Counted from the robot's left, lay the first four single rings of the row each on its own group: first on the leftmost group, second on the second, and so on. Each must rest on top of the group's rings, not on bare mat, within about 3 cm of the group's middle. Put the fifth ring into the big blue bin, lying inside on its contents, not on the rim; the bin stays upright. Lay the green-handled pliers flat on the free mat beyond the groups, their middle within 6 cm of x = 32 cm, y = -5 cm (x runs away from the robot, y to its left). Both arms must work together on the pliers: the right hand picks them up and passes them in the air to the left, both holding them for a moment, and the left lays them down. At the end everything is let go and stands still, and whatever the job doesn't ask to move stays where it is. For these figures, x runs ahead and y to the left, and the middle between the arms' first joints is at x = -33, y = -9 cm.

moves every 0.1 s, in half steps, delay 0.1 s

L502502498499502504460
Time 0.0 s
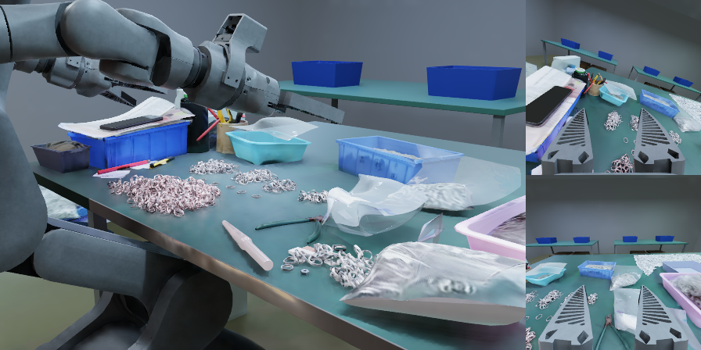C514 R520531482571534562566501425119e385493389 L436533577571537560570472434119e321493460

L504504499499506506460
L510508497500514512460e468530560
L521510493500518516460e465546584
L530512488499524524469
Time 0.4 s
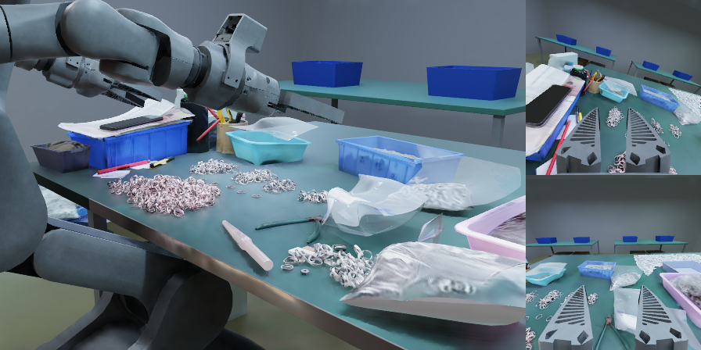C514 R520531482571534562566501425119e385493389 L437536577572543555568476431053e319498467

L530514490499528526493
L533508492501530524500e536602642
L535506492501528524500
L531508498501528526500
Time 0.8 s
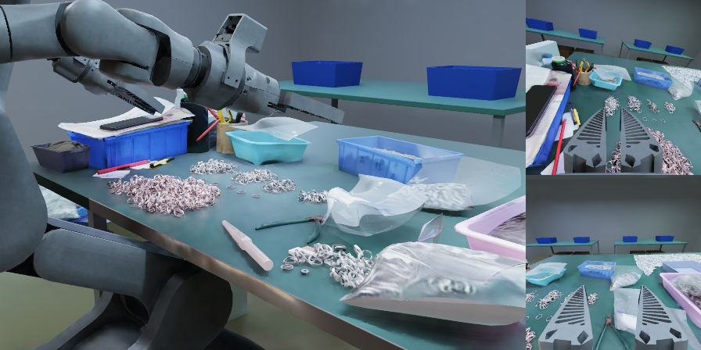C514 R520531482571534562566501425119e385493389 L442541574571557540557485419033e320512490

L524516503500528530500e467456752
L518524502499532536500e478420776
L514526504500538544500e491372799
L511526509502540549500e511328806
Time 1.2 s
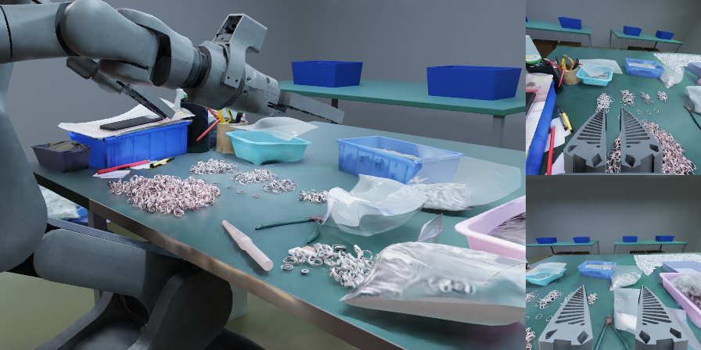C514 R520531482571534562566501425119e385493389 L448544570570565529546489412033e318511520

L510526515503540553500e539292787
L507528525505536553500e569270747
L506526531506534549500e594262696
L508520535506532545500e612268648
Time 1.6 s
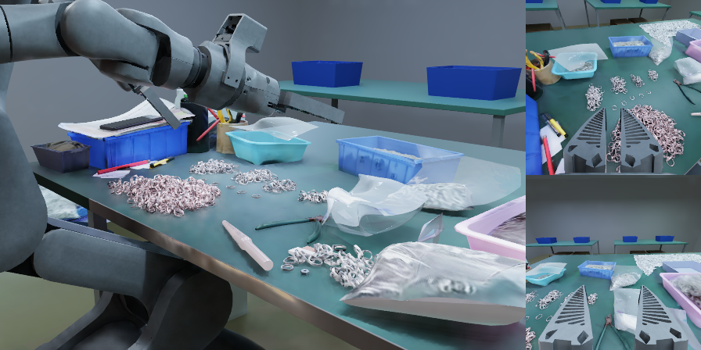C514 R520531482571534562566501425119e385493389 L452550565558580511525495403033e323488558

L513512538509528539500e625356613
L524494549510526532500e630444587
L535490539508530529500e645488579
L543486530506532529500e650476574
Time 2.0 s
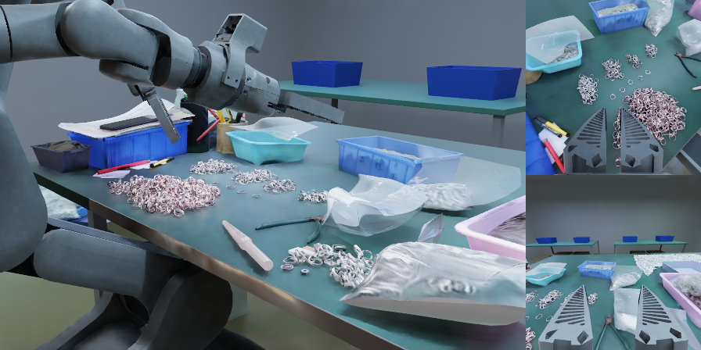C514 R520531482571534562566501425119e385493389 L451558565537593501508498400033e344466579

L550482523507534527500e652438568
L547478524507532521500e632416553
L541476525508526517500e614408539
L536472533509518511500e580422522
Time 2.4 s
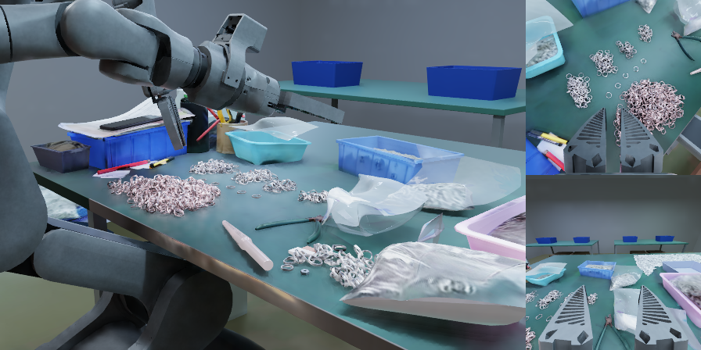C514 R520531482571534562566501425119e385493389 L454561564523597495493496400033e361463587

L534466531508510503500e549446510
L522476517506504499500
L509490507
L502496500
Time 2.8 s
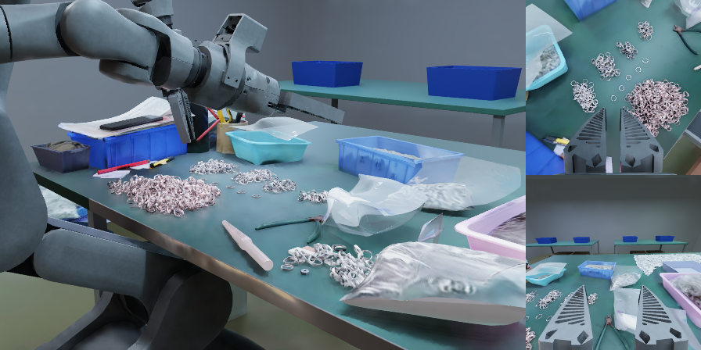C514 R520531482571534562566501425119e385493389 L459558568520598498487501401033e371453589

hold
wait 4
L504506501500496502500
L506510499499494504500
L520518501499486508500
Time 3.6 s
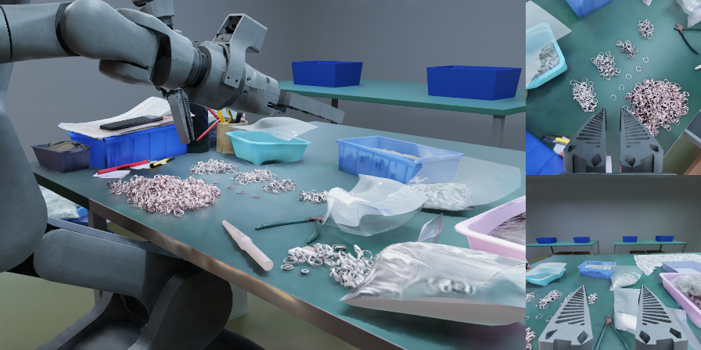C514 R520531482571534562566501425119e385493389 L458559567518598498488500401033e373453589

L526528499498478512500e568474501
L538534501500472514500e591470498
L553526509502470514500
L548532506502472514500
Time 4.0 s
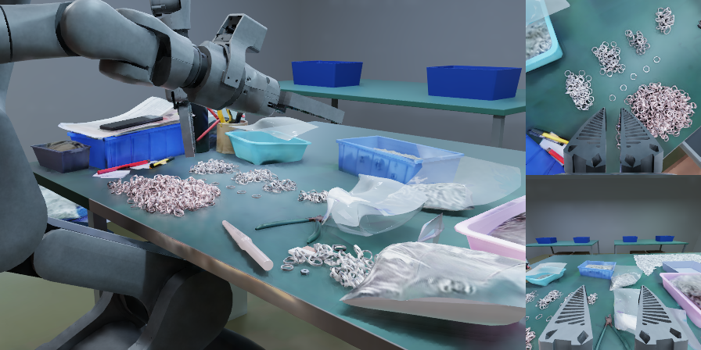C514 R520531482571534562566501425119e385493389 L461567566507600498505497400033e386450589

L536534501502476514500
L524532499501486506500e559484483
L518530500e534482488
L519514507
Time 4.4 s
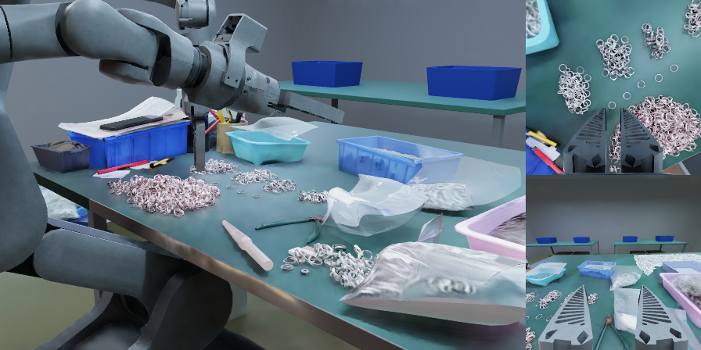C514 R520531482571534562566501425119e385493389 L465575566498600498519499402033e400450586

L509514505
L504516502
L502516500e519482492
L504514501e521474491
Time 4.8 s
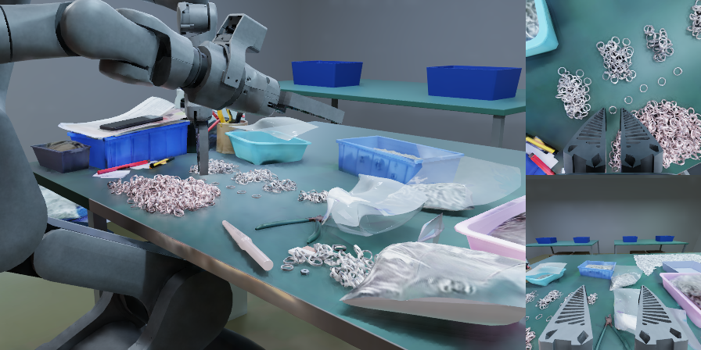C514 R520531482571534562566501425119e385493389 L465578566499600498519499402033e402449586

L519496509
L511500506
L506506503
L504506502e513488494
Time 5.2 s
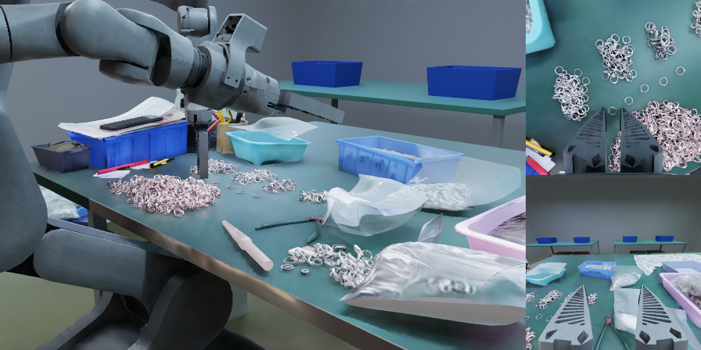C514 R520531482571534562566501425119e385493389 L466579566499600499519499402033e404445585

L504506502e515484492
L513496506
L509498505
L506502503
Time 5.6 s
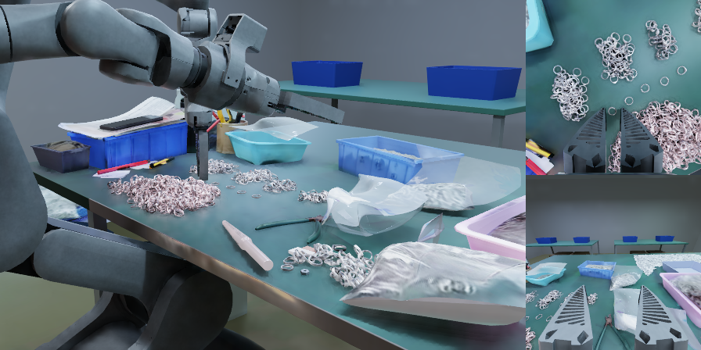C514 R520531482571534562566501425119e385493389 L466580566499600499519499402033e405444584

L506502503
hold
hold
hold
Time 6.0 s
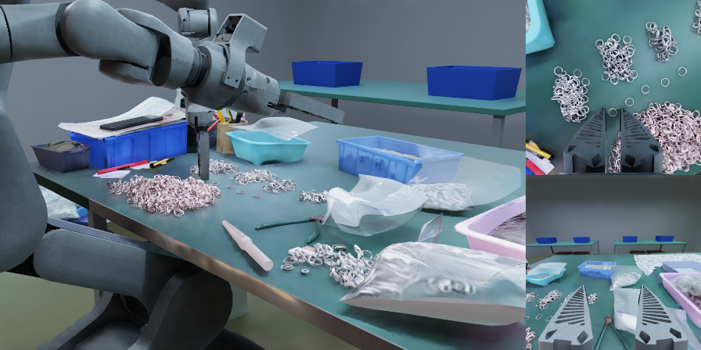C514 R520531482571534562566501425119e385493389 L467580566500600499519499402033e405444584

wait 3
L502502500500500500491
L504506502500500502491
L502506502
L498504500
L496504498
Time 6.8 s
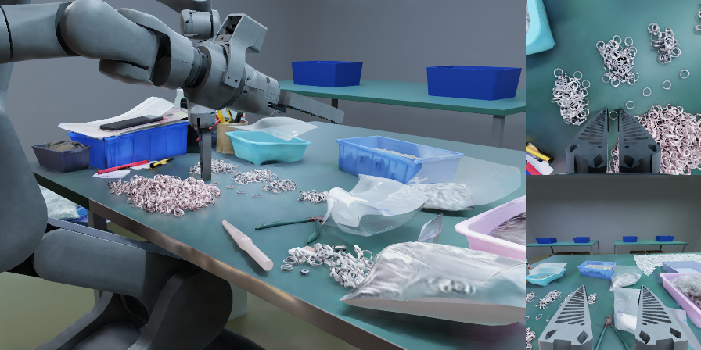C514 R520531482571534562566501425119e385493389 L468581567499600499520499402023e407445584

L496504498
L496502498e506488497
L496502499e507486495
L500500500
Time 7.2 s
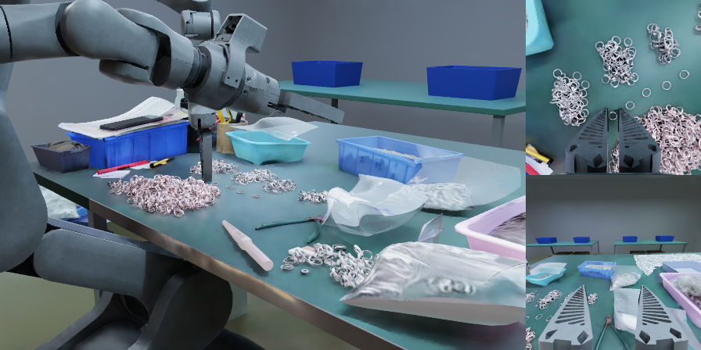C514 R520531482571534562566501425119e385493389 L468581567499600499519499402023e407445583

L500500500
L496500499
L494500499
L496500499
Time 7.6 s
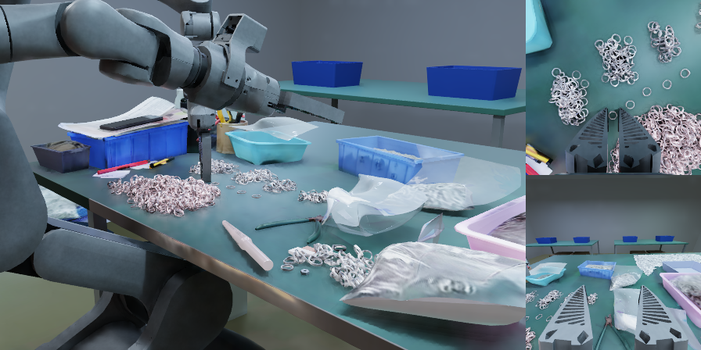C514 R520531482571534562566501425119e385493389 L468581567499600499519499402023e408443583

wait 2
L494496499
L492494501
L494494499
L498498498
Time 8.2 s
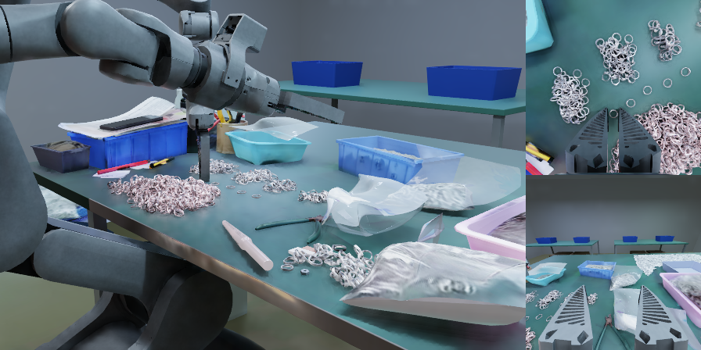C514 R520531482571534562566501425119e385493389 L467581567499600499519500402023e407443583

hold
L498502498
L498502498
L498504498
L498504498
hold
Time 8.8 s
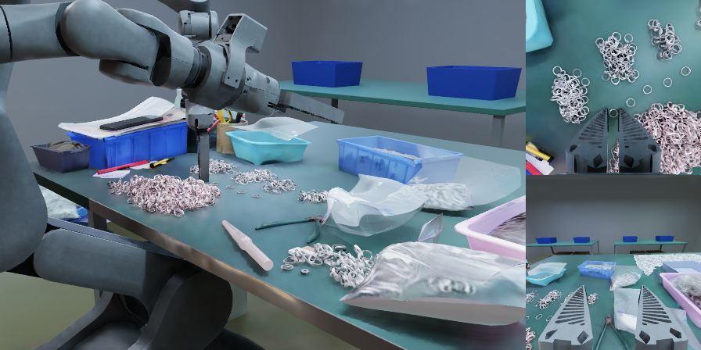C514 R520531482571534562566501425119e385493389 L467581567499600499519499402023e407443583

Le506492497
Le506492497
hold
hold
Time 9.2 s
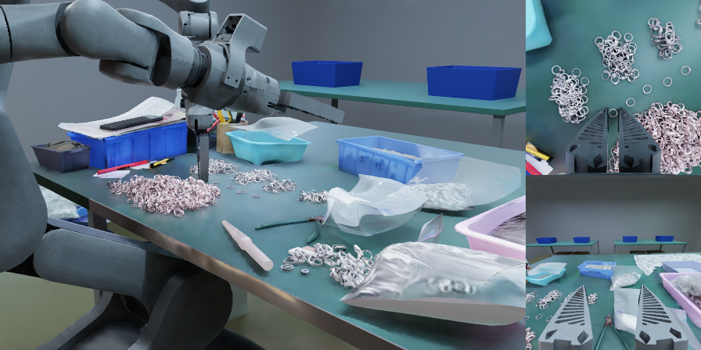C514 R520531482571534562566501425119e385493389 L466581567499600499519499402023e408442583

L502502500500500500495
L502502500500500500495
L500500500500500500495
hold
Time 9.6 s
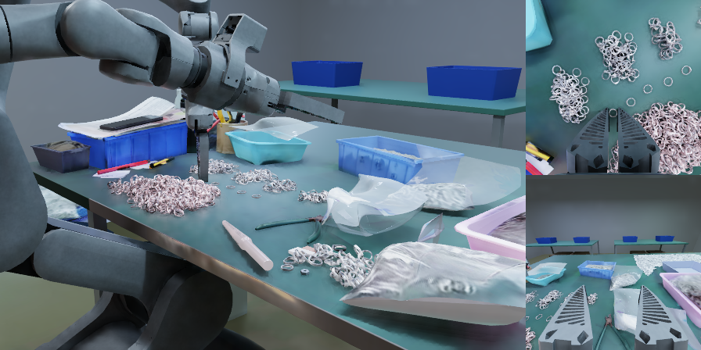C514 R520531482571534562566501425119e385493389 L466581567499600499519499402018e408442583

hold
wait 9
L502498500502500496500
L502498500503500492500
L501498504503500490500
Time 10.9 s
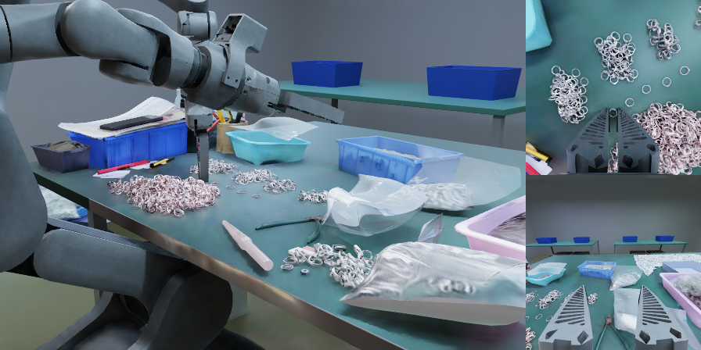C514 R520531482571534562566501425119e385493389 L467581566500600499519499402017e406442583

L499498504503500490500
L499498504504500488500
L499498504504500488500
L499498504504498488500
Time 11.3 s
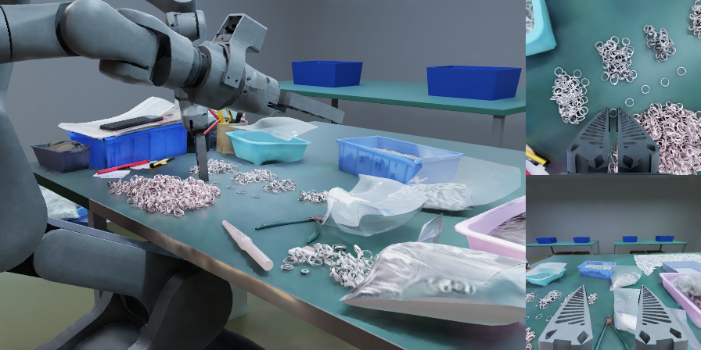C514 R520531482571534562566501425119e385493389 L467581566508600501518500402017e400442586

L500498502504498488500
L498500502502500488500
L496502499502500488500
L496500498502500488500
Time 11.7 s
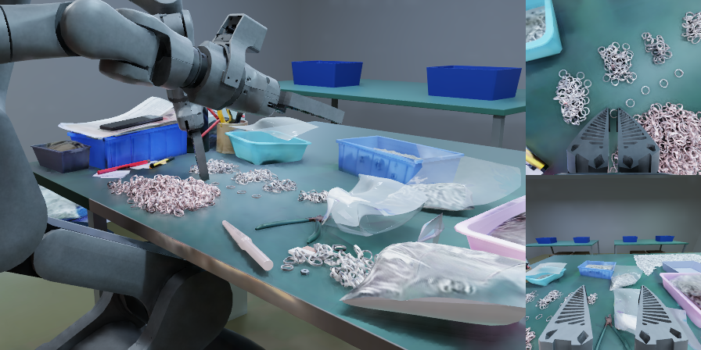C514 R520531482571534562566501425119e385493389 L467580567516599503518500402017e393443588

L496500498504500488500
L496500499502498488500
L496502499502498488500
L498502500501500490500
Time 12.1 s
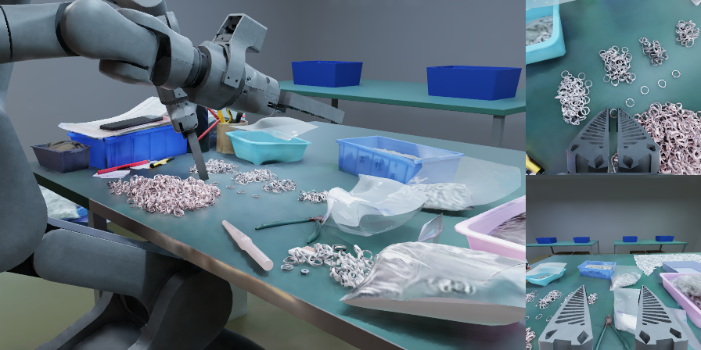C514 R520531482571534562566501425119e385493389 L467580567526597505519500402017e385445589

L496500498501500494500
L496500498501498496500
L498502500502500496500
hold
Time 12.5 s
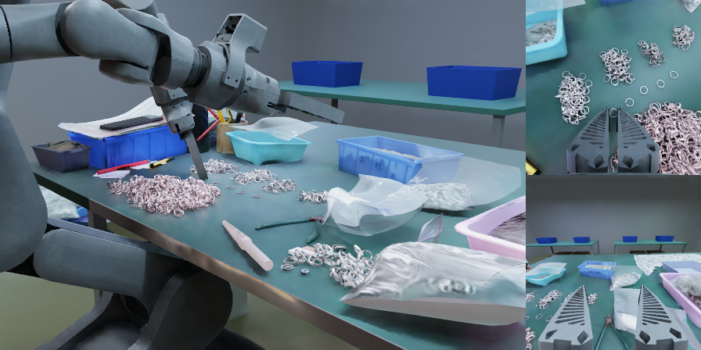C514 R520531482571534562566501425119e385493389 L467580567529596505519500402017e381446590

hold
hold
hold
L500498500
L500494500
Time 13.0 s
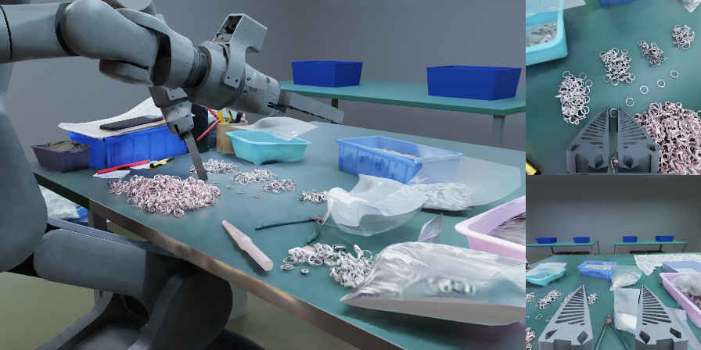C514 R520531482571534562566501425119e385493389 L466580567529595506518501402017e380446590

L500480500
L502470500
L502462500
L502458500
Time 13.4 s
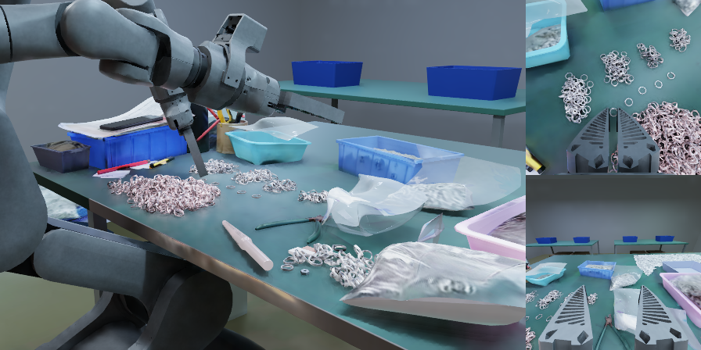C514 R520531482571534562566501425119e385493389 L466577567529595506519501402017e379444590

L502462502
L502468502
L500480500
L500490500
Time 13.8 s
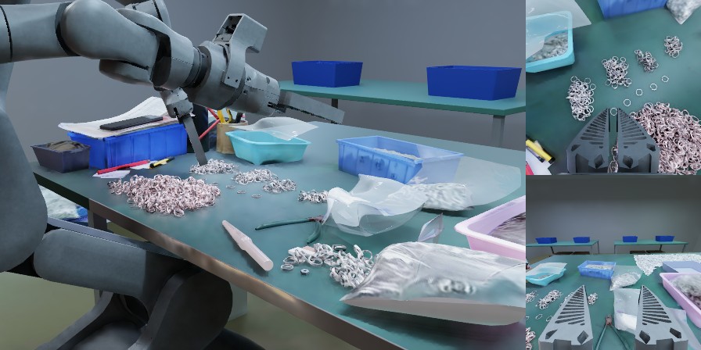C514 R520531482571534562566501425119e385493389 L467571567529595506519501402017e377441589

hold
hold
hold
hold
hold
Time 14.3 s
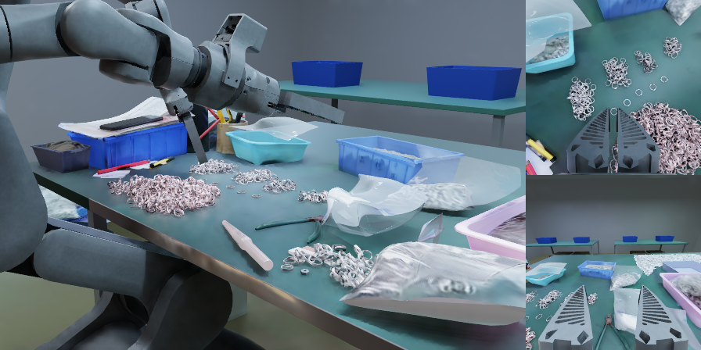C514 R520531482571534562566501425119e385493389 L467570567529595506518501402017e377441589

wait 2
L500506500498500504517
L500510500497500508517
L504520501498500518509
L504530501495500526500
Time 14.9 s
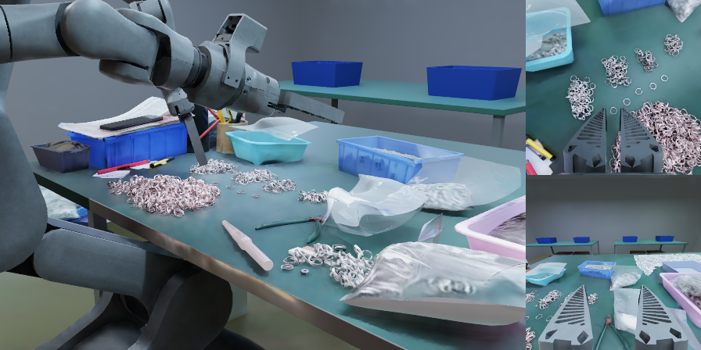C514 R520531482571534562566501425119e385493389 L466571566525597504519500402032e382440589

L506532503497500526500
L504532501497502526500
L504526499497502522500
L504522499496502518500
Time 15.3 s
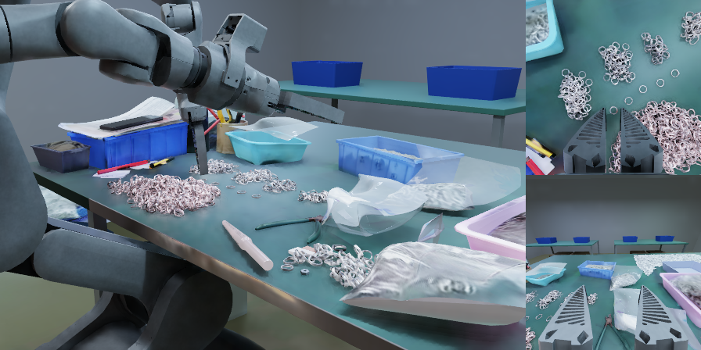C514 R520531482571534562566501425119e385493389 L467577567507600501519500402032e399440586

L502516498496500512500
L500512498499500506500
L500508500
L498506500
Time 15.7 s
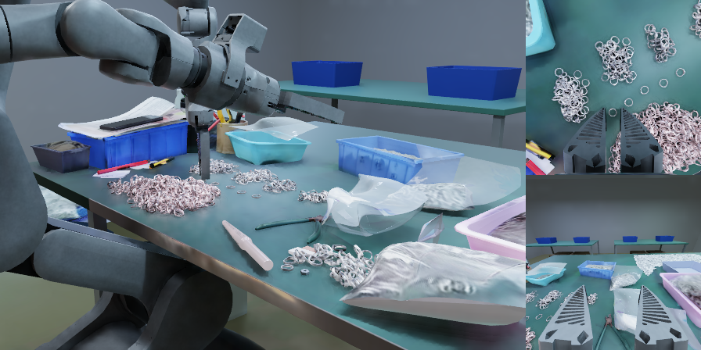C514 R520531482571534562566501425119e385493389 L467579566500600499519499402032e407441583

L498504500
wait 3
L500506502500500502491
L502510502500500502491
L500508502
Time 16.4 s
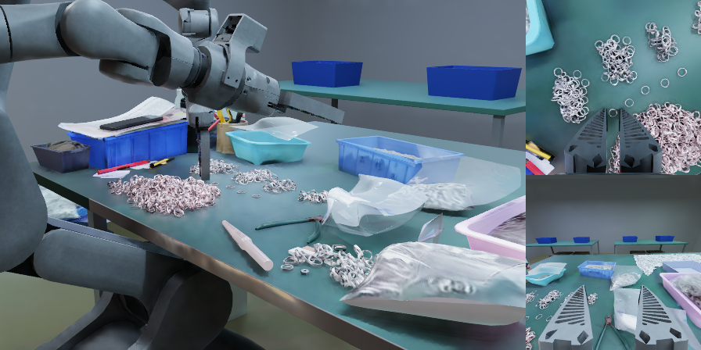C514 R520531482571534562566501425119e385493389 L467580566500600499519499402025e408441583

L498506502
L499504504
L499504504
L499504504
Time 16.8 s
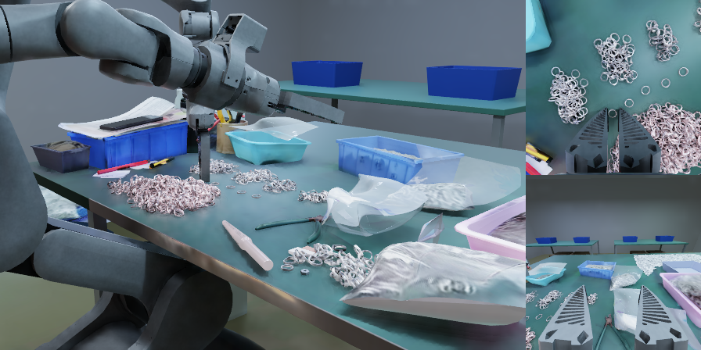C514 R520531482571534562566501425119e385493389 L467581566499600499519499402023e408442582

L500504502
L500502502
L501502504
L501502504
L501502504
L501502504
L501502504
L501502504
L501502504
L501502504502500500493
L501502504502500500493
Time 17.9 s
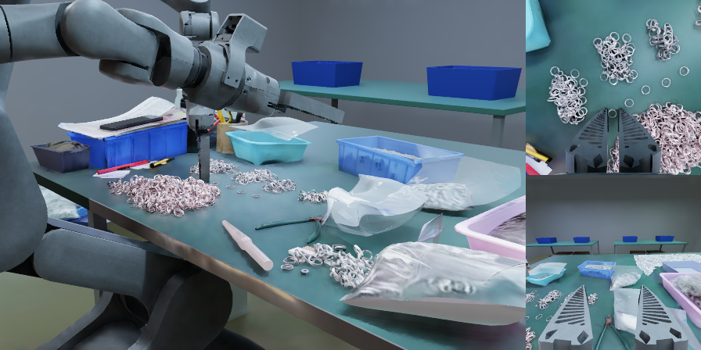C514 R520531482571534562566501425119e385493389 L467581566499600499518499402021e408442582

hold
hold
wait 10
L502500502501498496500
L502498502501498494500
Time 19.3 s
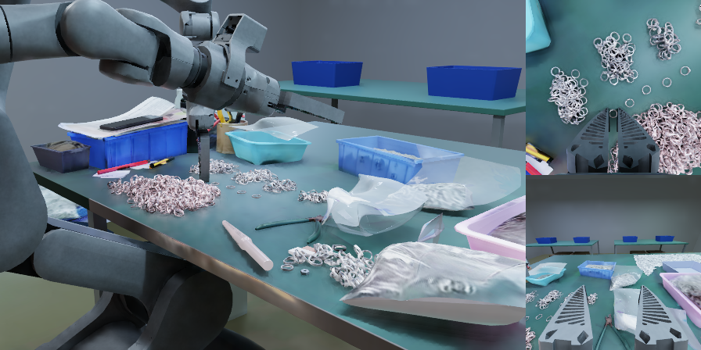C514 R520531482571534562566501425119e385493389 L467581566499600500518500402017e408442583

L502498502501500490500
L502498502504500488500
L502498502504500488500
L502498502502500488500
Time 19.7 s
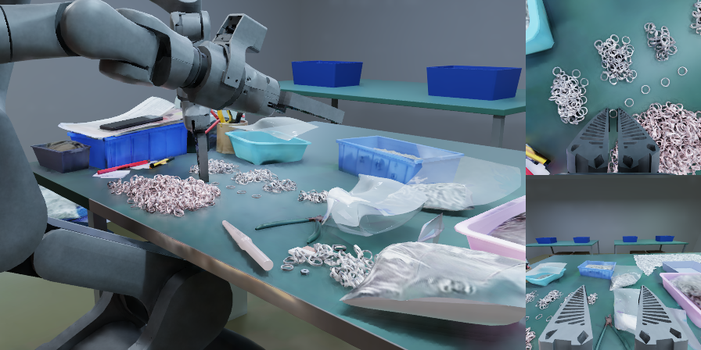C514 R520531482571534562566501425119e385493389 L467581566505600501518500402017e403442585

L502498502502498486500
L502498502502498486500
L500498502504500488500
L500500502504500488500
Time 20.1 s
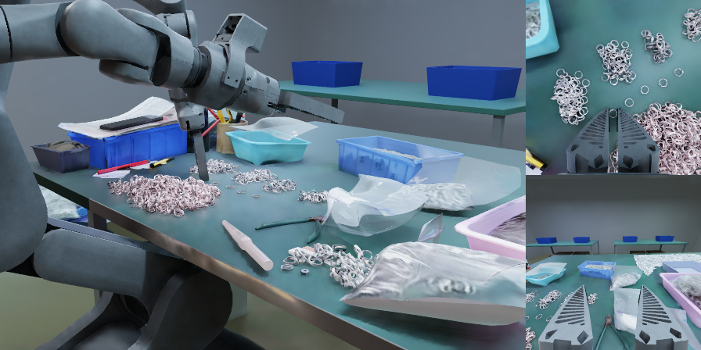C514 R520531482571534562566501425119e385493389 L467581566514599502518500402017e395443587

L502500502502498486500
L500500502502498486500
L500500500502498488500
L500500498501500490500
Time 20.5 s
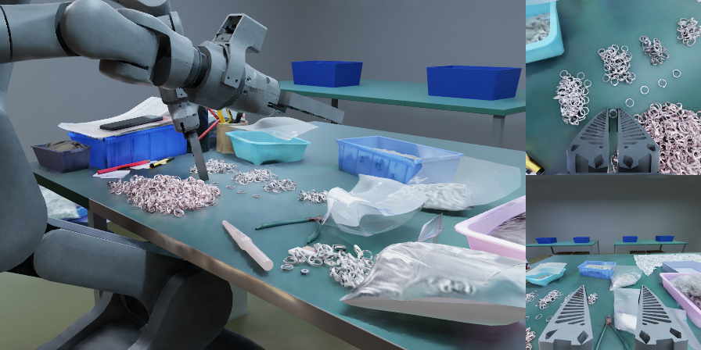C514 R520531482571534562566501425119e385493389 L467581567522597504518500402017e387444589

L500500498501500490500
L500500498501498492500
L500500498501498494500
hold
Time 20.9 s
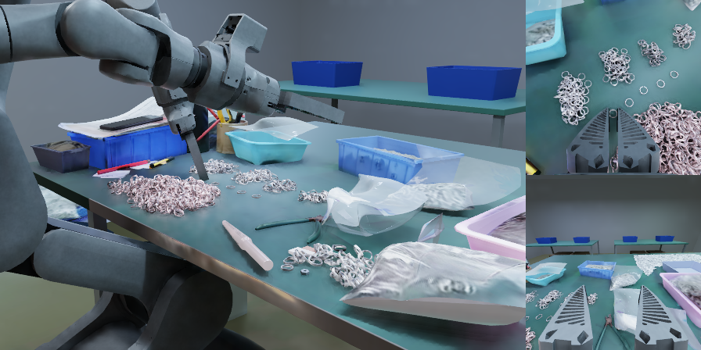C514 R520531482571534562566501425119e385493389 L467580566528596506519500402017e382446590

hold
hold
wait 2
L500498500
L500494500
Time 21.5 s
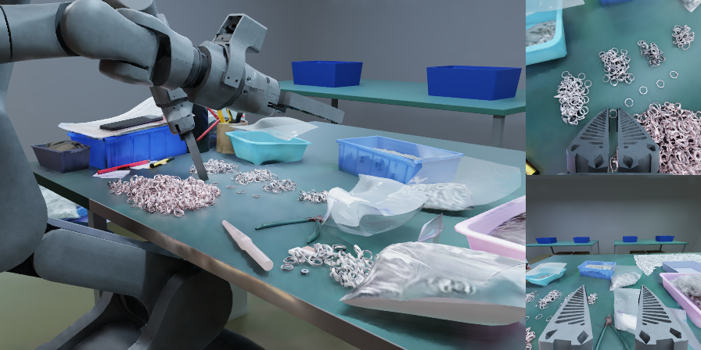C514 R520531482571534562566501425119e385493389 L467580566529596506519500402017e382446590

L502482502
L502470502
L500460500
L500456500
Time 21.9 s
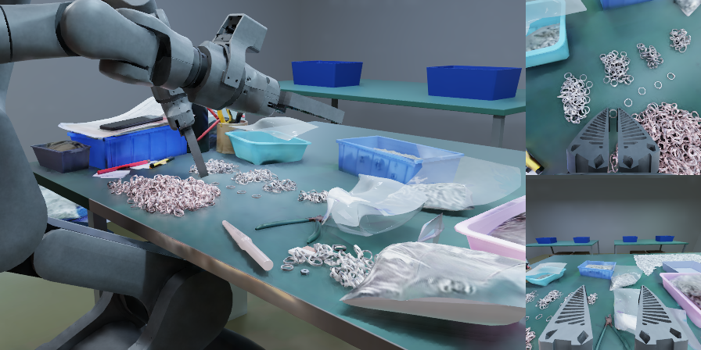C514 R520531482571534562566501425119e385493389 L467576566529596506519500402017e380444589

L502462502
L502468502
L500482502
L500492500
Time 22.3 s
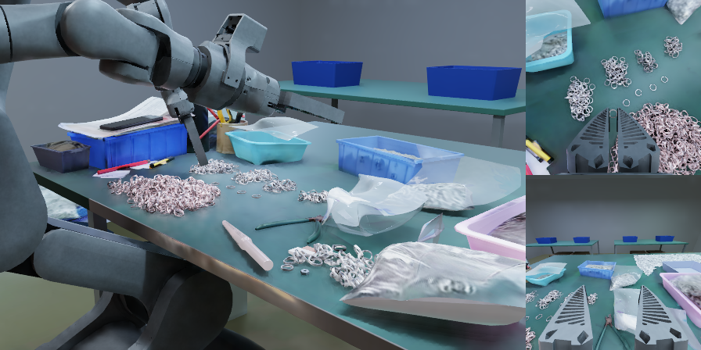C514 R520531482571534562566501425119e385493389 L467571566529596506519500402017e378441589

L500496500
L500496500
L500496500
hold
hold
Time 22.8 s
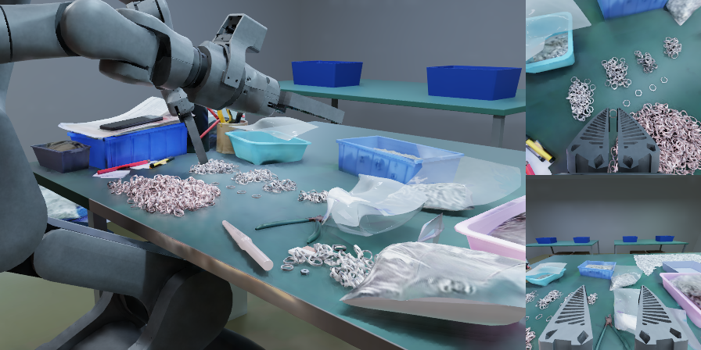C514 R520531482571534562566501425119e385493389 L467570567529596506519500402017e378441589

hold
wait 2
L501500508
L502502516
L506504535
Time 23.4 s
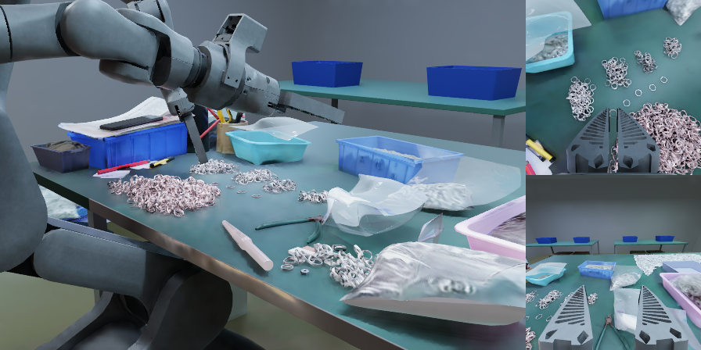C514 R520531482571534562566501425119e385493389 L467570567529596505519500402017e378441589

L510504550
L511504558
L510506560
L508506560
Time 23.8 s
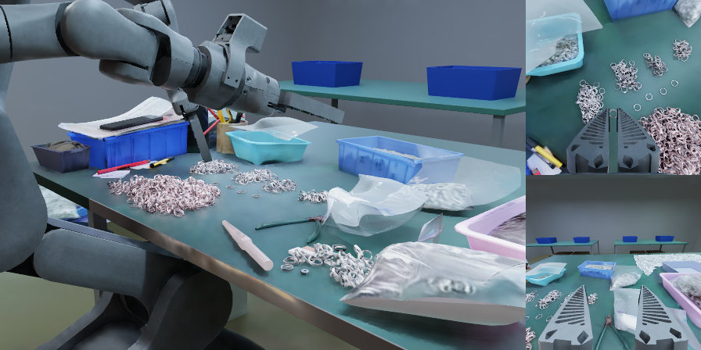C514 R520531482571534562566501425119e385493389 L469571576529596505519500402017e378440589

L509506558e496508501
L508508549500500498500e498510502
L497520540
L498518534
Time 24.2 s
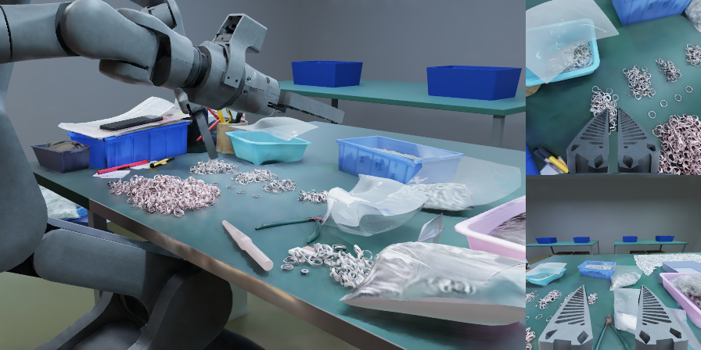C514 R520531482571534562566501425119e385493389 L471572587530595505519499402017e378441589

L499516526
L498514516
L499512510
L497508506
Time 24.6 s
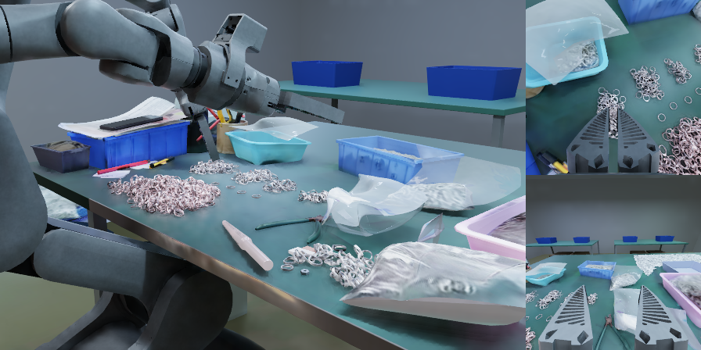C514 R520531482571534562566501425119e385493389 L472574591530595505519499402017e379442589

L496506501
L496504501
L496504501
L496504501
L498504500
hold
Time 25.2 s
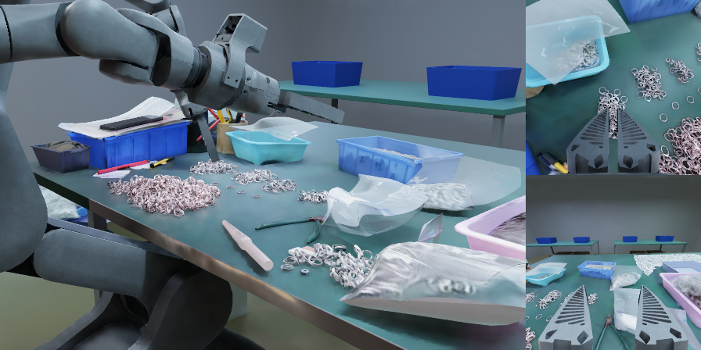C514 R520531482571534562566501425119e385493389 L471574592530595505519500402017e379442589

hold
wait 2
L500500500500500500517
L500498502500500500517
L501490496500500500509
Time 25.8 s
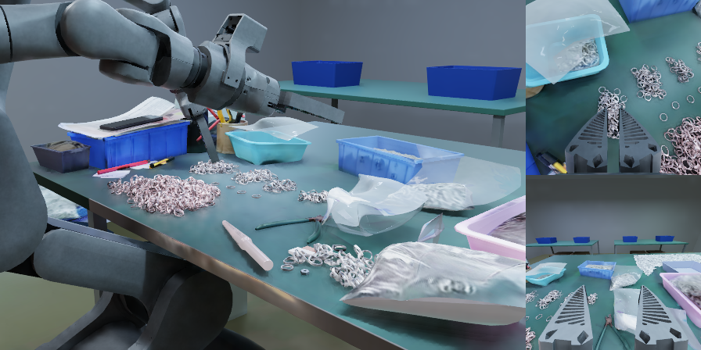C514 R520531482571534562566501425119e385493389 L471575592530595505519500402028e380442589

L502480488
L506484450496500512500
L513494419495500524500
L521502402496504528500
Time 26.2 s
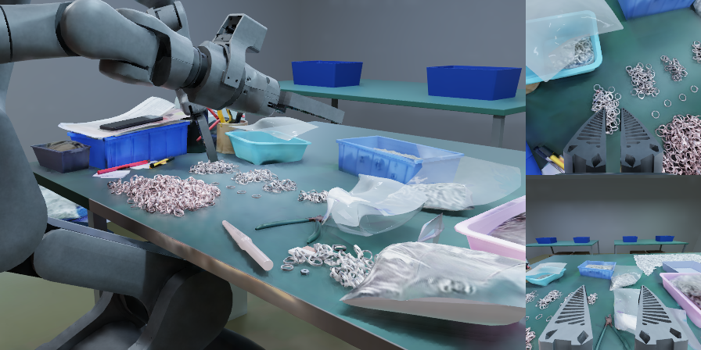C514 R520531482571534562566501425119e385493389 L471573582521598503520499402033e387441588

L522504394496504528500
L521506402497504524500e607504466
L515510413497504522500e598506458
L508520437496502516500
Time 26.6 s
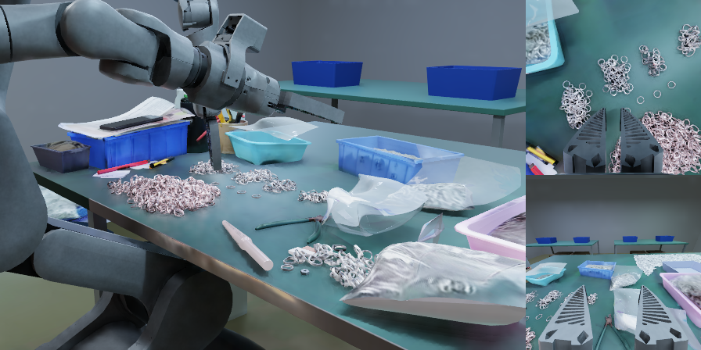C514 R520531482571534562566501425119e385493389 L474574565505600501519500402033e406440583

L509526463499502508500
L502526482
L501520490
L502510498e511496493
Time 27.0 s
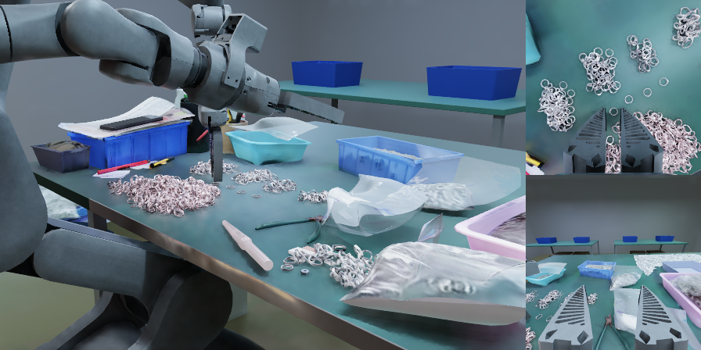C514 R520531482571534562566501425119e385493389 L475579558499600500517500402033e415442579

L504504501e509490493
L512494502
L508496501
L506498501
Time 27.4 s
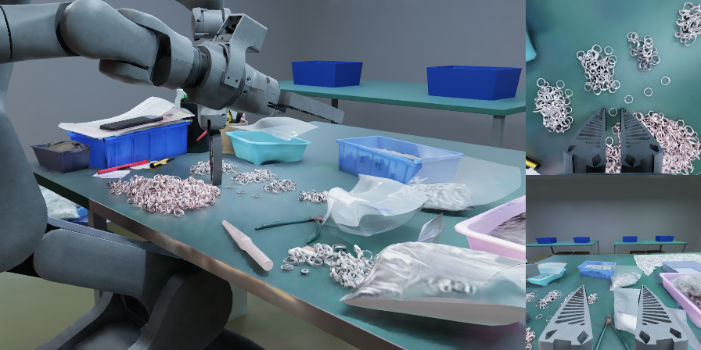C514 R520531482571534562566501425119e385493389 L475580558499600500517500402033e416441578

L506498501
L504498501
hold
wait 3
L502502500500498500490
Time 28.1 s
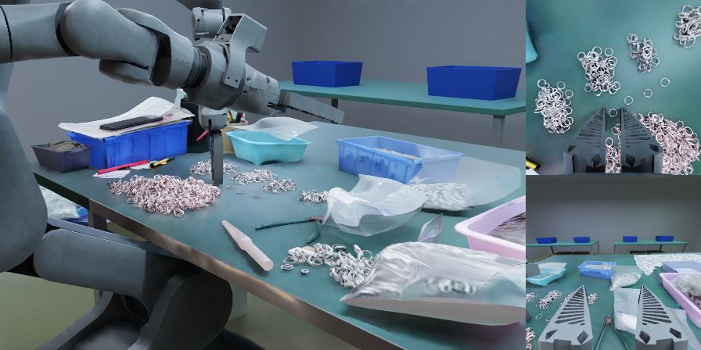C514 R520531482571534562566501425119e385493389 L475580558499600500518500402033e416441578

L502506502498500500490
L498508500
L496508499
L496506499e509494493
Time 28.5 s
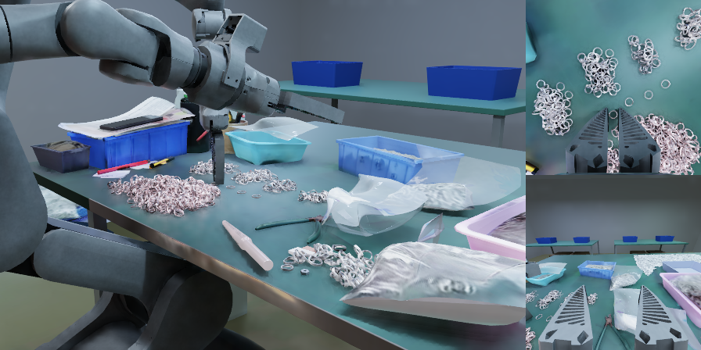C514 R520531482571534562566501425119e385493389 L476581558500600499519499402022e417441578

L496504499e509492493
hold
L502502502
hold
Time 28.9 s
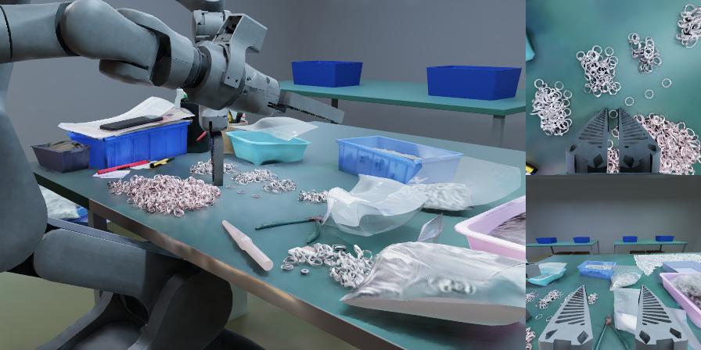C514 R520531482571534562566501425119e385493389 L475581558500600499518499402022e417441577

hold
hold
hold
hold
hold
hold
hold
hold
hold
L500504500
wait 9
L500504500502500500495
L500504500502500500495
hold
hold
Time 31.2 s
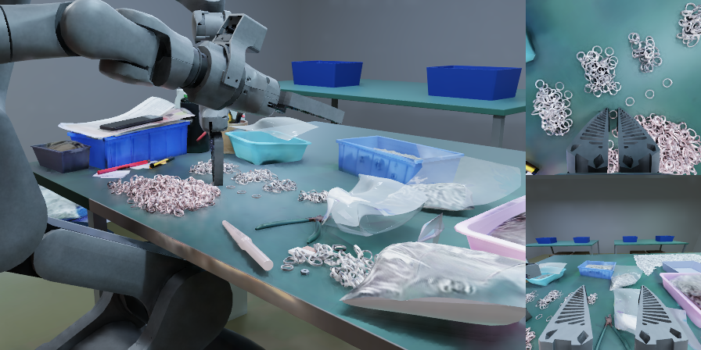C514 R520531482571534562566501425119e385493389 L475581558499600500518500402018e418441577

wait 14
L500500498500498498500
L500498498501498494500
L500498498501500492500
L498498502501500490500
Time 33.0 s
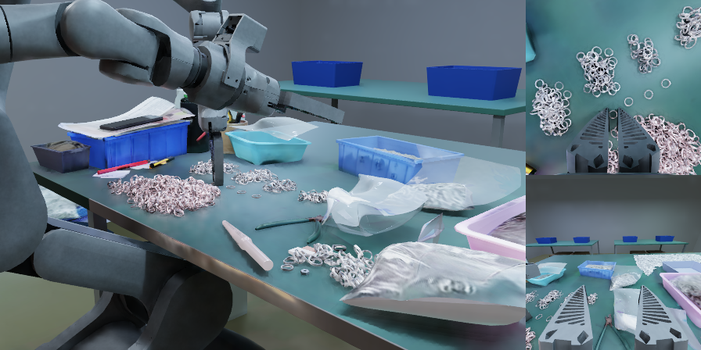C514 R520531482571534562566501425119e385493389 L476581558502600500518500402018e416441578

L498500502502500488500
L498500502502500488500
L496498501502500488500
L496498501504498488500
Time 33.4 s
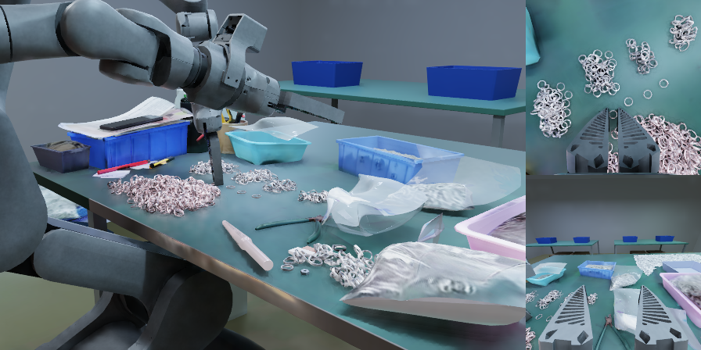C514 R520531482571534562566501425119e385493389 L476581558511599501518499402018e409441582

L496500499504498488500e474496511
L498500500502500488500e475496509
L498498500502500488500
L498498500502500488500
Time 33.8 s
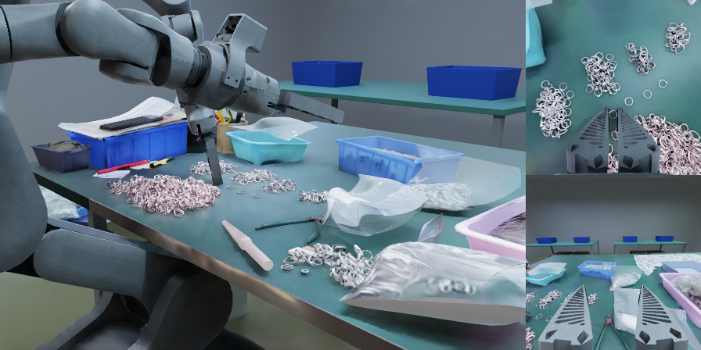C514 R520531482571534562566501425119e385493389 L476581558519598504518500402018e403441584

L498500500501500490500
L496502498501500490500
L497502496501500492500
L495502495499498494500
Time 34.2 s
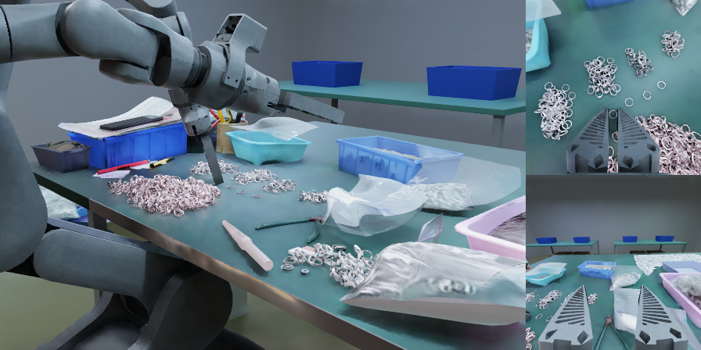C514 R520531482571534562566501425119e385493389 L476580559526596505518500402018e398442586

L496502499501500494500
L494504497
L495504495
L496504498
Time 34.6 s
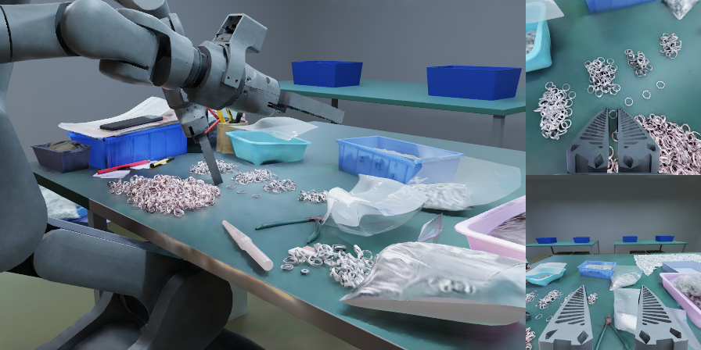C514 R520531482571534562566501425119e385493389 L476580558530595506518500402018e395442587

L498504498
L498502498
L498498500
L498494500
L498482498
L498470498
L500462500
L502458502
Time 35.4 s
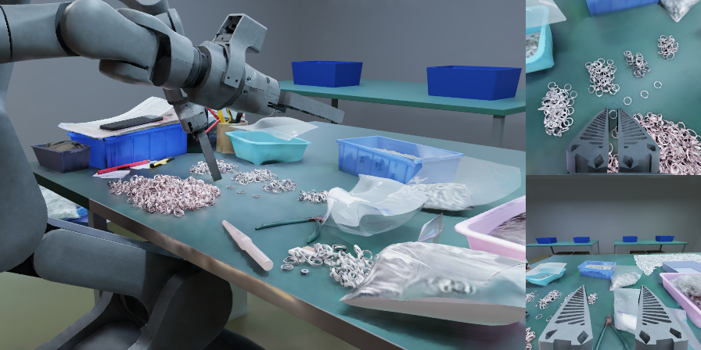C514 R520531482571534562566501425119e385493389 L475576558529595505518500402018e393440587

L502462502
L502468500
L500480500e499478496
L500490500e501484496
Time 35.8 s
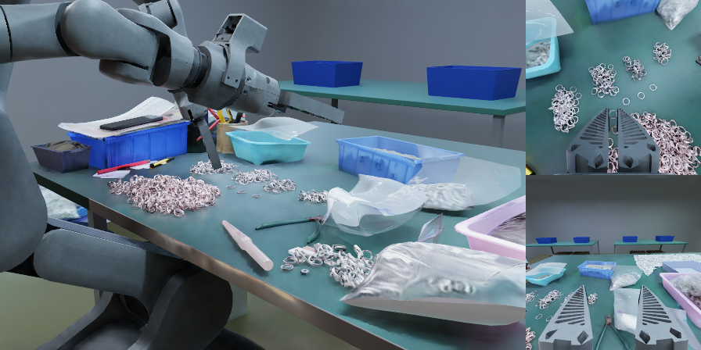C514 R520531482571534562566501425119e385493389 L475571558529595506518500402018e392437587

L506492499
L504496497
L502496496
L502496496
L502496498
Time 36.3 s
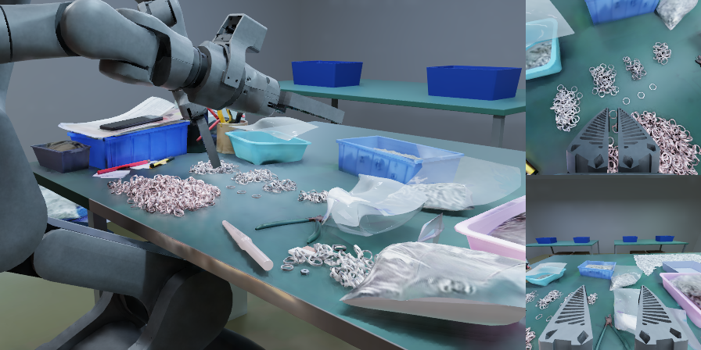C514 R520531482571534562566501425119e385493389 L475571558529595506518500402018e392436587

hold
hold
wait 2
L508502503
L515504508
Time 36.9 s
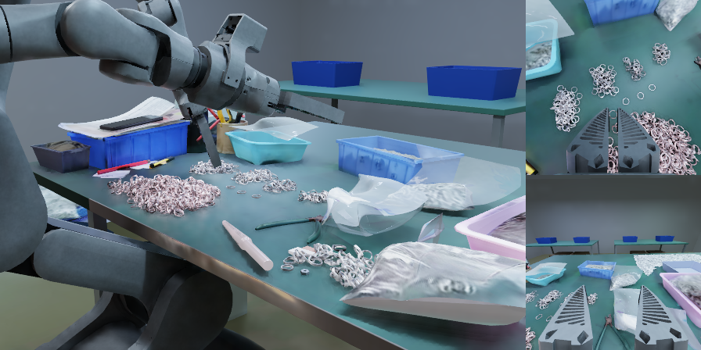C514 R520531482571534562566501425119e385493389 L476570558530595505518500402018e393435587

L528508518
L537512523
L541514525
L541514525
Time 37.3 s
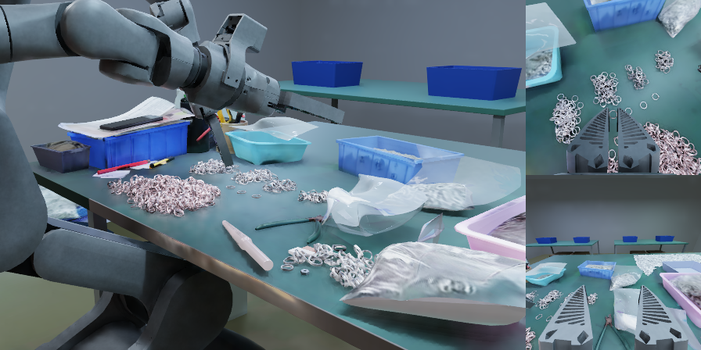C514 R520531482571534562566501425119e385493389 L484571562530595505518500402018e398436585

L541514525
L541516525
L535516523
L532516520e525520493
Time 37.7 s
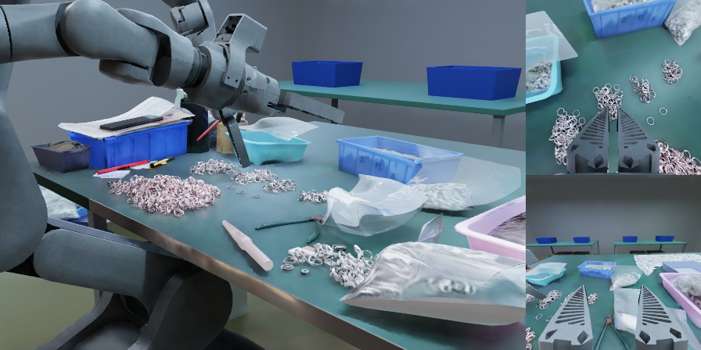C514 R520531482571534562566501425119e385493389 L493573567530595505519499402018e405437583

L522518517e519522496
L510524513
L507518509
L505512507
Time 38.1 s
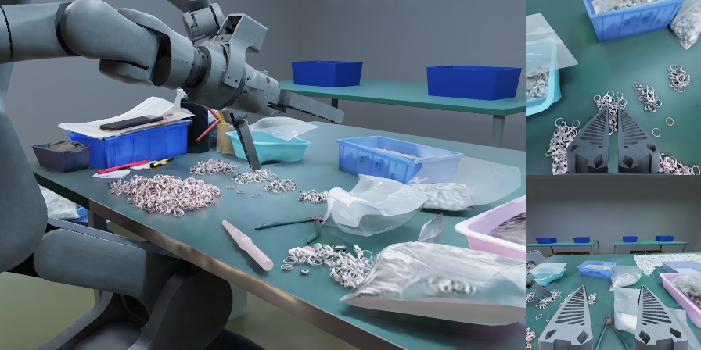C514 R520531482571534562566501425119e385493389 L498575569530595505519499402018e408439582

L499508506
L497504506
L496504503
L496504503
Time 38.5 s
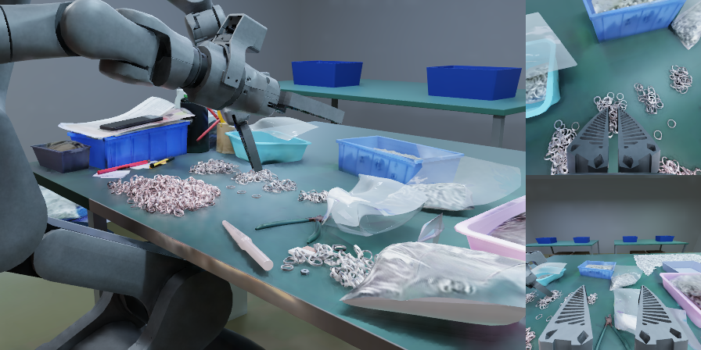C514 R520531482571534562566501425119e385493389 L498576570530595505518499402018e409440582

L496504503
L498502504
hold
hold
hold
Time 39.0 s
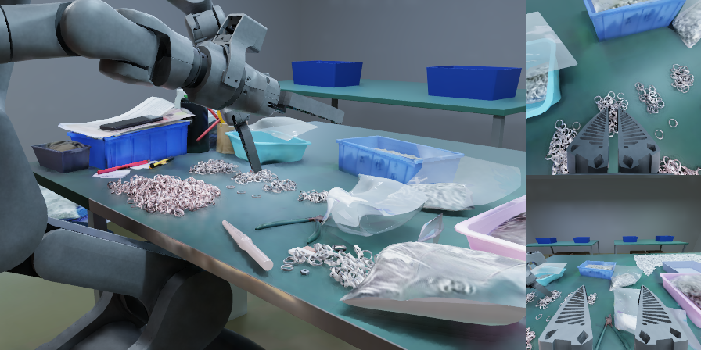C514 R520531482571534562566501425119e385493389 L498576570530595505518500402018e410440582

hold
L500500500500500500516
L500500500500500500516
L499490496500500500508
L495482493
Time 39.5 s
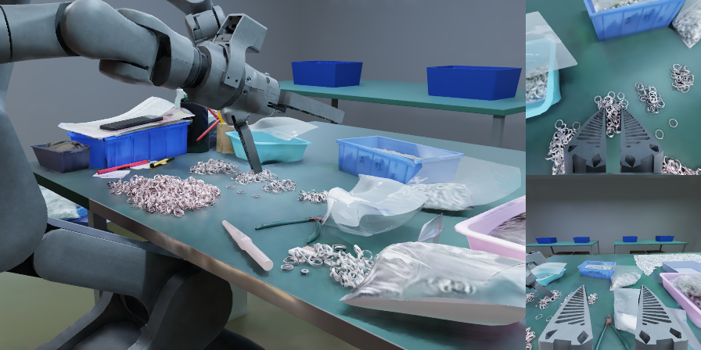C514 R520531482571534562566501425119e385493389 L498576570529595506518500402032e410440581

L482484471497500510500
L472492454495498522500
L466496439494500528500
L461500430494502531500
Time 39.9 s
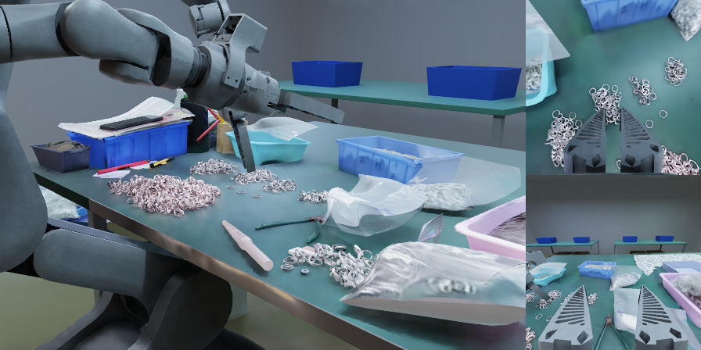C514 R520531482571534562566501425119e385493389 L493574563519598503519499402033e414438579

L466504439494502528500
L474506452497500524500e552508460
L480518469498500516500
L489528476499502506500
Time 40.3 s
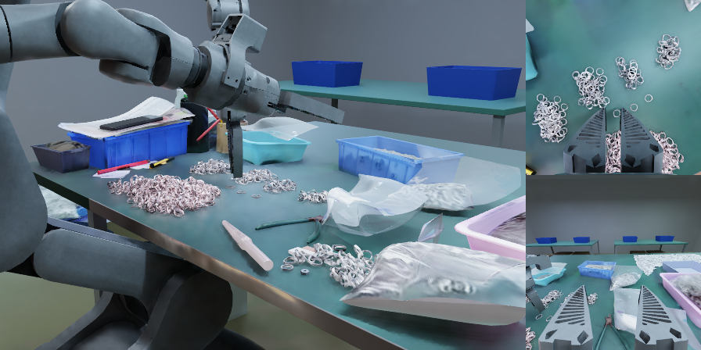C514 R520531482571534562566501425119e385493389 L486576552500600500519500402033e424438571

L492526487
L497520496
L500510498
L502504500
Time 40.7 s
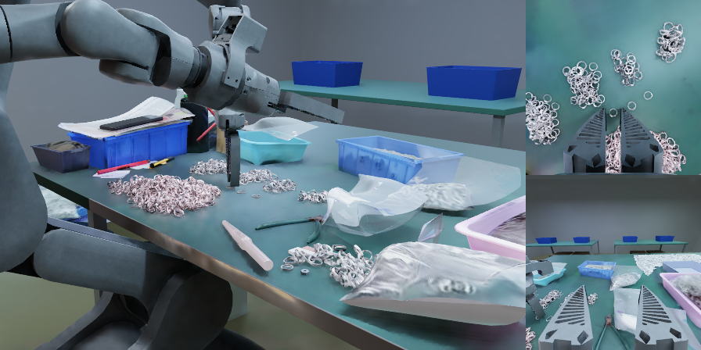C514 R520531482571534562566501425119e385493389 L485579550499600500518500402033e426441570

hold
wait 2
L502506500500498500490
L502510500500498500491
L500508500
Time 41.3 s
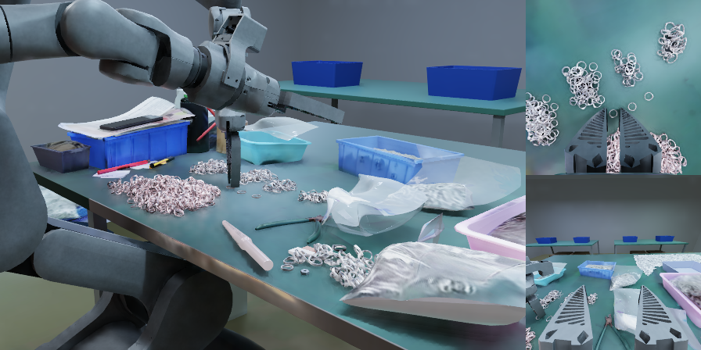C514 R520531482571534562566501425119e385493389 L485580550499600500519500402025e426441570

L500506500
hold
L500504500
hold
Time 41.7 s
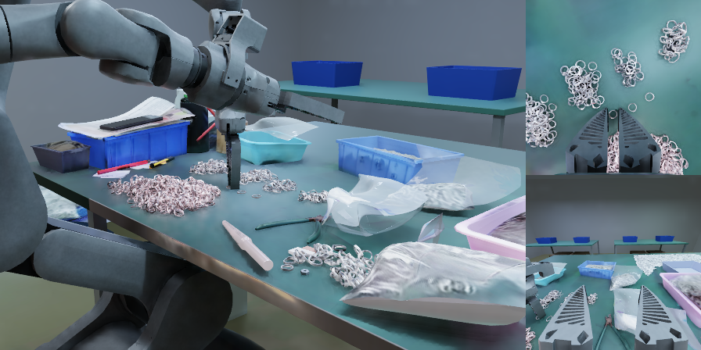C514 R520531482571534562566501425119e385493389 L485581550499600499519500402023e427442570

Le505490495
Le505490495
hold
hold
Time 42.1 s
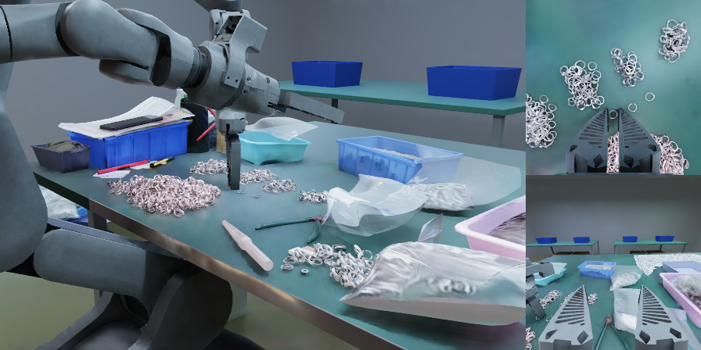C514 R520531482571534562566501425119e385493389 L485581550499600500519500402023e427441569

hold
L500502500500500500495
L500502500500500500495
L500502500500500500495
L500498502
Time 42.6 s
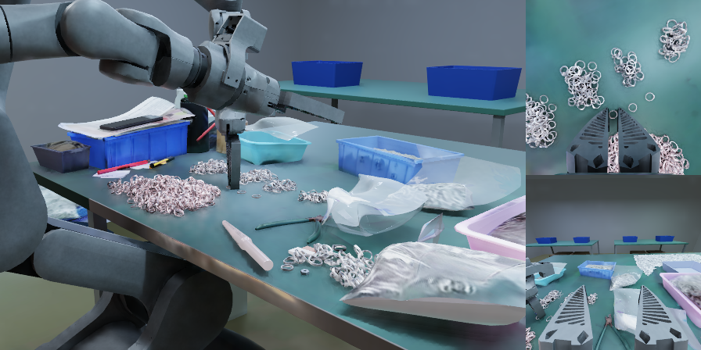C514 R520531482571534562566501425119e385493389 L485581550499600500518500402019e427441569

hold
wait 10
L500498500501500496500
L500496500501500494500
L498496500501498492500
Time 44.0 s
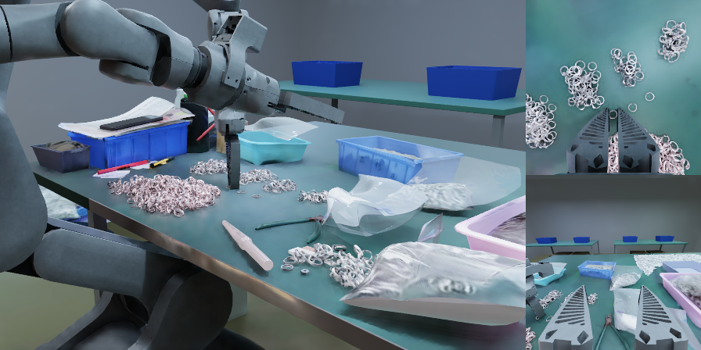C514 R520531482571534562566501425119e385493389 L485581550501600500518500402018e426441570

L500496502501500490500
L500496502502500488500
L500496500502500486500
L498498500504500486500
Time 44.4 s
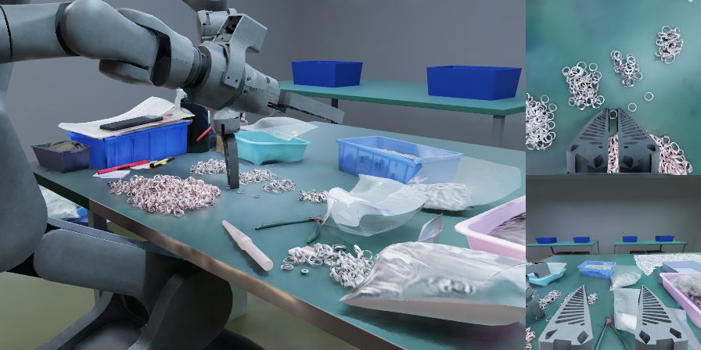C514 R520531482571534562566501425119e385493389 L485581550508600501518499402018e421440574

L498496500504498488500e476490515
L498496500502498488500e478490513
L500496500502500486500
L500496498502500486500
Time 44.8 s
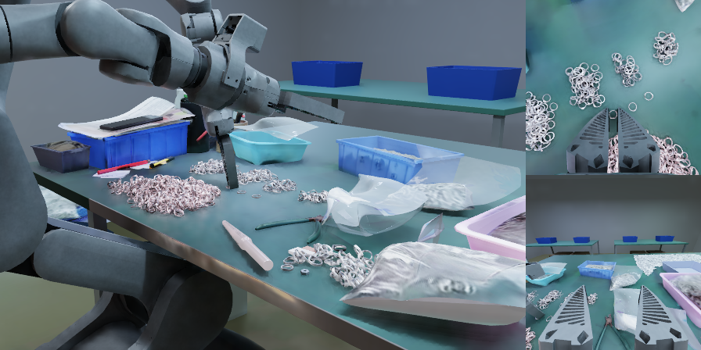C514 R520531482571534562566501425119e385493389 L485581551516599503519500402018e416439578

L500496498502500488500
L498496498502500488500
L498498498502500488500
L498498498501498492500
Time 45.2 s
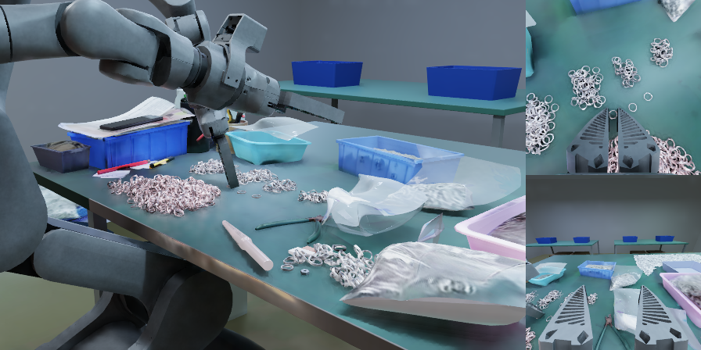C514 R520531482571534562566501425119e385493389 L485580551525597505518500402018e411439581

L496500498501498494500e492496503
L499500496501500494500
L501498496
L501498496
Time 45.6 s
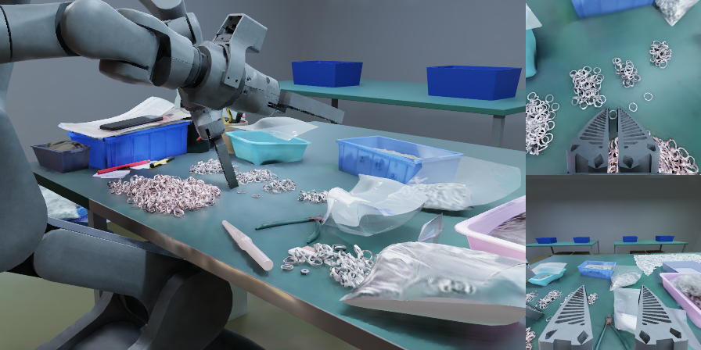C514 R520531482571534562566501425119e385493389 L485581551529596506519500402018e409439582

L499498496
L499498496
L501498496
L500496498
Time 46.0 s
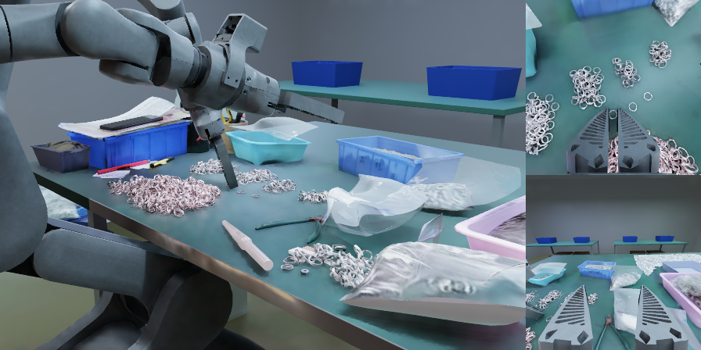C514 R520531482571534562566501425119e385493389 L485581551529596506519500402018e409439582

L500492498
L500480498
L500470500
L500462502
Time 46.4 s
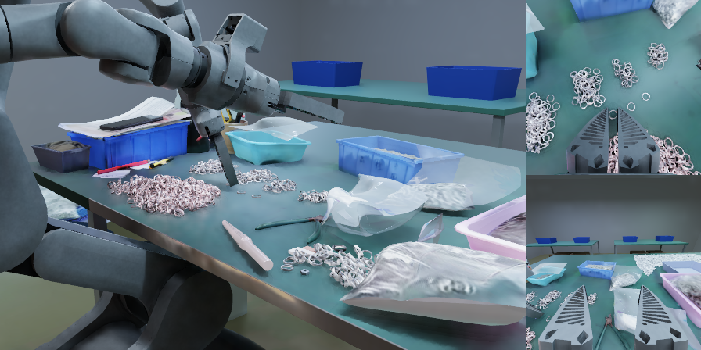C514 R520531482571534562566501425119e385493389 L485578550529595505519500402018e408438582

L498460502
L498464500
L498470500e495468493
L498484500e499478494
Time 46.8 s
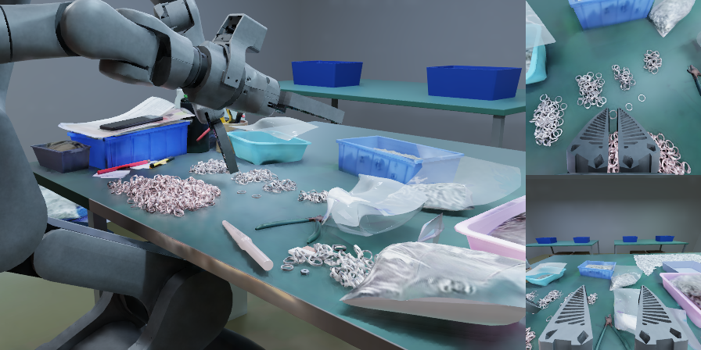C514 R520531482571534562566501425119e385493389 L485571550529595505519500402018e406433582

L504492501
hold
hold
L510500499
L518500498
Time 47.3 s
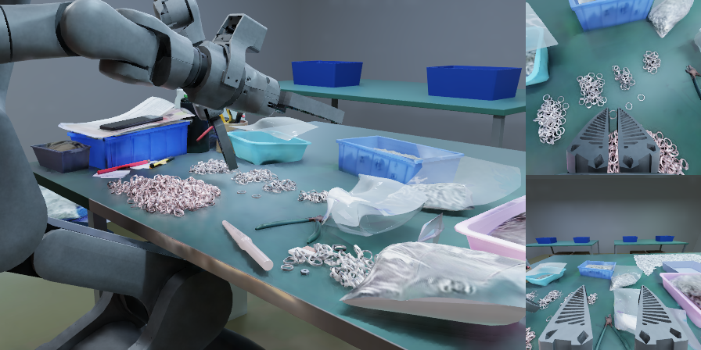C514 R520531482571534562566501425119e385493389 L485570551529595505519500402018e407431581

L535506496
L545510492
L550514490
L550514490
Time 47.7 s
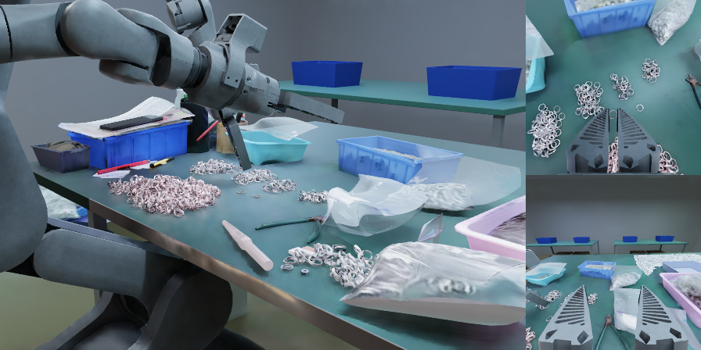C514 R520531482571534562566501425119e385493389 L493570550530595506519500402018e412432578

L549514492
L551514493
L545516492
L538516491
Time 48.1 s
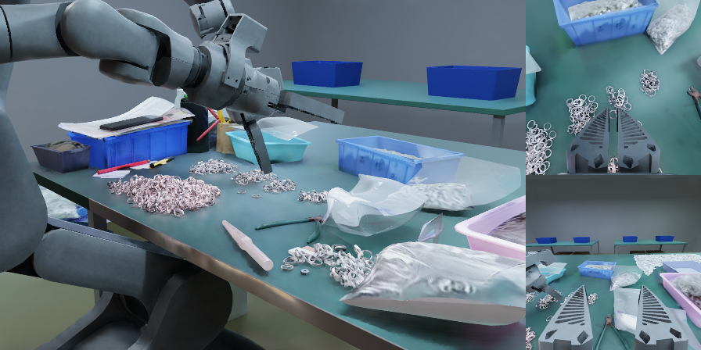C514 R520531482571534562566501425119e385493389 L505572550530595506519500402018e421435573

L527516491
L521516493
L513514494
L507510493
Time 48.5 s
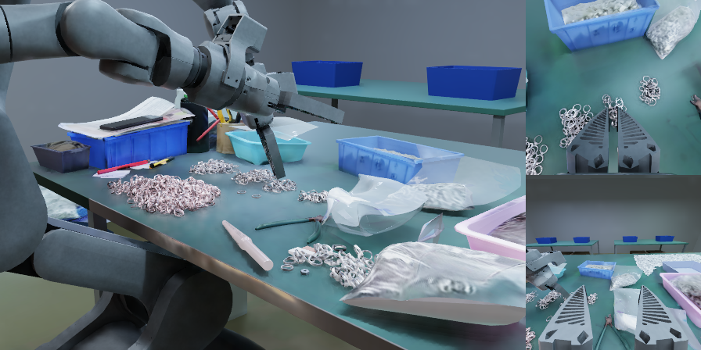C514 R520531482571534562566501425119e385493389 L511575549530595506519500402018e426437570

L501506494
L497504496
L496502498
L496502498
L496502498
L496502498
hold
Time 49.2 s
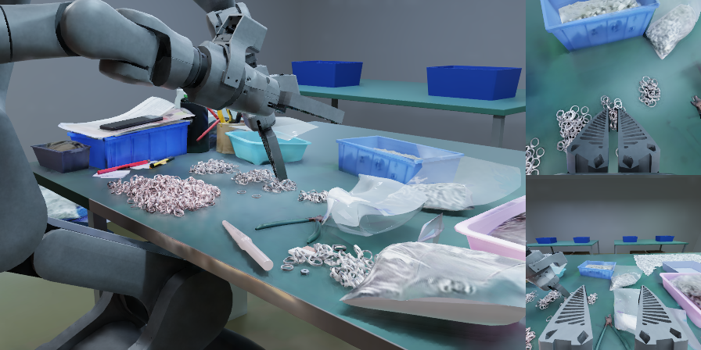C514 R520531482571534562566501425119e385493389 L512576548530595506519500402018e427438569

hold
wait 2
R497504506498496502460 L500500500500500498516
R496506512496492501460 L500498500500500498516
R490512529489484505460 L502488500500500498508
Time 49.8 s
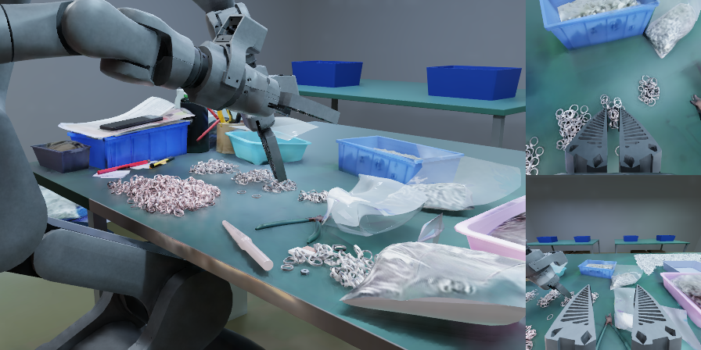C514 R520532482569535563567500426087e387495389 L511576548529595505519499402029e427438569

R486518543485476506460 L504476502
R483518552481470508469 L495450507
R482518558479468507493 L484430512
R484514562479468507500 L457432537502500496500
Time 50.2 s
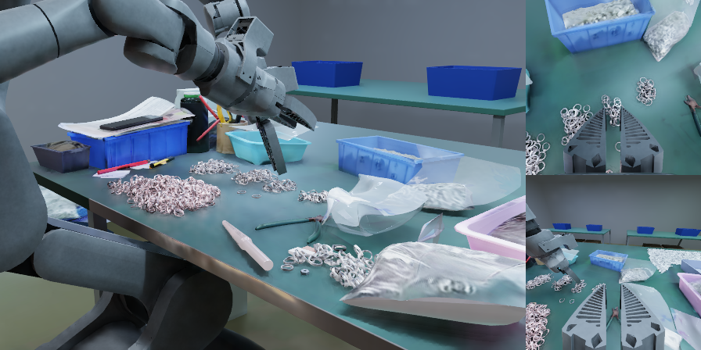C514 R516538490555547569579496439032e401508388 L510570548530595505519499402033e423434571

R486514561479466507500 L432442556503500492500
R490514559479466505500e698576532 L421450568503500490500e376482567
R493516558479468503500e707524493 L423452569502498488500e367492559
R496518550477468503500 L417466564501498492500
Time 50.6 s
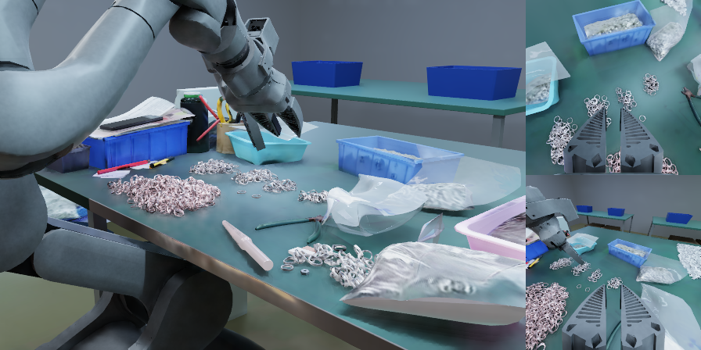C514 R511542501535560572591496460033e435525391 L497559559534594507518500402033e406428580

R491526551471464506500e779426476 L426464557501498492500
R491532553464458510500e790402501 L439466549501500492500
R495532554461454509500e784384531 L446470543501500492500e396512513
R508526549461456507500e761372556 L457476535e414516507
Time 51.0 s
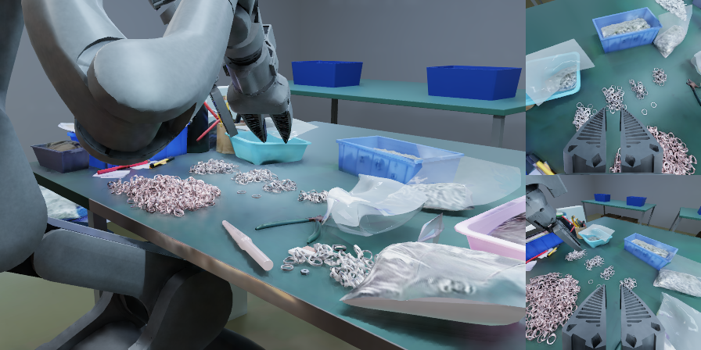C514 R503548511515569571598499480033e467520390 L483553570539592508518500402033e384427586

R531518542464462501500e714376576 L462482525
R538512547466484498500e662406616 L476488515500500498500
R525508560466500498500e622430647 L485492510
R515508569462510495500e602434664 L492496503
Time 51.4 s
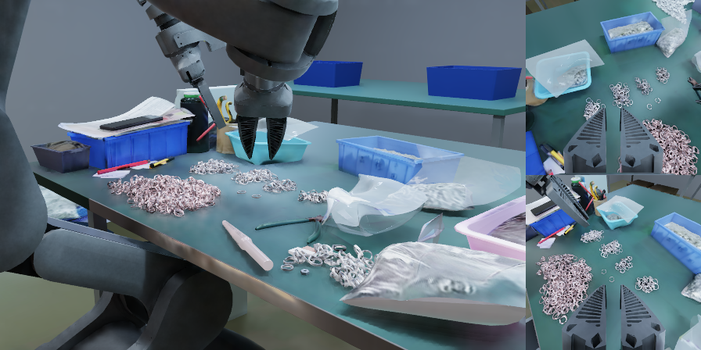C514 R498557518496585553600505500033e501504404 L477550575540591508519500402033e372429586

R508508576460516495500e595408670
R504510579458520495500e590368673
R502516575455522492500e579328682
R509518570453524492500e549330696
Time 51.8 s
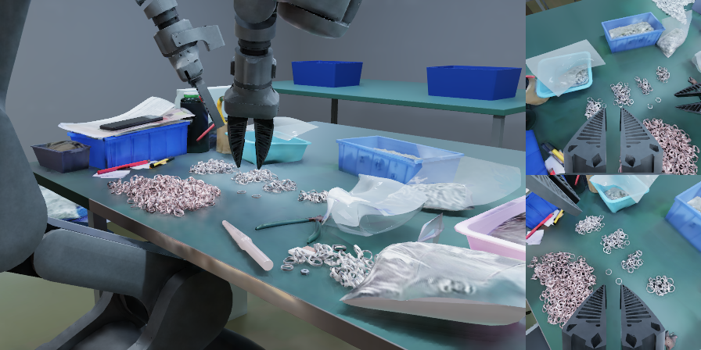C514 R491564527494594532599509495033e514493430 L476550575541591508519500402033e371429586

R520518567449526489500e513344707
R525512570457524486500e479380693
R514502580474516486500e451430657
R493514554491506495500
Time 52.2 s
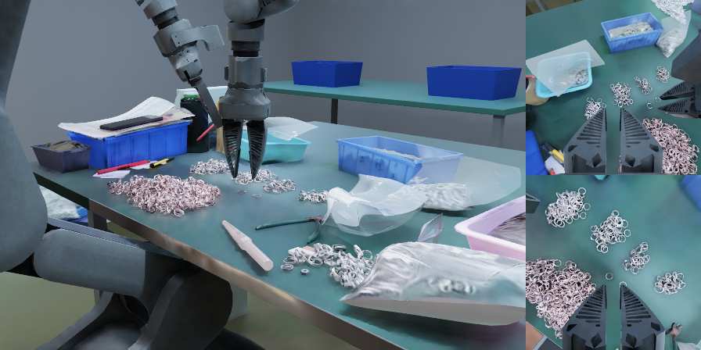C514 R490571536498600502598503478033e517472460 L476550575541591508519500402033e370429586

R488526527
R493528505e492490515
R494524499e496478514
R507506511
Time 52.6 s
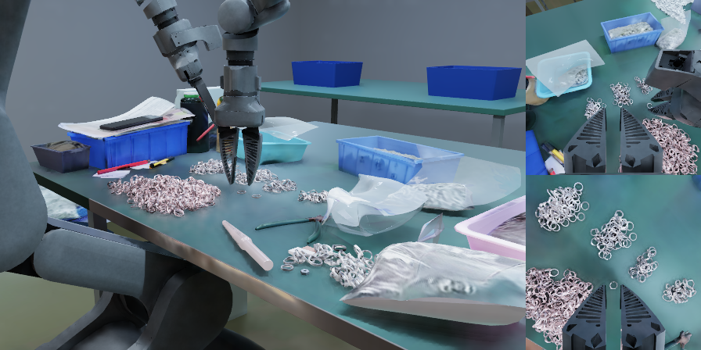C514 R487576540498600499597501477033e512470470 L476550575541591508519500402033e370429586

R505506509
R503510504
R502512502e498470512
R500510500e498462514
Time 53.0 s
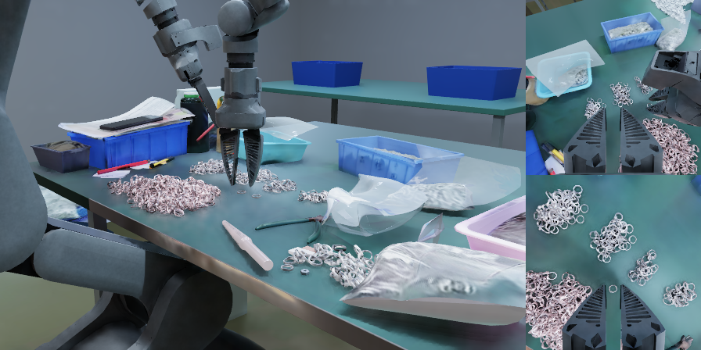C514 R488578540499600499597501477033e512468471 L476550575541591508519500402033e370429586

R504492515
R501496508
R500502502
R502502502e497478510
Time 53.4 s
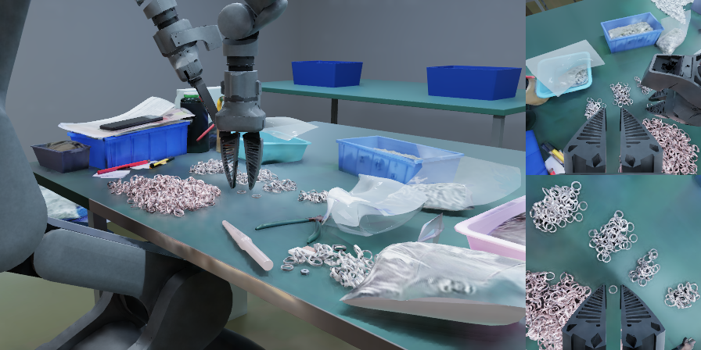C514 R488578541499600500597501477033e512464472 L476550575541591508519500402033e370429586

R502504500e497476510
R503494510
R499496504
hold
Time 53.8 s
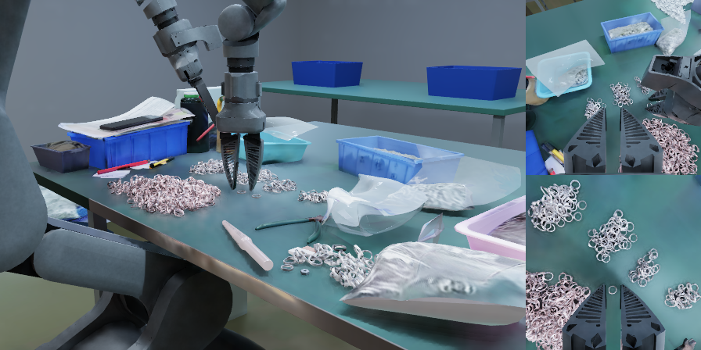C514 R488579541499600500597501477033e511462473 L476550575541591508519500402033e370429586

hold
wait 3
R500504500500500500491
R498508502498500500491
R498510502498500500495
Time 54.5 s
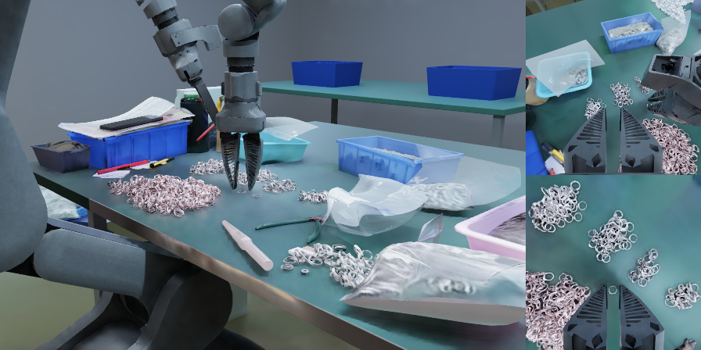C514 R488579541499600500597501477026e511461473 L476550575541591508519500402033e370429586

R497510496
R497508494
R499506494e500490502
R499506494e499488504
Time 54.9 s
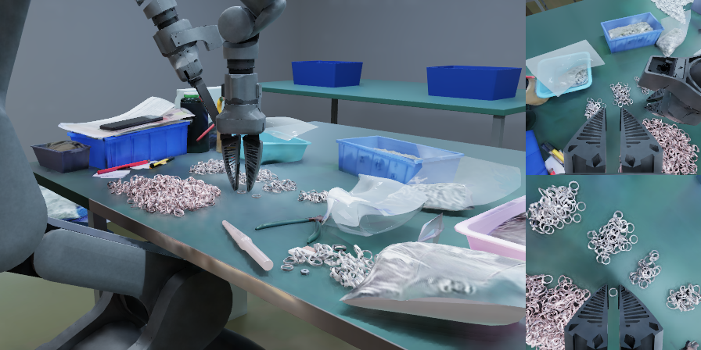C514 R488580541499600499597501476023e511462474 L476550575541591508519500402033e370429586

hold
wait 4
R498502500
R498504500502498500500
hold
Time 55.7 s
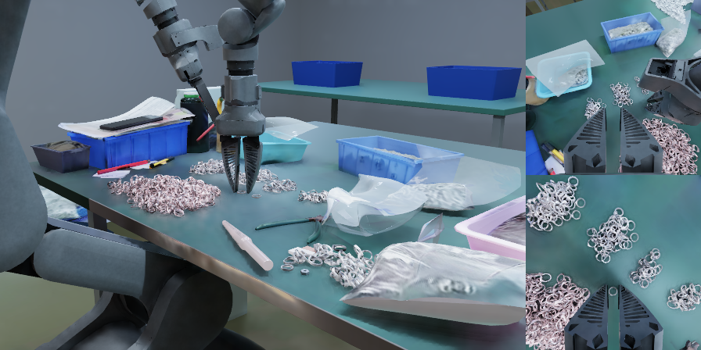C514 R488581541499600499597500477023e510461474 L476550575541591508519500402033e370429586

hold
hold
hold
R500502500500500500495
R500502500500500500495
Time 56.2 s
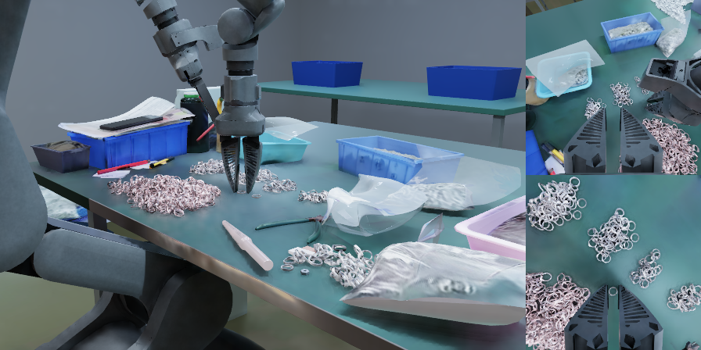C514 R488581541499600500597501478023e511461474 L476550575541591508519500402033e370429586

R500502500500500500495
hold
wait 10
R500500500502500498500
R500498500506500499500
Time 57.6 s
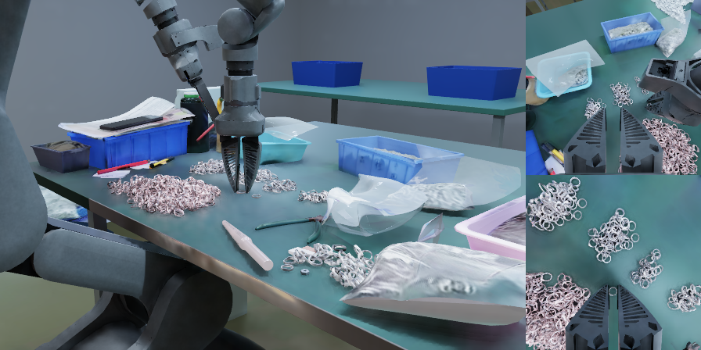C514 R488581541500600500597500478019e511461473 L476550575541591508519500402033e370429586

R502498500508500499500
R502498500510500499500
R502498498510500497500
R502498498510502497500
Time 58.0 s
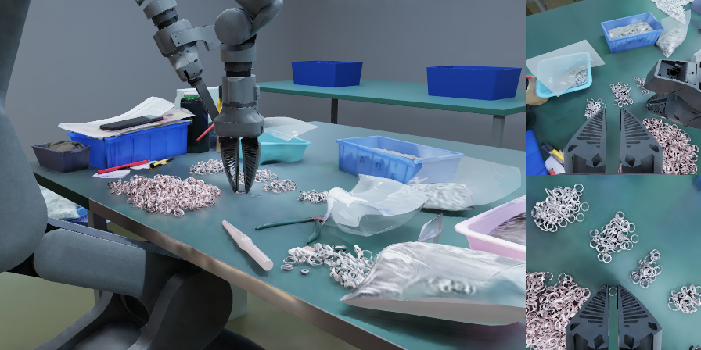C514 R488580541501600506598501478019e514460469 L476550575541591508519500402033e370429586

R500498498512502498500
R502498498512502498500
R502500498512500498500e514488474
R502500498510500497500e513486476
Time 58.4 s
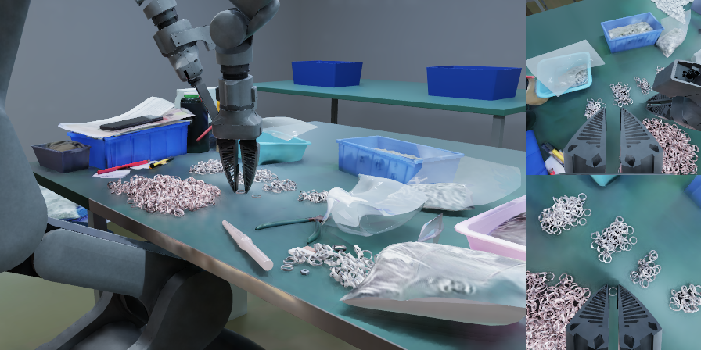C514 R488580541503599515597501478019e517459463 L476550575541591508519500402033e370429586

R500500500500500500500
R500500500500500500500
R501506504
R503504506
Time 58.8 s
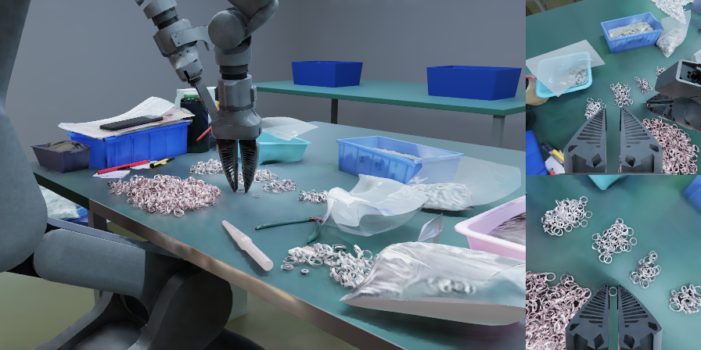C514 R488580542503599516597501478019e518459462 L476550575541591508519500402033e370429586

R502488502
R500472500
R501454496
R503446494
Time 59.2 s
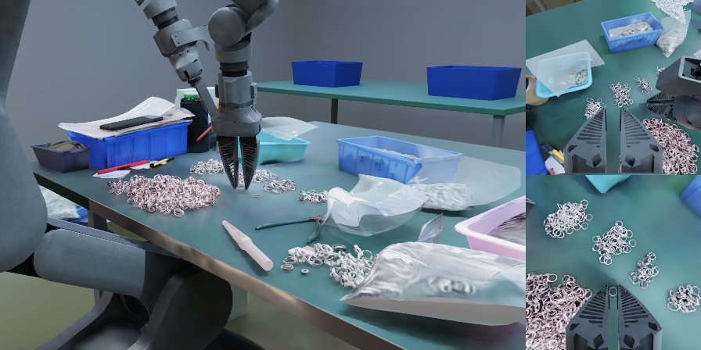C514 R488577542503599516597501477019e518457462 L476550575541591508519500402033e370429586

R504456497
R504470497
R501484496
R500492498e500484502
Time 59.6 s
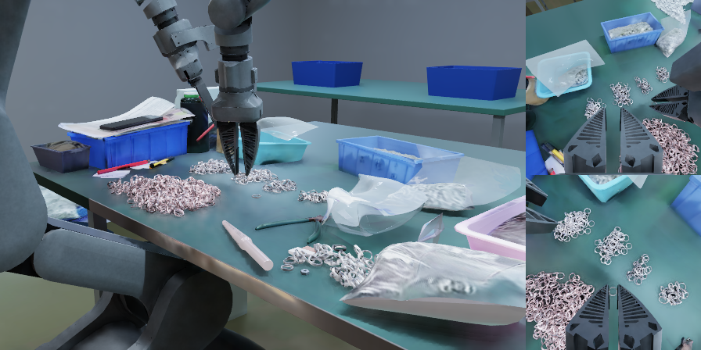C514 R488571541503599516597501477019e519453461 L476550575541591508519500402033e370429586

R500496498e498486504
R500496502
hold
hold
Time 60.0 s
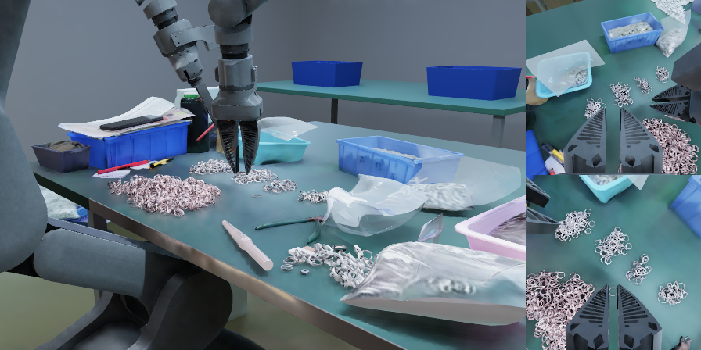C514 R488570541503599516598501478019e519451461 L476550575541591508519500402033e370429586

hold
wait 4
R517502494
R532504490
R557506481
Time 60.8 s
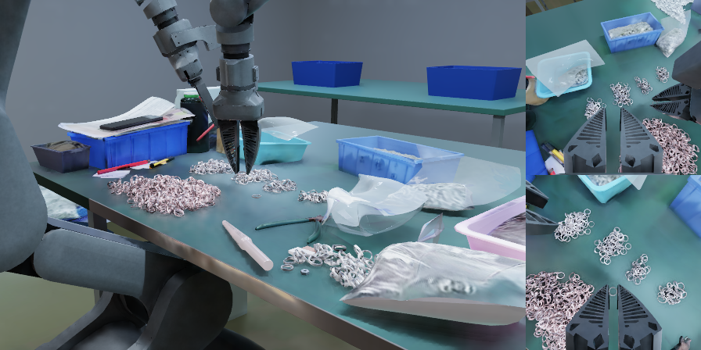C514 R491570540503599516597501477019e519451459 L476550575541591508519500402033e370429586

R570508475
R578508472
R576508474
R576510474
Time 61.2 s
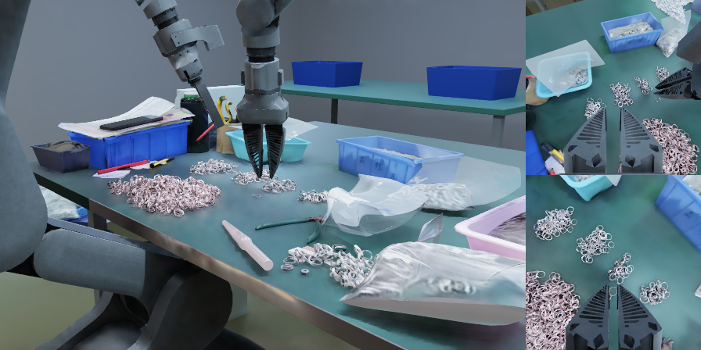C514 R505572536503599517597501478019e522452453 L476550575541591508519500402033e370429586

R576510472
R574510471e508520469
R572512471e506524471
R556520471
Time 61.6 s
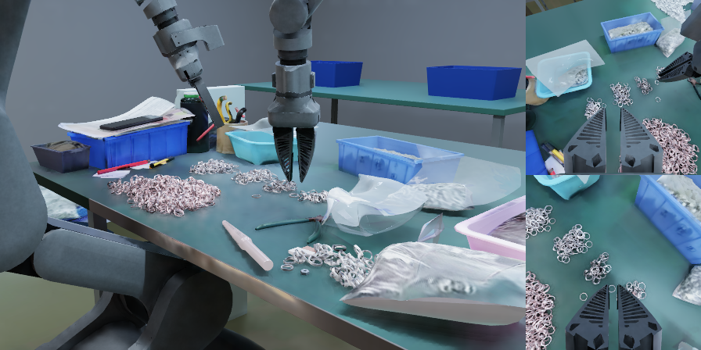C514 R519573533504598517598500478018e523453448 L476550575541591508519500402033e370429586

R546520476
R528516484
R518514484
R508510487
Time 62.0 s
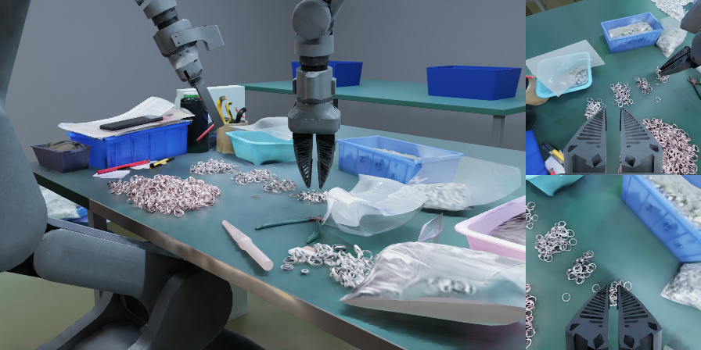C514 R527576530503598517597501477018e524455445 L476550575541591508519500402033e370429586

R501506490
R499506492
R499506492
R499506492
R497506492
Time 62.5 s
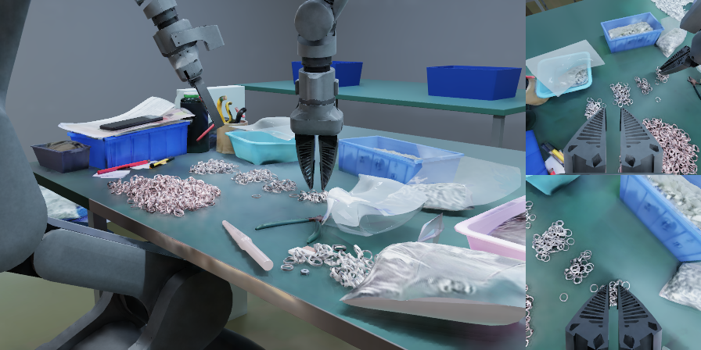C514 R528576529503599517597501477018e524456445 L476550575541591508519500402033e370429586

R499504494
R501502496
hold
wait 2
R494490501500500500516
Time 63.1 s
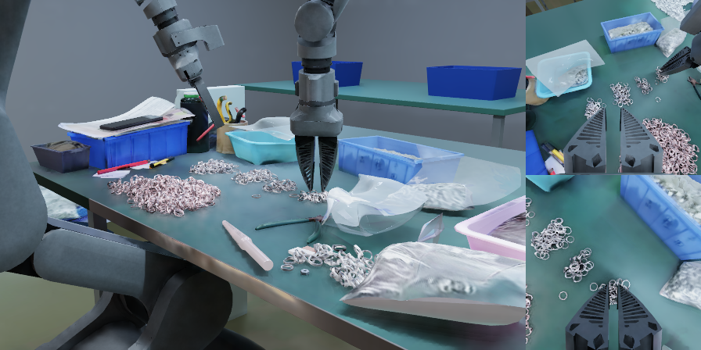C514 R527576529503599516597501478018e524456445 L476550575541591508519500402033e370429586

R490480503500500500516
R489480509498488500509
R489486511496474498500
R486490514494464497500
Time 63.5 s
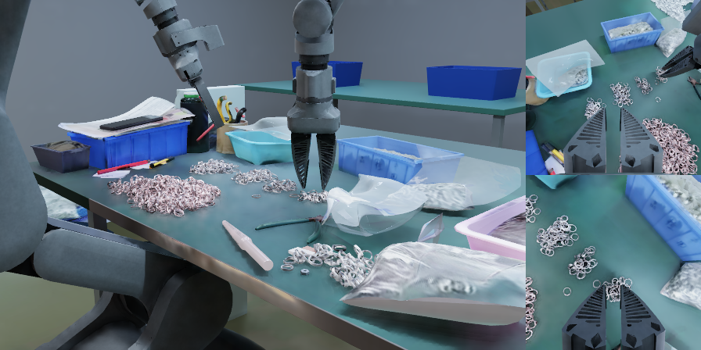C514 R525575528502599514599500486033e523454448 L476550575541591508519500402033e370429586

R482492514492460499500
R480492516492460499500
R478492517492460497500
R478496513492458497500
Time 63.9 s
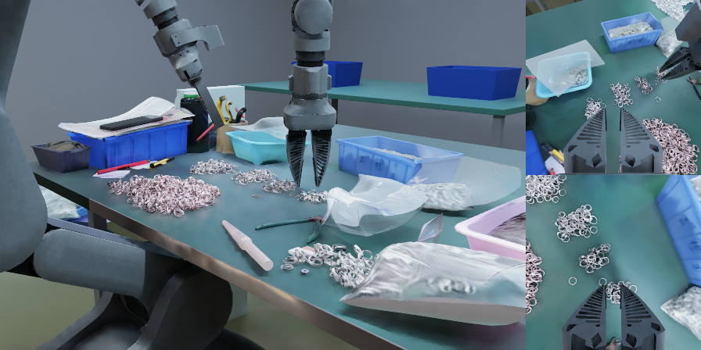C514 R522574530500600508599499516033e521453455 L476550575541591508519500402033e370429586

R476496513492458499500e485494536
R478496517492460499500e485494534
R478498517494464499500
R482500514496468499500
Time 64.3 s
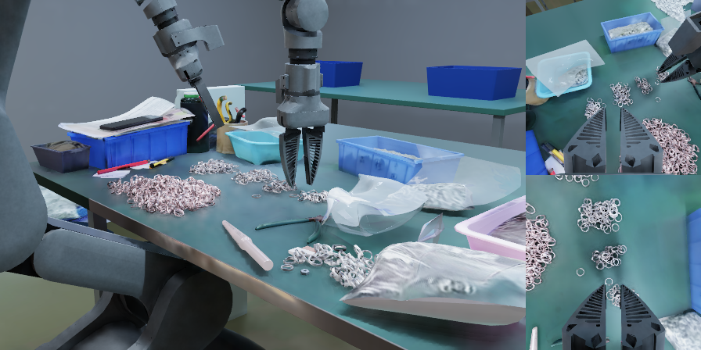C514 R519575530500600502592500540033e519451461 L476550575541591508519500402033e370429586

R486496516496470499500
R484508516498480500500
R483516520502492500500
R489520511
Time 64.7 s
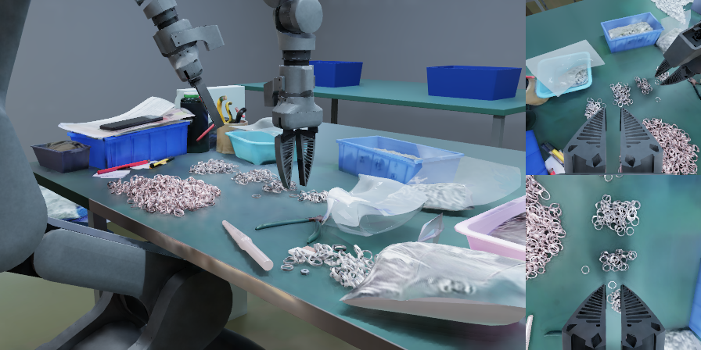C514 R517576532500600498584501555033e517450465 L476550575541591508519500402033e370429586

R493518509
R495510509
R497504508
R497500508
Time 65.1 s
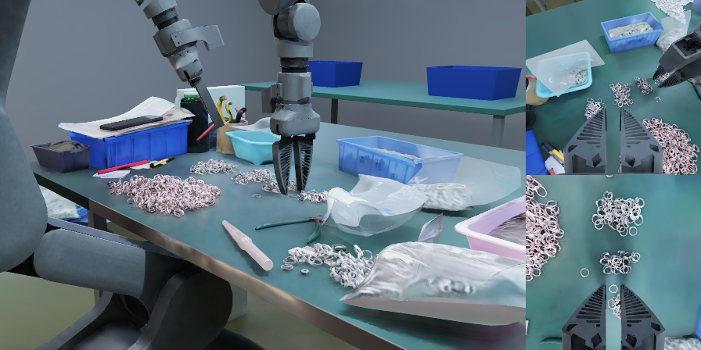C514 R516579532500600498584501555033e516452466 L476550575541591508519500402033e370429586

R497500508
R497500506
hold
hold
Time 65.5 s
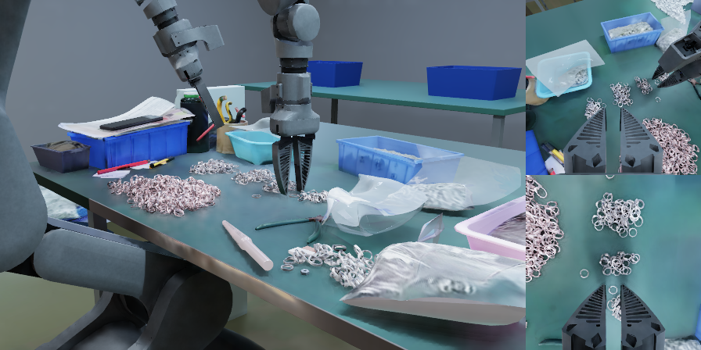C514 R515579533500600499583501555033e516452466 L476550575541591508519500402033e370429586

hold
hold
R500502500500500500490
R500506500500500500490
R500506500500500500496
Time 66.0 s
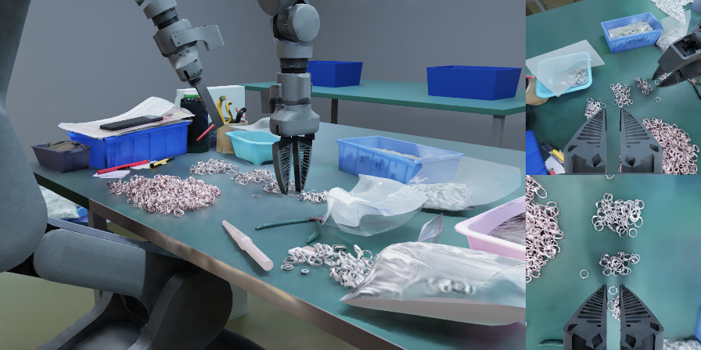C514 R515579533500600499583501555025e516452466 L476550575541591508519500402033e370429586

R500506500
R502504500
R502504500
hold
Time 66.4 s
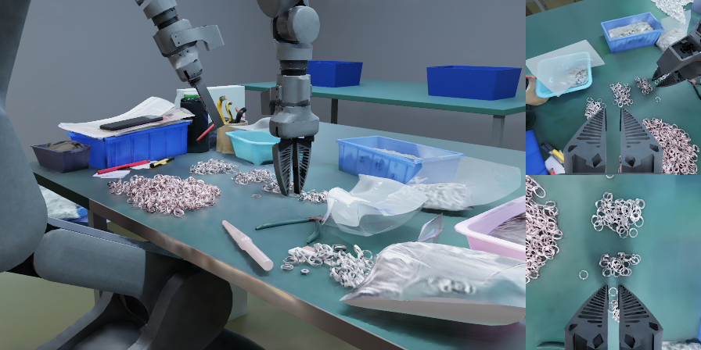C514 R515580533500600499583501555023e516453466 L476550575541591508519500402033e370429586

R500504498
hold
hold
hold
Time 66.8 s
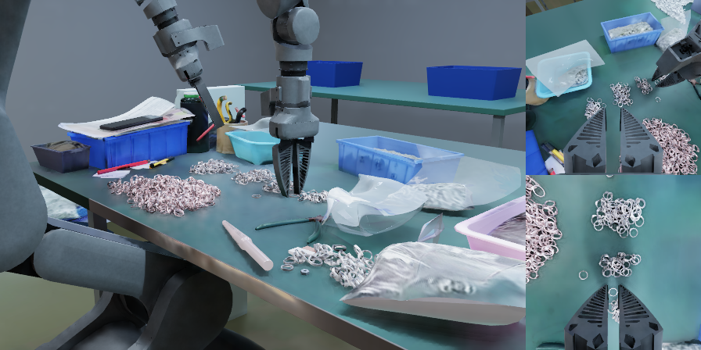C514 R515581533500600499583501555023e516453466 L476550575541591508519500402033e370429586

hold
hold
R502502498
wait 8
R502502498498498498495
R502502498498498498495
R502498496500500498495
R502498496
R502498496
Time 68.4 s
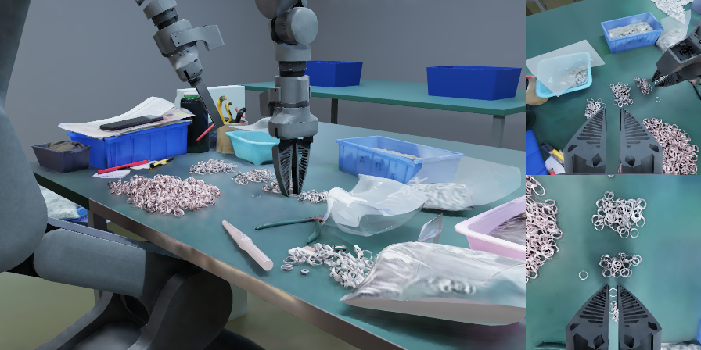C514 R515581533500600499583500556018e516453466 L476550575541591508519500402033e370429586

R502498496
R502498496
R502498496
R502498496
R502498496
R502498496
R502498496
R502498496
R502498496
R502498496
R502498496
R502498496
R502498496
R502496496502500502500
R502496496503500504500
R504496497505502505500
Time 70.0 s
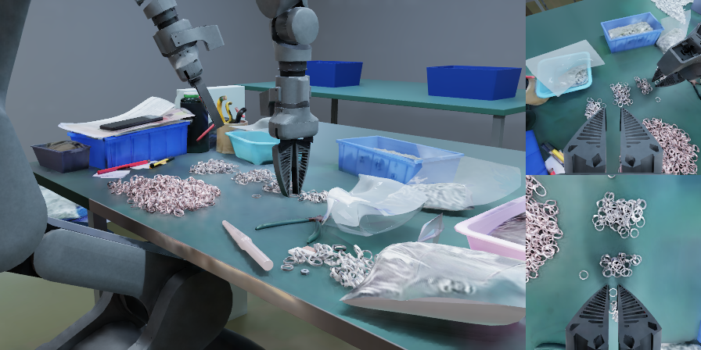C514 R515580533499600501583500556017e517453464 L476550575541591508519500402033e370429586

R502496498507502505500
R502496500509500505500
R502496500511500507500
R502496500511500507500
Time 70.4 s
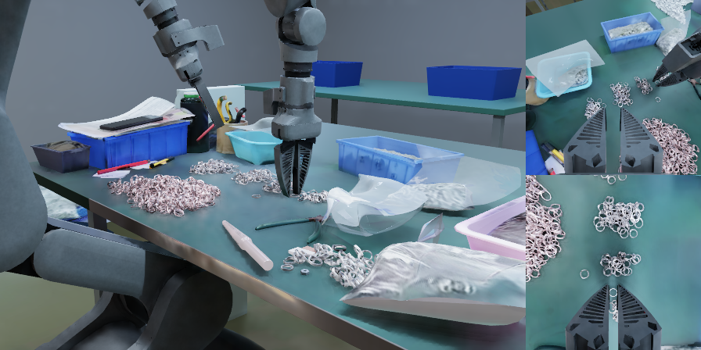C514 R515580533496600506583500556017e519453460 L476550575541591508519500402033e370429586

R504496501511500507500
R504496501511500507500
R502496498511500507500
R502496498511500506500
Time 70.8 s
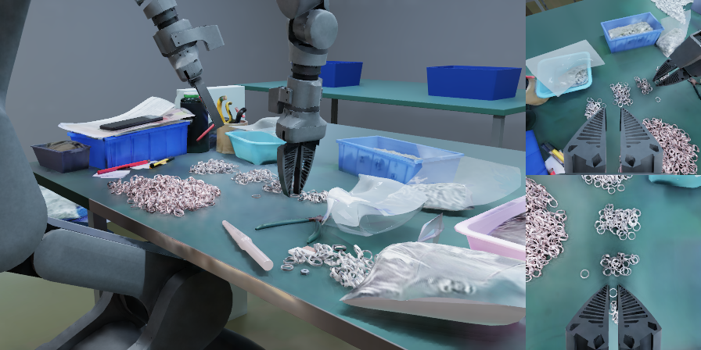C514 R515580533490599514583501556017e522453452 L476550575541591508519500402033e370429586

R502496500511500506500
R502496500509500507500
R502496500509502507500
R500498498509502505500
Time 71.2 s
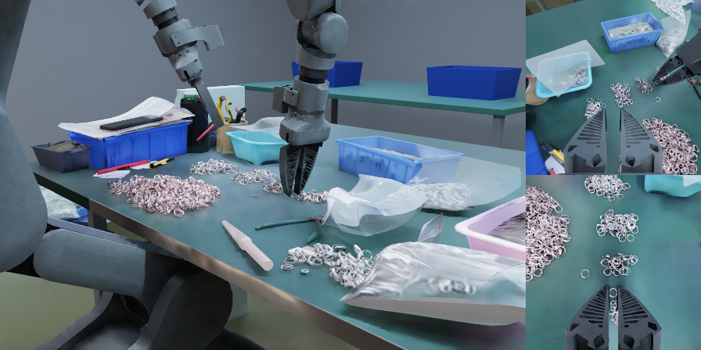C514 R516580533487597520583500556017e523454446 L476550575541591508519500402033e370429586

R498500498507500505500
R498500498505500505500
hold
R496502498
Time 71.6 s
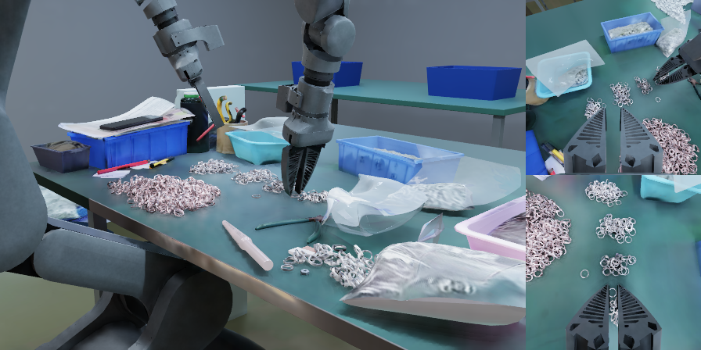C514 R516580533484596524583500555017e524455442 L476550575541591508519500402033e370429586

R496502498
R496502499
hold
R498496500
R498492500
R502482500e501498490
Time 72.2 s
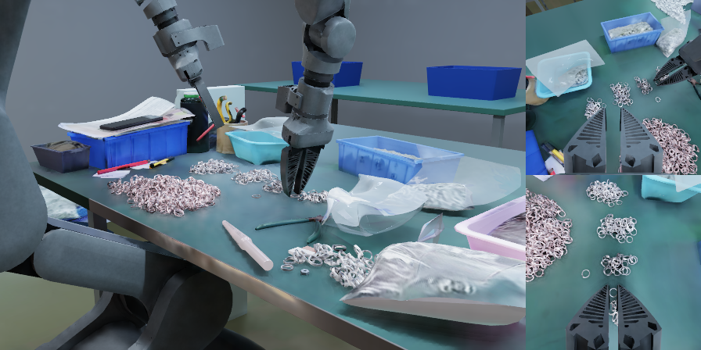C514 R515580532483596525583500556017e524455441 L476550575541591508519500402033e370429586

R504472501e502494488
R504472499
R506472501
R506480503
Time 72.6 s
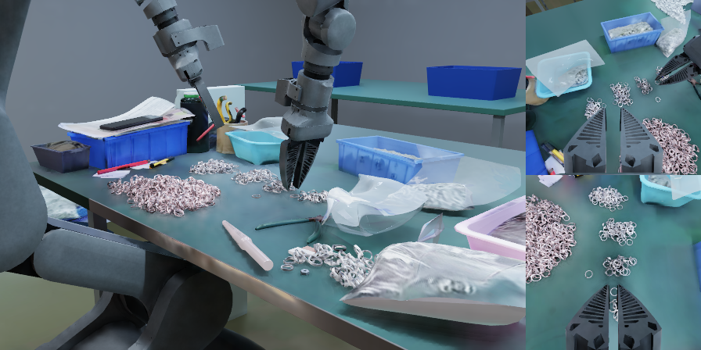C514 R515575532483595524583500556017e524454439 L476550575541591508519500402033e370429586

R504490502
R502494500
R502494500
R504496502
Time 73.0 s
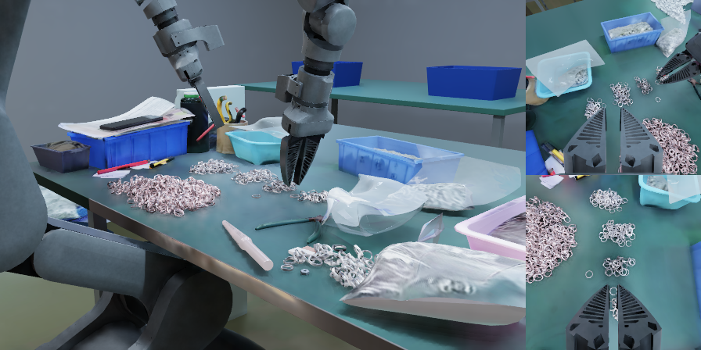C514 R515574532483595525583500556017e525453439 L476550575541591508519500402033e370429586

R502498502
hold
hold
hold
R500502500496500498517
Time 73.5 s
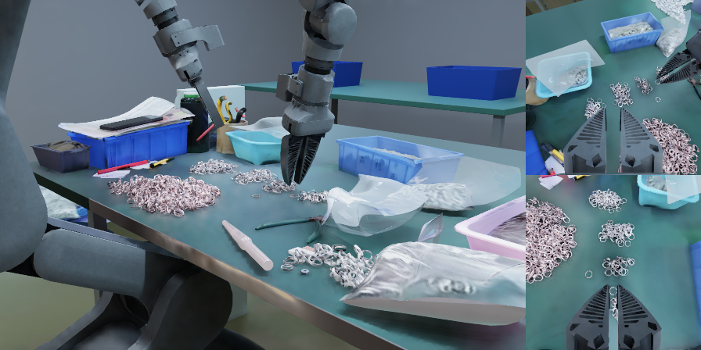C514 R516574532483596525583500556017e524453440 L476550575541591508519500402033e370429586

R500504500493500495517
R502510500485498490509
R502516500478498485500
R498518500476498485500
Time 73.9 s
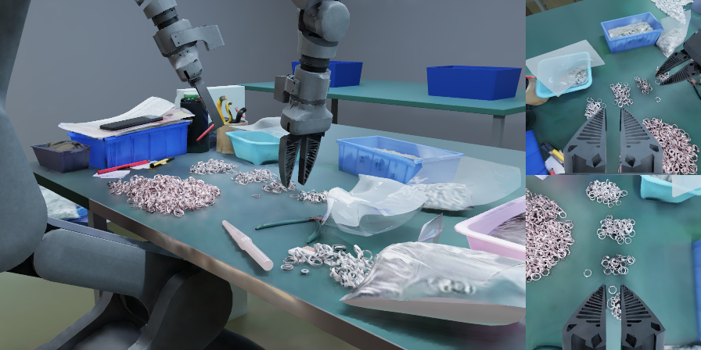C514 R516575532488598517583500556033e523452446 L476550575541591508519500402033e370429586

R496522498478500485500
R494518497481500488500
R494516497485498492500
R494512497489498494500
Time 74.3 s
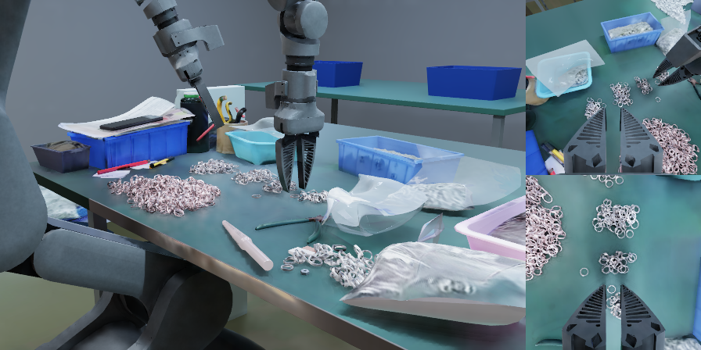C514 R516578533498600503583500556033e519452461 L476550575541591508519500402033e370429586

R499510496493500495500
R499506496
R496504498
R496504498
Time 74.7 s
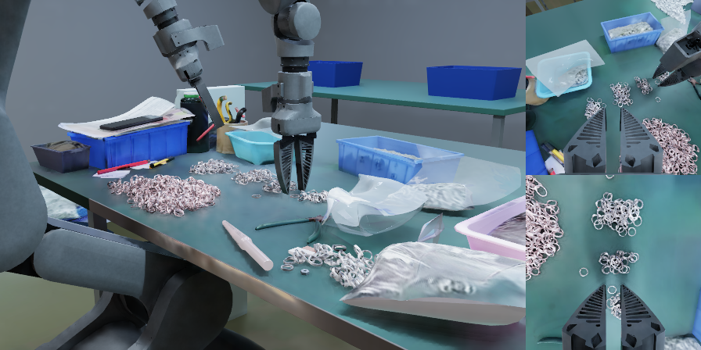C514 R516578532500600500583500556033e517453465 L476550575541591508519500402033e370429586

R498504498
R498504498
hold
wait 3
R498504498500500500491
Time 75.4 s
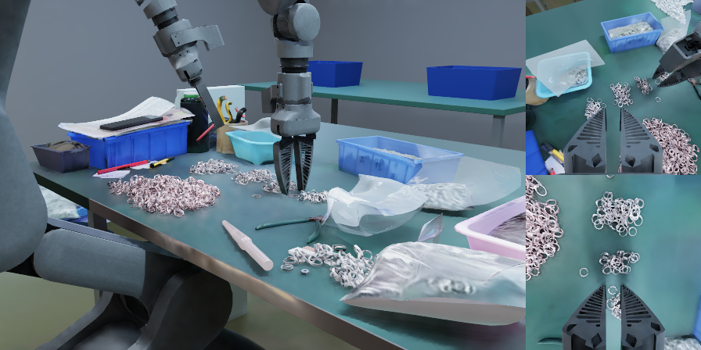C514 R516579532500600499583500556033e517453465 L476550575541591508519500402033e370429586

R498508498500500502491
R498508498500500502495
R502506500
R502506502
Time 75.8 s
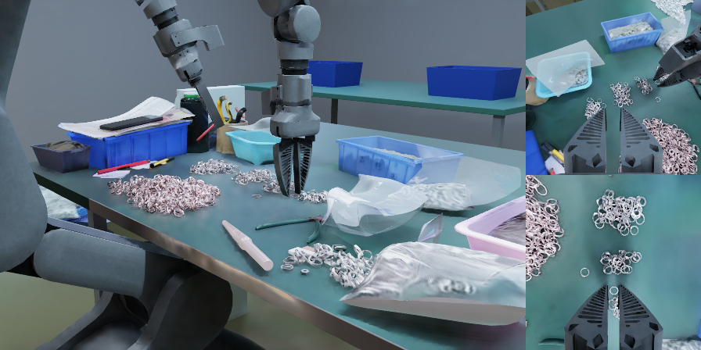C514 R515580532499600499583501555023e517454465 L476550575541591508519500402033e370429586

R504504502
R504504502
R502504502
R502504502
R502502502
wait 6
R502502502500498498493
R502502502500498498493
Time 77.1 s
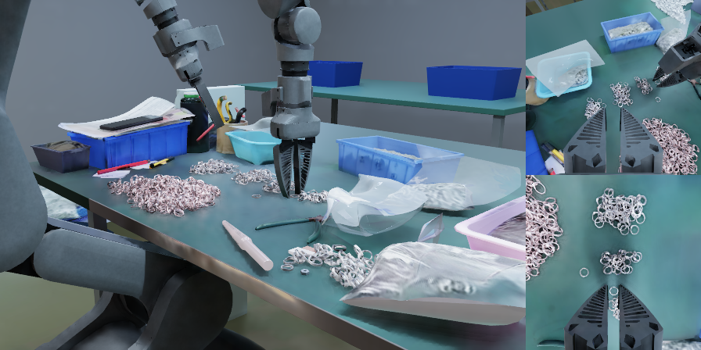C514 R516581532500600499583501555021e517454465 L476550575541591508519500402033e370429586

hold
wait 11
R502498500502500500500
R502496500506500503500
R502496500507500505500
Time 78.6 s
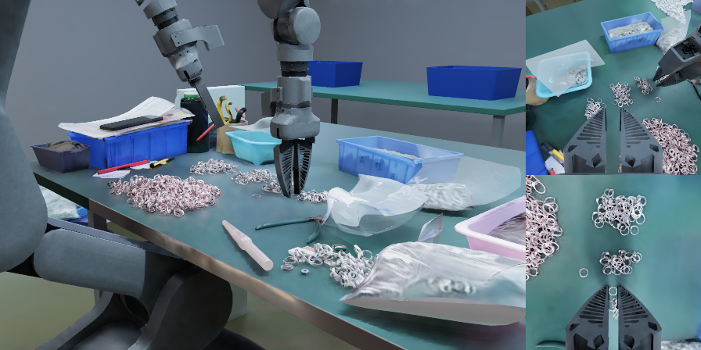C514 R516581532499600500583501556018e517454464 L476550575541591508519500402033e370429586

R502496500509500505500
R504496501509500505500
R504498501511500507500
R504498501511500507500
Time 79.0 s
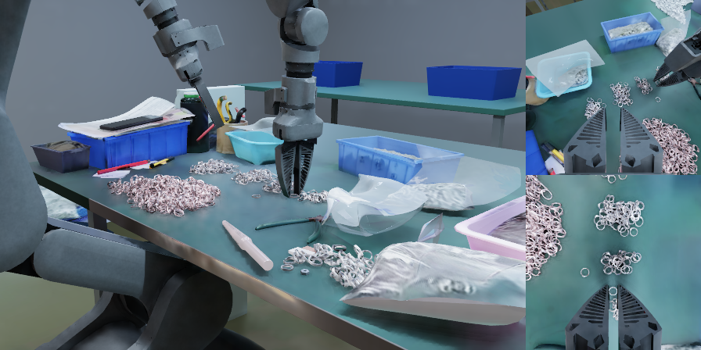C514 R515580532494600507583501556018e520454457 L476550575541591508519500402033e370429586

R504496501511500506500
R504498501511500506500
R504498501511500506500
R504498501511500507500
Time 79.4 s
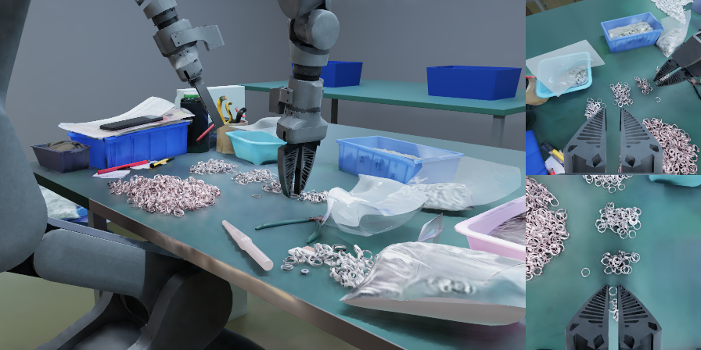C514 R515580532490599513583501556018e522454451 L476550575541591508519500402033e370429586

R504498501511500507500
R504498501509500505500
R500498500509500505500
R498500500507500505500
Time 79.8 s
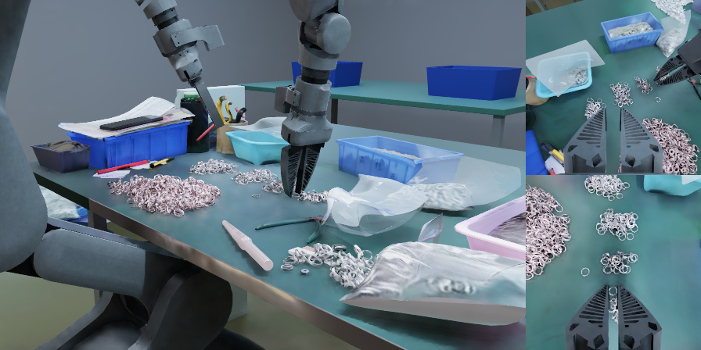C514 R516580532486597520583500556018e524455444 L476550575541591508519500402033e370429586

R500500498505500505500
R500500498506500503500
R500502500
hold
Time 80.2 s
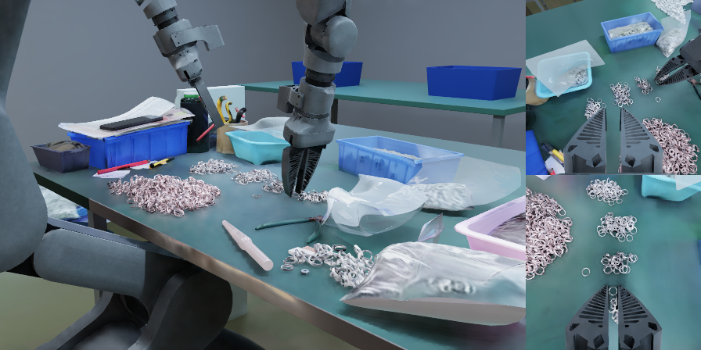C514 R516580531484596524583500556018e524456440 L476550575541591508519500402033e370429586

Re501510494
Re501510494
R499502494
R501496496
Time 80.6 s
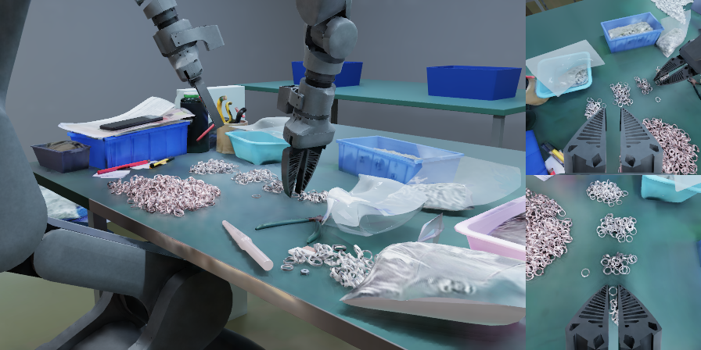C514 R516580532483595525583500556018e524457439 L476550575541591508519500402033e370429586

R500494498
R502482500
R502472500
R504468502
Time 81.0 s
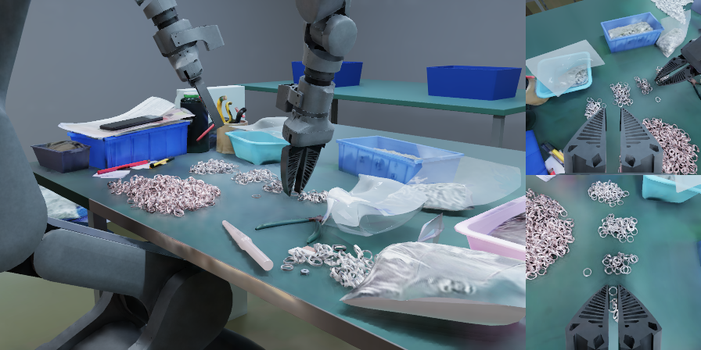C514 R515578531483596524583500556018e524456439 L476550575541591508519500402033e370429586

R504470502
R503480504
R503488504
R501492504
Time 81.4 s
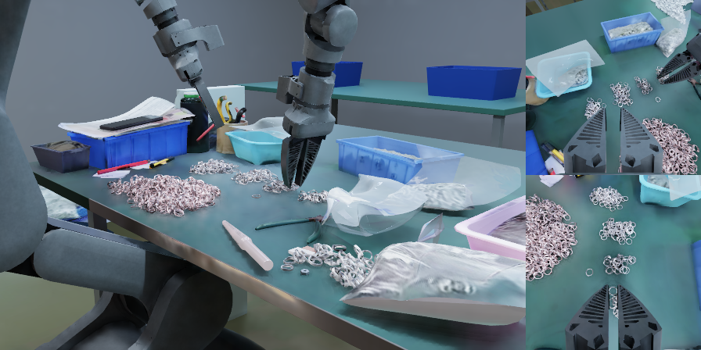C514 R516575531483596524583500556018e525454438 L476550575541591508519500402033e370429586

R501494504
R501494504
R501494504
hold
hold
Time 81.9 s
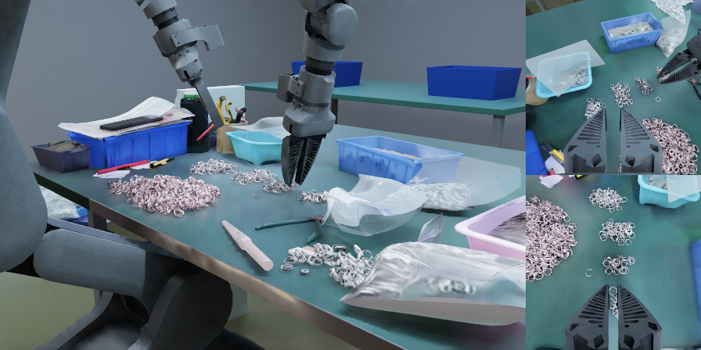C514 R516574531483596525583500556018e525454438 L476550575541591508519500402033e370429586

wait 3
R504500499
R508500497
R519500496
R525500493
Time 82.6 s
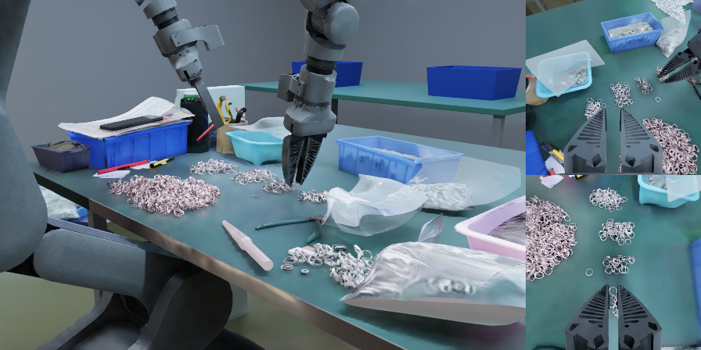C514 R517574531483596524583500556018e525454438 L476550575541591508519500402033e370429586

R529500492
R531500492
R529502494
R527502493
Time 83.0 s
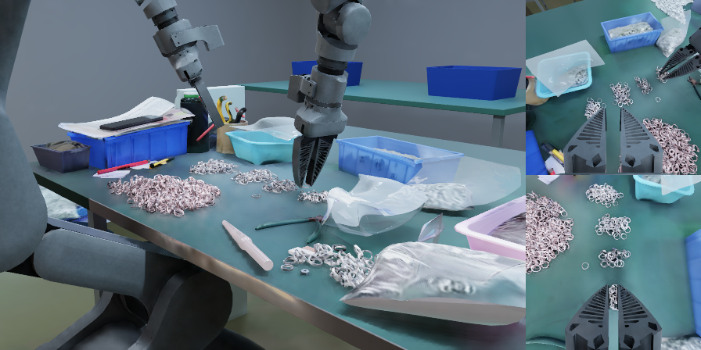C514 R522574529483596524583500556018e525454436 L476550575541591508519500402033e370429586

R521504495
R517508496
R512512498
R507514495
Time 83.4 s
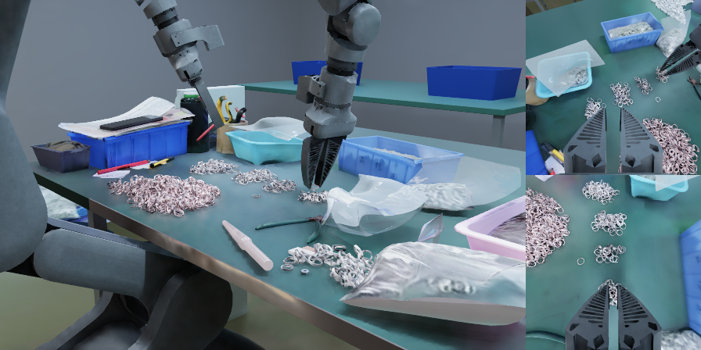C514 R526575528484596525583500556018e525454435 L476550575541591508519500402033e370429586

R502510496
R502508498
R500506498
R498504498
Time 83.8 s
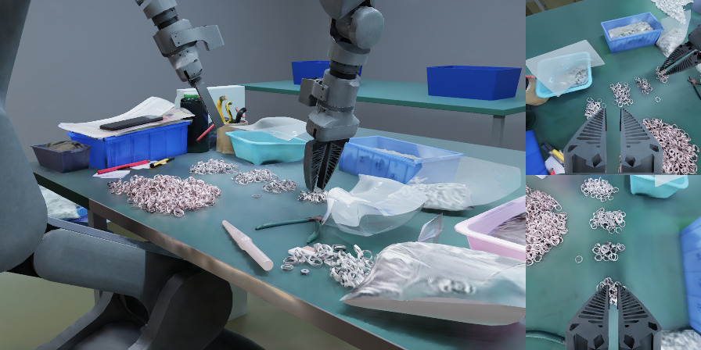C514 R527576527484596525583500555018e525455435 L476550575541591508519500402033e370429586

R498504500
hold
hold
hold
hold
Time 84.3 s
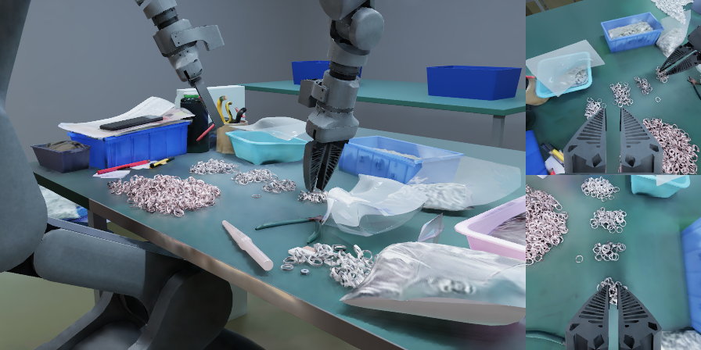C514 R527576527483596525583500556018e525455435 L476550575541591508519500402033e370429586

hold
R502500500500500502516
R500500500500500502516
R494490501500500500509
R488480502
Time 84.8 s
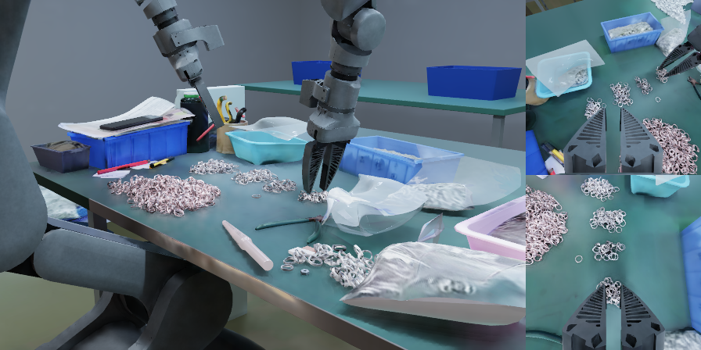C514 R527576527483595525583500556032e525455435 L476550575541591508519500402033e370429586

R484480502496514499500
R477486503490528499500
R463494503484534498500
R453498504482538498500
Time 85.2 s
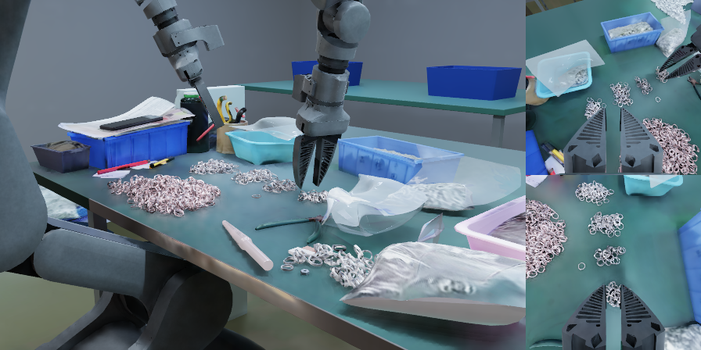C514 R522574529487596523590502544033e525454438 L476550575541591508519500402033e370429586

R443506501482538498500
R444508497482538498500e489536553
R444508497480538497500e487534557
R442512493480540499500
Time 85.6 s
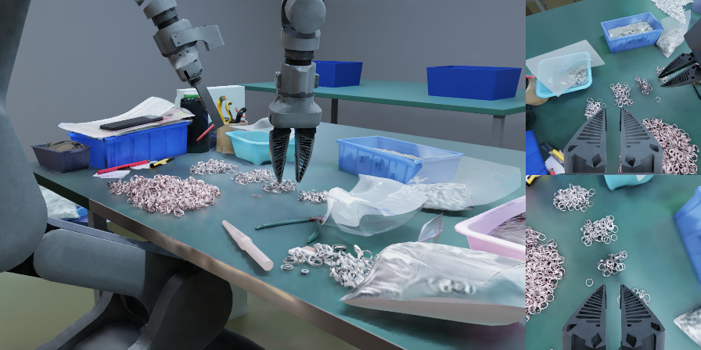C514 R512573531494599515599503516033e523457448 L476550575541591508519500402033e370429586

R445506503484536500500
R453502508486534498500
R464502511488532496500
R474502515490528497500
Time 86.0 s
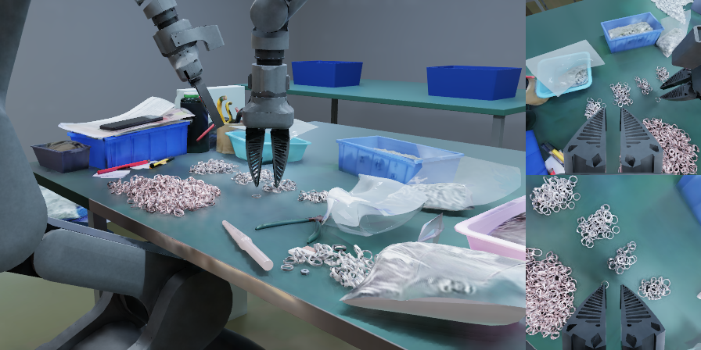C514 R500575530498600503599503489033e520460458 L476550575541591508519500402033e370429586

R480510516494516499500
R482518514498508500500
R485522504
R492520503
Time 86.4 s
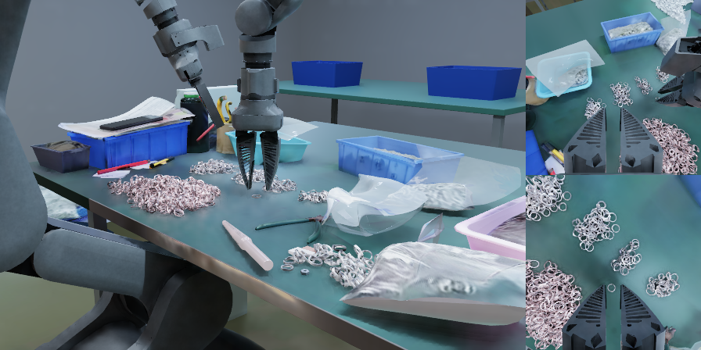C514 R497577532499600500598501478033e517461464 L476550575541591508519500402033e370429586

R498512502
R499504504
hold
hold
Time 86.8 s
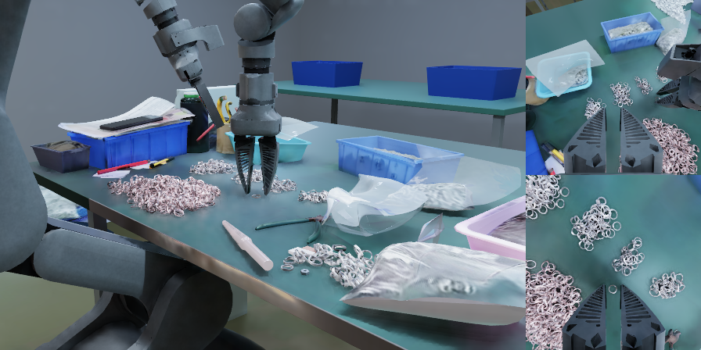C514 R496579532499600499597501478033e517462464 L476550575541591508519500402033e370429586

hold
hold
hold
hold
R498504502500500500490
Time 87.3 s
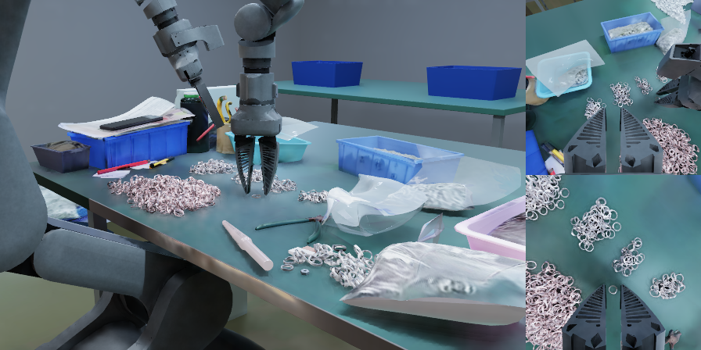C514 R496579532499600500597501477033e517462464 L476550575541591508519500402033e370429586

R498506502500500500490
R500506502
R500506502
R500504500
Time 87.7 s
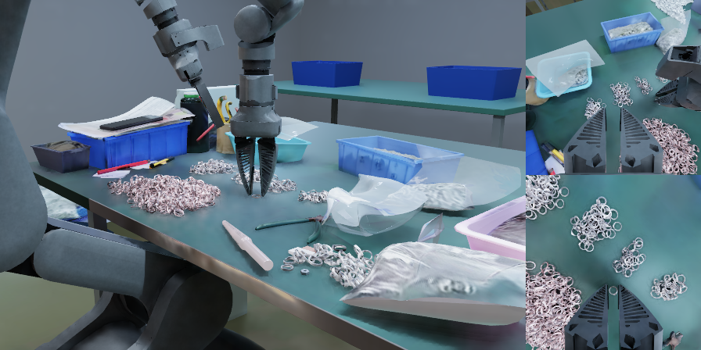C514 R496580533499600499597501478022e516463465 L476550575541591508519500402033e370429586

R500504500
hold
R500502500e500490502
Re500488502
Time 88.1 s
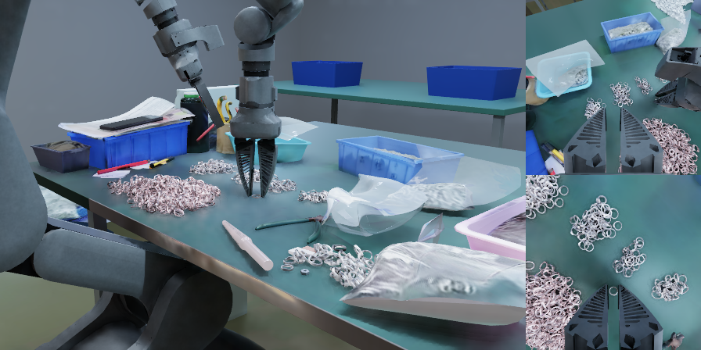C514 R496580533499600500597501478022e516463465 L476550575541591508519500402033e370429586

R500500500
R500500500
R500498498
R500496498
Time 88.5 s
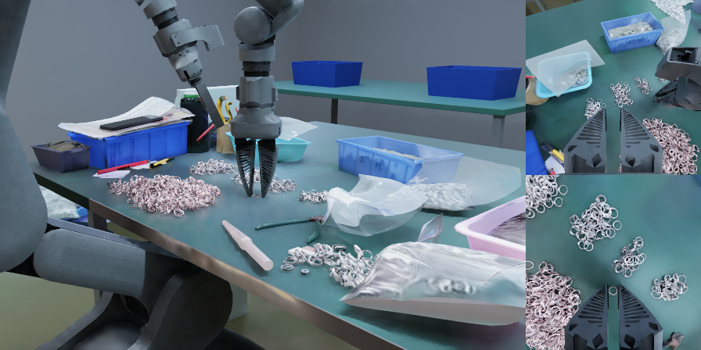C514 R496581532499600499597501478022e516462465 L476550575541591508519500402033e370429586

hold
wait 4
R502498502
hold
hold
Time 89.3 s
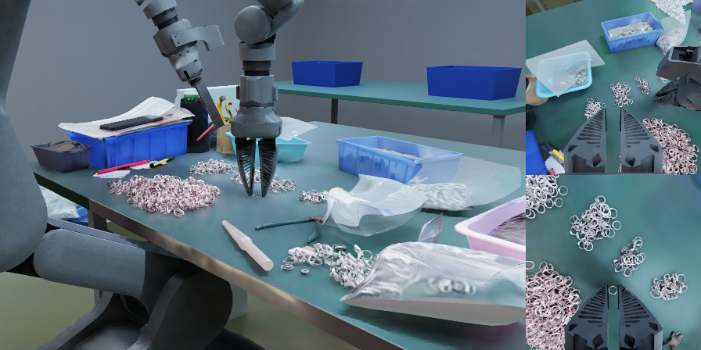C514 R496580532499600500597501477022e517462464 L476550575541591508519500402033e370429586

R500502502
hold
R498502500
hold
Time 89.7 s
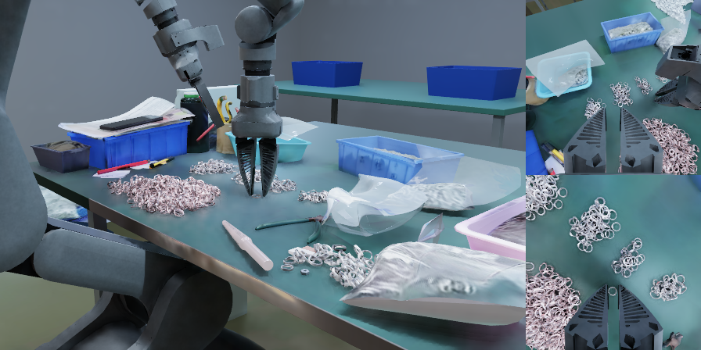C514 R496580533499600500597501477022e516461465 L476550575541591508519500402033e370429586

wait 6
R500502500
hold
hold
R500502500
R500504500
hold
hold
Re497494506
Re497494506
hold
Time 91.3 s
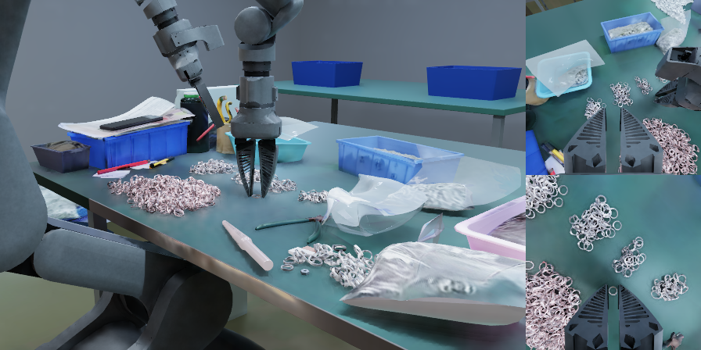C514 R496581532499600499598501478022e516461465 L476550575541591508519500402033e370429586

hold
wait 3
R500504500500502498495
R500504500500502498495
R500502502500500500495
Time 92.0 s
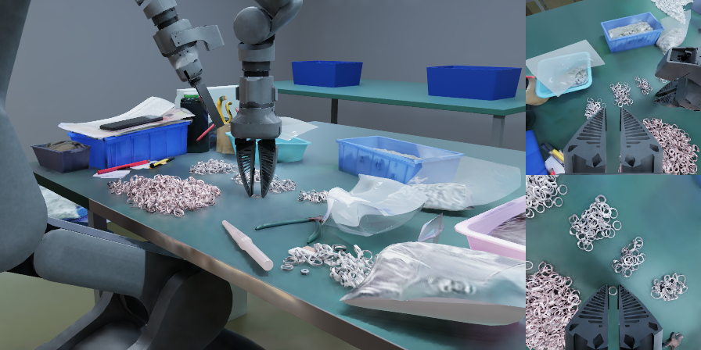C514 R496581532499600499598500478018e516461465 L476550575541591508519500402033e370429586

hold
hold
hold
hold
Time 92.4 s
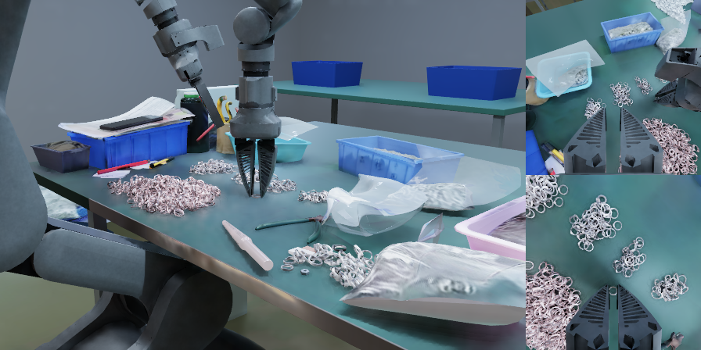C514 R496581533499600499598501478017e516461465 L476550575541591508519500402033e370429586

R502500500500502498500
hold
hold
hold
hold
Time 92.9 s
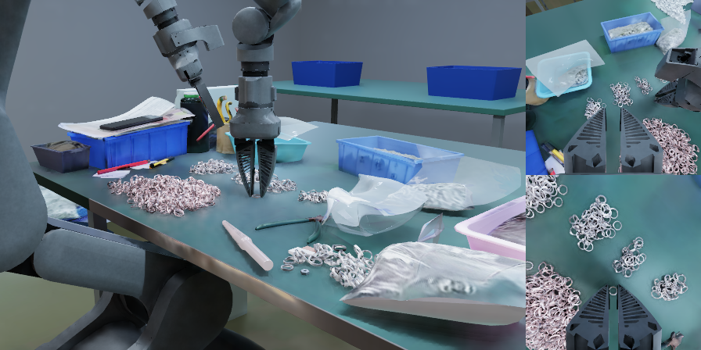C514 R496581533500600499597500478017e516461465 L476550575541591508519500402033e370429586

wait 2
R502500500502500498500
R502498500506500499500
R502498500508500499500
R502498500510502499500
R502498500512502498500
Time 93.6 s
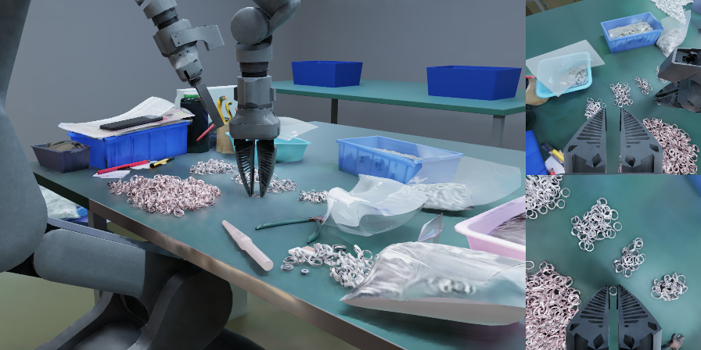C514 R496581532501600503598500478017e518460462 L476550575541591508519500402033e370429586

R502498500512502498500
R502498500512502498500
R502498500512502498500
R502498500512502498500
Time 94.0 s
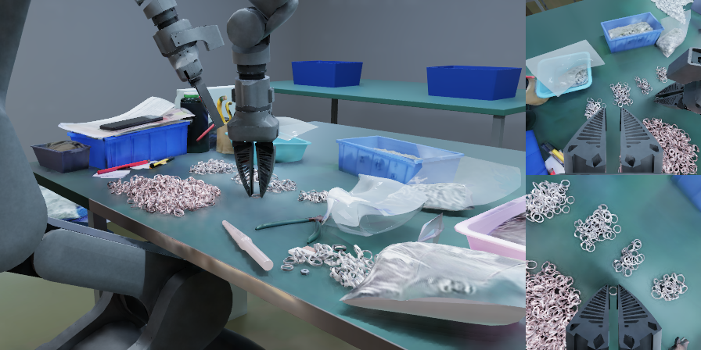C514 R496580532502599512598500478017e521460455 L476550575541591508519500402033e370429586

R502498500512502498500e510490469
R502498500512502498500e510492469
R502498500513500496500
R502498498512502498500
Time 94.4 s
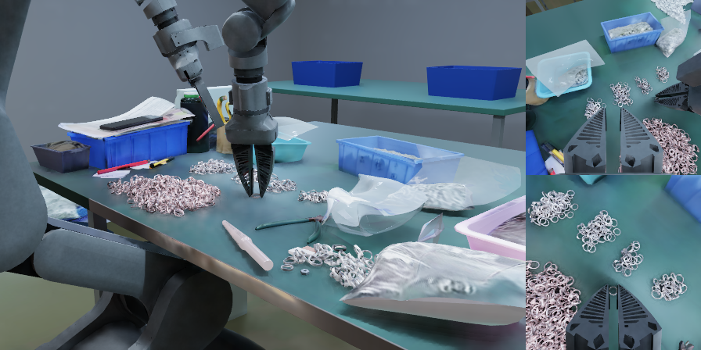C514 R496580532505598521598500478017e523460448 L476550575541591508519500402033e370429586

R500498498510502499500
R500500498508502499500
R500500500508502499500
R500500500506502499500
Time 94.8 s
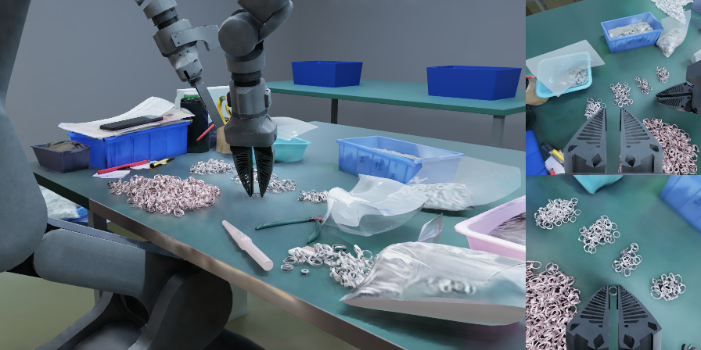C514 R496580532506596527598500478017e524461443 L476550575541591508519500402033e370429586

R500502498
hold
hold
hold
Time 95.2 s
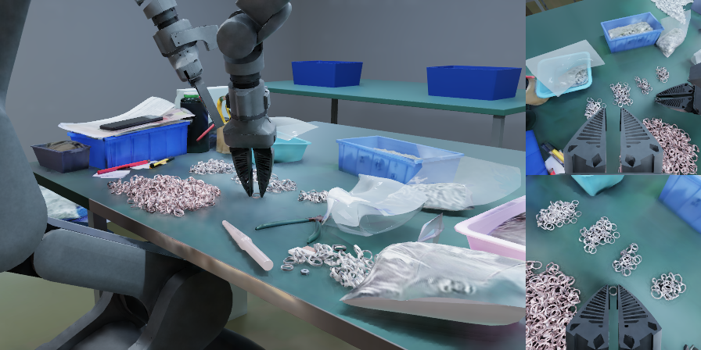C514 R496580532507596529598500478017e524461441 L476550575541591508519500402033e370429586

Re500490500
R500498500e502486500
R500492500
R500480500
R502470500
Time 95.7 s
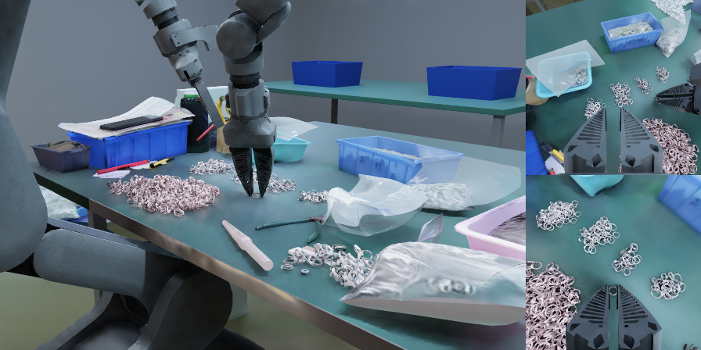C514 R496580532507596529597500477017e524459441 L476550575541591508519500402033e370429586

R502460502
R502456502
R502460502
R502466502
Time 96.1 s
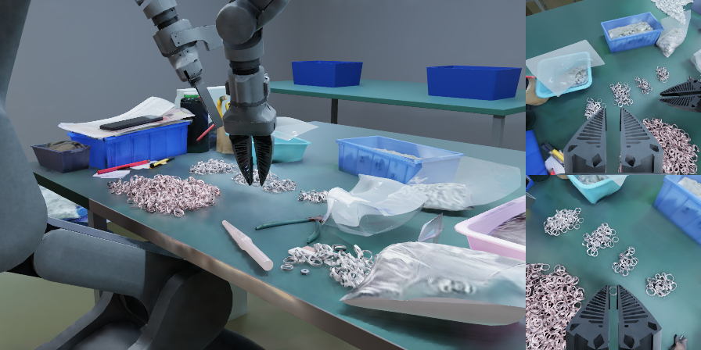C514 R496573532507596529597500477017e524456441 L476550575541591508519500402033e370429586

R500480502
R500490502
R498494500
R498494500
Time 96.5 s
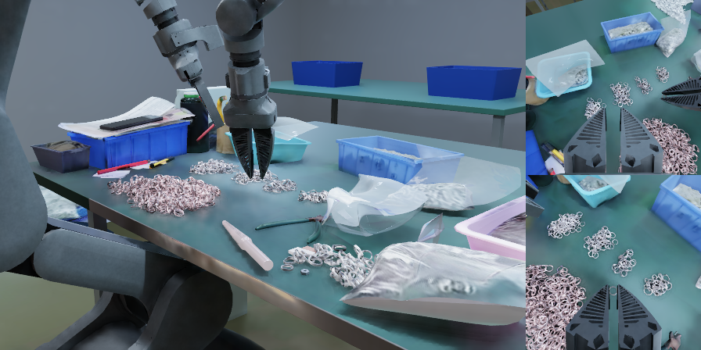C514 R496570532507596529597500477017e524454440 L476550575541591508519500402033e370429586

R500496500
hold
hold
hold
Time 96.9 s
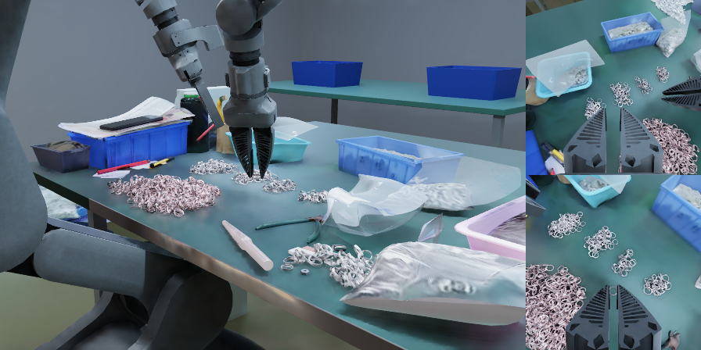C514 R496570532507596529597500477017e524454440 L476550575541591508519500402033e370429586

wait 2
R509498505502502500500
R521494509502504498500
R542490518504508497500
R559486524504512497500
R567484527506514497500
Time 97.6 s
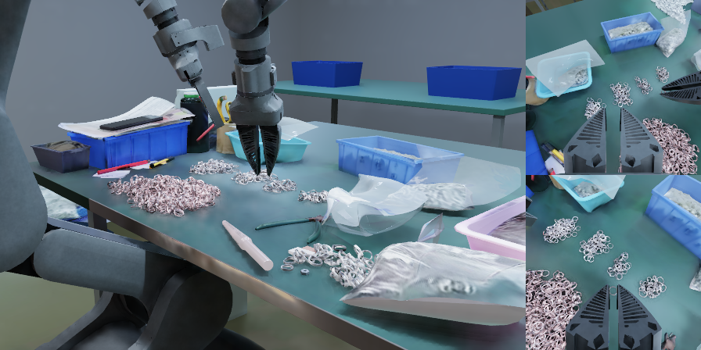C514 R502568534509595530596500473017e525454439 L476550575541591508519500402033e370429586

R567484527506514499500
R569484527504514499500
R569484525504514497500
R565484527504514497500
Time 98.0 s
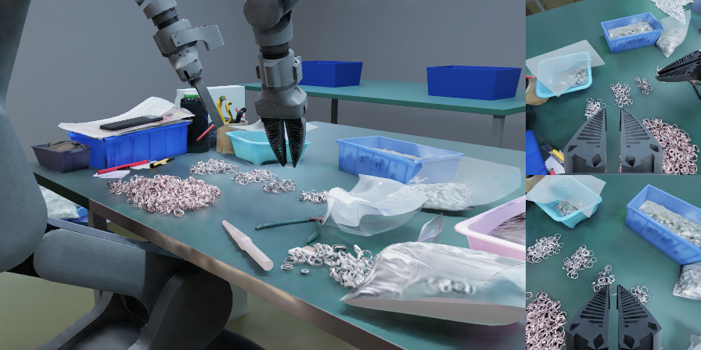C514 R515565540513594532593499464017e525453439 L476550575541591508519500402033e370429586

R565484527504514497500
R567484527504514497500
R565484527504512499500
R563486526504512499500e499516508
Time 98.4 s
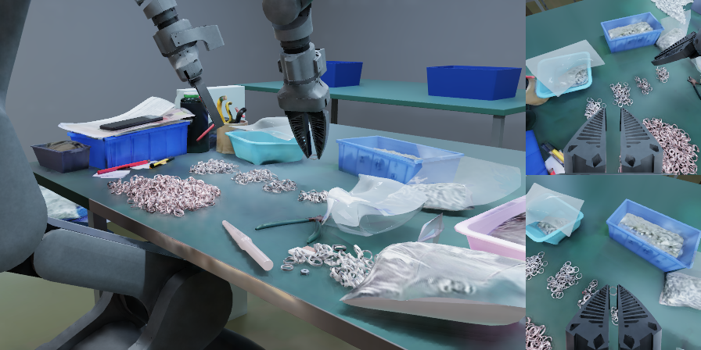C514 R529562545518592534589499455017e524453440 L476550575541591508519500402033e370429586

R563486524504514497500e499520508
R565498514502514498500
R564496518504514499500
R561492524504514499500
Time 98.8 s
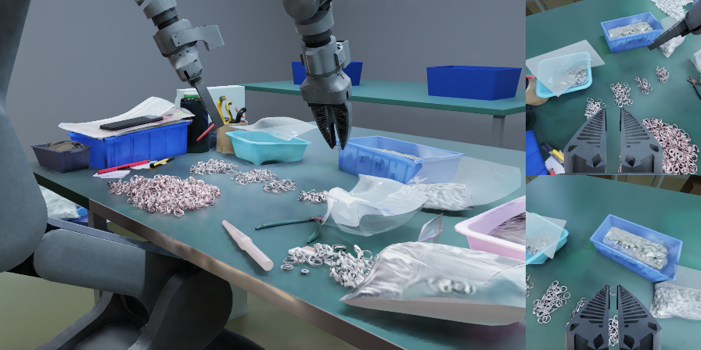C514 R543558551523591535584499446017e524455442 L476550575541591508519500402033e370429586

R561490526504514499500
R563494528504514499500
R561500526504512499500
R559506526502512496500e490532533
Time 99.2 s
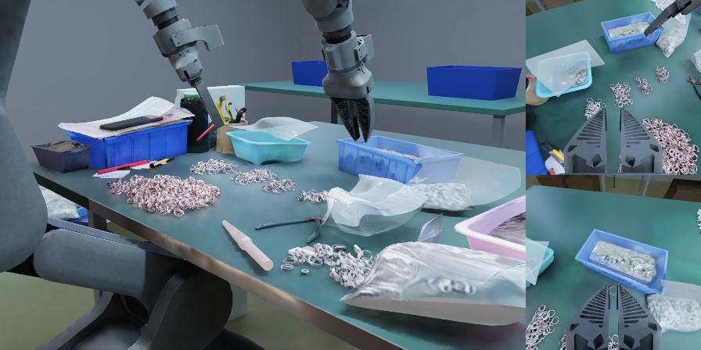C514 R556555556528589536578500438017e523456447 L476550575541591508519500402033e370429586

R561508528502514496500e487536541
R560528520501514496500
R557528526502514496500
R543536524502510498500
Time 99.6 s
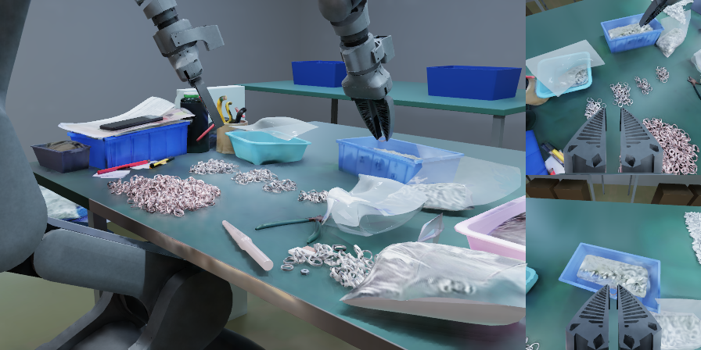C514 R570556562534587535572500430017e521462455 L476550575541591508519500402033e370429586

R532544520502508498500
R519546511500506498500
R511542506
R508530503500502498500
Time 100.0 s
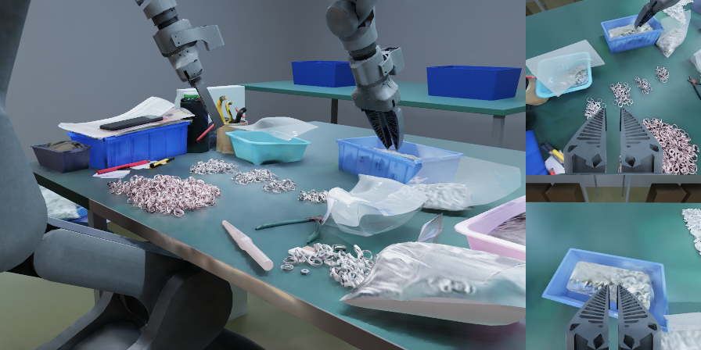C514 R576563566537586535568501427017e517467461 L476550575541591508519500402033e370429586

R506522501
R504514499
R504510499
R504506499e496512501
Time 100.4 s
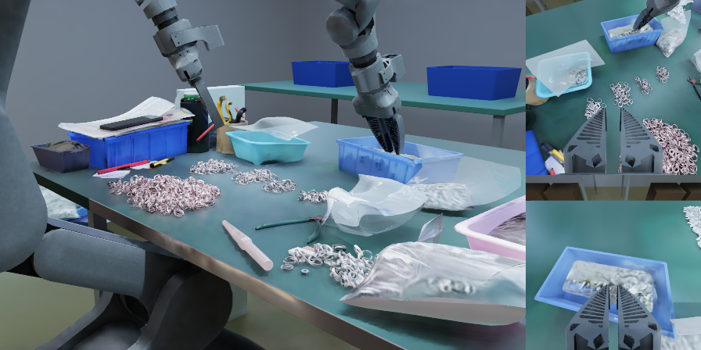C514 R576565566537586535567501426017e516469463 L476550575541591508519500402033e370429586

R502506498
R499512492
R501508494
R498504498
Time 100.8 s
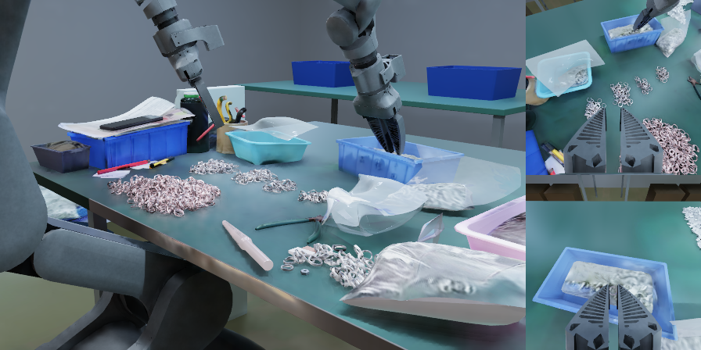C514 R577566566538586535567501426017e516470463 L476550575541591508519500402033e370429586

hold
hold
hold
hold
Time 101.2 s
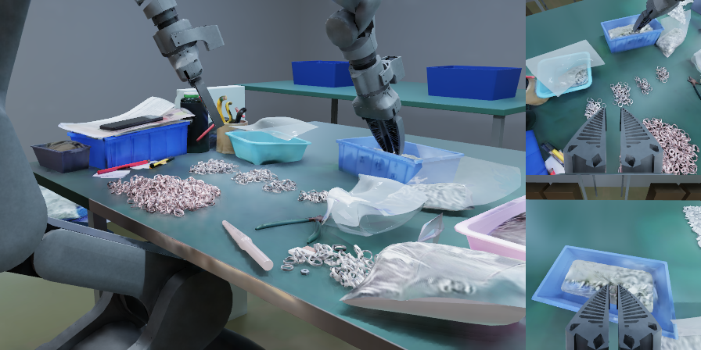C514 R576566566537586535567501426017e516471463 L476550575541591508519500402033e370429586

hold
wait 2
R502500500500502500509
R502498500500502500509
R498486500500500500505
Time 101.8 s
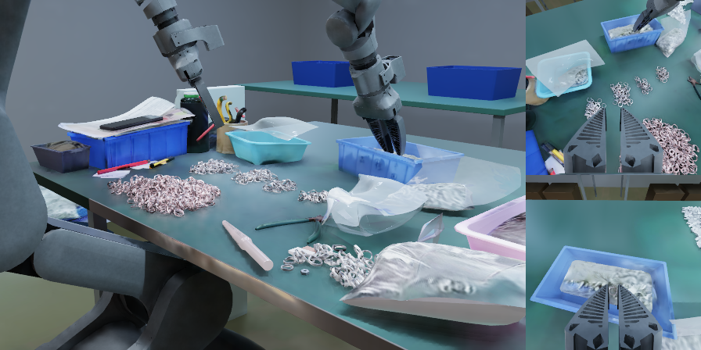C514 R577566566538586534567500426022e516470462 L476550575541591508519500402033e370429586

R494474499
R485444490
R472424480
R444438465498490502500
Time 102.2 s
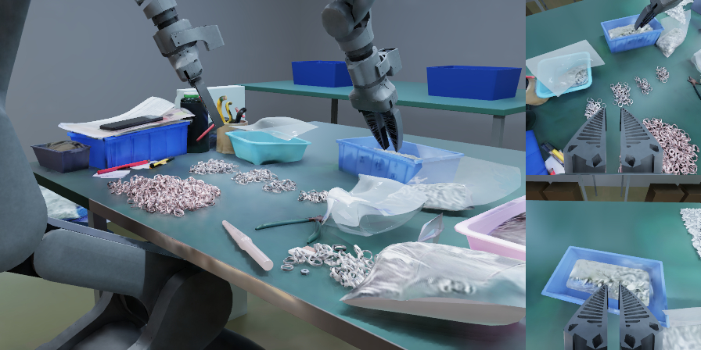C514 R573560564537586534567500426025e518467458 L476550575541591508519500402033e370429586

R416462451495480505500
R406480435493478507500e523488416
R409490422493478505500e517496415
R424506403489482507500
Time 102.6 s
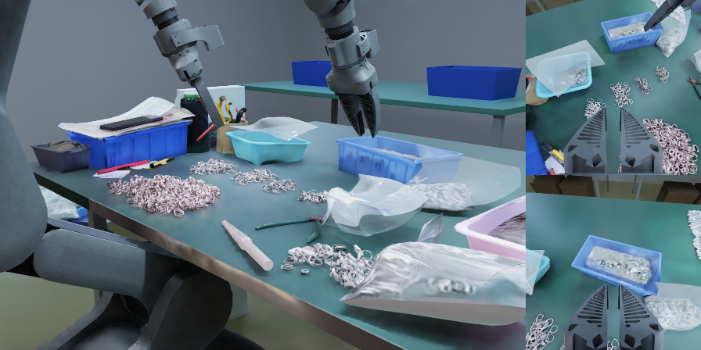C514 R556553555530588536577500436025e523461444 L476550575541591508519500402033e370429586

R437506391483484508500
R450502389483484508500
R456502385483486508500
R457502383483486508500
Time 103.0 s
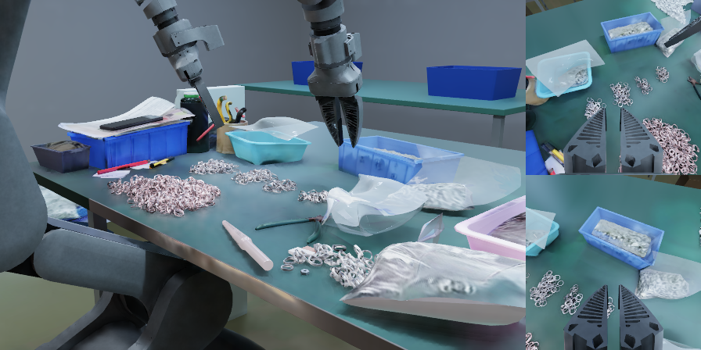C514 R542554533521593529584498446025e525459429 L476550575541591508519500402033e370429586

R456502385483486508500
R457504383483486510500
R457504383483484508500
R456502385485484508500
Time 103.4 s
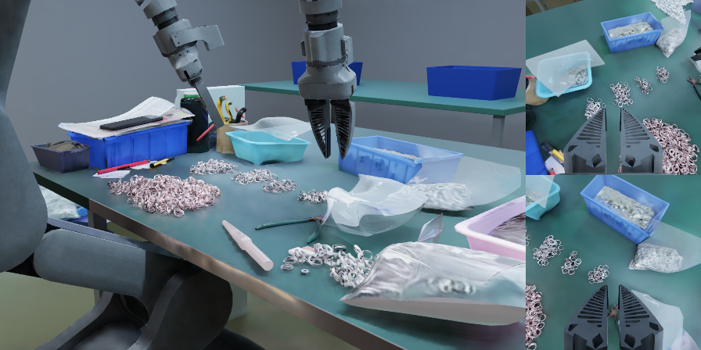C514 R533556510512597519589497455025e523457417 L476550575541591508519500402033e370429586

R456502385485486508500
R459504384483486508500
R456504385483484508500
R458508392483484510500
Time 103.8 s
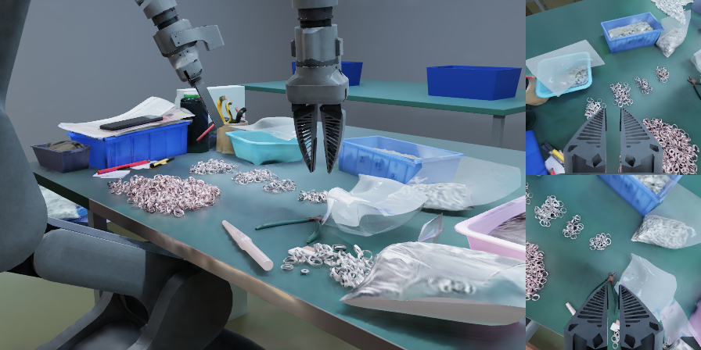C514 R522557484504600507594498467025e519458405 L476550575541591508519500402033e370429586

R461514398483484510500
R475536426489490505500e484500470
R486556452e484506472
R501546490
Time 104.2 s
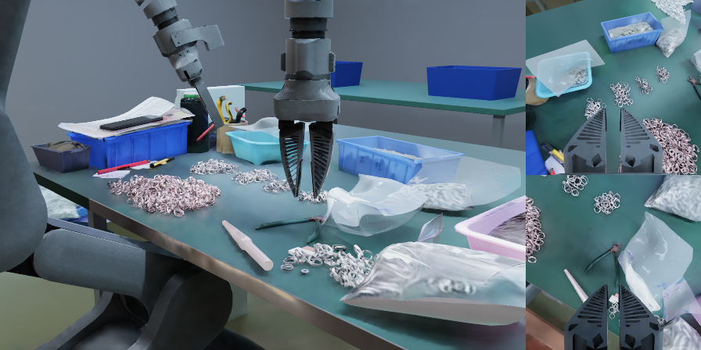C514 R517563468500600499597500475025e516459399 L476550575541591508519500402033e370429586

R500546498
R495536495
R497526496
R498514498
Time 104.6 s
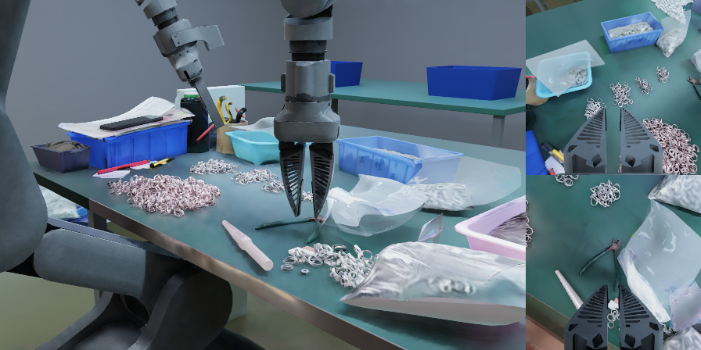C514 R517571467500600500597500475025e515461397 L476550575541591508519500402033e370429586

R498506498e502492502
Re502490502
R511494507
R507498505
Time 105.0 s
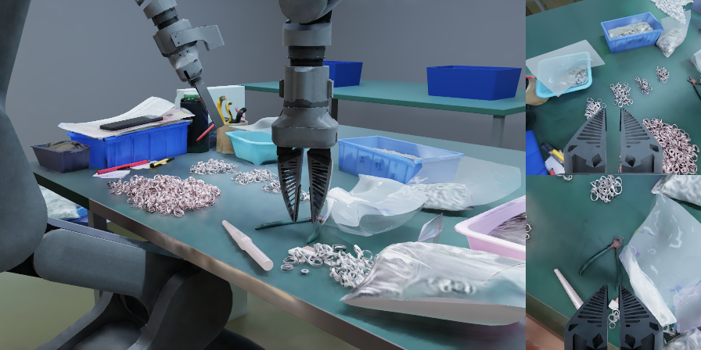C514 R516572467499600499597500475025e515461397 L476550575541591508519500402033e370429586

R504500501
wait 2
R502504498
R502508498500498500500
R501512496
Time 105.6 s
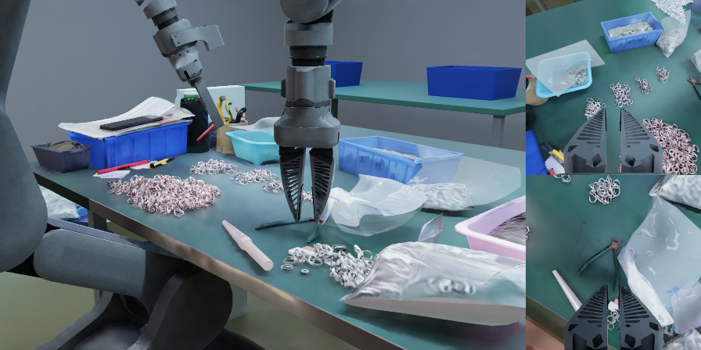C514 R517572467500600500597500475025e515460397 L476550575541591508519500402033e370429586

R499510496
R499510496e503486504
R498512498e503484504
R511502511
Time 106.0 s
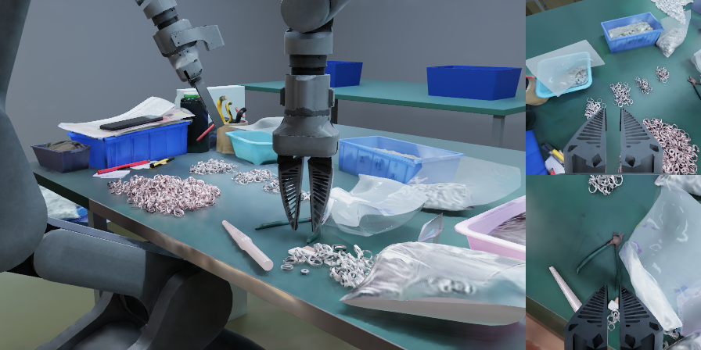C514 R516575465499600499597501475025e515460397 L476550575541591508519500402033e370429586

R505504505
R500508498
R497512496
R497514496e505486509
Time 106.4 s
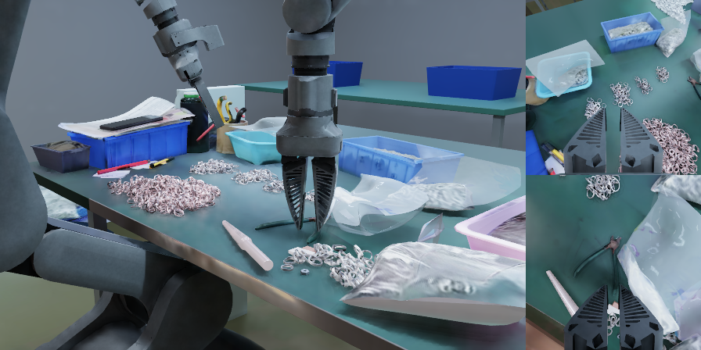C514 R518576466500600500597500475025e516459398 L476550575541591508519500402033e370429586

R496512498e507482509
R511500511
R503506504
R498508500
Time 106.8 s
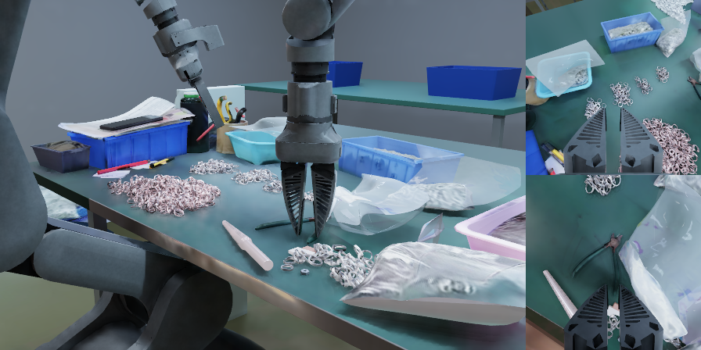C514 R518578466500600500597500475025e516457399 L476550575541591508519500402033e370429586

R496510498
R496512498e505488509
R496510498e505486509
R500500500500500500500
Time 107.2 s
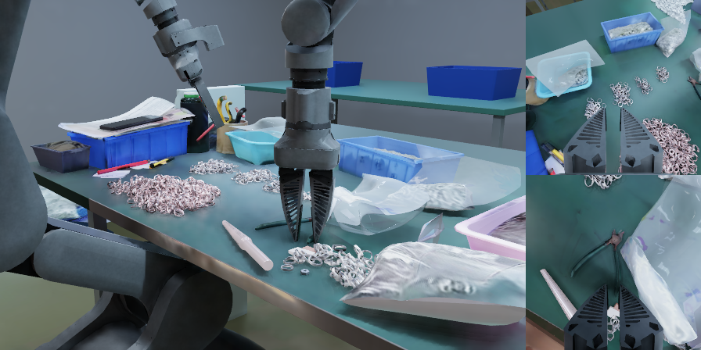C514 R518579466500600500597500475025e517457399 L476550575541591508519500402033e370429586

R500500500500500500500
R504496502
R504496502
hold
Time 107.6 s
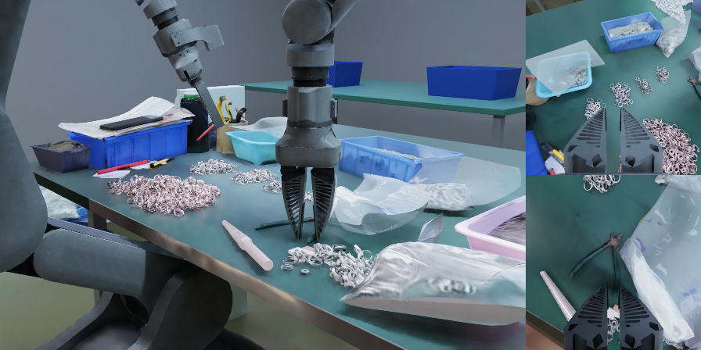C514 R518580466500600500597500475025e516457399 L476550575541591508519500402033e370429586

hold
R502498500500500500492
R500500500500500502492
hold
hold
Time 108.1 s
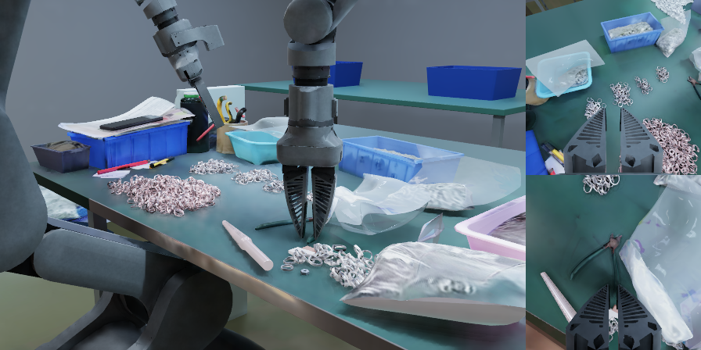C514 R518579466500600500597500474017e517456399 L476550575541591508519500402033e370429586

R498502498e505486509
Re505484509
R509496511
hold
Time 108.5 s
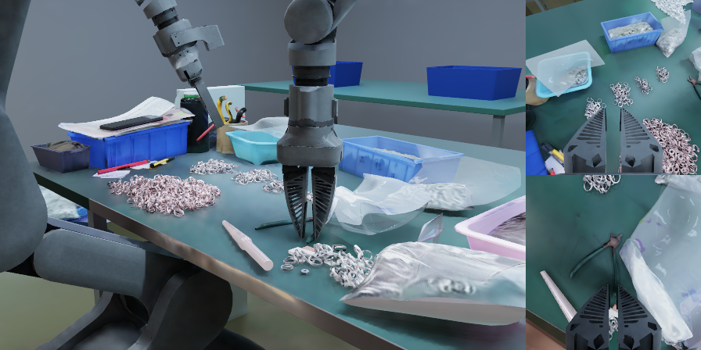C514 R518579466500600500597500475017e517455400 L476550575541591508519500402033e370429586

R496504498
R496504498
hold
hold
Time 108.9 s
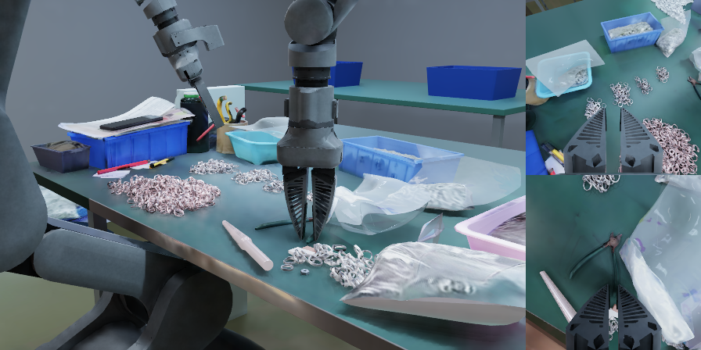C514 R518580466499600500597501475017e517455400 L476550575541591508519500402033e370429586

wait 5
R500502500
hold
hold
Re505488509
Re505488509
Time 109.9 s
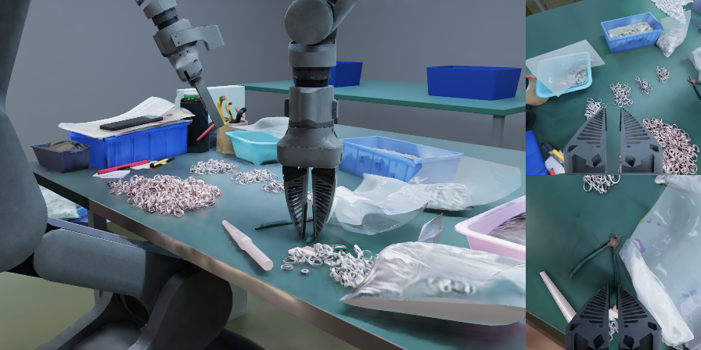C514 R517580465499600499597501475017e517454400 L476550575541591508519500402033e370429586

R505498505
R503498504
hold
hold
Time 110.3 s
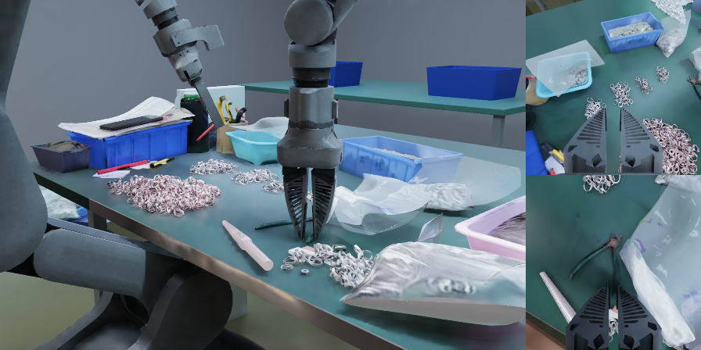C514 R518580466499600500597501475017e517453401 L476550575541591508519500402033e370429586

hold
hold
hold
hold
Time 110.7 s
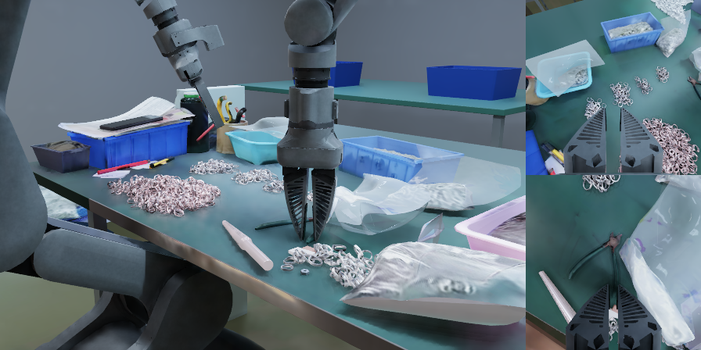C514 R518580466500600500597500475017e517453401 L476550575541591508519500402033e370429586

R500500500500500500483
R500502500500500500483
R500502500500500500493
R500500500500500500493
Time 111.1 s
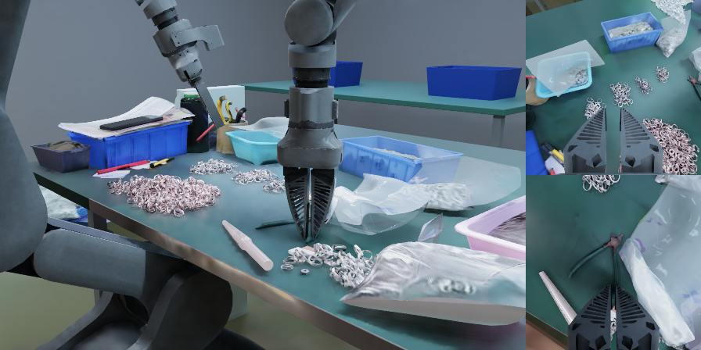C514 R518580466500600500597500475007e517453401 L476550575541591508519500402033e370429586

R500500500500500500493
R498502500
R498502500
R500500498
R498496500
R496490501
R489478507
R485468508
R482456516
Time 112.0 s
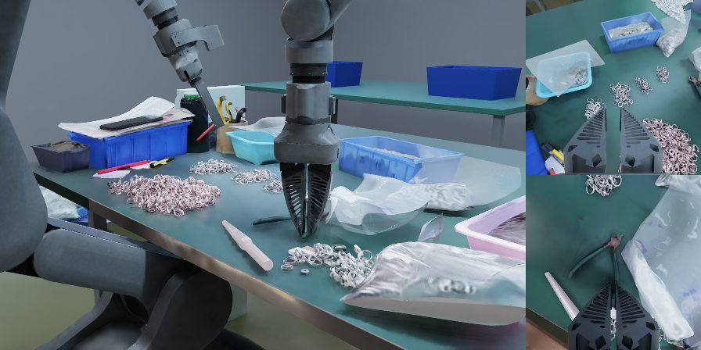C514 R516577467499600500597501474007e518452401 L476550575541591508519500402033e370429586

R481448522
R492464517
R503486506
R502496500
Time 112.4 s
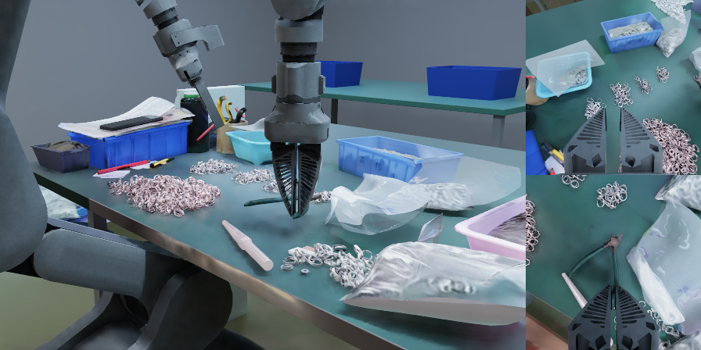C514 R513571470499600500597501474007e518449402 L476550575541591508519500402033e370429586

R502496500
R502496500
R502496500
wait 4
R498496512
R497490524500502500493
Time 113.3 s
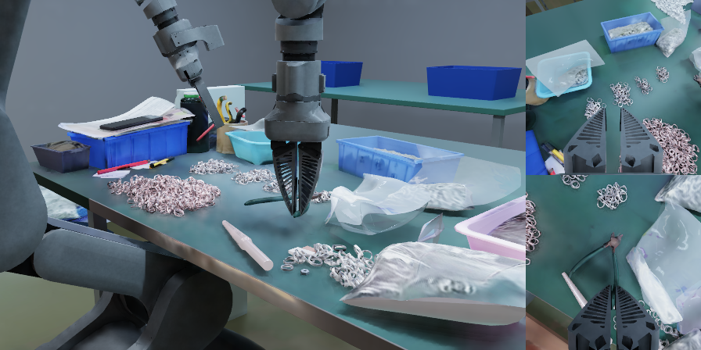C514 R513570470499600500597500475007e518448403 L476550575541591508519500402033e370429586

R491482551500506500493
R489476573500508500493
R488472593498510498493
R484472605498510498493
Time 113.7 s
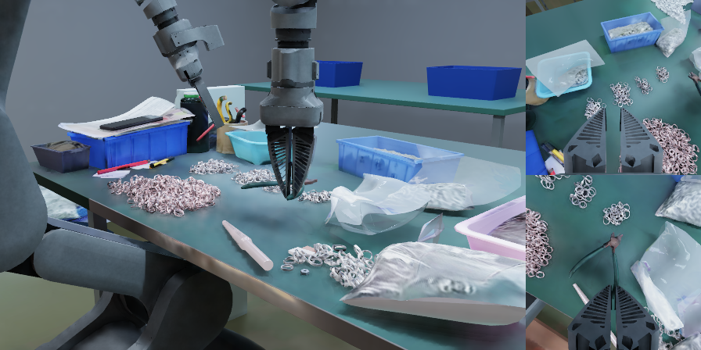C514 R510565482499600500595501470007e522444414 L476550575541591508519500402033e370429586

R483478613500510498493e512480610
R483486613500512500493e504490611
R482496611498512500493 L505500493501500494500
R483498615498512498493 L512500485502502488500
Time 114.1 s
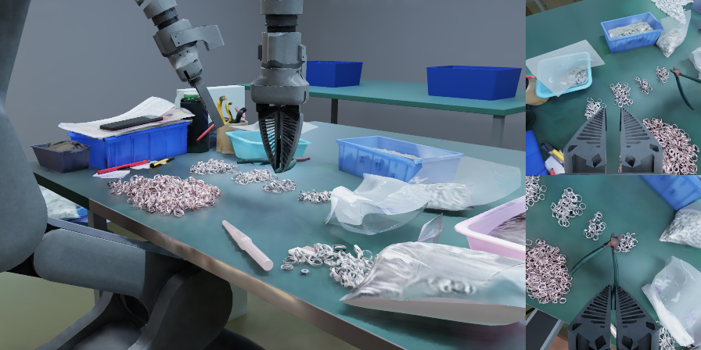C514 R507559505499600500593501462007e523439435 L476549575541591508518500402033e370430586

R482500609498512498493 L520504468503502478500
R483502603500512498493 L530506455504504470500
R484504591500510500493 L529508447502504470500
R486504579500508500493 L529508447502502470500
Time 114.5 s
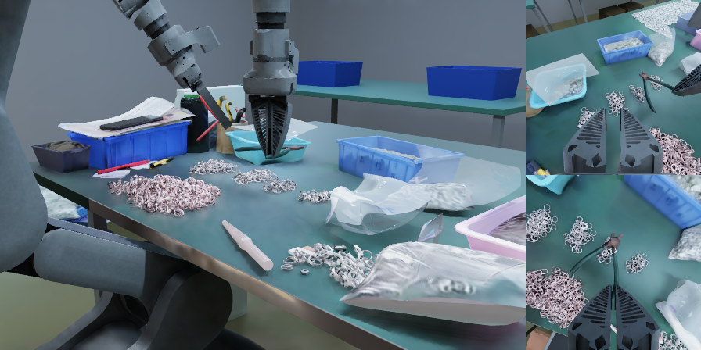C514 R503558527499600500589501454007e520439455 L482549569556582510516502401033e364436587

R486504559 L528514457501502474500
R486504545498504500493 L525520465499502480500
R490506529 L527528479497502490500
R493506519 L532536486
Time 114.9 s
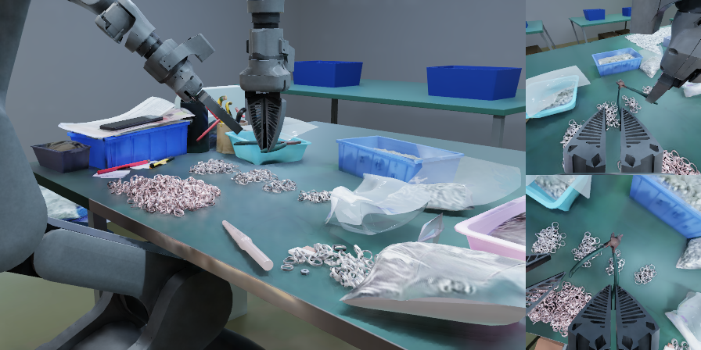C514 R501557539500600500587500451007e515442466 L488551563570571511514501401033e364445588

R495504507e492494513 L533532498e560504508
R496504501e495490507 L524528499e550504506
L516516502
L510510499
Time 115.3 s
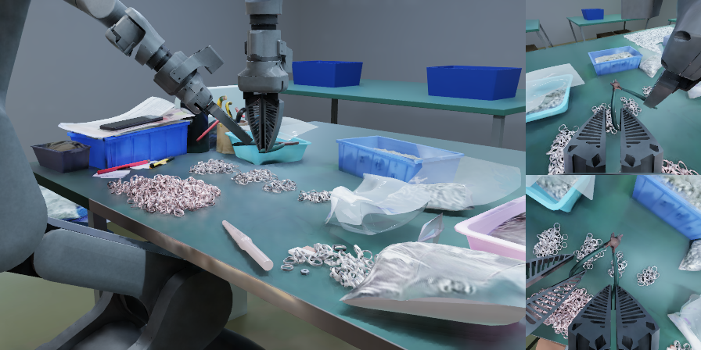C514 R500558541499600499587500451007e514442469 L493557562570571510513500401033e373446589

L506504499
hold
hold
hold
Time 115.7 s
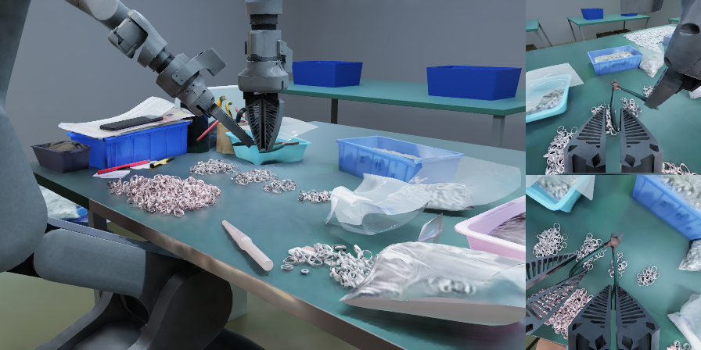C514 R500558540499600499587500451007e514442469 L494558562570571510514500401033e374447590

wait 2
L500500500500500500467
L500500500500500500467
L500500500500498500488
L499500504502498500493
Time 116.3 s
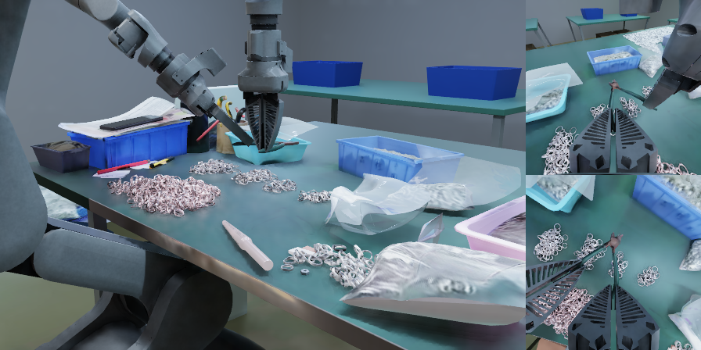C514 R500558541499600500587501451007e514442469 L494558561570571509514499401007e374447590

L499500504502500500494
L499500504502500500494
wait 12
R500500498500500500530
R500498498500500500530
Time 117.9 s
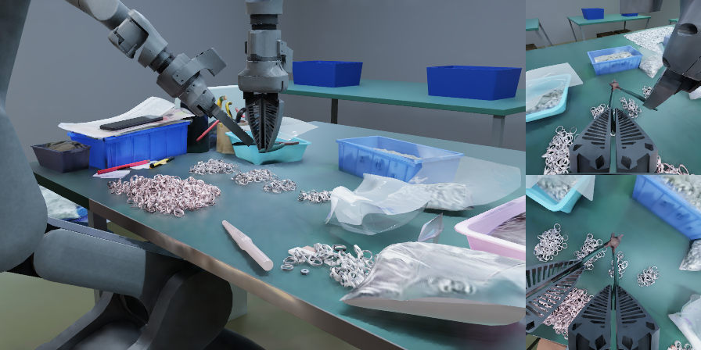C514 R500558541499600500587501451015e514441468 L494558562570571510514500401007e375447590

R501486496504500497521
R497474494507502495500
R508452485517500490500
R514436474526496487500
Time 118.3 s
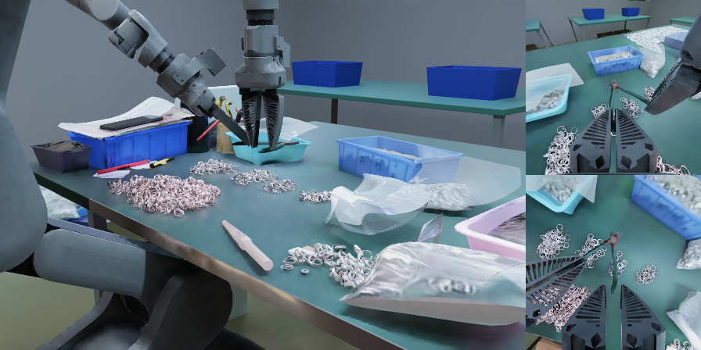C514 R500555539502600503587500451035e516437463 L494558562570571510514500401007e375447590

R534450458532488486500 L503506504500496502494
R553472450534484486500 L511510509500492500494
R549484452529486492500 L524520519498480500494
R542486459527486493500 L533528528498472500494
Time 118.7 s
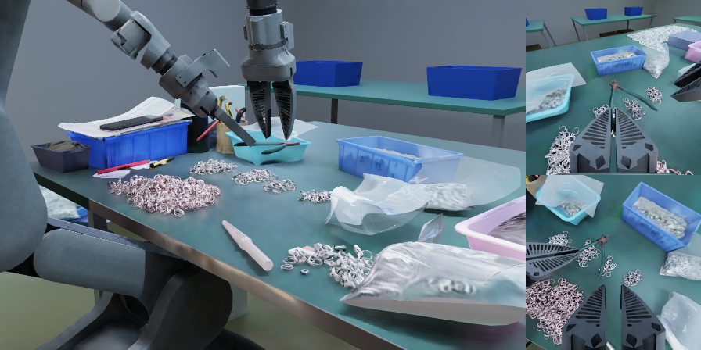C514 R508549529511597523592499460035e521430439 L496559565569571514519501402007e379448590

R532490468521490495500 L540536531498468500494
R523490475519492496500 L544542534498464502494
R518490486512494498500e493536431 L546542536498472502494
R509492491508498499500e496530455 L546540536498482500494
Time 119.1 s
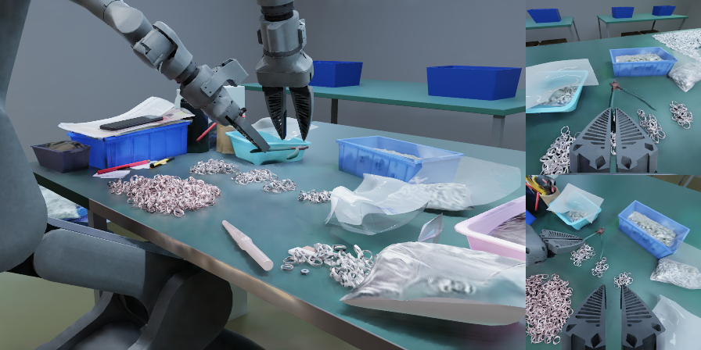C514 R515547522513592537595500468035e521435417 L505565574564571530541501409007e393454588

R503502494 L543532544498490500494
R497504496 L541528544
L534530537
L525536525
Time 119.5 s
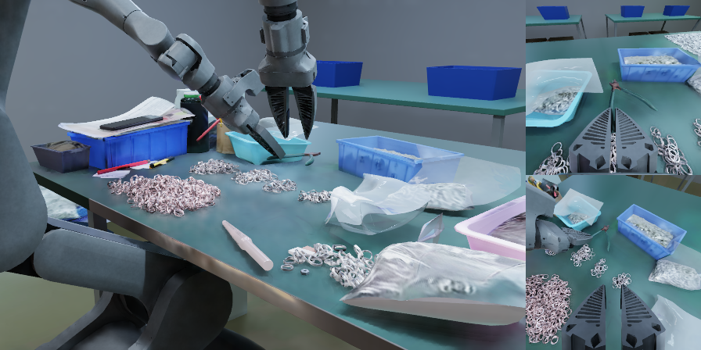C514 R516547521513591539595500468035e521438413 L514571584562570534547501412007e401458586

L513538510
L504536501
L500526498
L502516498
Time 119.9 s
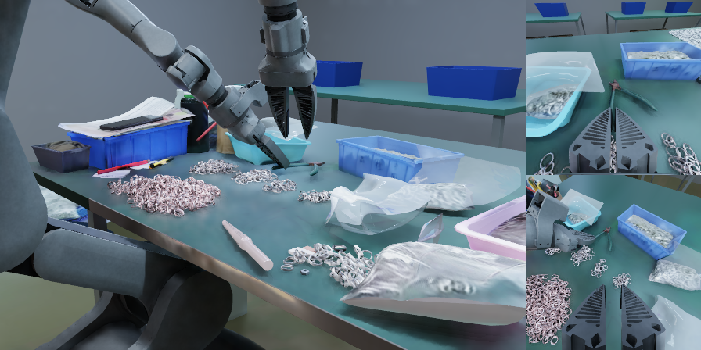C514 R516547521513591540595500468035e521438412 L516577586562571534547501412007e404461585

L502508498
L502504498
L502500498
hold
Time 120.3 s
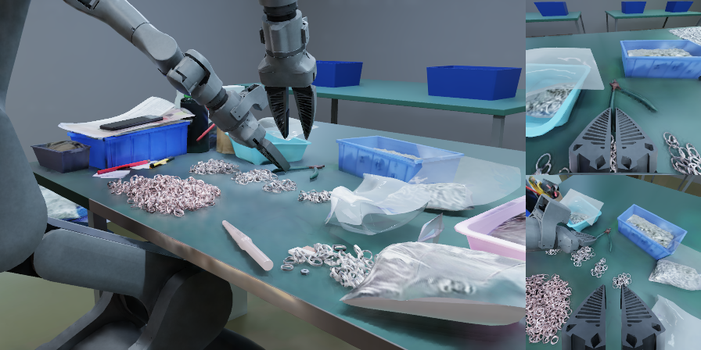C514 R516547521513591540595500468035e521438412 L516579586562571534547501412007e404462584

hold
L500498498500500500528
L500500498500500500528
L500500498500500500519
hold
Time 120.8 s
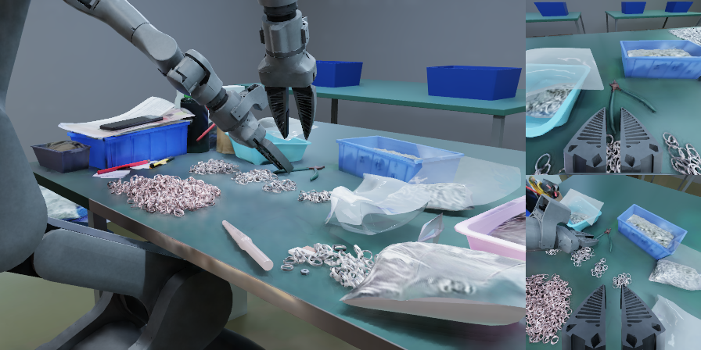C514 R516547521513591540595500469035e521438412 L516579586562571534547501412032e404462584

L493492495
L487486492
L474466486
L462450483
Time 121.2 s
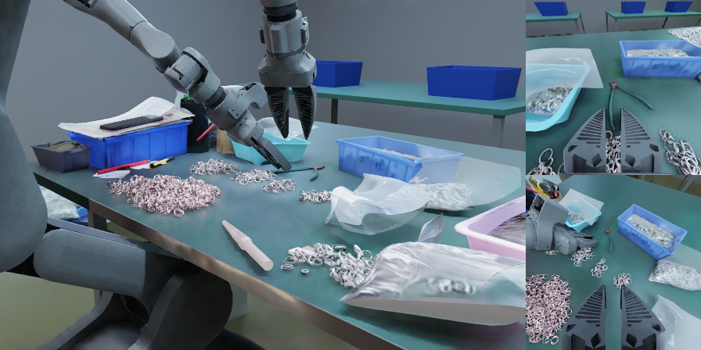C514 R516547521513591540595500468035e521438412 L514577584562571533547501412033e403460585

L456436480
L454430480
L460436481
L466444483
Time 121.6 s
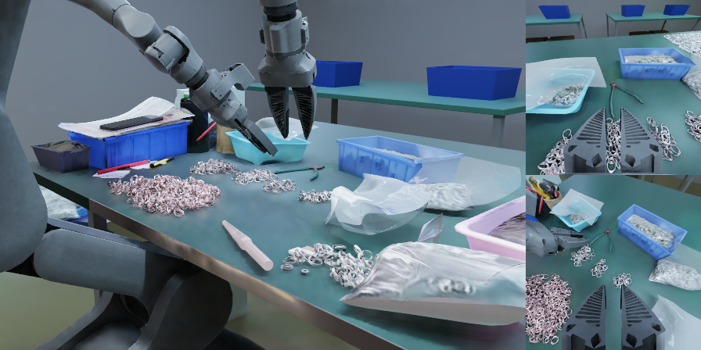C514 R516547521513591540595500468035e521438412 L505565579562571533547500412033e394454588

L473456488
L477466491
L483480494
L486488496
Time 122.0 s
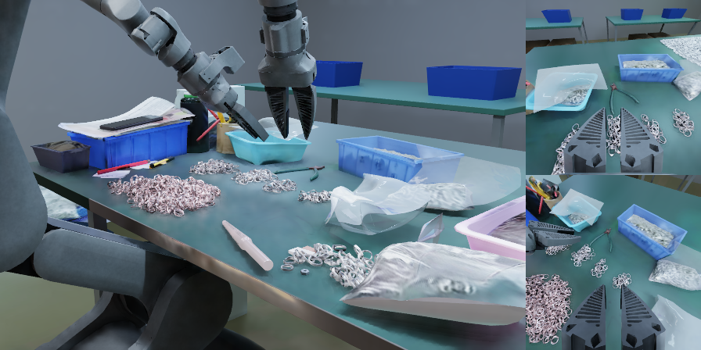C514 R516547521513591540595500468035e521438412 L500557577562571534547500412033e388450589

L492496499e502482498
L494502499e506486499
L506492501
hold
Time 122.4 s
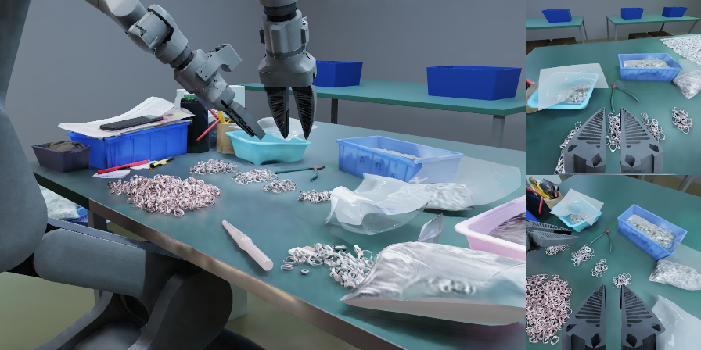C514 R516547521513591540595500468035e521438412 L499556577562571534547501412033e388448589

hold
hold
hold
hold
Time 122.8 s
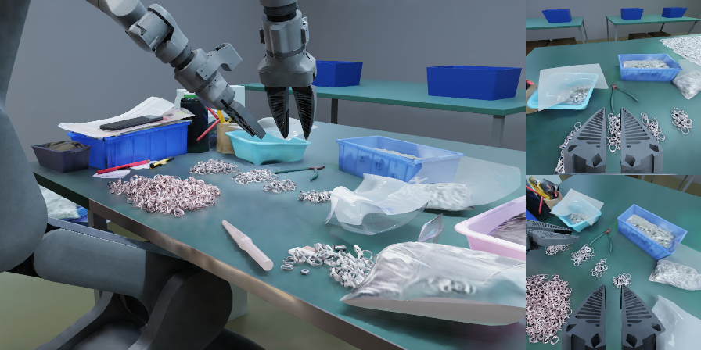C514 R516547521513591540595500468035e521438412 L499556577562571534547501412033e388447589

hold
hold
hold
hold
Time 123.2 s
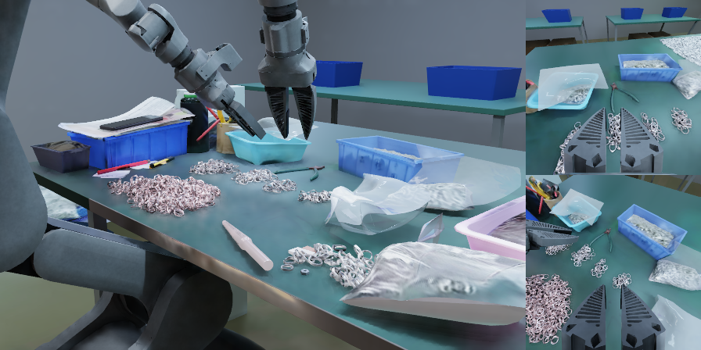C514 R516547521513591540595500468035e521438412 L499556577562571534547501412033e388447589

hold
hold
hold
hold
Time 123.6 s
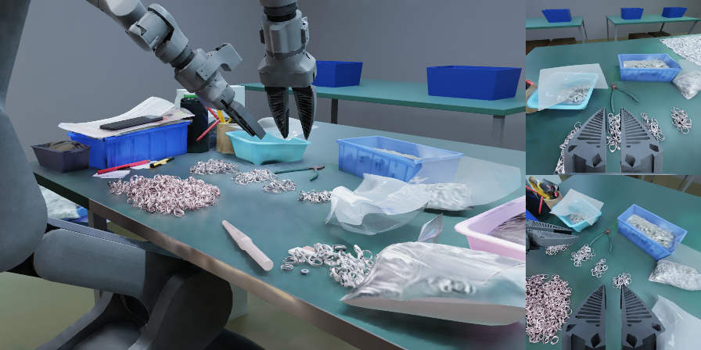C514 R516547521513591540595500468035e521438412 L499556577562571534547501412033e388447589

done
